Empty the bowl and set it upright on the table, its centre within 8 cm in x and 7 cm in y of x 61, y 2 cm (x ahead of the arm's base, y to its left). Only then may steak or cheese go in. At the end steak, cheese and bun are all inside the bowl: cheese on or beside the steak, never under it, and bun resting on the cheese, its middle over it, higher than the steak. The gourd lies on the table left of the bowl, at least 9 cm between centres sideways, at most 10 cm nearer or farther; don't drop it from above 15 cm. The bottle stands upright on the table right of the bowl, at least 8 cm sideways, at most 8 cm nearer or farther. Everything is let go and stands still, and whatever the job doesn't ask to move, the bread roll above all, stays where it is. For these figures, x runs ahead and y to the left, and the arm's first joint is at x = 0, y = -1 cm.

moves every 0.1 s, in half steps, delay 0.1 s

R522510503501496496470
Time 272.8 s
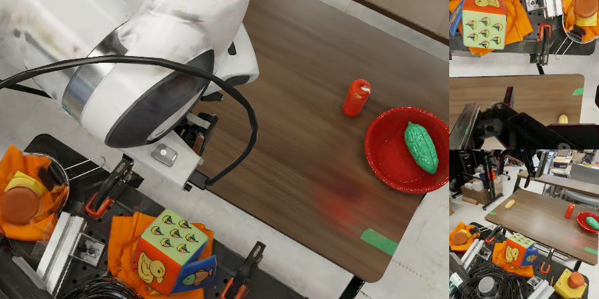C568 R473675325473596502415475546088e433565230

R544520508500490494470
R571532513502486488472
R594540517501482485483
R603540520501480485494
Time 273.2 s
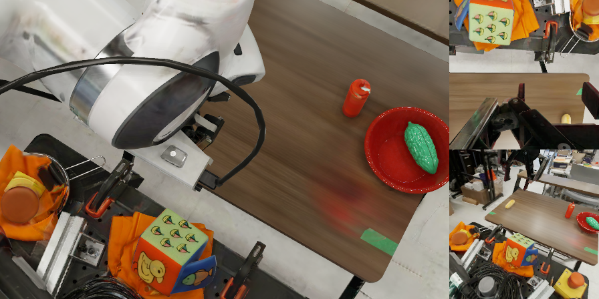C568 R477678325476597502412478543062e434564232

R608540524501478485500
R611540527501478484500
R611540527501476484500
R585528522500482487500
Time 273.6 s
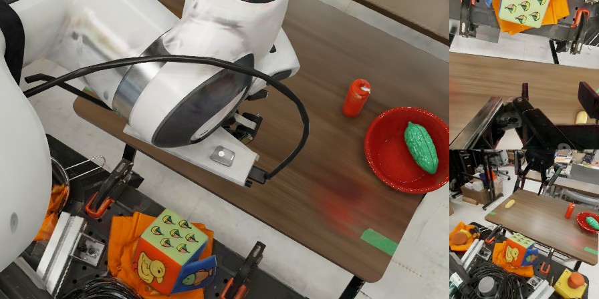C568 R490684327483599501408484535058e439564240

R585528522500482487500
R589530524501482485500
R602532524501478484500
R582526519500484487500
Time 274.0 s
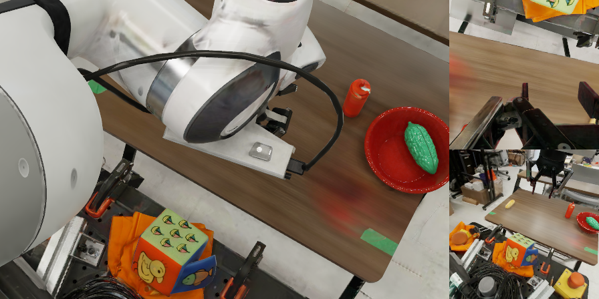C568 R501689330489599500404489527058e444564248

R587528519500482487500
R592530522501482485500
R604534524501478484500
R584526520500484487500
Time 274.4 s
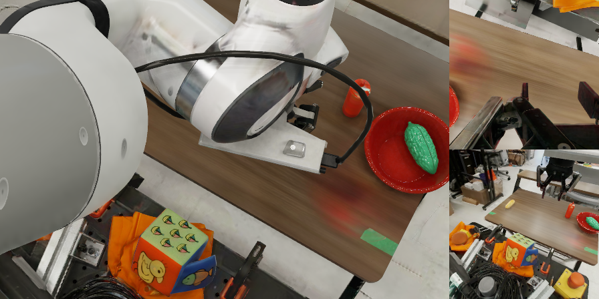C568 R511693332495600500402495520058e449565254

R587530519500482487500
R592532522501480485500
R604534524501478484500
R584526520500484487500
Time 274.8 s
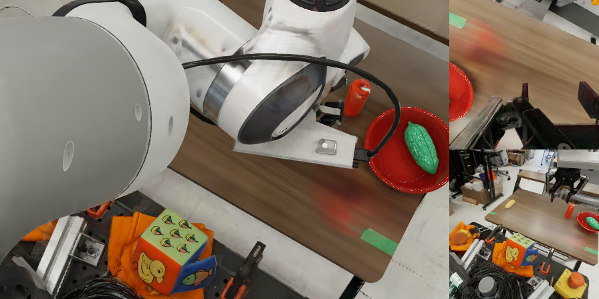C568 R521698334500600500401500512058e454567260

R588528519500482487500
R594530521501480485500
R604534524502478482500
R585526518501484485500
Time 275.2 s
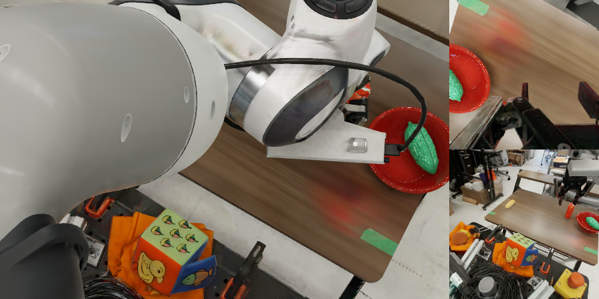C568 R530702335505600500400505506058e458569266

R588530519501482485500
R594530523501480485500
R606532525501478484500
R586526520501482485500
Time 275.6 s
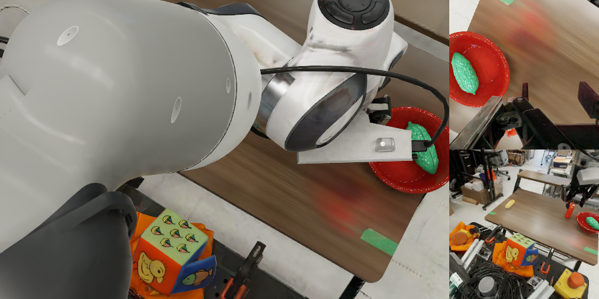C568 R541707337511599502401511499058e464573271

R588530519499482485500
R594532523499480483500
R603534526501478484500
R586526520501484485500
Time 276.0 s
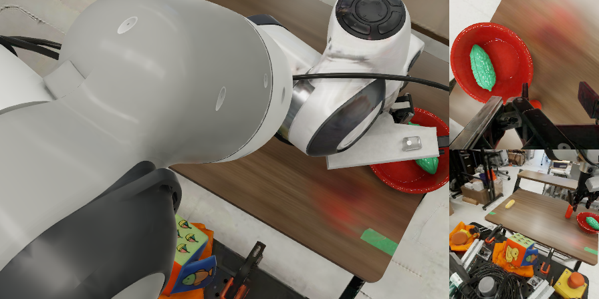C568 R552712339517598503402517490058e470578277

R590530520501484485500
R594532523501482485500
R600534527501480484500
R583528524502484488500
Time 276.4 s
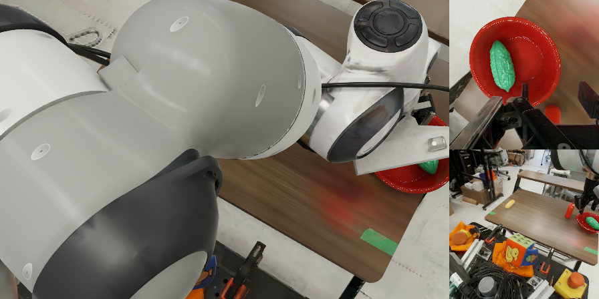C568 R563716341522597505404523484058e475583281

R576534524502484488500
R568534523501484490500
R564532524502484488500
R559530524501486490500
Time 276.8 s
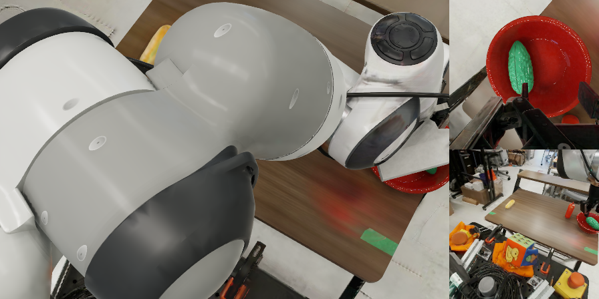C568 R572722342526596506406527478058e481589284

R554526522503488491500
R542518520503490492500
R536514518502492494500
R530512517502494494500
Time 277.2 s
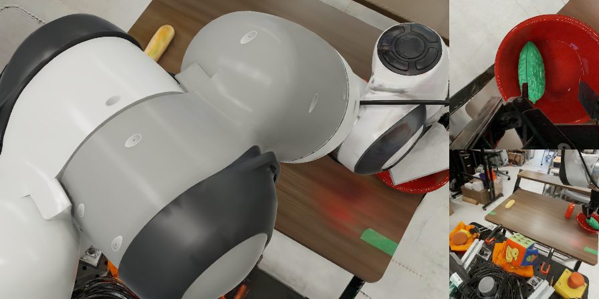C568 R577726343529596507408529475058e484593286

R528510516501494496500
R527512515501494496500
R527514513503494497500
R525514513503496497500
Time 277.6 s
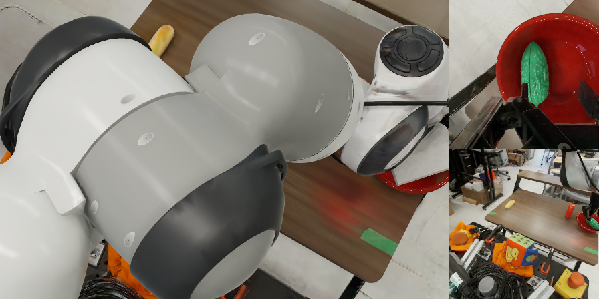C568 R578728344529595507408530474058e486596287

R523508512503496497500
R521502513503496497500
R518498515503496497500
R516494514504496495500
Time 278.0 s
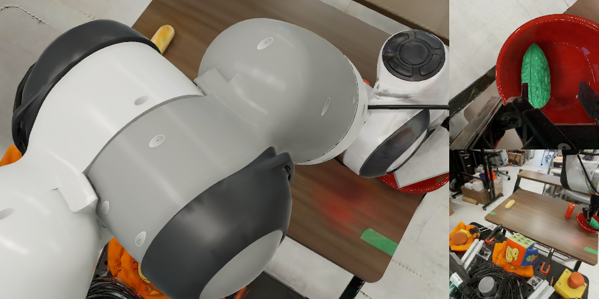C568 R579730344529596507408530474058e487597288

R515494511501496496500
R516496510501496496500
R514496509501496496500
R514496509501496496500
R516496510501496496500
R516496510501496496500
R516496510501496496500
R516496510501496496500
R516496510501496496500
R514496509
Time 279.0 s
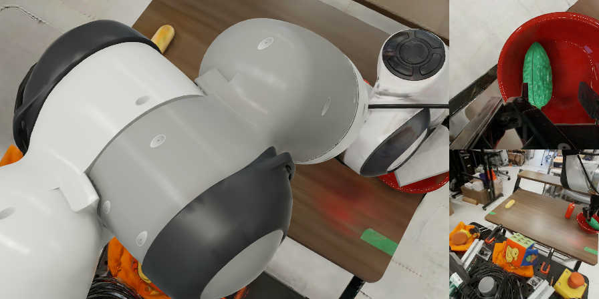C568 R580730345529595507408530474058e487597288

R511498506
R506500502
hold
hold
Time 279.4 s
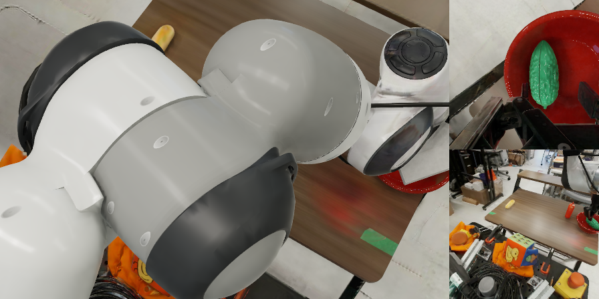C568 R581730345530595508409532473058e488598288

hold
R497498501
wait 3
R503516503500494500500
R510532508500490500500
R516548510500490500500
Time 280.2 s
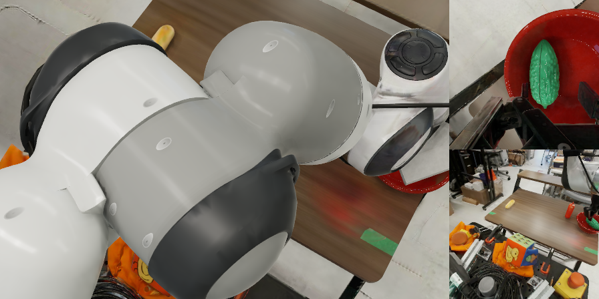C568 R582730346530595509409532472058e489599288

R520554511500494500500
R521552511
R520544511
R517534512501498498500
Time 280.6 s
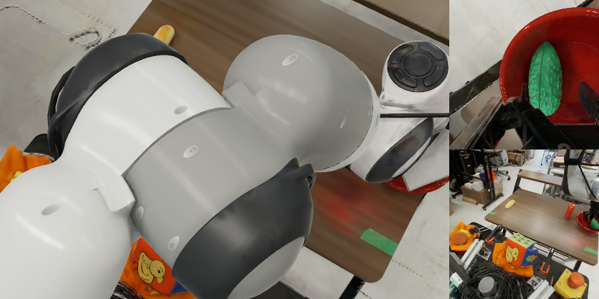C568 R583737346530595510410531469058e492604289

R511522510
R510518508
R508516507
R509516505
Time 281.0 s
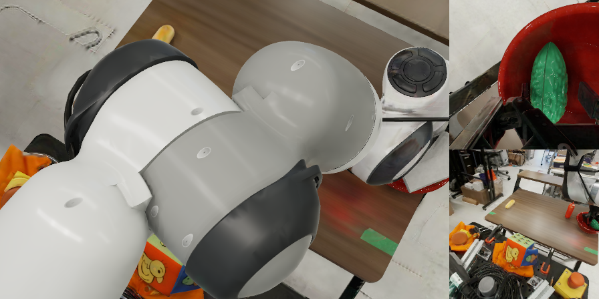C568 R585741347530595510411532468058e494607290

R509518505
R507518504
R507514504
R505508504
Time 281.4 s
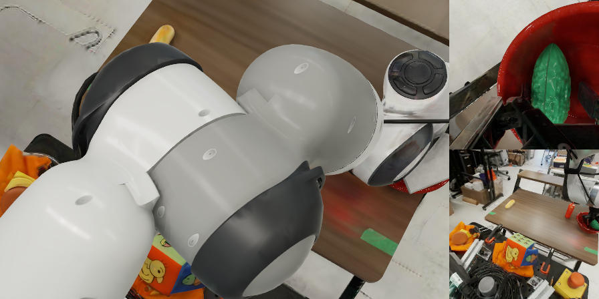C568 R586743348530595510411532468058e495609290

R503504503
hold
hold
hold
R501500503500498500460
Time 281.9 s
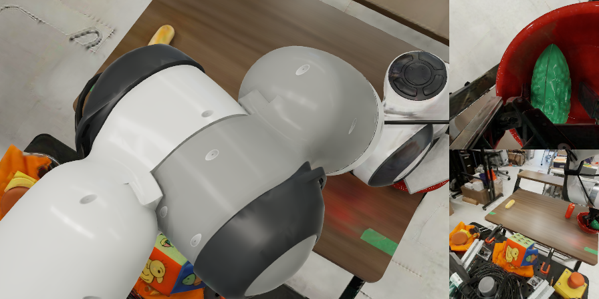C568 R586744348530595510411532468058e495610291

R501500503500498500460
R501500503500500500460
R500502500500500500460
R498502499500500500462
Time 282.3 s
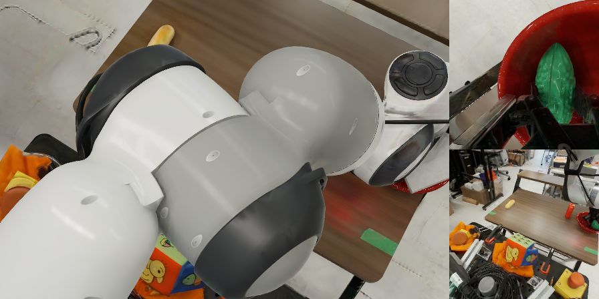C568 R586744348530595510411532468039e495610290

R498502499500500500462
R498502499500500500462
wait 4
R490480492499502502490
R483456488
R468414483501514504490
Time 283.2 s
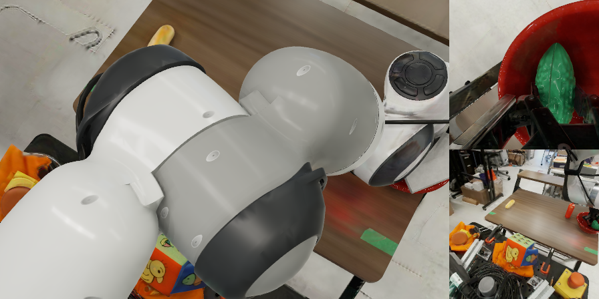C568 R586744348530595510411532468039e495610290

R453374476500522506490
R421380471499528508490
R391400466497530509490
R370430460496530511490
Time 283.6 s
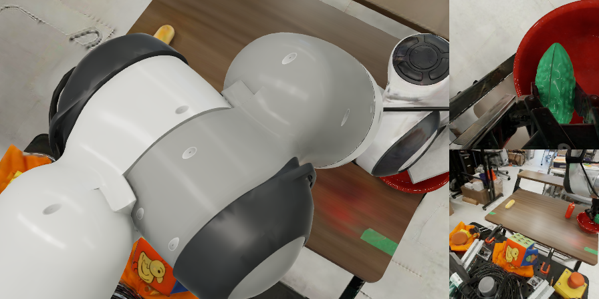C568 R586734349532594511410533472039e492603289

R388458462495526509490
R391474461495526509490
R393482460497528509490
R386484462497528508490
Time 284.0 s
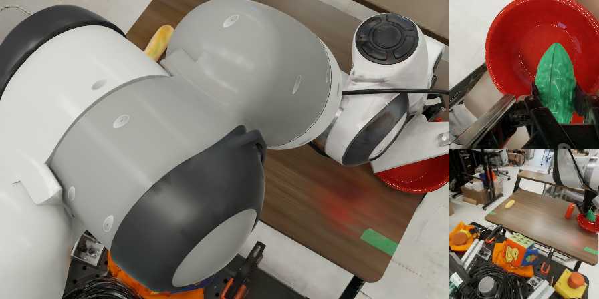C568 R571727348530595507407531482039e481593289

R406482466498524506490
R404480478498524506490
R403480488501526504490
R394482496501530504490
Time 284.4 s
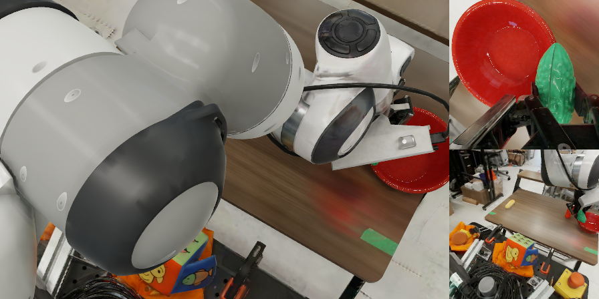C568 R559727347528596504405528490039e474589290

R411482493499526504490
R413484502499524504490
R415484509498526506490
R410486516498528506490
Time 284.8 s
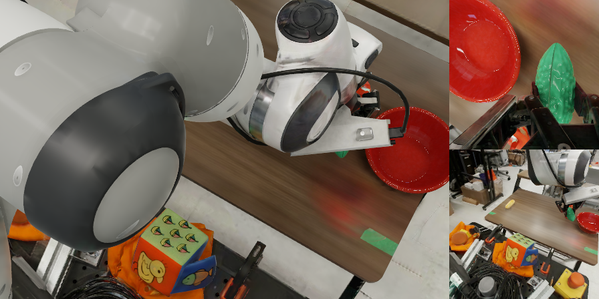C568 R547728351527596503404527499039e468587293

R427486509496524505490
R427486516496524505490
R429488523496524505490
R426490532496526505490
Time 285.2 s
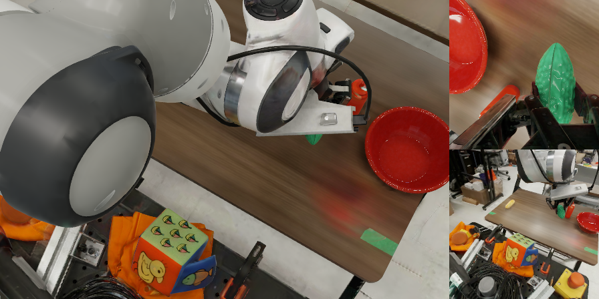C568 R536729357526597502403526506039e463587295

R440488526496522505490
R444490536496524505490
R446494541496526505490
R440500552496528505490
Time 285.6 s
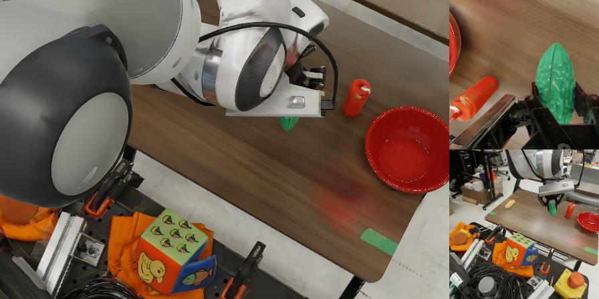C568 R527728363524597500404524512039e458587297

R450502542496524505490
R445506549496526505490
R444508553496528505490
R437508561496530505490
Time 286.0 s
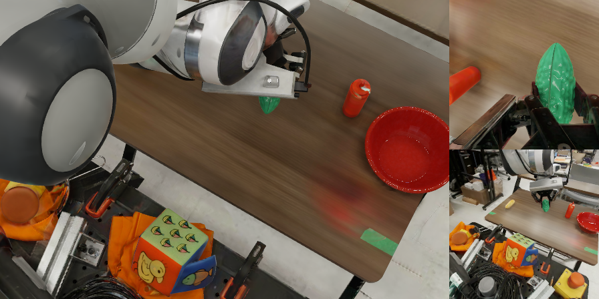C568 R519729371523597498405523519039e455589300

R447506550496524505490
R444510553496524505490
R444512553496526505490
R440512560496530507490
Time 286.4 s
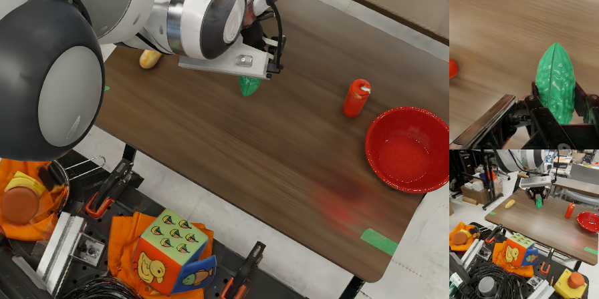C568 R511730380521598497406522526039e452592304

R450510549496526505490
R456524542496522505490
R464534532494520504490
R468540525494518504490
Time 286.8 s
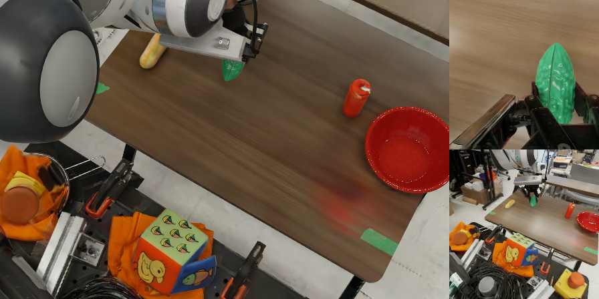C568 R504733388520598496408520533039e449597308

R471538522495518503490
R475532519497516503490
R479518512497514503490
R483514507497512503490
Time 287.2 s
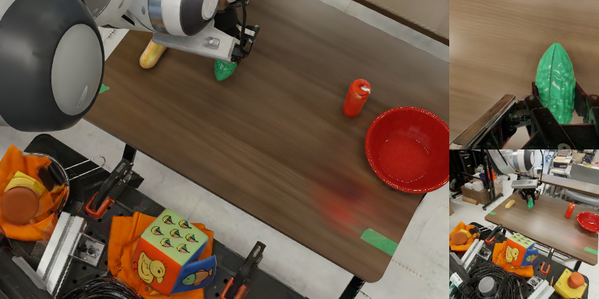C568 R501740391519598494409520536039e449602312

R489510502497512503490
R489510501497512503490
R490512499497512503490
R490514499497512503490
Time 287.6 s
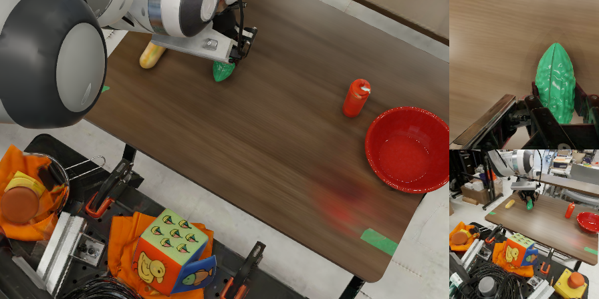C568 R501742392519598494409520537039e449604313

R489514501497510503490
R489510501497510503490
R489504501499510504490
R491498501499510502490
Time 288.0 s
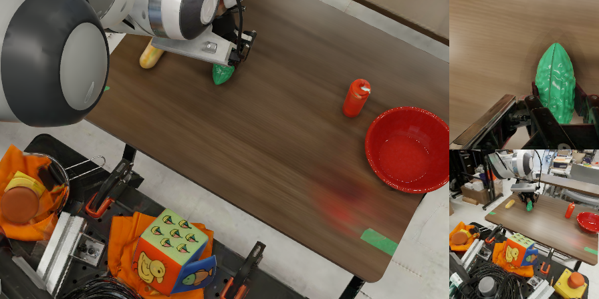C568 R501745392519598493409520537039e449606314

R490498499499510504490
R490498499499510504490
R490496499499510504490
R490496499499510504490
R490496499499510504490
R490496499499510504490
R490496499499510504490
R492498497497510501490
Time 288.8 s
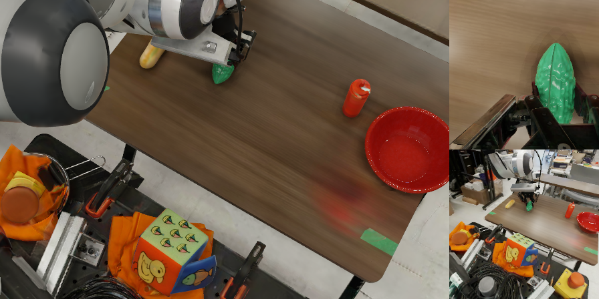C568 R500745392518598493410519538039e449606314

R494498498497506501490
R496498499
R497498497
R497498497
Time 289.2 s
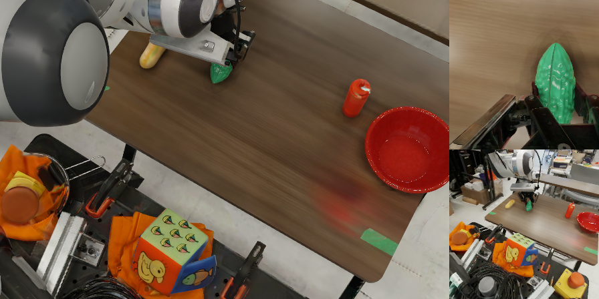C568 R500745392517598493410519540039e449606314

R497498497
R497498497
R497498497
R497498497
R497498497
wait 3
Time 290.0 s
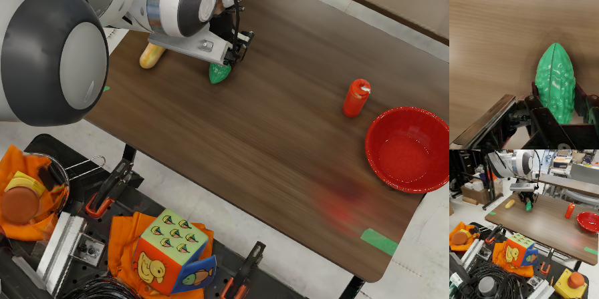C568 R499745392517598492411519541039e449606314

R503496499
R503496499
R503496499500500500526
R503498499501500498526
R503498499501500498526
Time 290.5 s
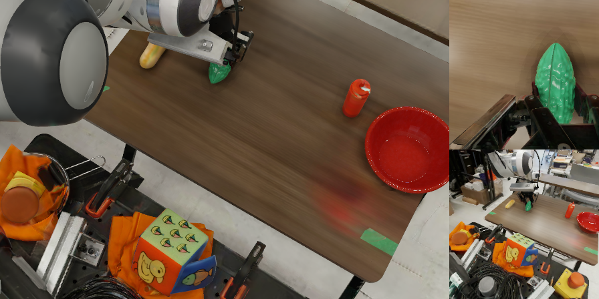C568 R499745392517598492411519541039e449606314

R503498499501500498518
R503498499501500498508
R505498497
R505498497
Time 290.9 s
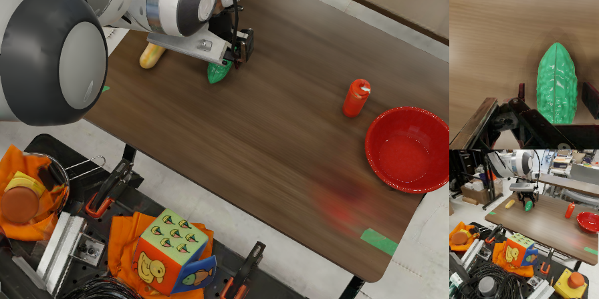C568 R499745392517598492411518541065e449606314

R503498497
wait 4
R494476492
R487456487
R500424475497492495476
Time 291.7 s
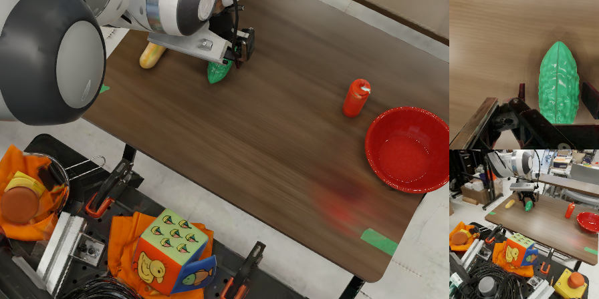C568 R499744392518598492411519541065e448606314

R511398461497484491476
R534408442495482490479
R553430425494482492490
R565456414493482496500
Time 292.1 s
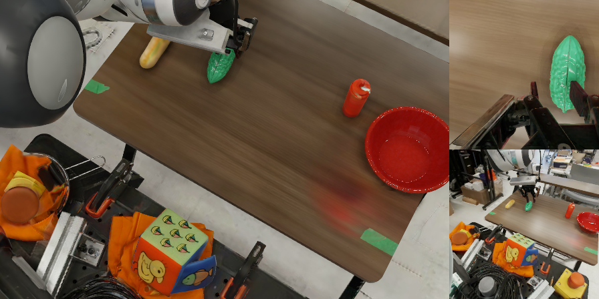C568 R503734390523597493411524538041e446600311

R549476430495484496500
R551486437497482497500
R555488443499480496500
R565488439499478496500
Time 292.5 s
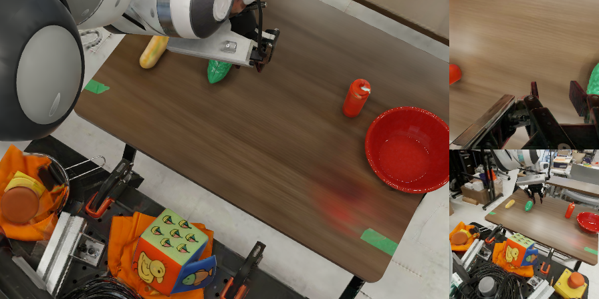C568 R511730382525596490410527534040e447595307

R550488451501482496500
R553486450501482496500
R555484449499480496500
R562484441499478496500
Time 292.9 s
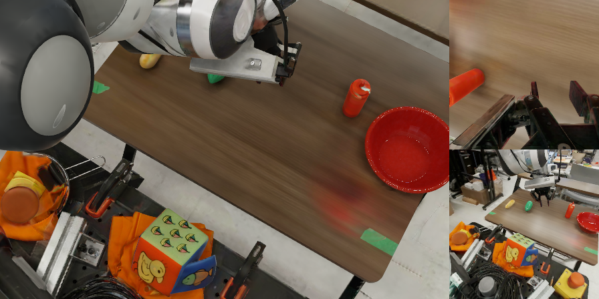C568 R521730374529595491409531529040e450594306

R548484453501482496500
R550484451501482496500
R553484448501480496500
R562484443499478496500
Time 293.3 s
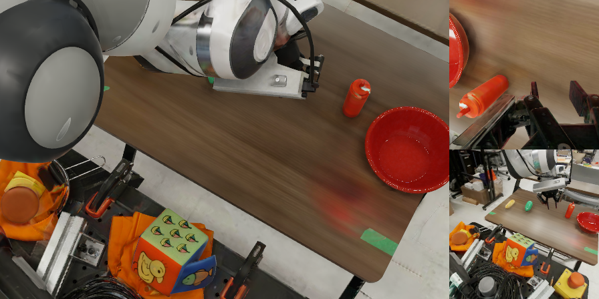C568 R529729367532594491409534526040e452593304

R545486454501480496500
R549486453501480496500
R550486451501480496500
R558486446499478496500
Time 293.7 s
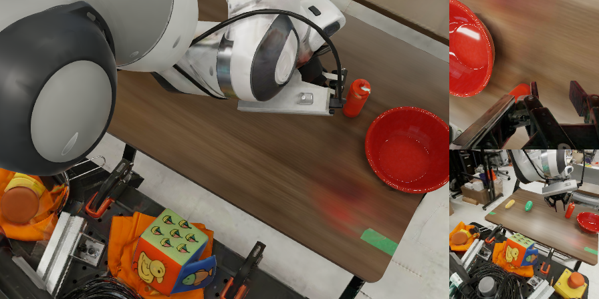C568 R540728360536593492409537520040e456592303

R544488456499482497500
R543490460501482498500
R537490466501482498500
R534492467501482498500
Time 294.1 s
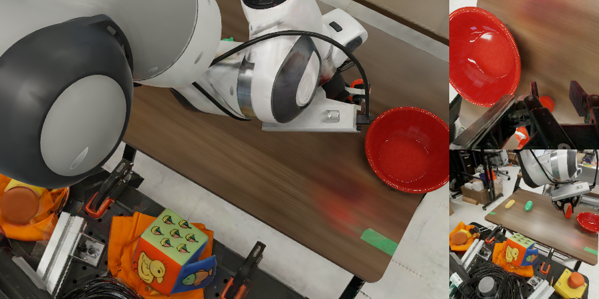C568 R548728353539592492410539516040e459592301

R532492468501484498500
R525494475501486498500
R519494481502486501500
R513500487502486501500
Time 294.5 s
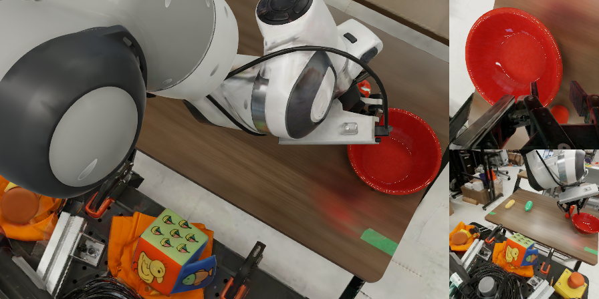C568 R554727348540591493410541514040e461591300

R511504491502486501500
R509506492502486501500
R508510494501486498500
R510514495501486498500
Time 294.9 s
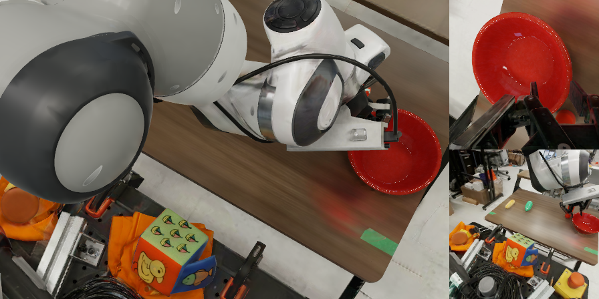C568 R556727346541591493410541513040e463592300

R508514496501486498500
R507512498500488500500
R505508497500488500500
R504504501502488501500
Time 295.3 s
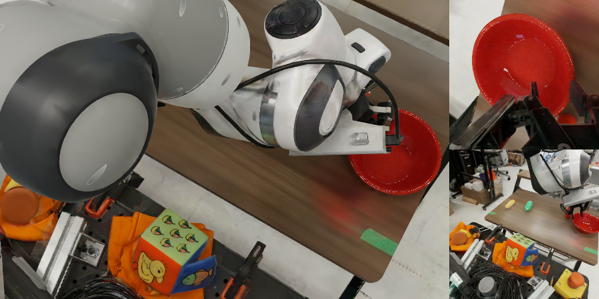C568 R557728346541591494410542512040e463592300

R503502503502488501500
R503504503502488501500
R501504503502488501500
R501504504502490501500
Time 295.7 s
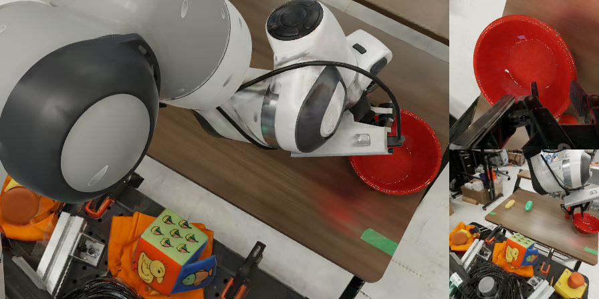C568 R558728345541591494410542511040e464592300

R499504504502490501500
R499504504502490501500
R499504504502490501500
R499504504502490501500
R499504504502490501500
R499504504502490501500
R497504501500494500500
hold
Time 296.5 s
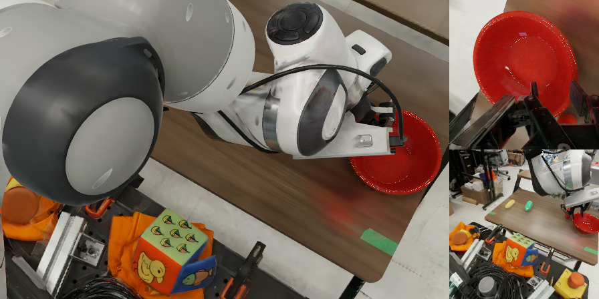C568 R558729346542591496410542509040e464592300

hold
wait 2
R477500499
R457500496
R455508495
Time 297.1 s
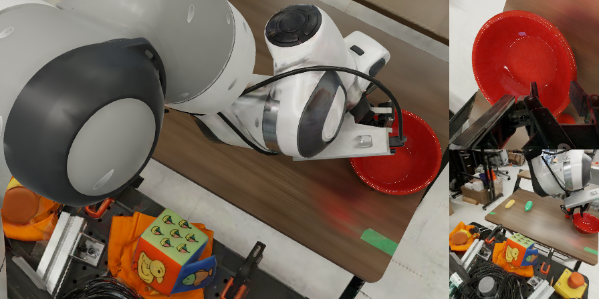C568 R557729346542591496409542507040e464592300

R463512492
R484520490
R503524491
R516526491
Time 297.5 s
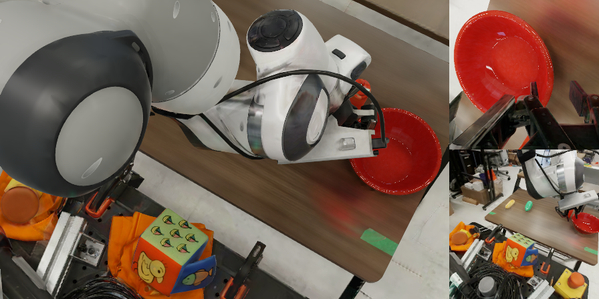C568 R551732346541591496409541505040e462593301

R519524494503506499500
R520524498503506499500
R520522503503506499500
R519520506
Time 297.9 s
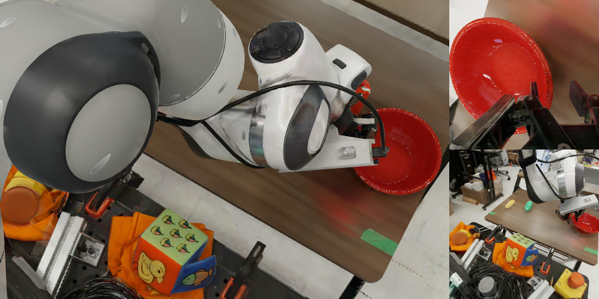C568 R552736344541591496409541505040e463594302

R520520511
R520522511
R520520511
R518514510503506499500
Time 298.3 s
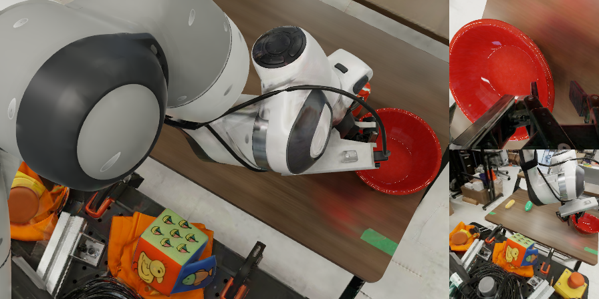C568 R553738343541591496409541505040e464596303

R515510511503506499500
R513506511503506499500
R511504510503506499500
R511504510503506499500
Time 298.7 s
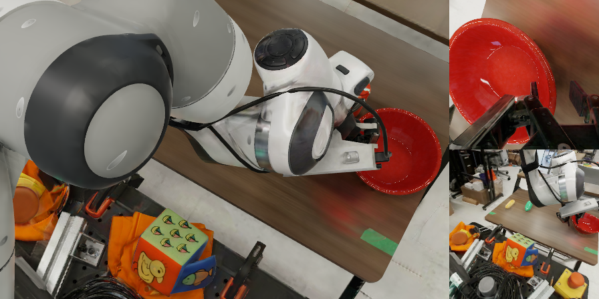C568 R554739343541591496409541504040e465597304

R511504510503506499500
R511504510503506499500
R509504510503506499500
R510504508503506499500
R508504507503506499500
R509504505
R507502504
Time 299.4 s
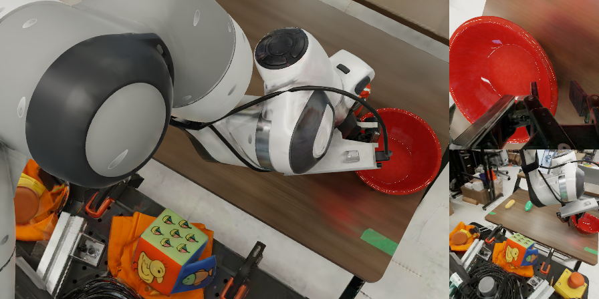C568 R554739344541591496409541505040e465598304

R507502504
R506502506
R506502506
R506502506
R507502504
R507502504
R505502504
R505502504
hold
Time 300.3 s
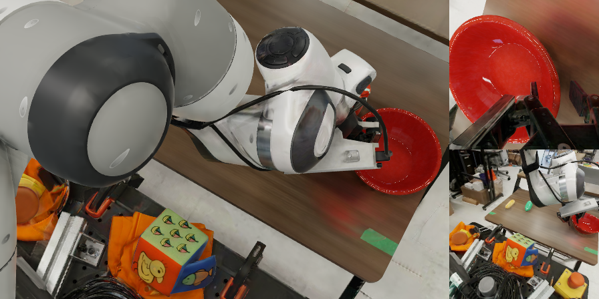C568 R555739345542591496409542507040e465598304

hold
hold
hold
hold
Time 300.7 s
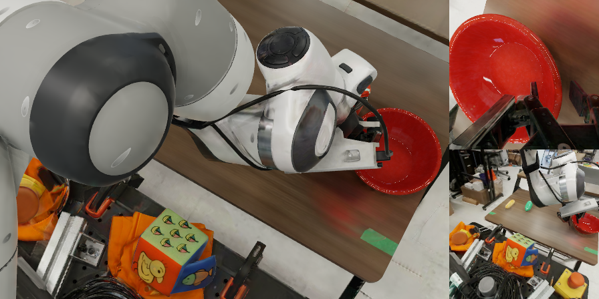C568 R555739345542591496409542507040e466599305

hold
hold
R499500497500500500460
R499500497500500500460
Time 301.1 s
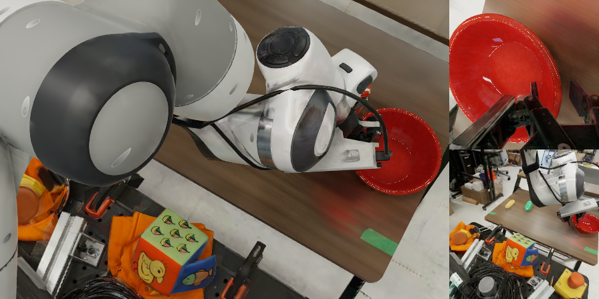C568 R555739345542591496409542508039e466599305

R499500497500498500463
R499500497500498500474
R499500497500498500484
R499500497500498500492
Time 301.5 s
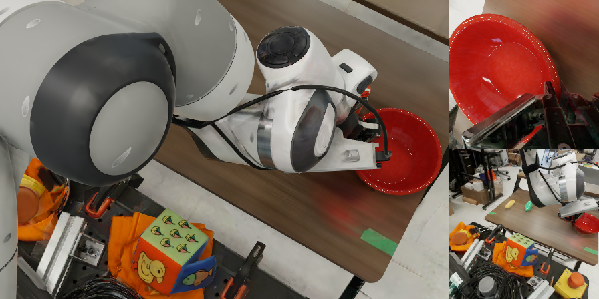C568 R555739345542591496409542508009e466599305

R499500497500498500492
R499500497500498500492
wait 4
R498480480
R500462462
R475454447497494501492
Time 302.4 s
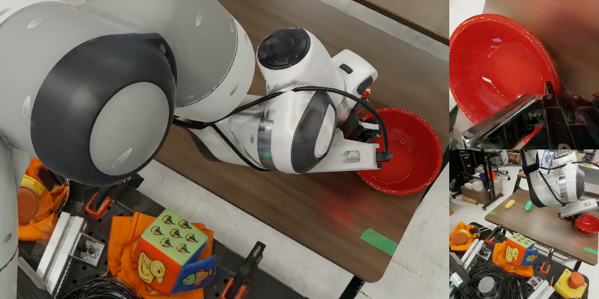C568 R556739345542591497410542508009e466599305

R450448437497490501492
R422448436499486502492
R397454455499482502492
R382462473499480502493
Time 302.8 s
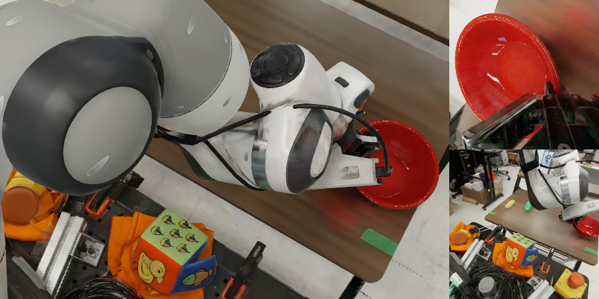C568 R554736338542591498410542505009e464594302

R377468488499478502493
R405474493499484502493
R415476507501486503493
R422478520502488501493
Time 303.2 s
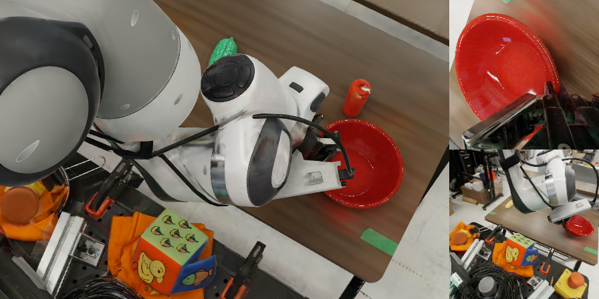C568 R537734336542591502409542494008e453589301

R417476533502488501493
R429478529502490501493
R427480535502492501493
R428480539502492501493
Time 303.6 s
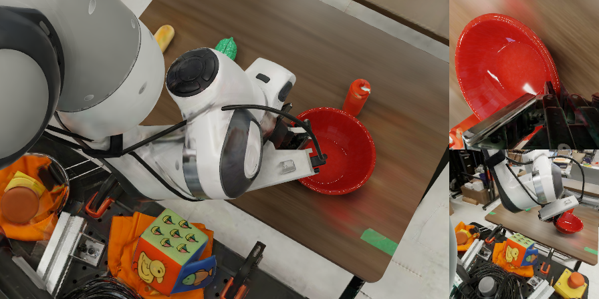C568 R527734340541591504410541487008e447588301

R423480546503490499493
R437482536503494499493
R444484547502492501493
R453486558502490501493
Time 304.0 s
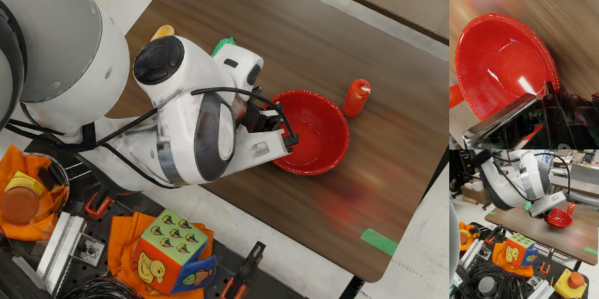C568 R516733348541591508411541480008e440587301

R457488572500488500493
R468486563500490500493
R486494567498490499493
R502500564496490499493
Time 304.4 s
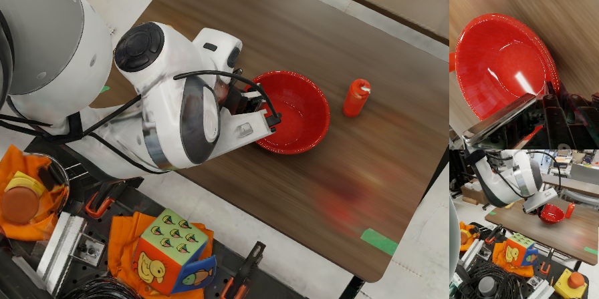C568 R509733356539591513412541475008e438588302

R515504562495490496493
R521508558495490496493
R523508550495492496493
R518506535495494496493
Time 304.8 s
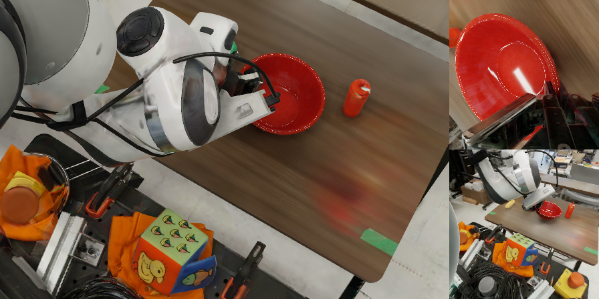C568 R509734364538591516414541471008e440590303

R515510524494496498493
R511512516494498498493
R511514512494498498493
R511514512494500498493
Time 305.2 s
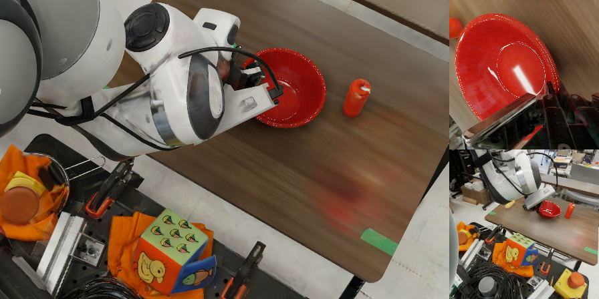C568 R510736367538591516414541469008e441592305

R509518511495500496493
R508522509494500498493
R506520506494500498493
R506516506
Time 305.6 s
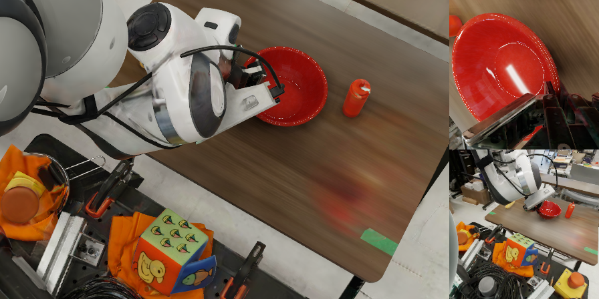C568 R510737368538591516415541469009e442593306

R505514504
R505510504
R505510504
R506510502
R506510502
R504510501
R504510501
R504510501
R504510501
R504510501
R504510501
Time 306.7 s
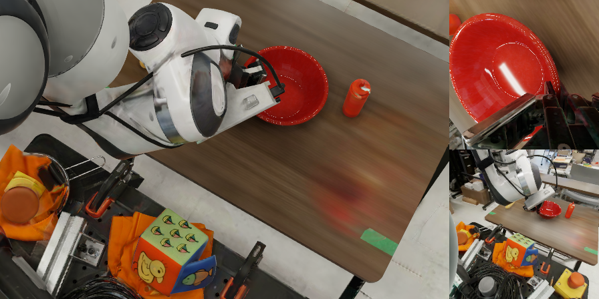C568 R510738369538591516415542469009e442594307

R504508501
R503504499
hold
hold
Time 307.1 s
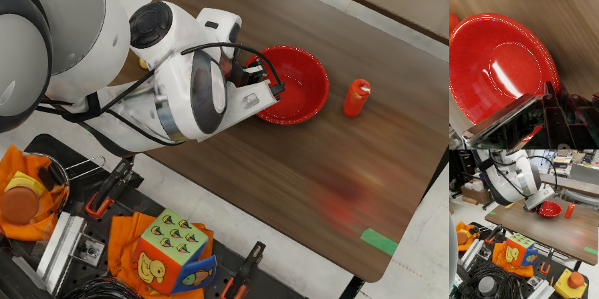C568 R511739369539591515415541468009e442595308

hold
R501498498498502499530
R501498498498502499530
R501498498500502500529
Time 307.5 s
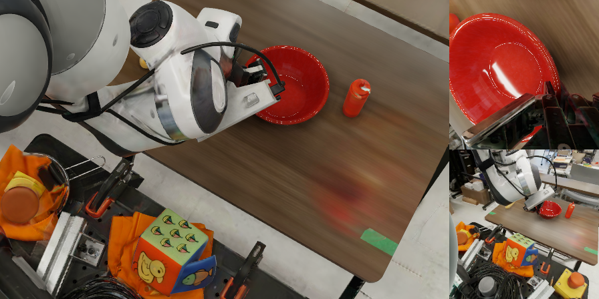C568 R511739369539591514415541468010e442595308

R499494502502500501519
R501490504503500499509
R500488506
R499488508
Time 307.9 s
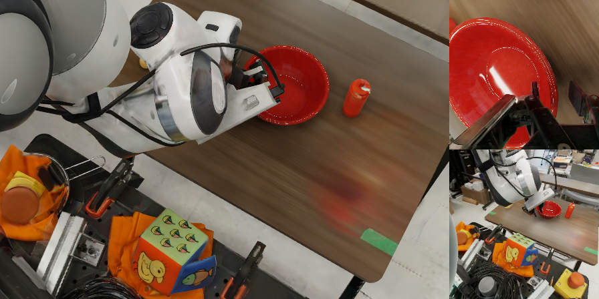C568 R511741368539591513415541467039e442595308

R499486508
R499486508
R499486508
R500486506
R500486506
R487466496
R473446485504500501500
R444416471499500508536
R416388455497498514536
R397396442496498518534
R388412433496496518523
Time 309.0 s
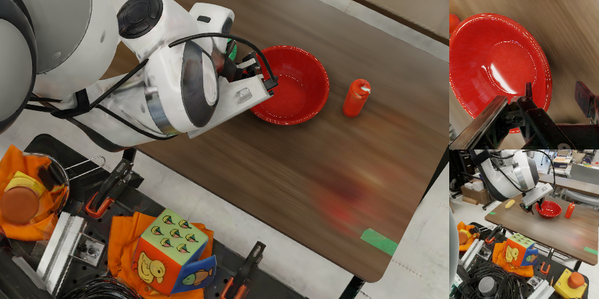C568 R508736368538591512415540467051e440591305

R386436424496496518513
R409458431497496514500
R411470432496498511500
R411476432496498511500
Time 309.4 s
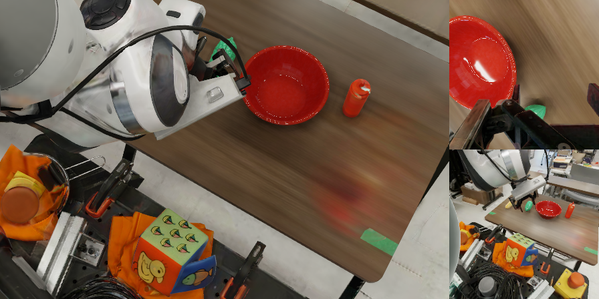C568 R493726362532594511413533464075e439579291

R403476431497498514500
R416478442498500512500
R415476440499500515500
R413474439499500515500
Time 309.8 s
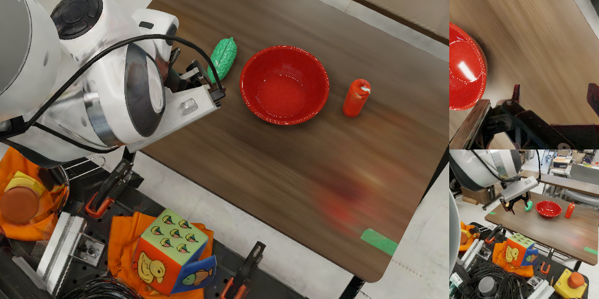C568 R482725355528596509412529462075e437575285

R404474434497500514500
R416476442498502512500
R412476441499502515500
R408478440499500515500
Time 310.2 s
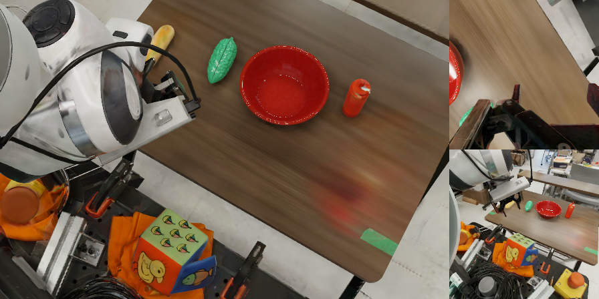C568 R472724350524597508412525460075e438571278

R402478433499500516500
R416480442497500514500
R412480441497500514500
R406480441497500514500
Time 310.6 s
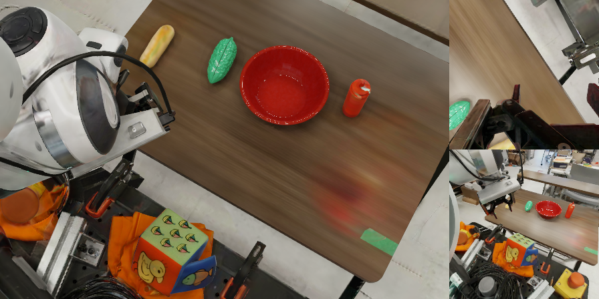C568 R462722344520598506411520459075e439569272

R397480436499500516500
R410482442499500515500
R408482440499500515500
R407482439497500516500
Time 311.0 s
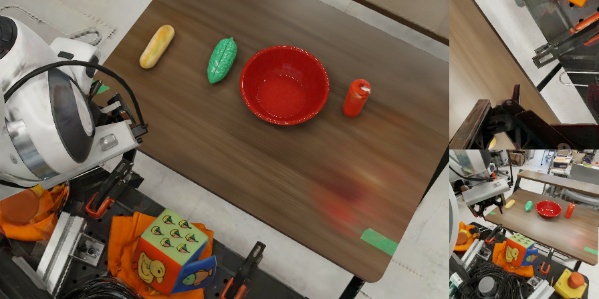C568 R452721339516599505411516458075e440567266

R398482434497498516500
R412484443497500514500
R408484440497500516500
R405484436497502516500
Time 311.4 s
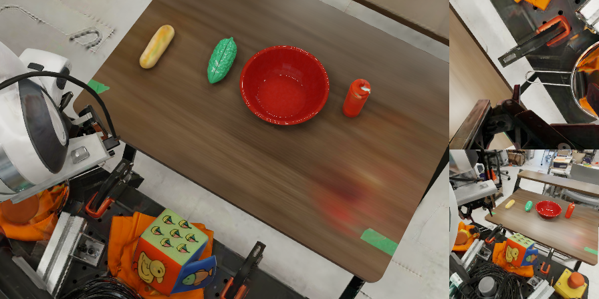C568 R440720332511599504411512456075e442565260

R398484432494502517500
R412486441495502515500
R416498442495502515500
R426506445497502514500
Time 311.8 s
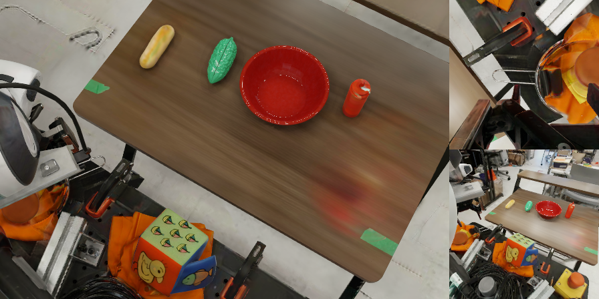C568 R429719327507600502411507455075e443565256

R429514447496502513500
R436516453498502512500
R441516461500502513500
R457512471501502511500
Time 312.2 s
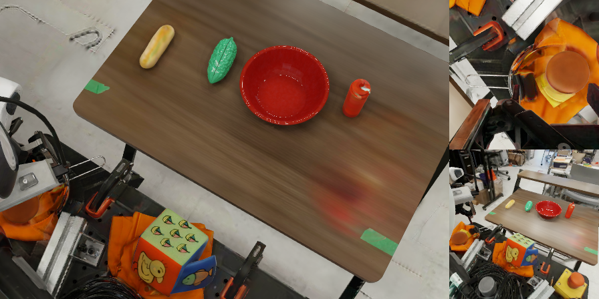C568 R422720321504600499411503455075e442564255

R470518477501502509500
R480522483502500507500
R484526486502500507500
R485528487
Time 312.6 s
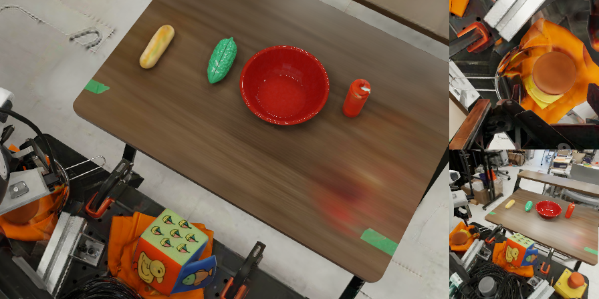C568 R418721320502600499410501456075e441565256

R489528488
R491528489
R495522490
R496516492
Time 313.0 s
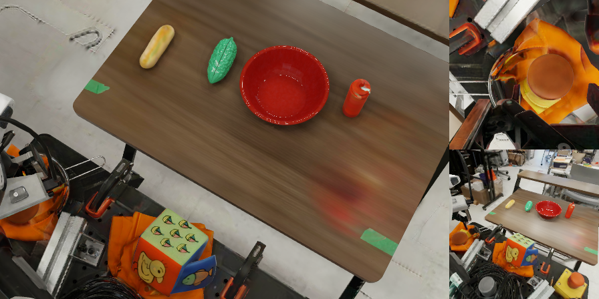C568 R417725319501600498410500456075e437565260

R498508493
R497504495
R497502495
R497502495
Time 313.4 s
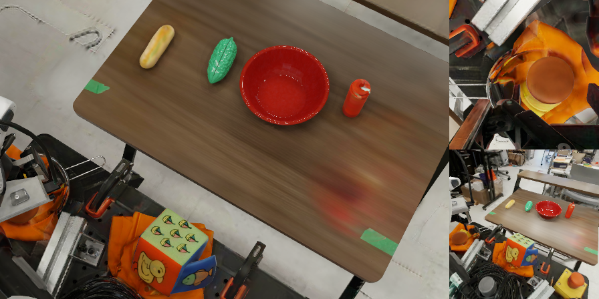C568 R417726319501600498410500456075e435566262

R497502495
R497502495
R496502494
R496502494
R496502492
R498502493
R499502491
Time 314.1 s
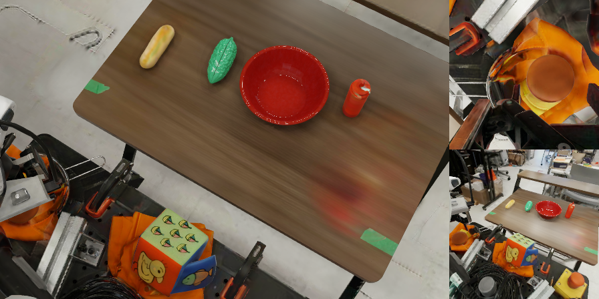C568 R417726319500600499410500456075e435566262

R499502491
R498508493503492503500
R498516493503486503500
R498526493501482503500
R501534492502482501500
R502536494503482499500
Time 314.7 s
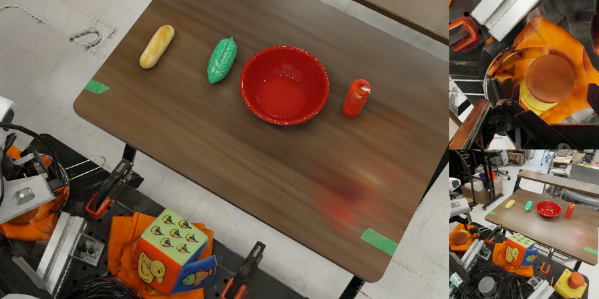C568 R416728319499600499413498451075e433566263

R503528497503486499500
R504526499503490499500
R507522504503494499500
R508520507
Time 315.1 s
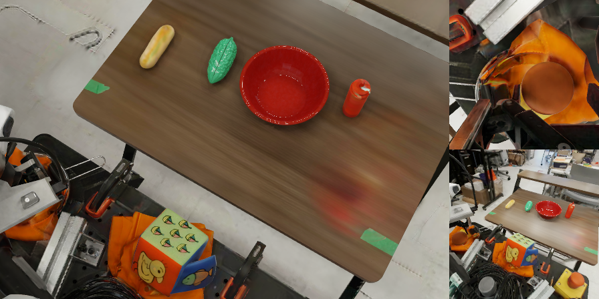C568 R416731317499600499416498446075e427568267

R506522506
R506520506
R506516506
R506510508
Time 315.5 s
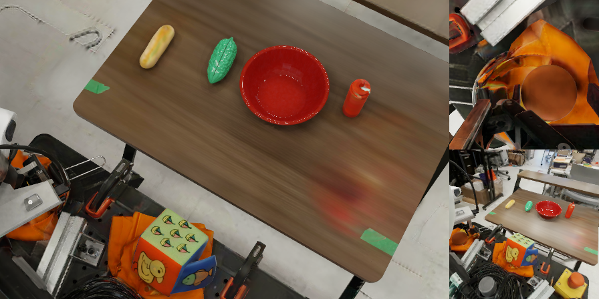C568 R416734317499600499416498445075e424569270

R506504508
R506500508
R506500506
R506500506
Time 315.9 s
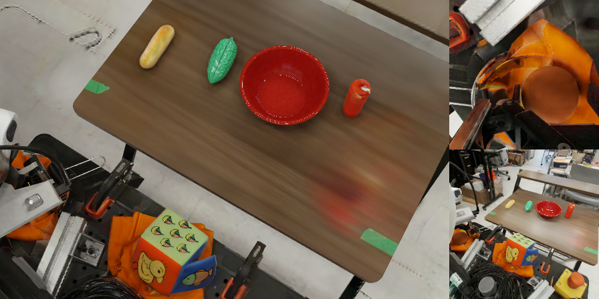C568 R416735317499600498416498445075e423570272

R506500506
R506500506
R506500506
R506500506
R507500504
R504500501
hold
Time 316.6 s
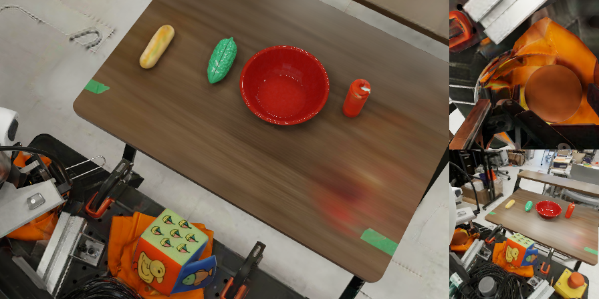C568 R417735318499600499417499445075e424570272

hold
hold
R501500498500500500460
R501500498500500500460
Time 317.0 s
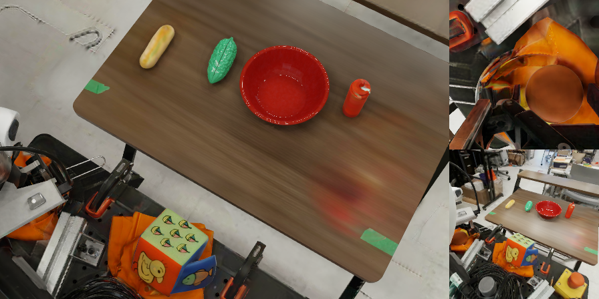C568 R417735318499600500417499445075e423570272

R501500498500500500460
R501500498500500500460
R501500496500500500460
R501500496500500500460
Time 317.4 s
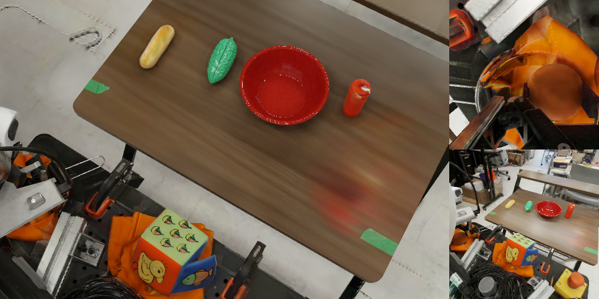C568 R417735319499600500417499445056e423570272

R501500496500500500460
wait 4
R503484491
R506466483
R504430480496512501490
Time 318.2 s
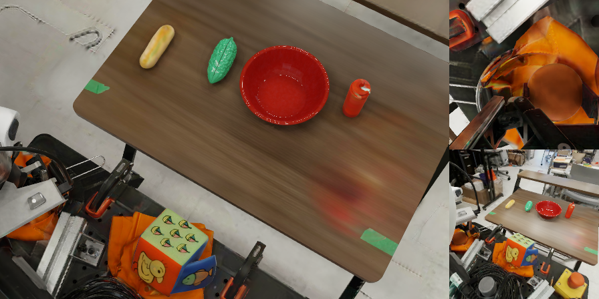C568 R417735319500600500417500444056e425570271

R494398475491524503490
R501380484483540507490e679462356
R520364498481552506490e678472349
R547388522484552505490
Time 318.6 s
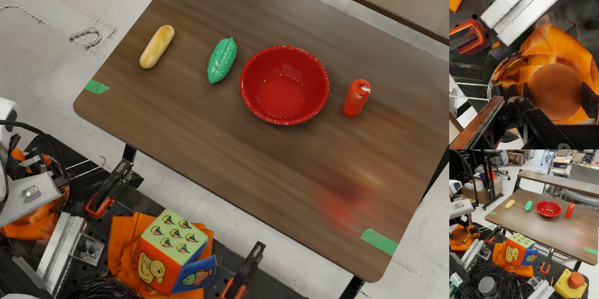C568 R419727318502600496413500451056e434566263

R565424539488546504490
R580462544487540502490
R566488531488528498490
R565500532487526496490
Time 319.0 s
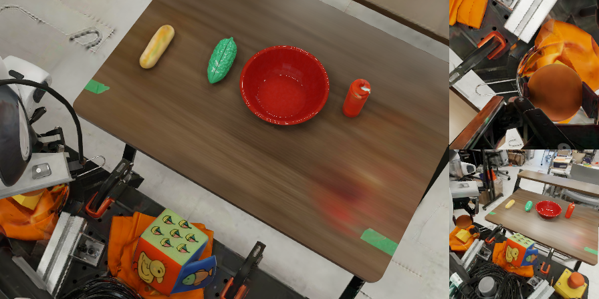C568 R427716324495600492404493471056e448565253

R569508538485524495490
R581512546482526496490
R573512541485520495490
R575512546483518494490
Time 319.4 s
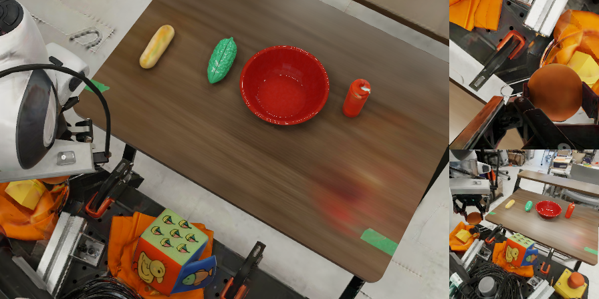C568 R436716329493599489402492485056e445565258

R577512547483520494490
R581512553482524496490
R572510543485518495490
R575510546484520497490
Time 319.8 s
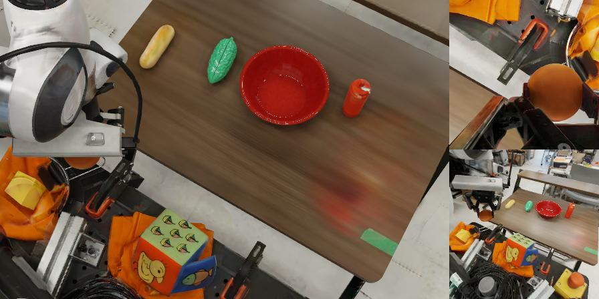C568 R445718336492599486400491496056e438567267

R575510546482522496490
R581510553482524498490
R568506544484518499490
R568508548484520499490
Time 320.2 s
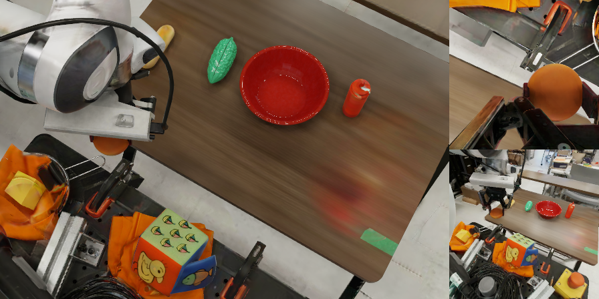C568 R456720342491598482401492508056e433571277

R568510550484522499490
R574510557483524501490e497554585
R560508548485520499490e502546570
R564510549485520501490
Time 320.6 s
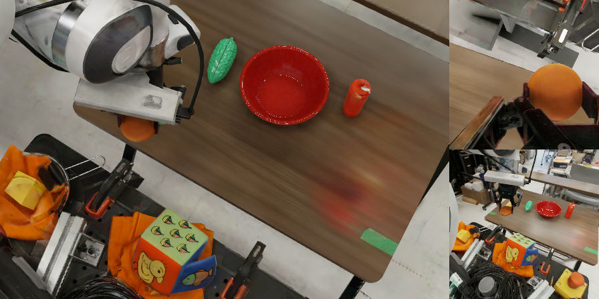C568 R465722348490597479402493518056e431576286

R565508551485524501490
R571508558485528501490
R559506550485522501490
R556522548485522499490
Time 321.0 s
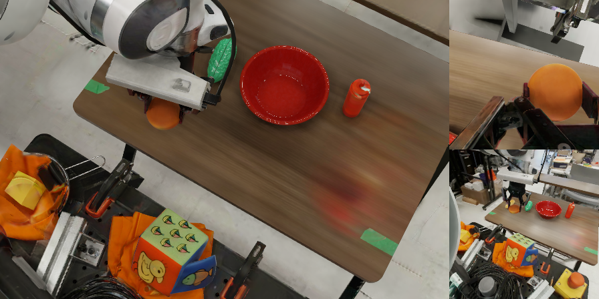C568 R476724355486596476404493529056e433583296

R552538547485524499490
R551548549485526499490
R542562537485520499490
R530564529488514498490
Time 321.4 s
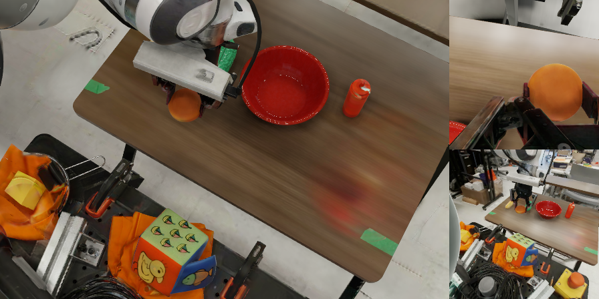C568 R484730360483595474408494538056e435592305

R516560520490510499490
R505548516492508499490
R502534518494506500490
R504516518496504499490
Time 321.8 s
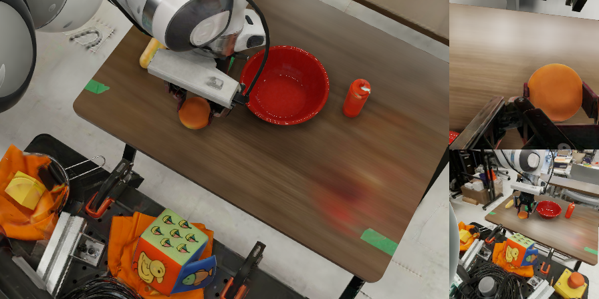C568 R486741362482594472409495541056e437601312

R507508517
R505504516
R506506515
R506508515
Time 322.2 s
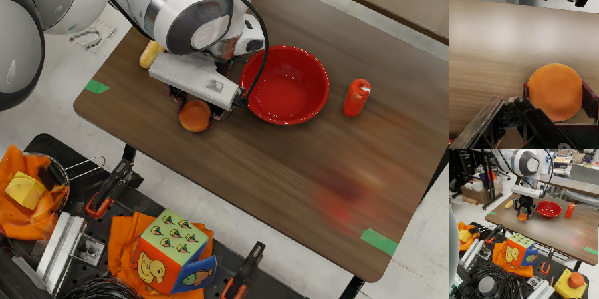C568 R486745362482594471409495541056e438604314

R506510515
R508510515
R508504515
R508498515
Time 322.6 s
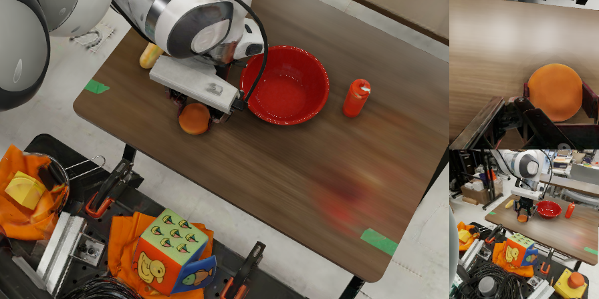C568 R486747362481594470409495542056e438605315

R508498513
R508498513
R506498513
R505498510
R504498508
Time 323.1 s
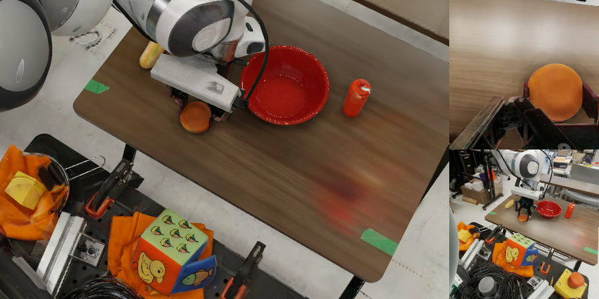C568 R486747363482594471409495541056e438606315

R503498505
R503498505
R501498503
hold
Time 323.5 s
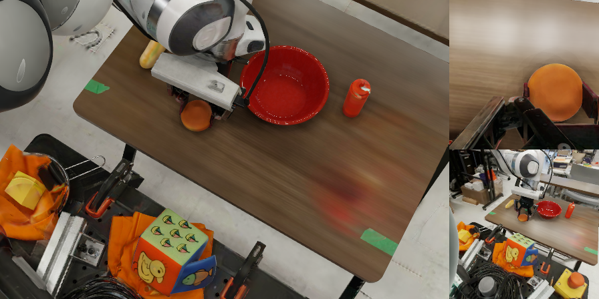C568 R487747364482594471409495541056e439606315

hold
hold
R500498500498504499521
R500498500498502499521
R500498500498502499521
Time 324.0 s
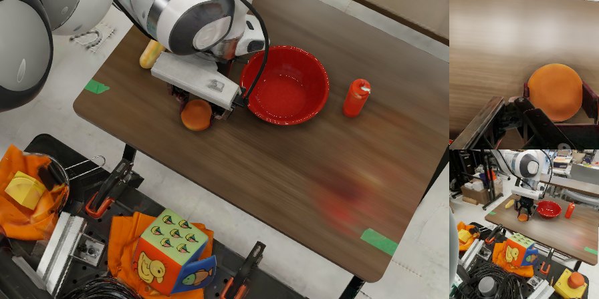C568 R487747364482594471409496542060e439606315

R500496500498500499513
R498494499
R498492499
R498492499
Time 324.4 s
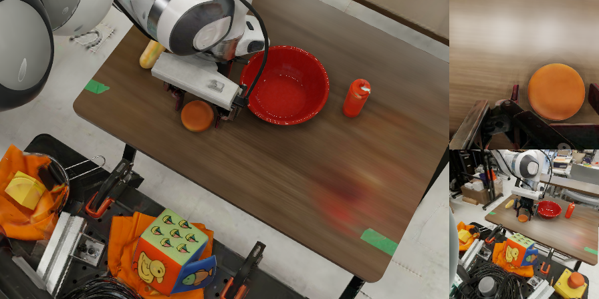C568 R487748364483594471410496542077e438607315

R498492499
R498492499
R499492497
R499492497
R499492497
R499466497500502500500
R501440498501504498500
R505398510504514495500
R505360516507522492500
R463352490510528489483
R419362458512530489483
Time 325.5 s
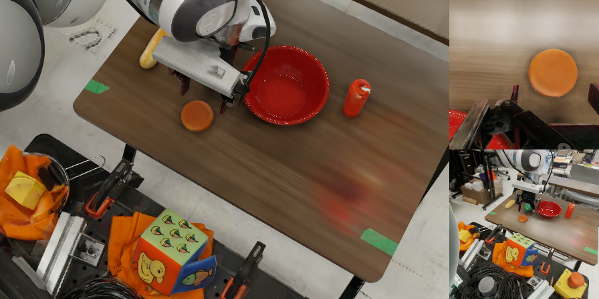C568 R490738369485596476413498549076e437602312

R414404442506522494486
R405442426506516496500
R410468421506514494500
R415478414507516492500
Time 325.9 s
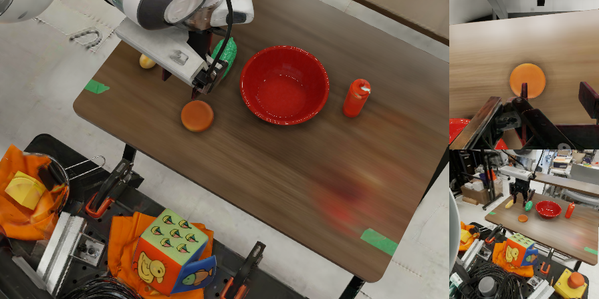C568 R479724367486597482419499559060e431589302

R430480426504512493500e495430416
R424476426506512496500e503428408
R421474427508512496500
R412472424510514495500
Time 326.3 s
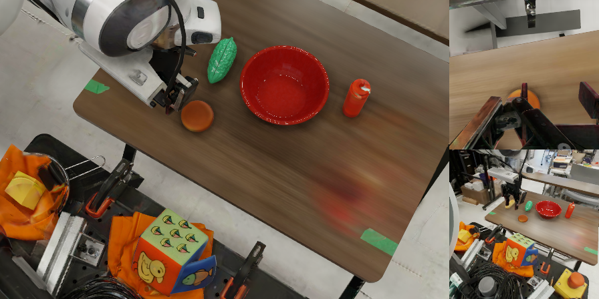C568 R470724360489598485424502565060e428582294

R424474432508510496500
R419474428507510498500
R417476428509512499500
R414476423509514497500
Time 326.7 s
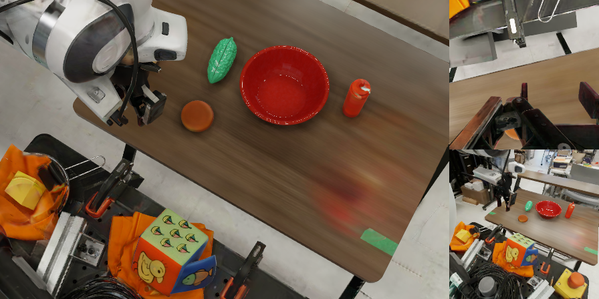C568 R460721354492599488429503570060e427575284

R424480430509510499500
R417482428508510501500
R413482426508512501500
R405482424510514501500
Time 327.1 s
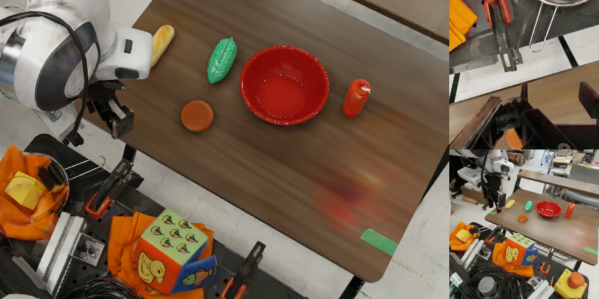C568 R451719348497600492434504575060e430570274

R417486432509510505500
R410494430509512505500
R408500429509514505500
R401506424510518501500
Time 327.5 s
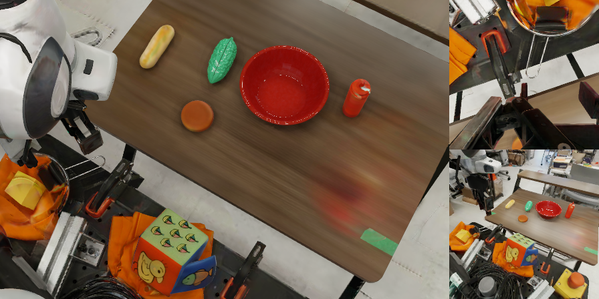C568 R441717342500600496439503580060e438566265

R414508435508512503500
R432528445505506504500
R454544455504502506500
R468554462
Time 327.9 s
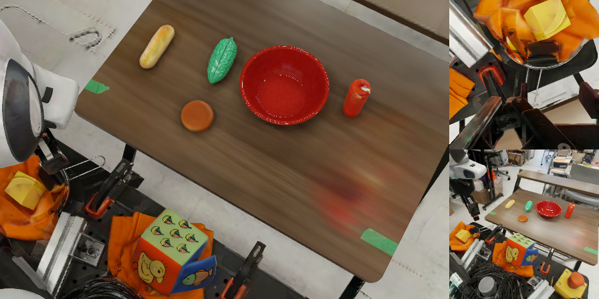C568 R430718336501600500446500584060e441566261

R474560464
R483558469499494497500
R493544477497492495500
R501538479497492495500
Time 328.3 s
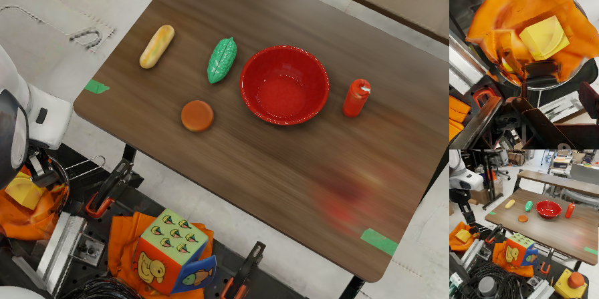C568 R426724333498600501448498586060e433567266

R503532484499492497500
R501528490501492498500
R505526491501492498500
R507526492499492497500
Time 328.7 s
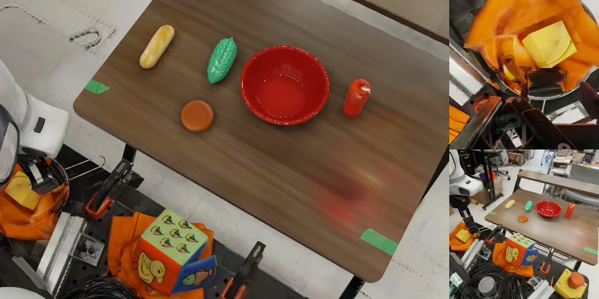C568 R425728332499600501448499585060e427569269

R509526492498492499500
R509522492498492499500
R509516492500492500500
R509510492501494498500
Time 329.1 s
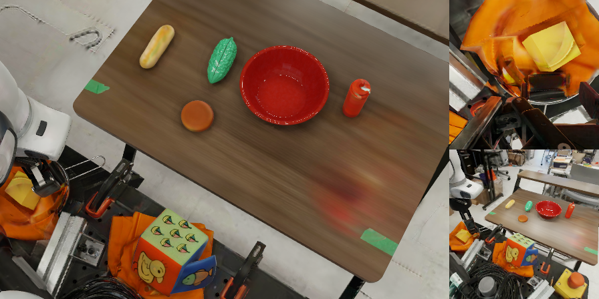C568 R425731332499600501448499585060e424570272

R507506492501494498500
R505504491500494500500
R503502491500494500500
R503502491500494500500
R503502491500494500500
R503502491500494500500
R503502491500494500500
R503502491
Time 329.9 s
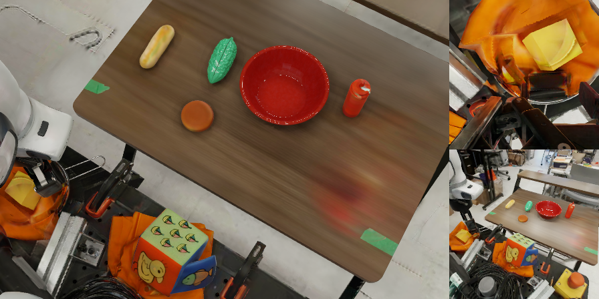C568 R426732332500600501447499585060e423571273

R503502491
R503502491
R503502491
R502502494
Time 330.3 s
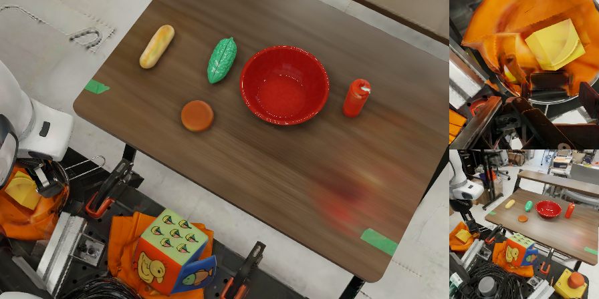C568 R426732332500600501446499584060e423571273

hold
hold
hold
R498508499
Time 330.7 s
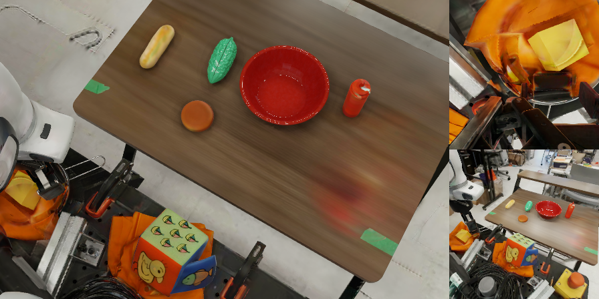C568 R426732331500600501445499584060e423571273

R497514501
R499520502
R503520505
R504520508
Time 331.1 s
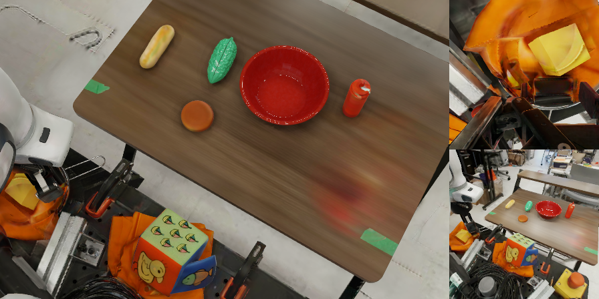C568 R426734330499600501446499584060e422571274

R502520511
R501520515
R499516515
R499512515
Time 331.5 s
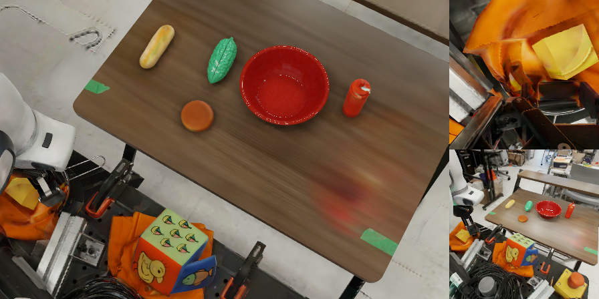C568 R426736330500600501445499584060e420573277

R499506515
R500504513
R500502513
R500502513
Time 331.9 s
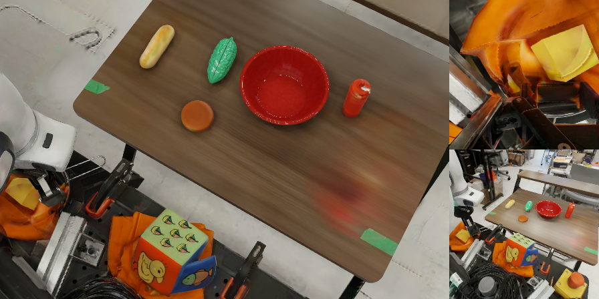C568 R426737330500600501445499584060e420574278

R500502513
R500502513
R500502513
R501502511
R499502508
R499502504
hold
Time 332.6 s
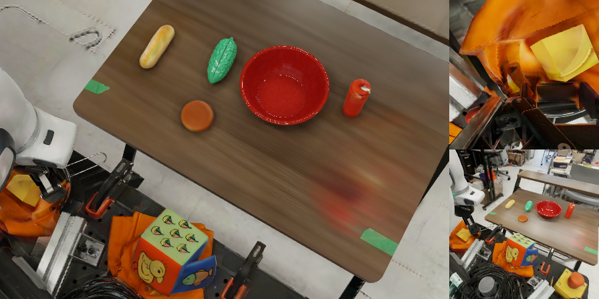C568 R426737332500600501446499584060e420574279

hold
hold
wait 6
R499502497497498501460
R499500497498498499460
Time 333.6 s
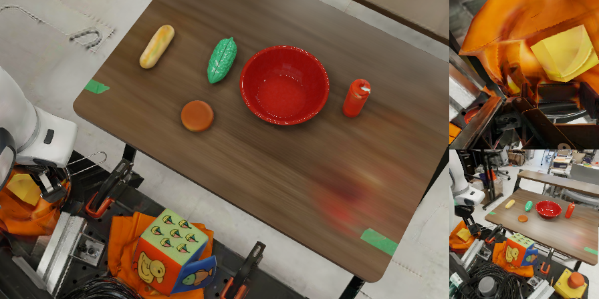C568 R426737332500600501446499584059e420574279

R500500500500498500460
R502498501500498500460
R500498500500498500460
R502498501500498500460
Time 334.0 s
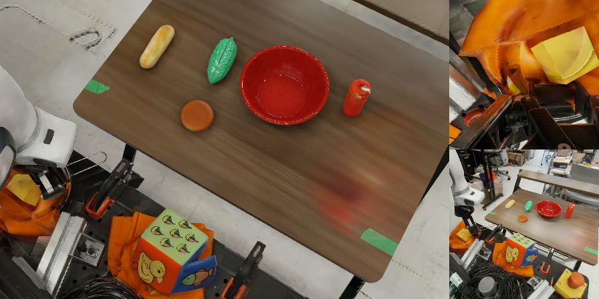C568 R426738331500600500445500584045e419574279

R502496501500498500460
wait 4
R496482492
R493466483
R489436482
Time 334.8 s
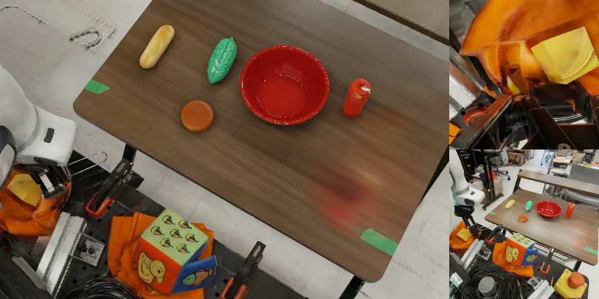C568 R426738331501600500443500582045e420574278

R484410478503504503490
R492398480502492507490
R498396480501480511490e695448384
R521422488499476515490e670464414
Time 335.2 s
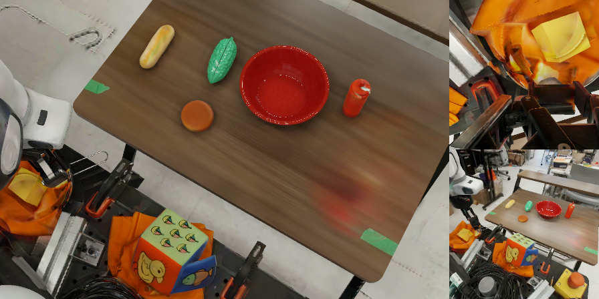C568 R429728334506600501439503579045e425569270

R544446502499476515490e627480442
R556468515501478515490
R538484513501482511490
R540496520500480506490
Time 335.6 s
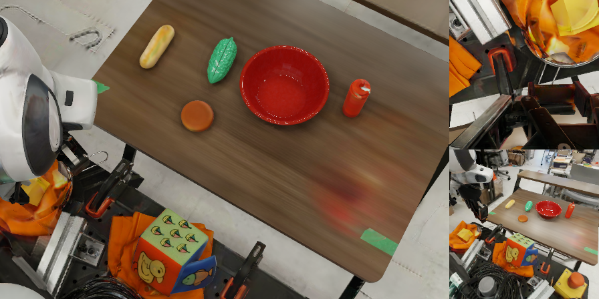C568 R439721335502600501430501572045e441566263

R543500529499478504490
R559504539499474504490
R554504535500478500490
R563506538499478496490
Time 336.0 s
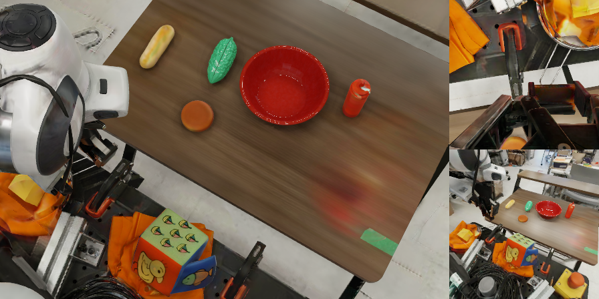C568 R445720337498600501424498565045e440566264

R569508538499476496490
R576510543499474497490
R564508534499480497490
R566510537499478497490
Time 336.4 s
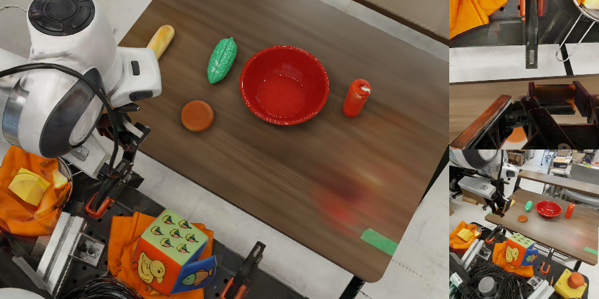C568 R458721343499600501416498554045e433568271

R567510539498476499490
R573510546500474500490
R561510539500480500490
R564510541500480500490
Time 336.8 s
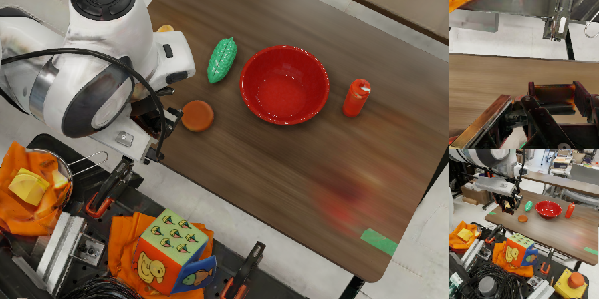C568 R469721348500600500410499543045e432571277

R564512543500478500490
R572512550500476500490
R559510543502482501490
R563512544502480501490e520528547
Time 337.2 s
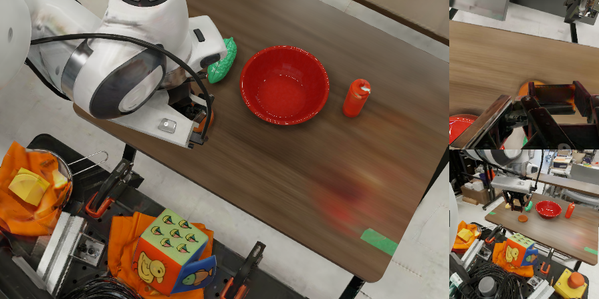C568 R480722352500600500405500532045e433574284

R564512547501478503490
R571512551501474503490
R559510543501480503490
R562510546501480503490
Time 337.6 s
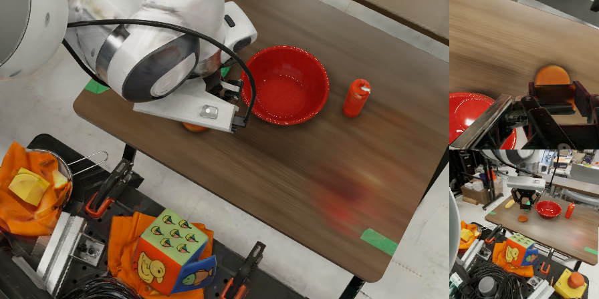C568 R491722357500600499402500521045e437578290

R565512551502478501490
R571512558504476501490
R557512551504482501490
R561512550503480503490
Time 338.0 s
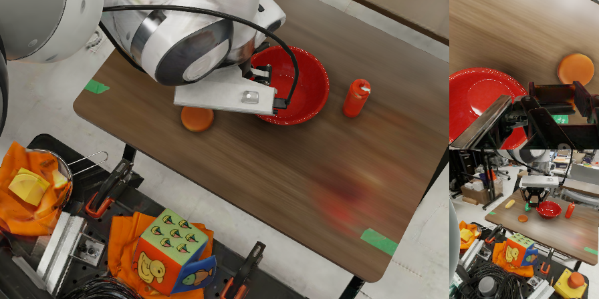C568 R500723361500600499401500510045e440581294

R564512553501478503490
R575512559503476503490
R561510552504482501490
R562524553504480501490
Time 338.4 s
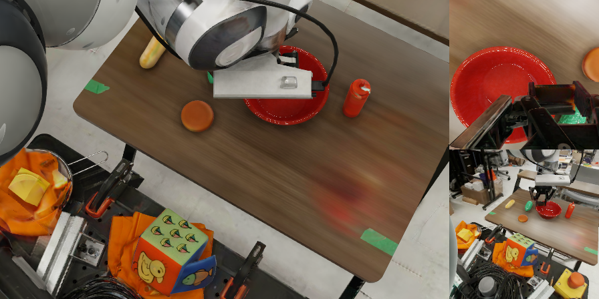C568 R512724366500600498400500497045e445587300

R560536554503476503490
R564544560503472503490
R554562552503480503490
R538570544504490501490
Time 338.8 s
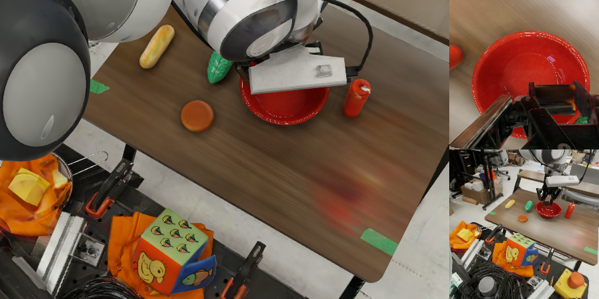C568 R521726370500600498401500486045e451592304

R519572538506496502490e535558533
R507564534e529548527
R505550535506500500490
R508532532509502499490
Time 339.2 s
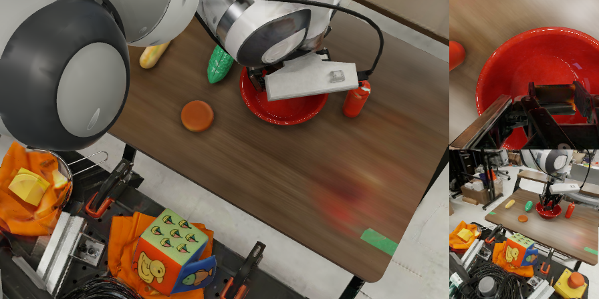C568 R525737371498600496402498481045e456601309

R506524532509502497490
R504520531509502497490
R501520528509502497490
R501522528509502497490
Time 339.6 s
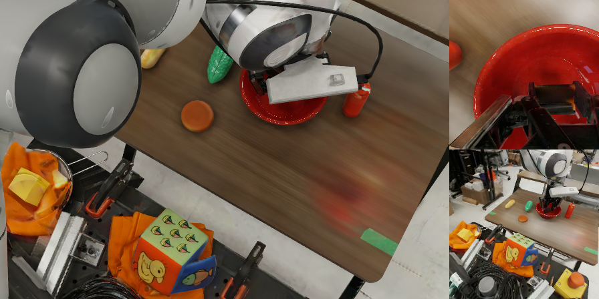C568 R526741372498600495402497481045e458604311

R502522526509502497490
R504522527509502497490
R504518527511502499490
R504512527511502499490
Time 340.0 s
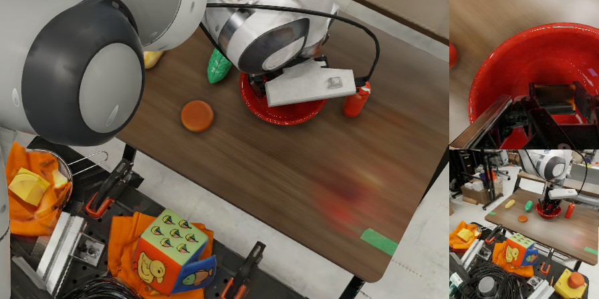C568 R526744372498600495402498481045e458606312

R504506527511502498490
R504502527509502497490
R502500526509502497490
R500502525509502497490
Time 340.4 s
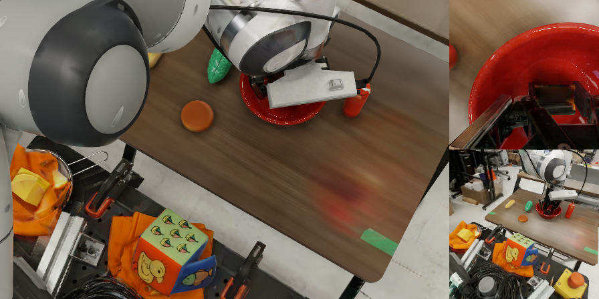C568 R526745372498600496402497481045e459606312

R501502523509504497490
R499502523509504497490
R499502523509504497490
R499502523509502497490
R501502523509502497490
R501502523509502497490
R501502523509502497490
R501502523509502497490
R501502523509504497490
R498502518507502498490
R499502510
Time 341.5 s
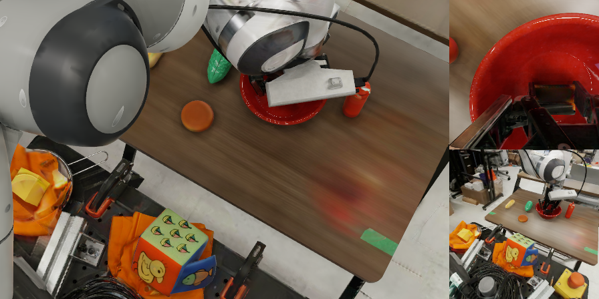C568 R526745374499600498402499481045e459607312

R500500506
R502500507
R502500507
R502500507
R502500507
R500500506
R500500506
R501500504
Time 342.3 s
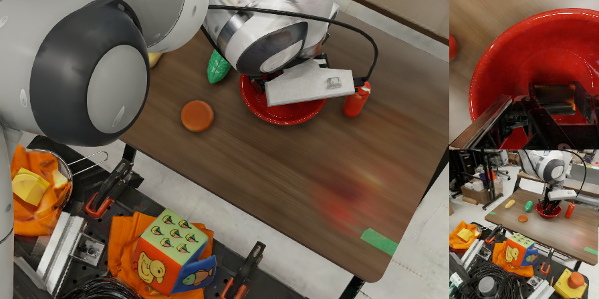C568 R526745375499600499402499482045e459607312

hold
hold
R499500502502500501518
R499500502500500500518
R499500502500500500518
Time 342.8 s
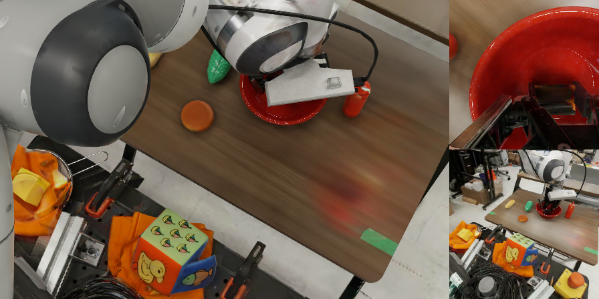C568 R526745375499600500402499482045e459607312

R499500502500500500512
hold
hold
hold
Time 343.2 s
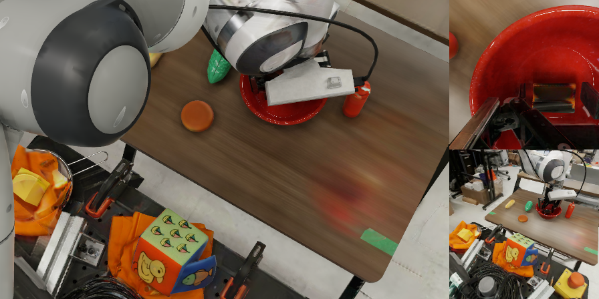C568 R526745376499600500402499482063e459606312

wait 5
R494476492
R490452486
R479412480497486501500
R469374473496474501500
R439382456493470502500
R408404440491472503500
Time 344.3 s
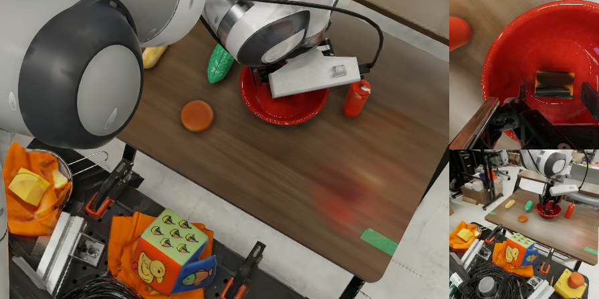C568 R527737377501600501403501475063e457602310

R390434425490476505500
R407462426490482505500
R409474425491482503500
R414480424491480501500
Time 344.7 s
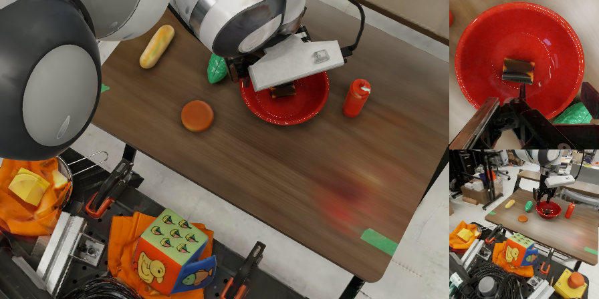C568 R516728374499600500406499466063e452593304

R410480423492478499500
R425480435494484498500
R420478435496482499500
R419476435496482499500
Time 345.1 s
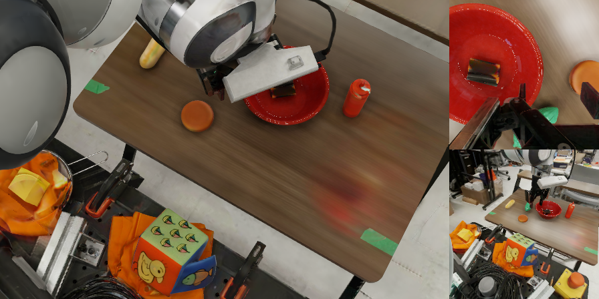C568 R504728368498600496410497457063e447587300

R410476430496480499500
R426478437496484499500
R422478436496482499500e486450436
R419478435496482499500e488450435
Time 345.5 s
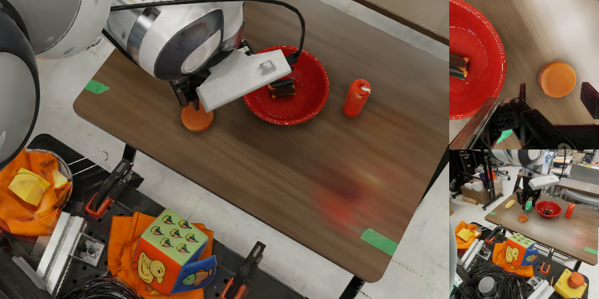C568 R494727364499600495413496450063e444583296

R409480431496482501500
R422480442497488501500
R416480442498488499500
R412482441498486499500
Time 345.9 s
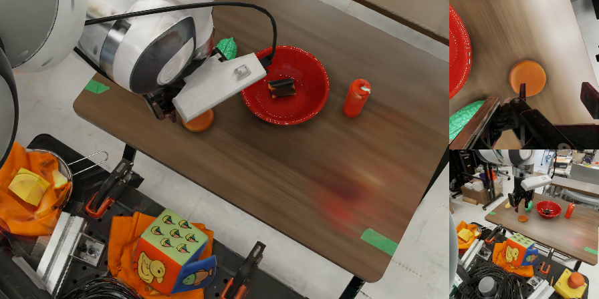C568 R483726358499600493419495441063e442578290

R403482436498484499500
R420484443498488499500
R419484441498488499500
R415482440498488499500
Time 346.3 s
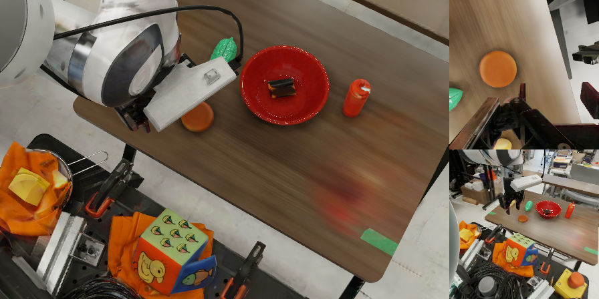C568 R472725353499600492425494434063e439575285

R408484435498484499500
R422484444498488499500
R419484441497488501500
R417484440497488501500
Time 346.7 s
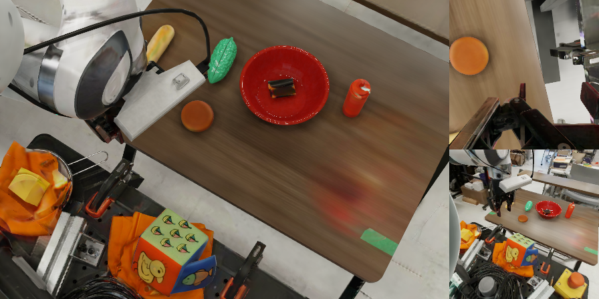C568 R463724349500600490430493429063e438572280

R410486436497484501500
R424486443498488499500
R420486442498488499500
R419486439498488499500
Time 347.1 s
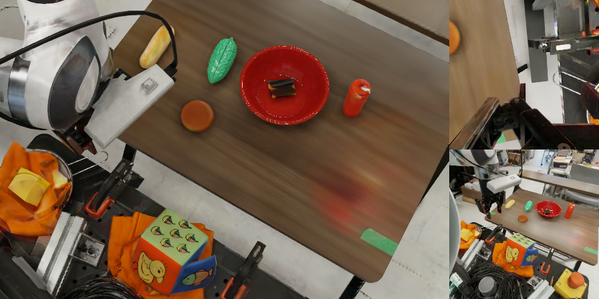C568 R452724344500599489436492423063e437570276

R410486436498484499500
R429488442500488500500
R425490441500488500500
R426490439498488499500
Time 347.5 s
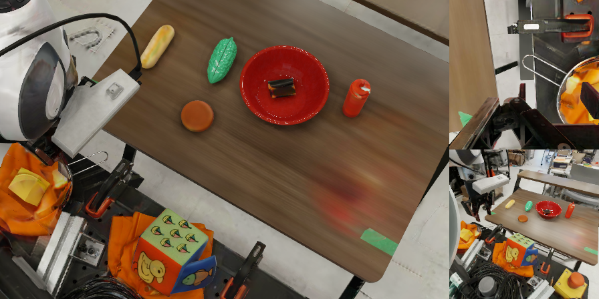C568 R440723339501599488443491418063e435568271

R416490436498486499500
R431492443498488499500
R439504444498490499500
R451514445498490499500
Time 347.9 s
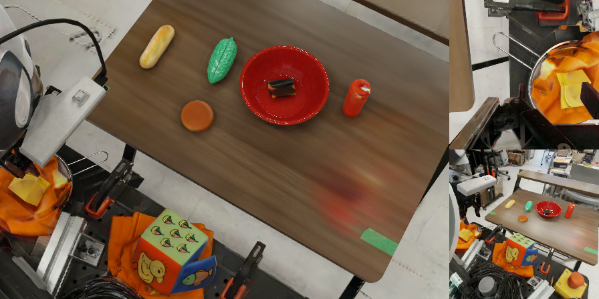C568 R429722334501599487450489414063e434567268

R458522448498492499500
R462524451498494499500
R466526457498496499500
R476520465
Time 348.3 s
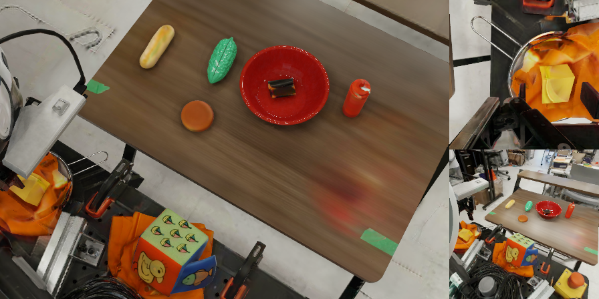C568 R423724330502599487455489411063e433567268

R485524470
R492524474
R496526475
R496528473
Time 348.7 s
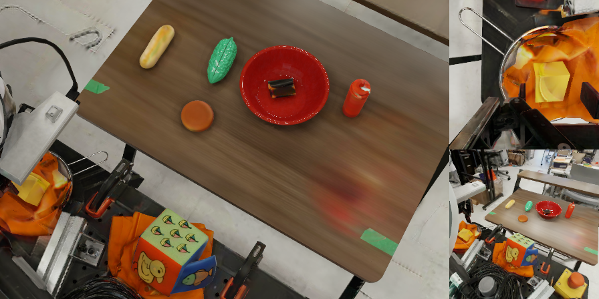C568 R420727328502599487456489411063e431568269

R498528474
R498528474
R498520476
R499514477
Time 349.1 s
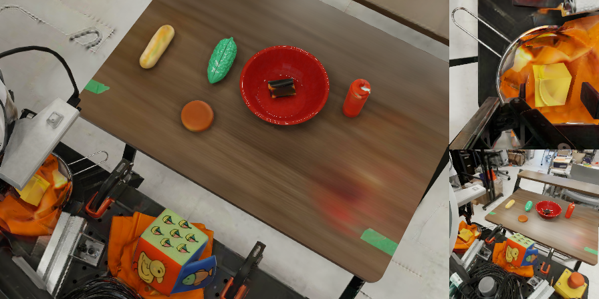C568 R420730328502599487455489411063e429569272

R499508478
R498506480
R498504480
R498504480
R498504480
R498504480
R498504480
R500504481
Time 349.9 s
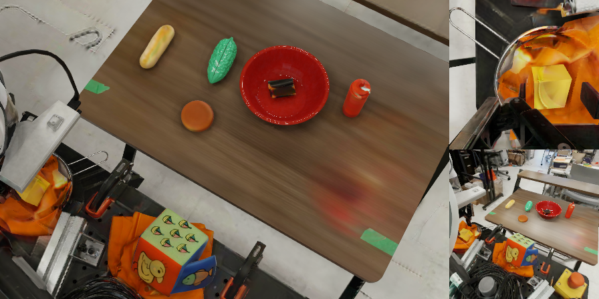C568 R420731327502599486455489411063e428570273

R501502485
R501500492
R501498496
hold
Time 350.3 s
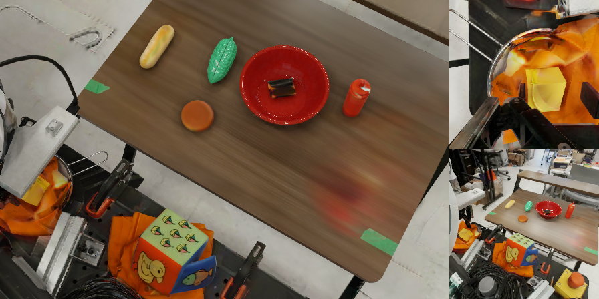C568 R420731325503599486455488411063e428570273

hold
hold
hold
hold
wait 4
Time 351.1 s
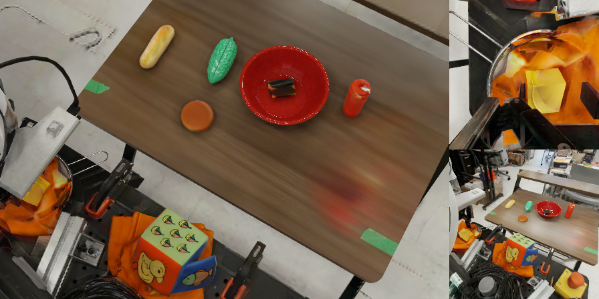C568 R420731325503599486455489411063e428570273

R503506503
R504514506500496500500
R508520507
R508522507
R509528505
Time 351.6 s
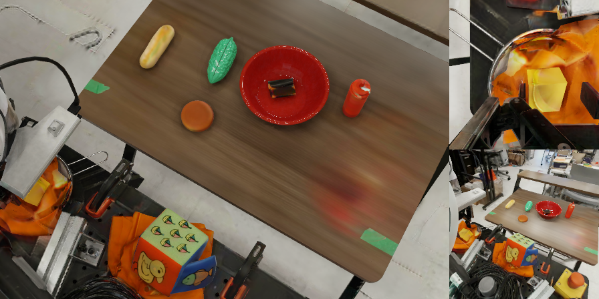C568 R420732325502599487456489411063e428570273

R508530503
R506534502
R504534501
R503532503
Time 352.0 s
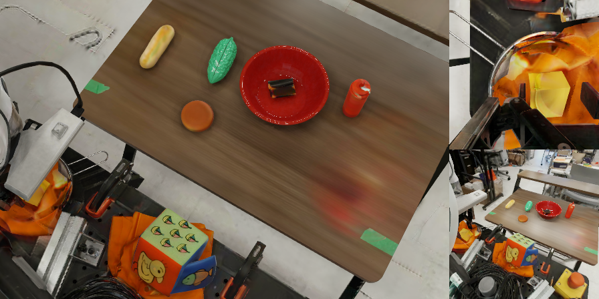C568 R421733325502599487457489411063e427570274

R503526505
R502520507
R502516507
R499514508
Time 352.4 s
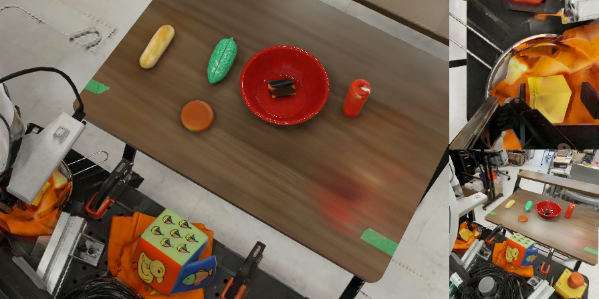C568 R421736325503599487457489410063e426572276

R499514508
R499514508
R499514508
R499514508
R501512509
R501510509
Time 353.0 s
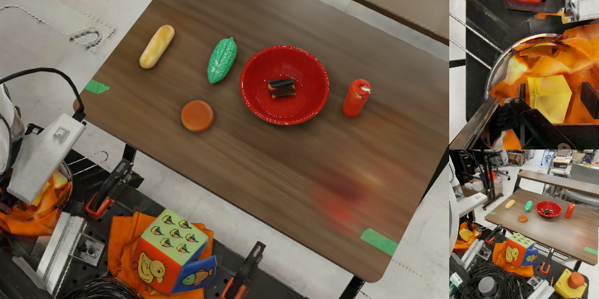C568 R421736325503599486457489410063e426572277

R500508506
R499504504
hold
hold
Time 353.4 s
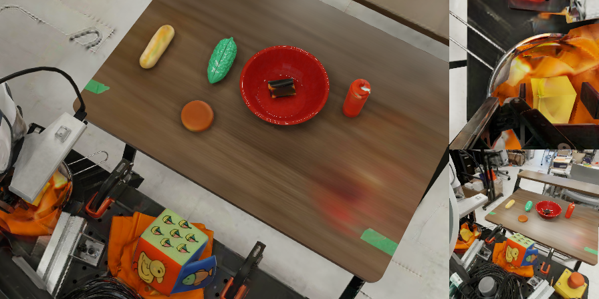C568 R421737325503599486457489411063e425573279

hold
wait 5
R500500500500500500460
R500500500500500500460
R500500500500500500460
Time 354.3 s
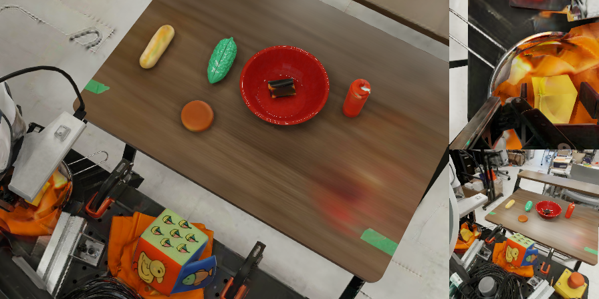C568 R421737326503599486457489410055e425573279

R501500498500500500460
R501500498500500500460
R501500498500500500460
R501500498500500500460
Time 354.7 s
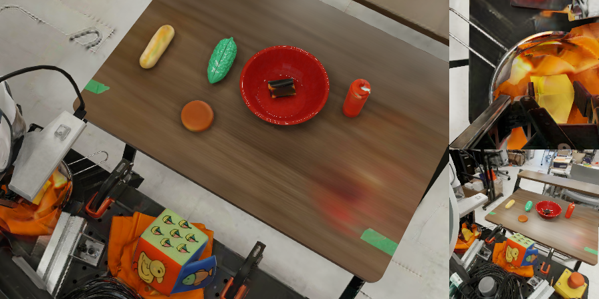C568 R421737326503599486457489411047e425573278

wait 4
R501484490
R504466482
R504432482500502500490
R502400482498504499490
R526384492496520501490
R547378503496532501490
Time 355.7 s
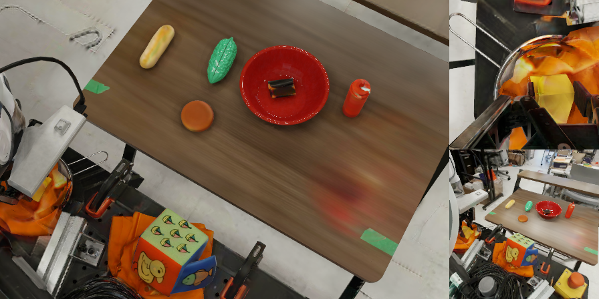C568 R422734326504599486457489410047e427571276

R572408512496534501490
R587440517496532501490
R595468524494528498490
R576486517493520496490
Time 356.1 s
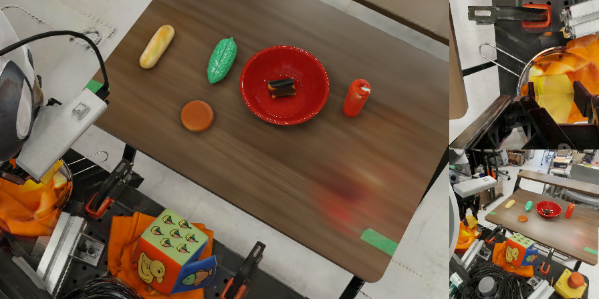C568 R431720330499599486444488418047e437566264

R575494521493516496490
R578498526493514496490
R588500532491516497490
R575500527491514497490
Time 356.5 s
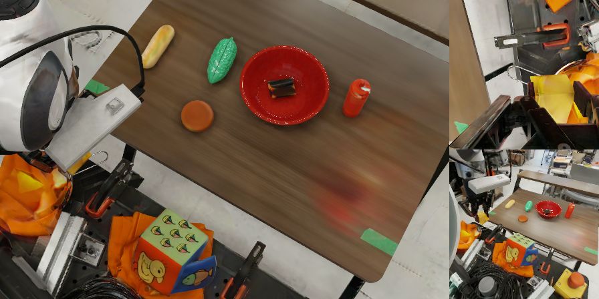C568 R442719334498599486436488425047e439566265

R578500531490516499490
R578502532492518499490
R585502535492520499490
R573502529492516499490
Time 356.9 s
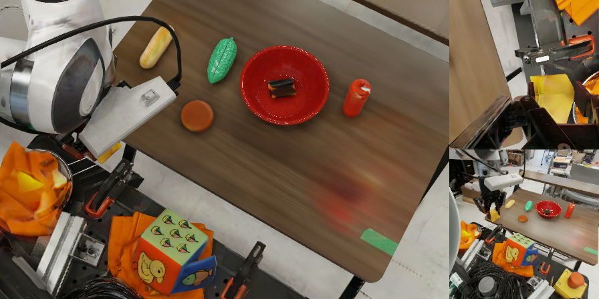C568 R454720338497599485429487431047e439568270

R576502530490516499490
R578500532489518501490
R585500537491520501490
R572500531491516501490
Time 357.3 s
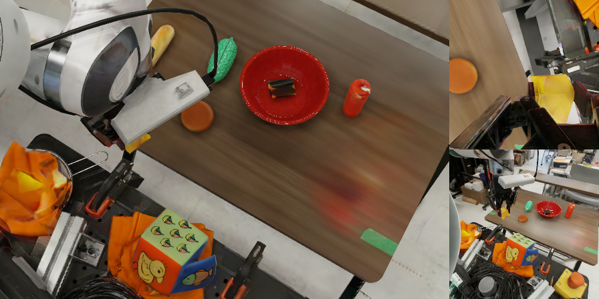C568 R463720342496599484424487437047e440570275

R576500532491516501490
R578500532491516501490
R584500539491520501490
R571500532491516501490
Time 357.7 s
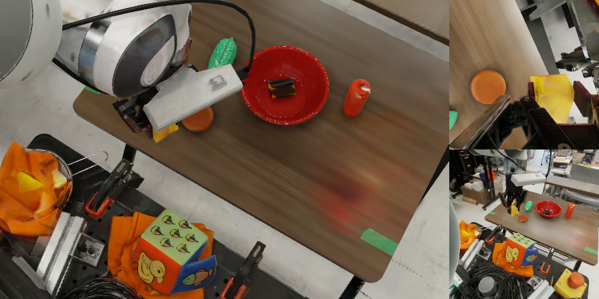C568 R476721348494598483418485445047e441574282

R575500534491516501490
R577500534491518501490e523534550
R584500539491520501490e527538551
R571498532491516501490
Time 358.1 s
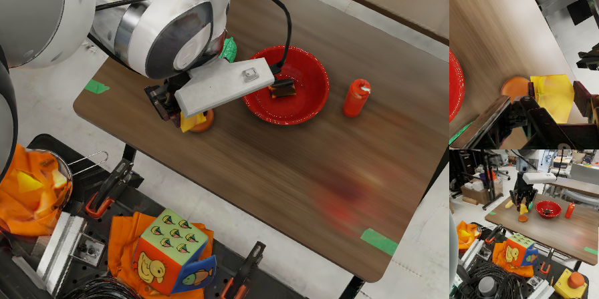C568 R487721353492598482413485453047e443578289

R571498534491518501490
R571500539493518502490
R578500545493522502490
R565500539493518502490
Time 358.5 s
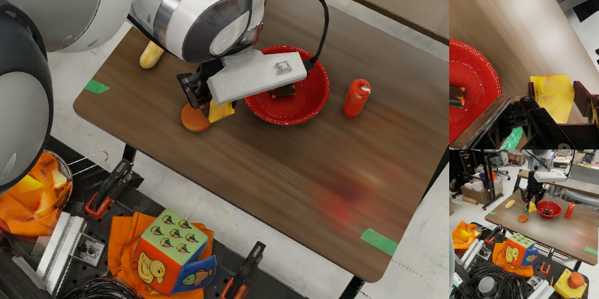C568 R498722357491598482409484461047e447582295

R569500538491520501490
R573500541491520501490
R580498546491524501490
R567496539491520501490
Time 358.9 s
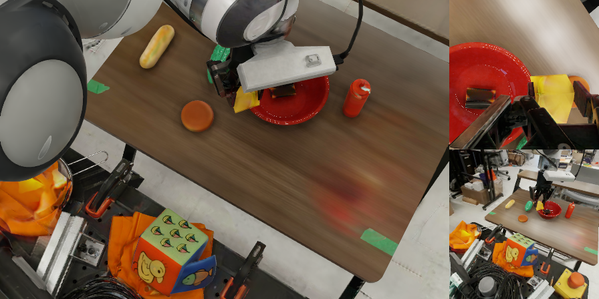C568 R509722362489598482407483468047e452588300

R569508538491522501490
R569520540492526499490
R576530544492528499490
R560526535492522499490
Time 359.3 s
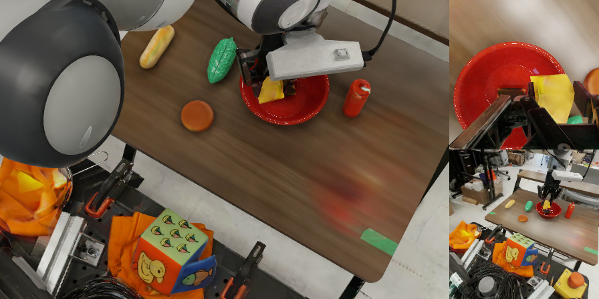C568 R518724366487598482405483475047e456594305

R542540527492516499490
R525548521492512499490
R511550518494508500490
R508544515494508500490
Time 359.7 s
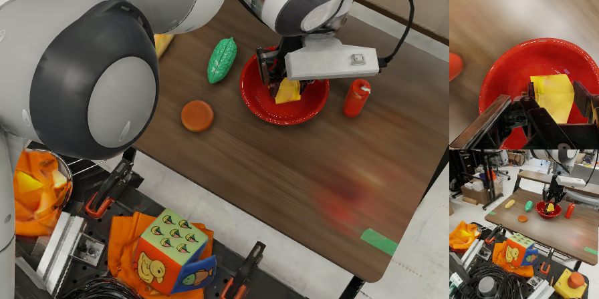C568 R526732369485597482403482483047e462604310

R509534516494506498490
R512518515496506499490
R510512514497506497490e516518503
R508508513499506497490
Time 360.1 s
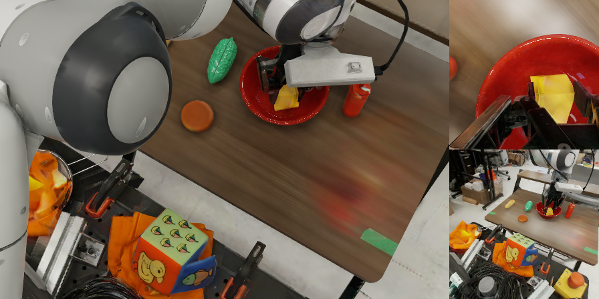C568 R526739369484597480403481483047e464610312

R509506511497506497490
R512506508497506495490
R513508506496506494490
R512510508496504494490
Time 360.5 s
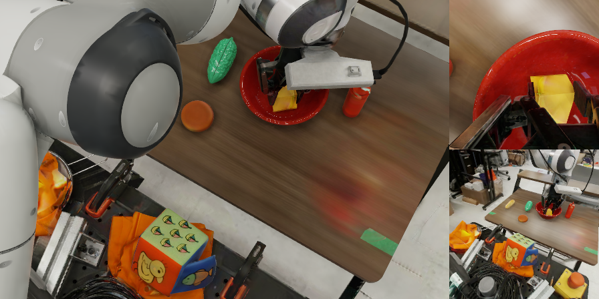C568 R526742370483597481404479484047e465611313

R512506508496504492490
R511500510496504492490
R512496508496504492490
R510496508496504492490
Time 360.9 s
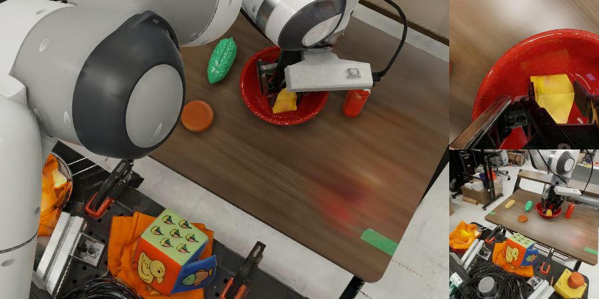C568 R526743370483597481404479484047e466613313

R510496508496504492490
R510496508496504492490
R510496508496504492490
R510496508496504492490
R509496505496504494490
R508496503
R504496499
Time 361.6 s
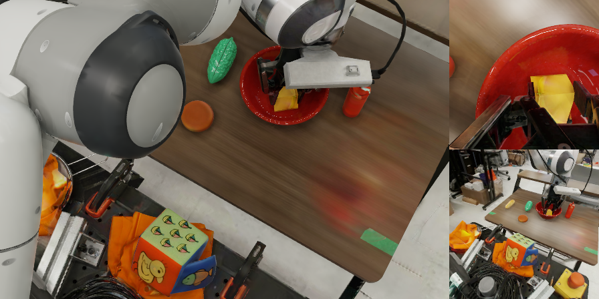C568 R527743371484597481403481485047e466613313

R503496497
R504496495
R502496494
R502496494
R502496494
R502496494
R502496494
R502496494
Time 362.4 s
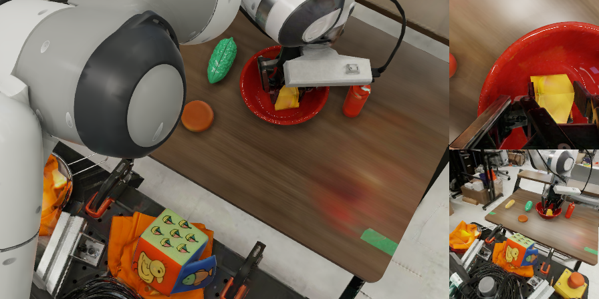C568 R527743372485597480403482486047e466613313

R501496496
R499496496
R499496497
R499496497
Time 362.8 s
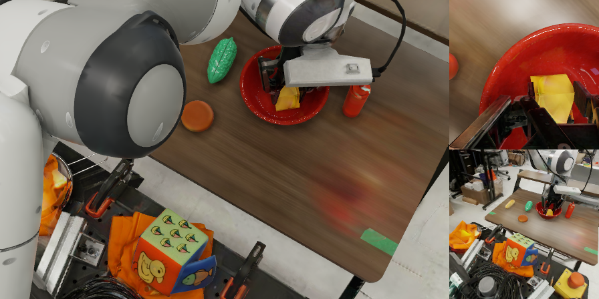C568 R527743371485597480403482486047e466613313

R499496497499500502521
R499496497499500502521
R499496497499500502521
R499496497499500502513
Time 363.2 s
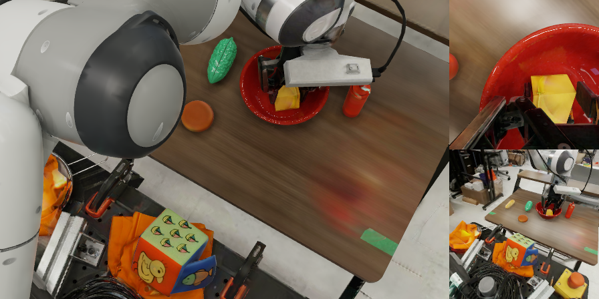C568 R527743371485597480403482486054e466613313

R499496497
R499496497
R499496497
R499496497
R498498499
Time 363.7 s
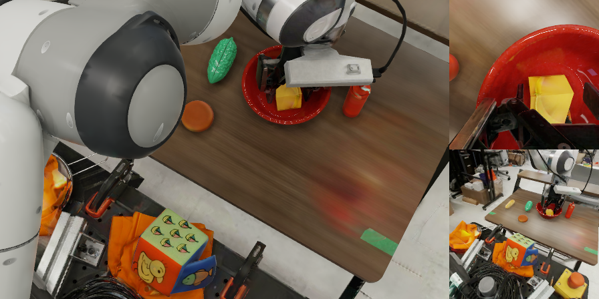C568 R528743371485597480403482486068e466613313

hold
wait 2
R496474499503498499500
R497448497
R473420497511498493507
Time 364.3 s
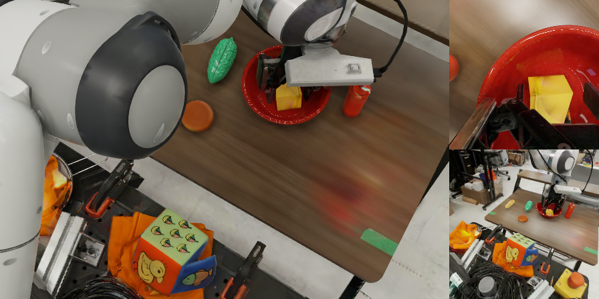C568 R528742371485597480403482486068e466612313

R447398495516496489508
R415416484517496487506
R389442471516496489500
R379470459514498490500
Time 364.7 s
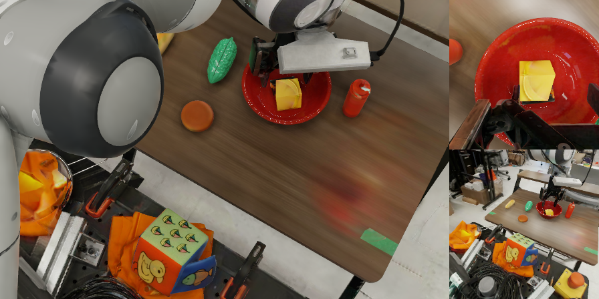C568 R525733374488598485402486484075e462605310

R403488455511500491500
R410494453511500491500
R412494454512502489500
R405492455514502490500
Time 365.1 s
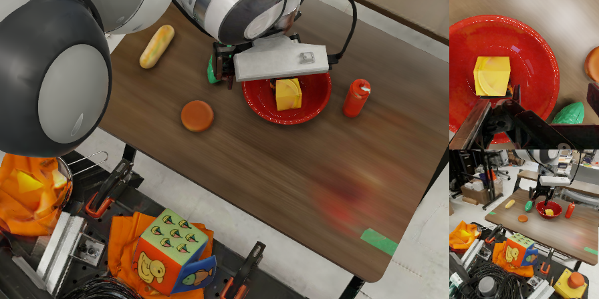C568 R509730372492599489402490481075e452594305

R418490462513502492500
R419496464513502492500
R427502467513502492500
R432508469513502494500
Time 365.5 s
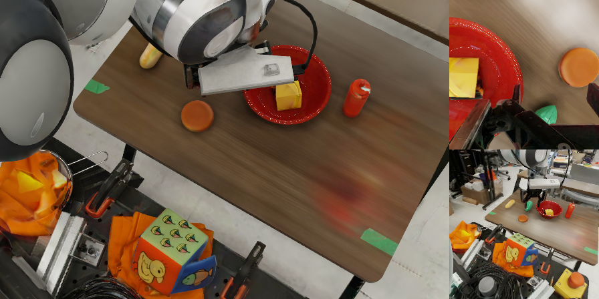C568 R499731369496600493402495480075e447589302

R438510471513502494500
R445508475512504496500
R461502478511504498500
R472504482509504499500
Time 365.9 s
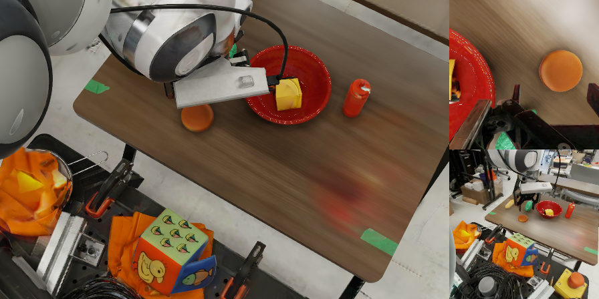C568 R491734367499600496402498479075e444587300

R480504485509504499500
R485508487509504499500
R487512487507504498500
R487514487507504498500
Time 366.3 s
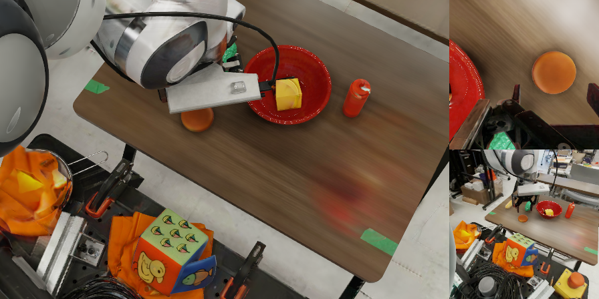C568 R489735366499600497402498479075e443587300

R491518489507502498500e507498498
R495516490507502498500
R497514491505502497500
R501508490505502497500
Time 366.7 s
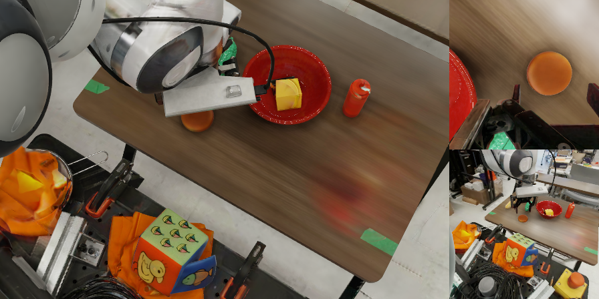C568 R487737366498600498402497479075e444587300

R501506490505502497500
R501504492505502497500
R501504492505502497500
R501504492506502496500
R501504492506502496500
R501504492505502497500
R499504491505502497500
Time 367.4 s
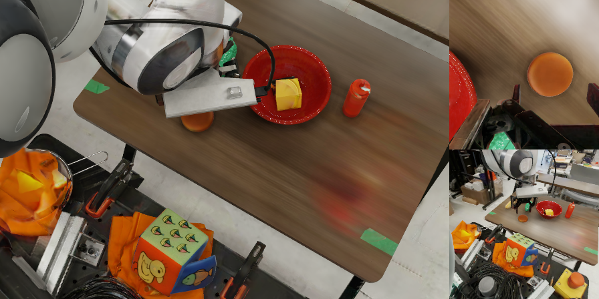C568 R487737366498600498402497480075e444587301

R499504491505502497500
R499504491505502497500
R499504491505502497500
R499504491505502497500
R499504491
R499502491
R497498495
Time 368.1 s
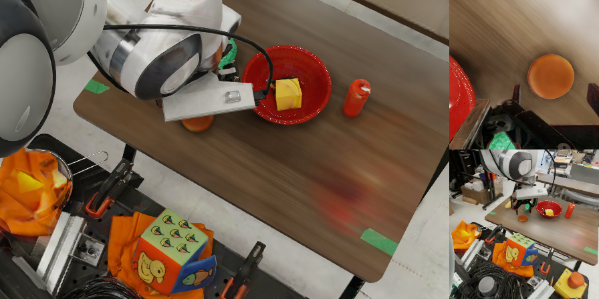C568 R488738365499600499402499480075e444587301

R499496497
R498494499
R498494499
R497510501
R495524503
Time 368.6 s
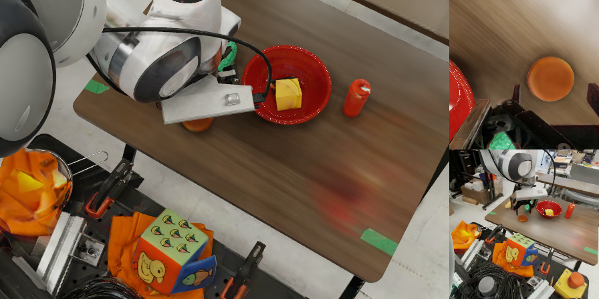C568 R488738364499600499402499481075e444587301

R495534503
R497538501
R502536501
R505532504
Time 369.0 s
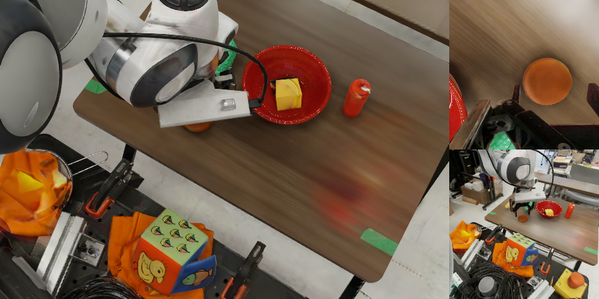C568 R486742364499600500402499482075e445589302

R506528506
R508526509
R507526511
R508524513
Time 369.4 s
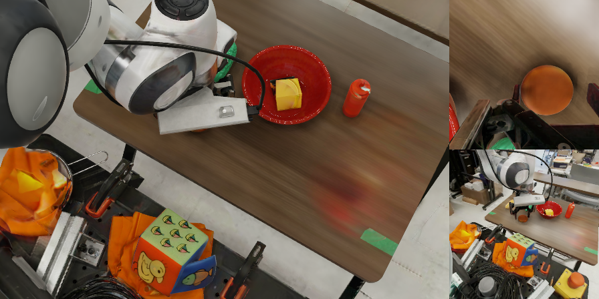C568 R486745363499600499402499482075e445590304

R508520515
R508514515
R508510515
R508508515
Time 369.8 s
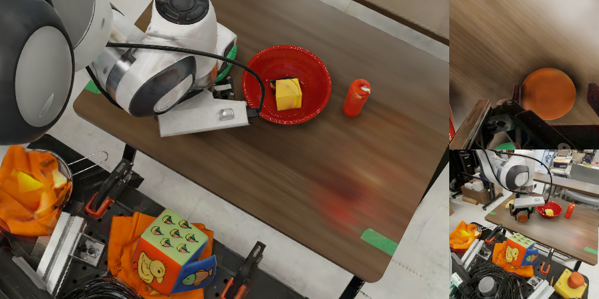C568 R486747363499600499402499482075e446592305

R508506513
R508506513
R506506513
R506508513
R506508513
R506508513
R506506513
R506506513
R507506511
R506506508
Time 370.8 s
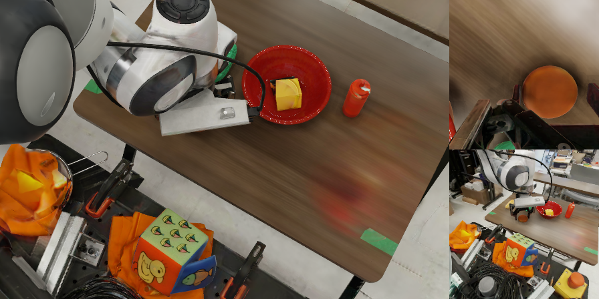C568 R486747364499600500402499482075e446592305

R506506508
R504504508
R504504508
R504504508
R504504508
R504504508
R504504508
R503504505
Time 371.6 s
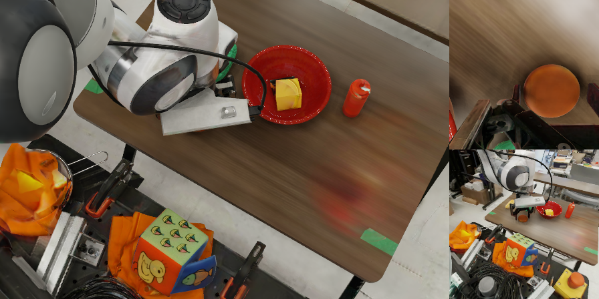C568 R487748364499600500402499481075e446593305

hold
hold
hold
hold
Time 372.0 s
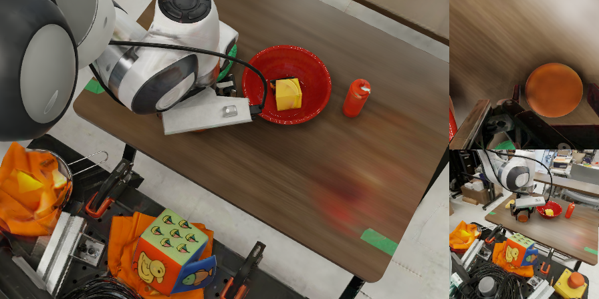C568 R487748365499600500402499481075e446593306

hold
R501498498500500500460
R499498497500500500460
R499498497500500500460
R499498497500500500460
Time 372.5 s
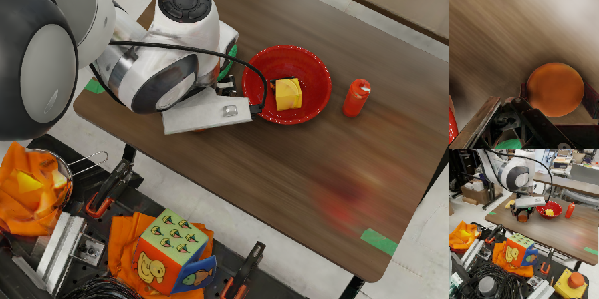C568 R487748365499600500402499481058e446593306

R499500497498500499460
R499500497498500499460
R499500497498500499460
hold
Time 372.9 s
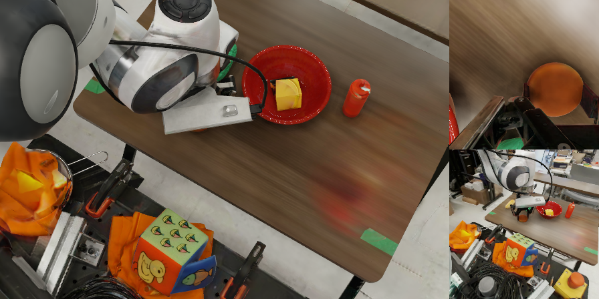C568 R487748365499600500402499481056e446593306

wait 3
R495476490
R493454483
R501414484494502500490
R509376486489504501490
R534380494489506501490
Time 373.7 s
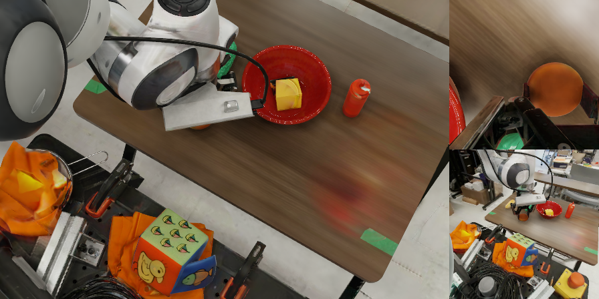C568 R488744365501600499402500479056e444592305

R554402503489506501490
R573432510491506501490
R561464506492506499490
R568484512490506499490
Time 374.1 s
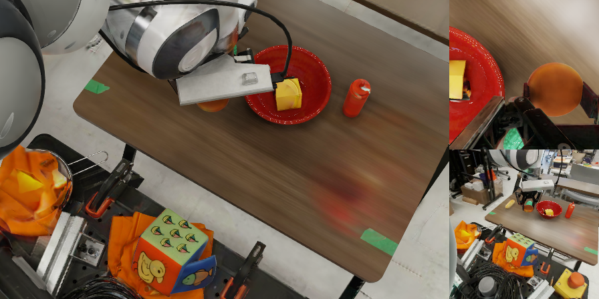C568 R495730367500600495402499480056e444586300

R575498517490504499490
R589502524488504498490
R578506520491502497490
R583506522489502496490
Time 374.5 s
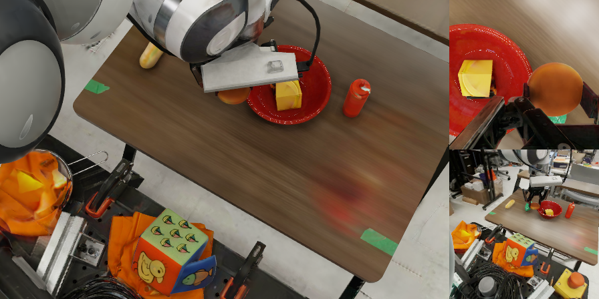C568 R505728369500600492402499483056e447589302

R587506523488500498490
R596506528488500498490
R579504522490500499490
R572522518492498499490
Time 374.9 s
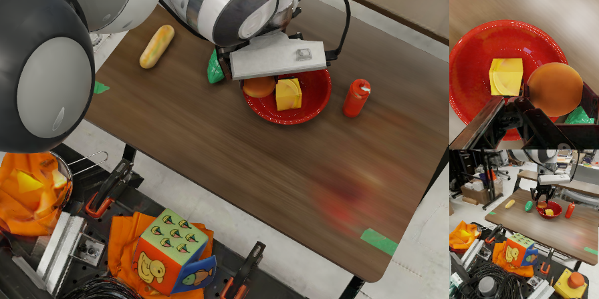C568 R516729373501599489401499484056e451595306

R558534515492498499490
R551542513492498499490
R542542514494498500490
R535536514e537542517
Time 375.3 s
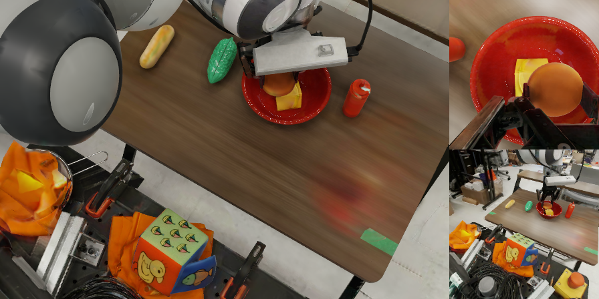C568 R523732374502599486401500484056e454601310

R526524511
R518518508
R513512504
R510512501
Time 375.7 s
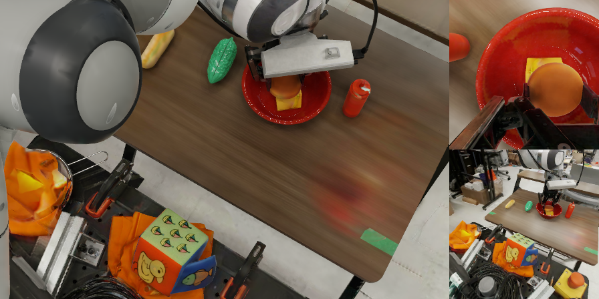C568 R526738376502599485401500484056e457606313

R506516500
R506518500
R508518501
R509512503
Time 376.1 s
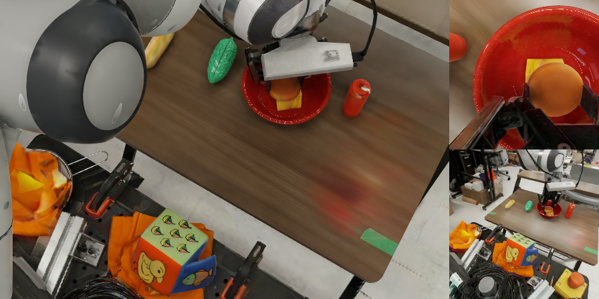C568 R526740375502599484401499484056e458608313

R511506504
R511502506
R509500503
R508500503
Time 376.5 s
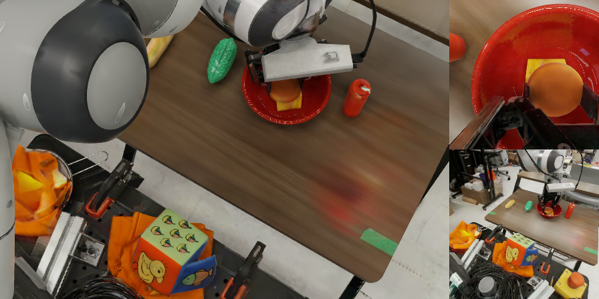C568 R526741376502599484401499484056e458609314

R508500503
R508500503
R508500503
R508500501
R506500500
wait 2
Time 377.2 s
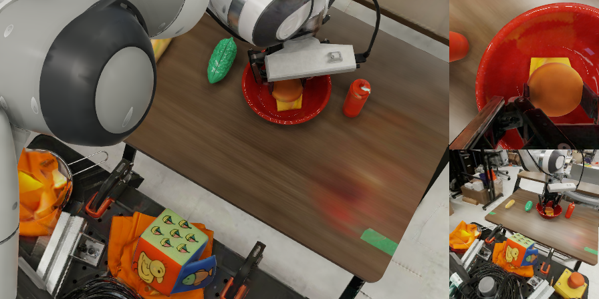C568 R528741376501599485401499484056e460609313

hold
hold
hold
hold
R498500499500502500519
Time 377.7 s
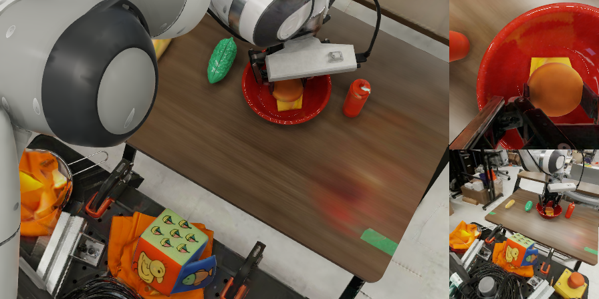C568 R528741376501599485401499483056e460609313

R498500499500502500519
R498500499500502500519
R498500499500502500518
R501500498500502500510
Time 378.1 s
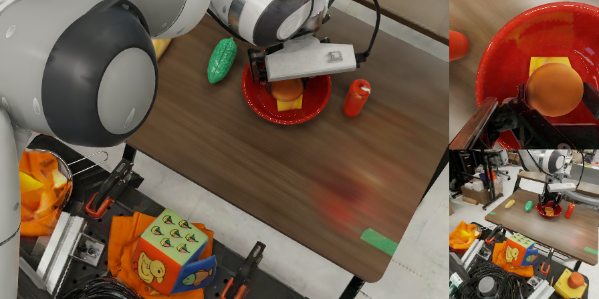C568 R527741376501599485401499483070e460609313

hold
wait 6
R495474496
R489450494
R482408492510500501500
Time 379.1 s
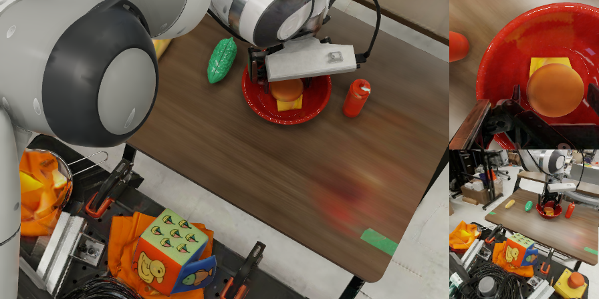C568 R528741376501599485401499484075e460608313

R474368489518500502500
R460344474521500505500
R451336463521498505500
R449362457520496504500
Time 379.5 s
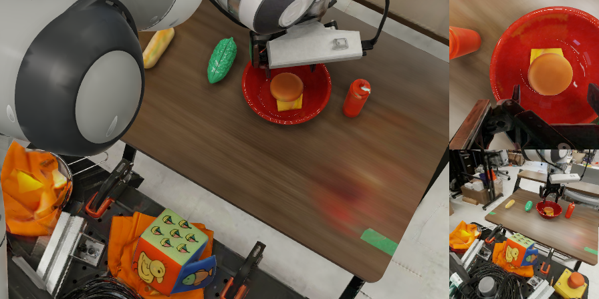C568 R527726377501600491401500486075e458599308

R451392456518494504500
R462438462512492502500
R473470468506492500500
R483492475503492499500
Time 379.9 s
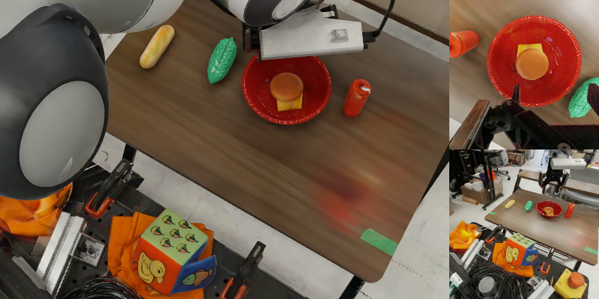C568 R523711374498600499401498487075e455586297

R491500484501492498500
R493500489501492496500
R496496492501492496500
R496494492501492496500
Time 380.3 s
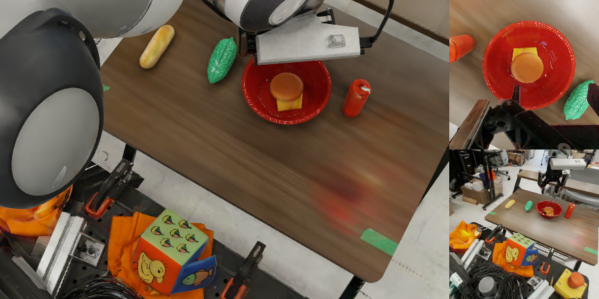C568 R521711373498600499401497487075e455585296

R498494493501492496500
R498494493501492496500
R498494493503492497500
R498494493503492497500
R498494493503492497500
R498494493501492496500
R496494492501492496500
R496494492501494498500
R496494492501494498500
R496492492503494499500
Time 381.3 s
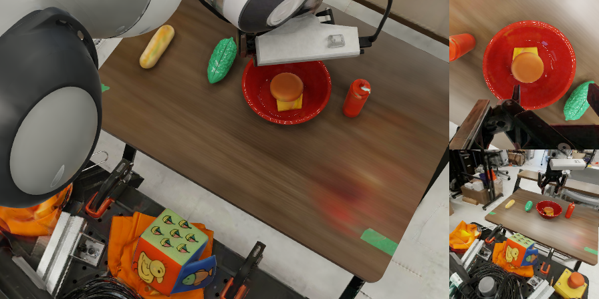C568 R521711373498600499401498486075e454585296

R496492492503494499500
R496492492503494499500
R496492492
R496492494
R497492495
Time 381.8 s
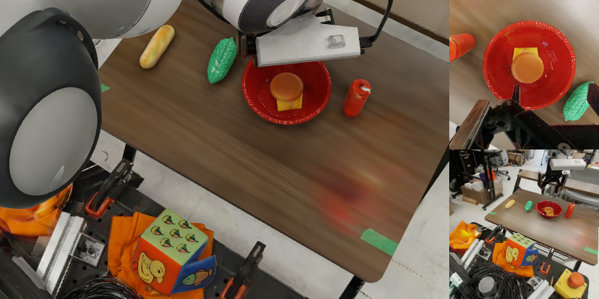C568 R521711372498600499401498485075e454585296

R497492495
R497492495
R497492495
R497492495
R496494494
R496494494
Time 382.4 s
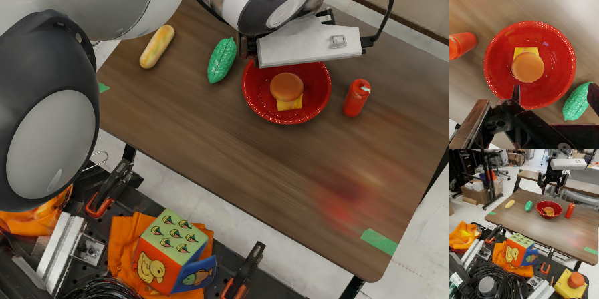C568 R522710372499600500401499484075e454584295

done
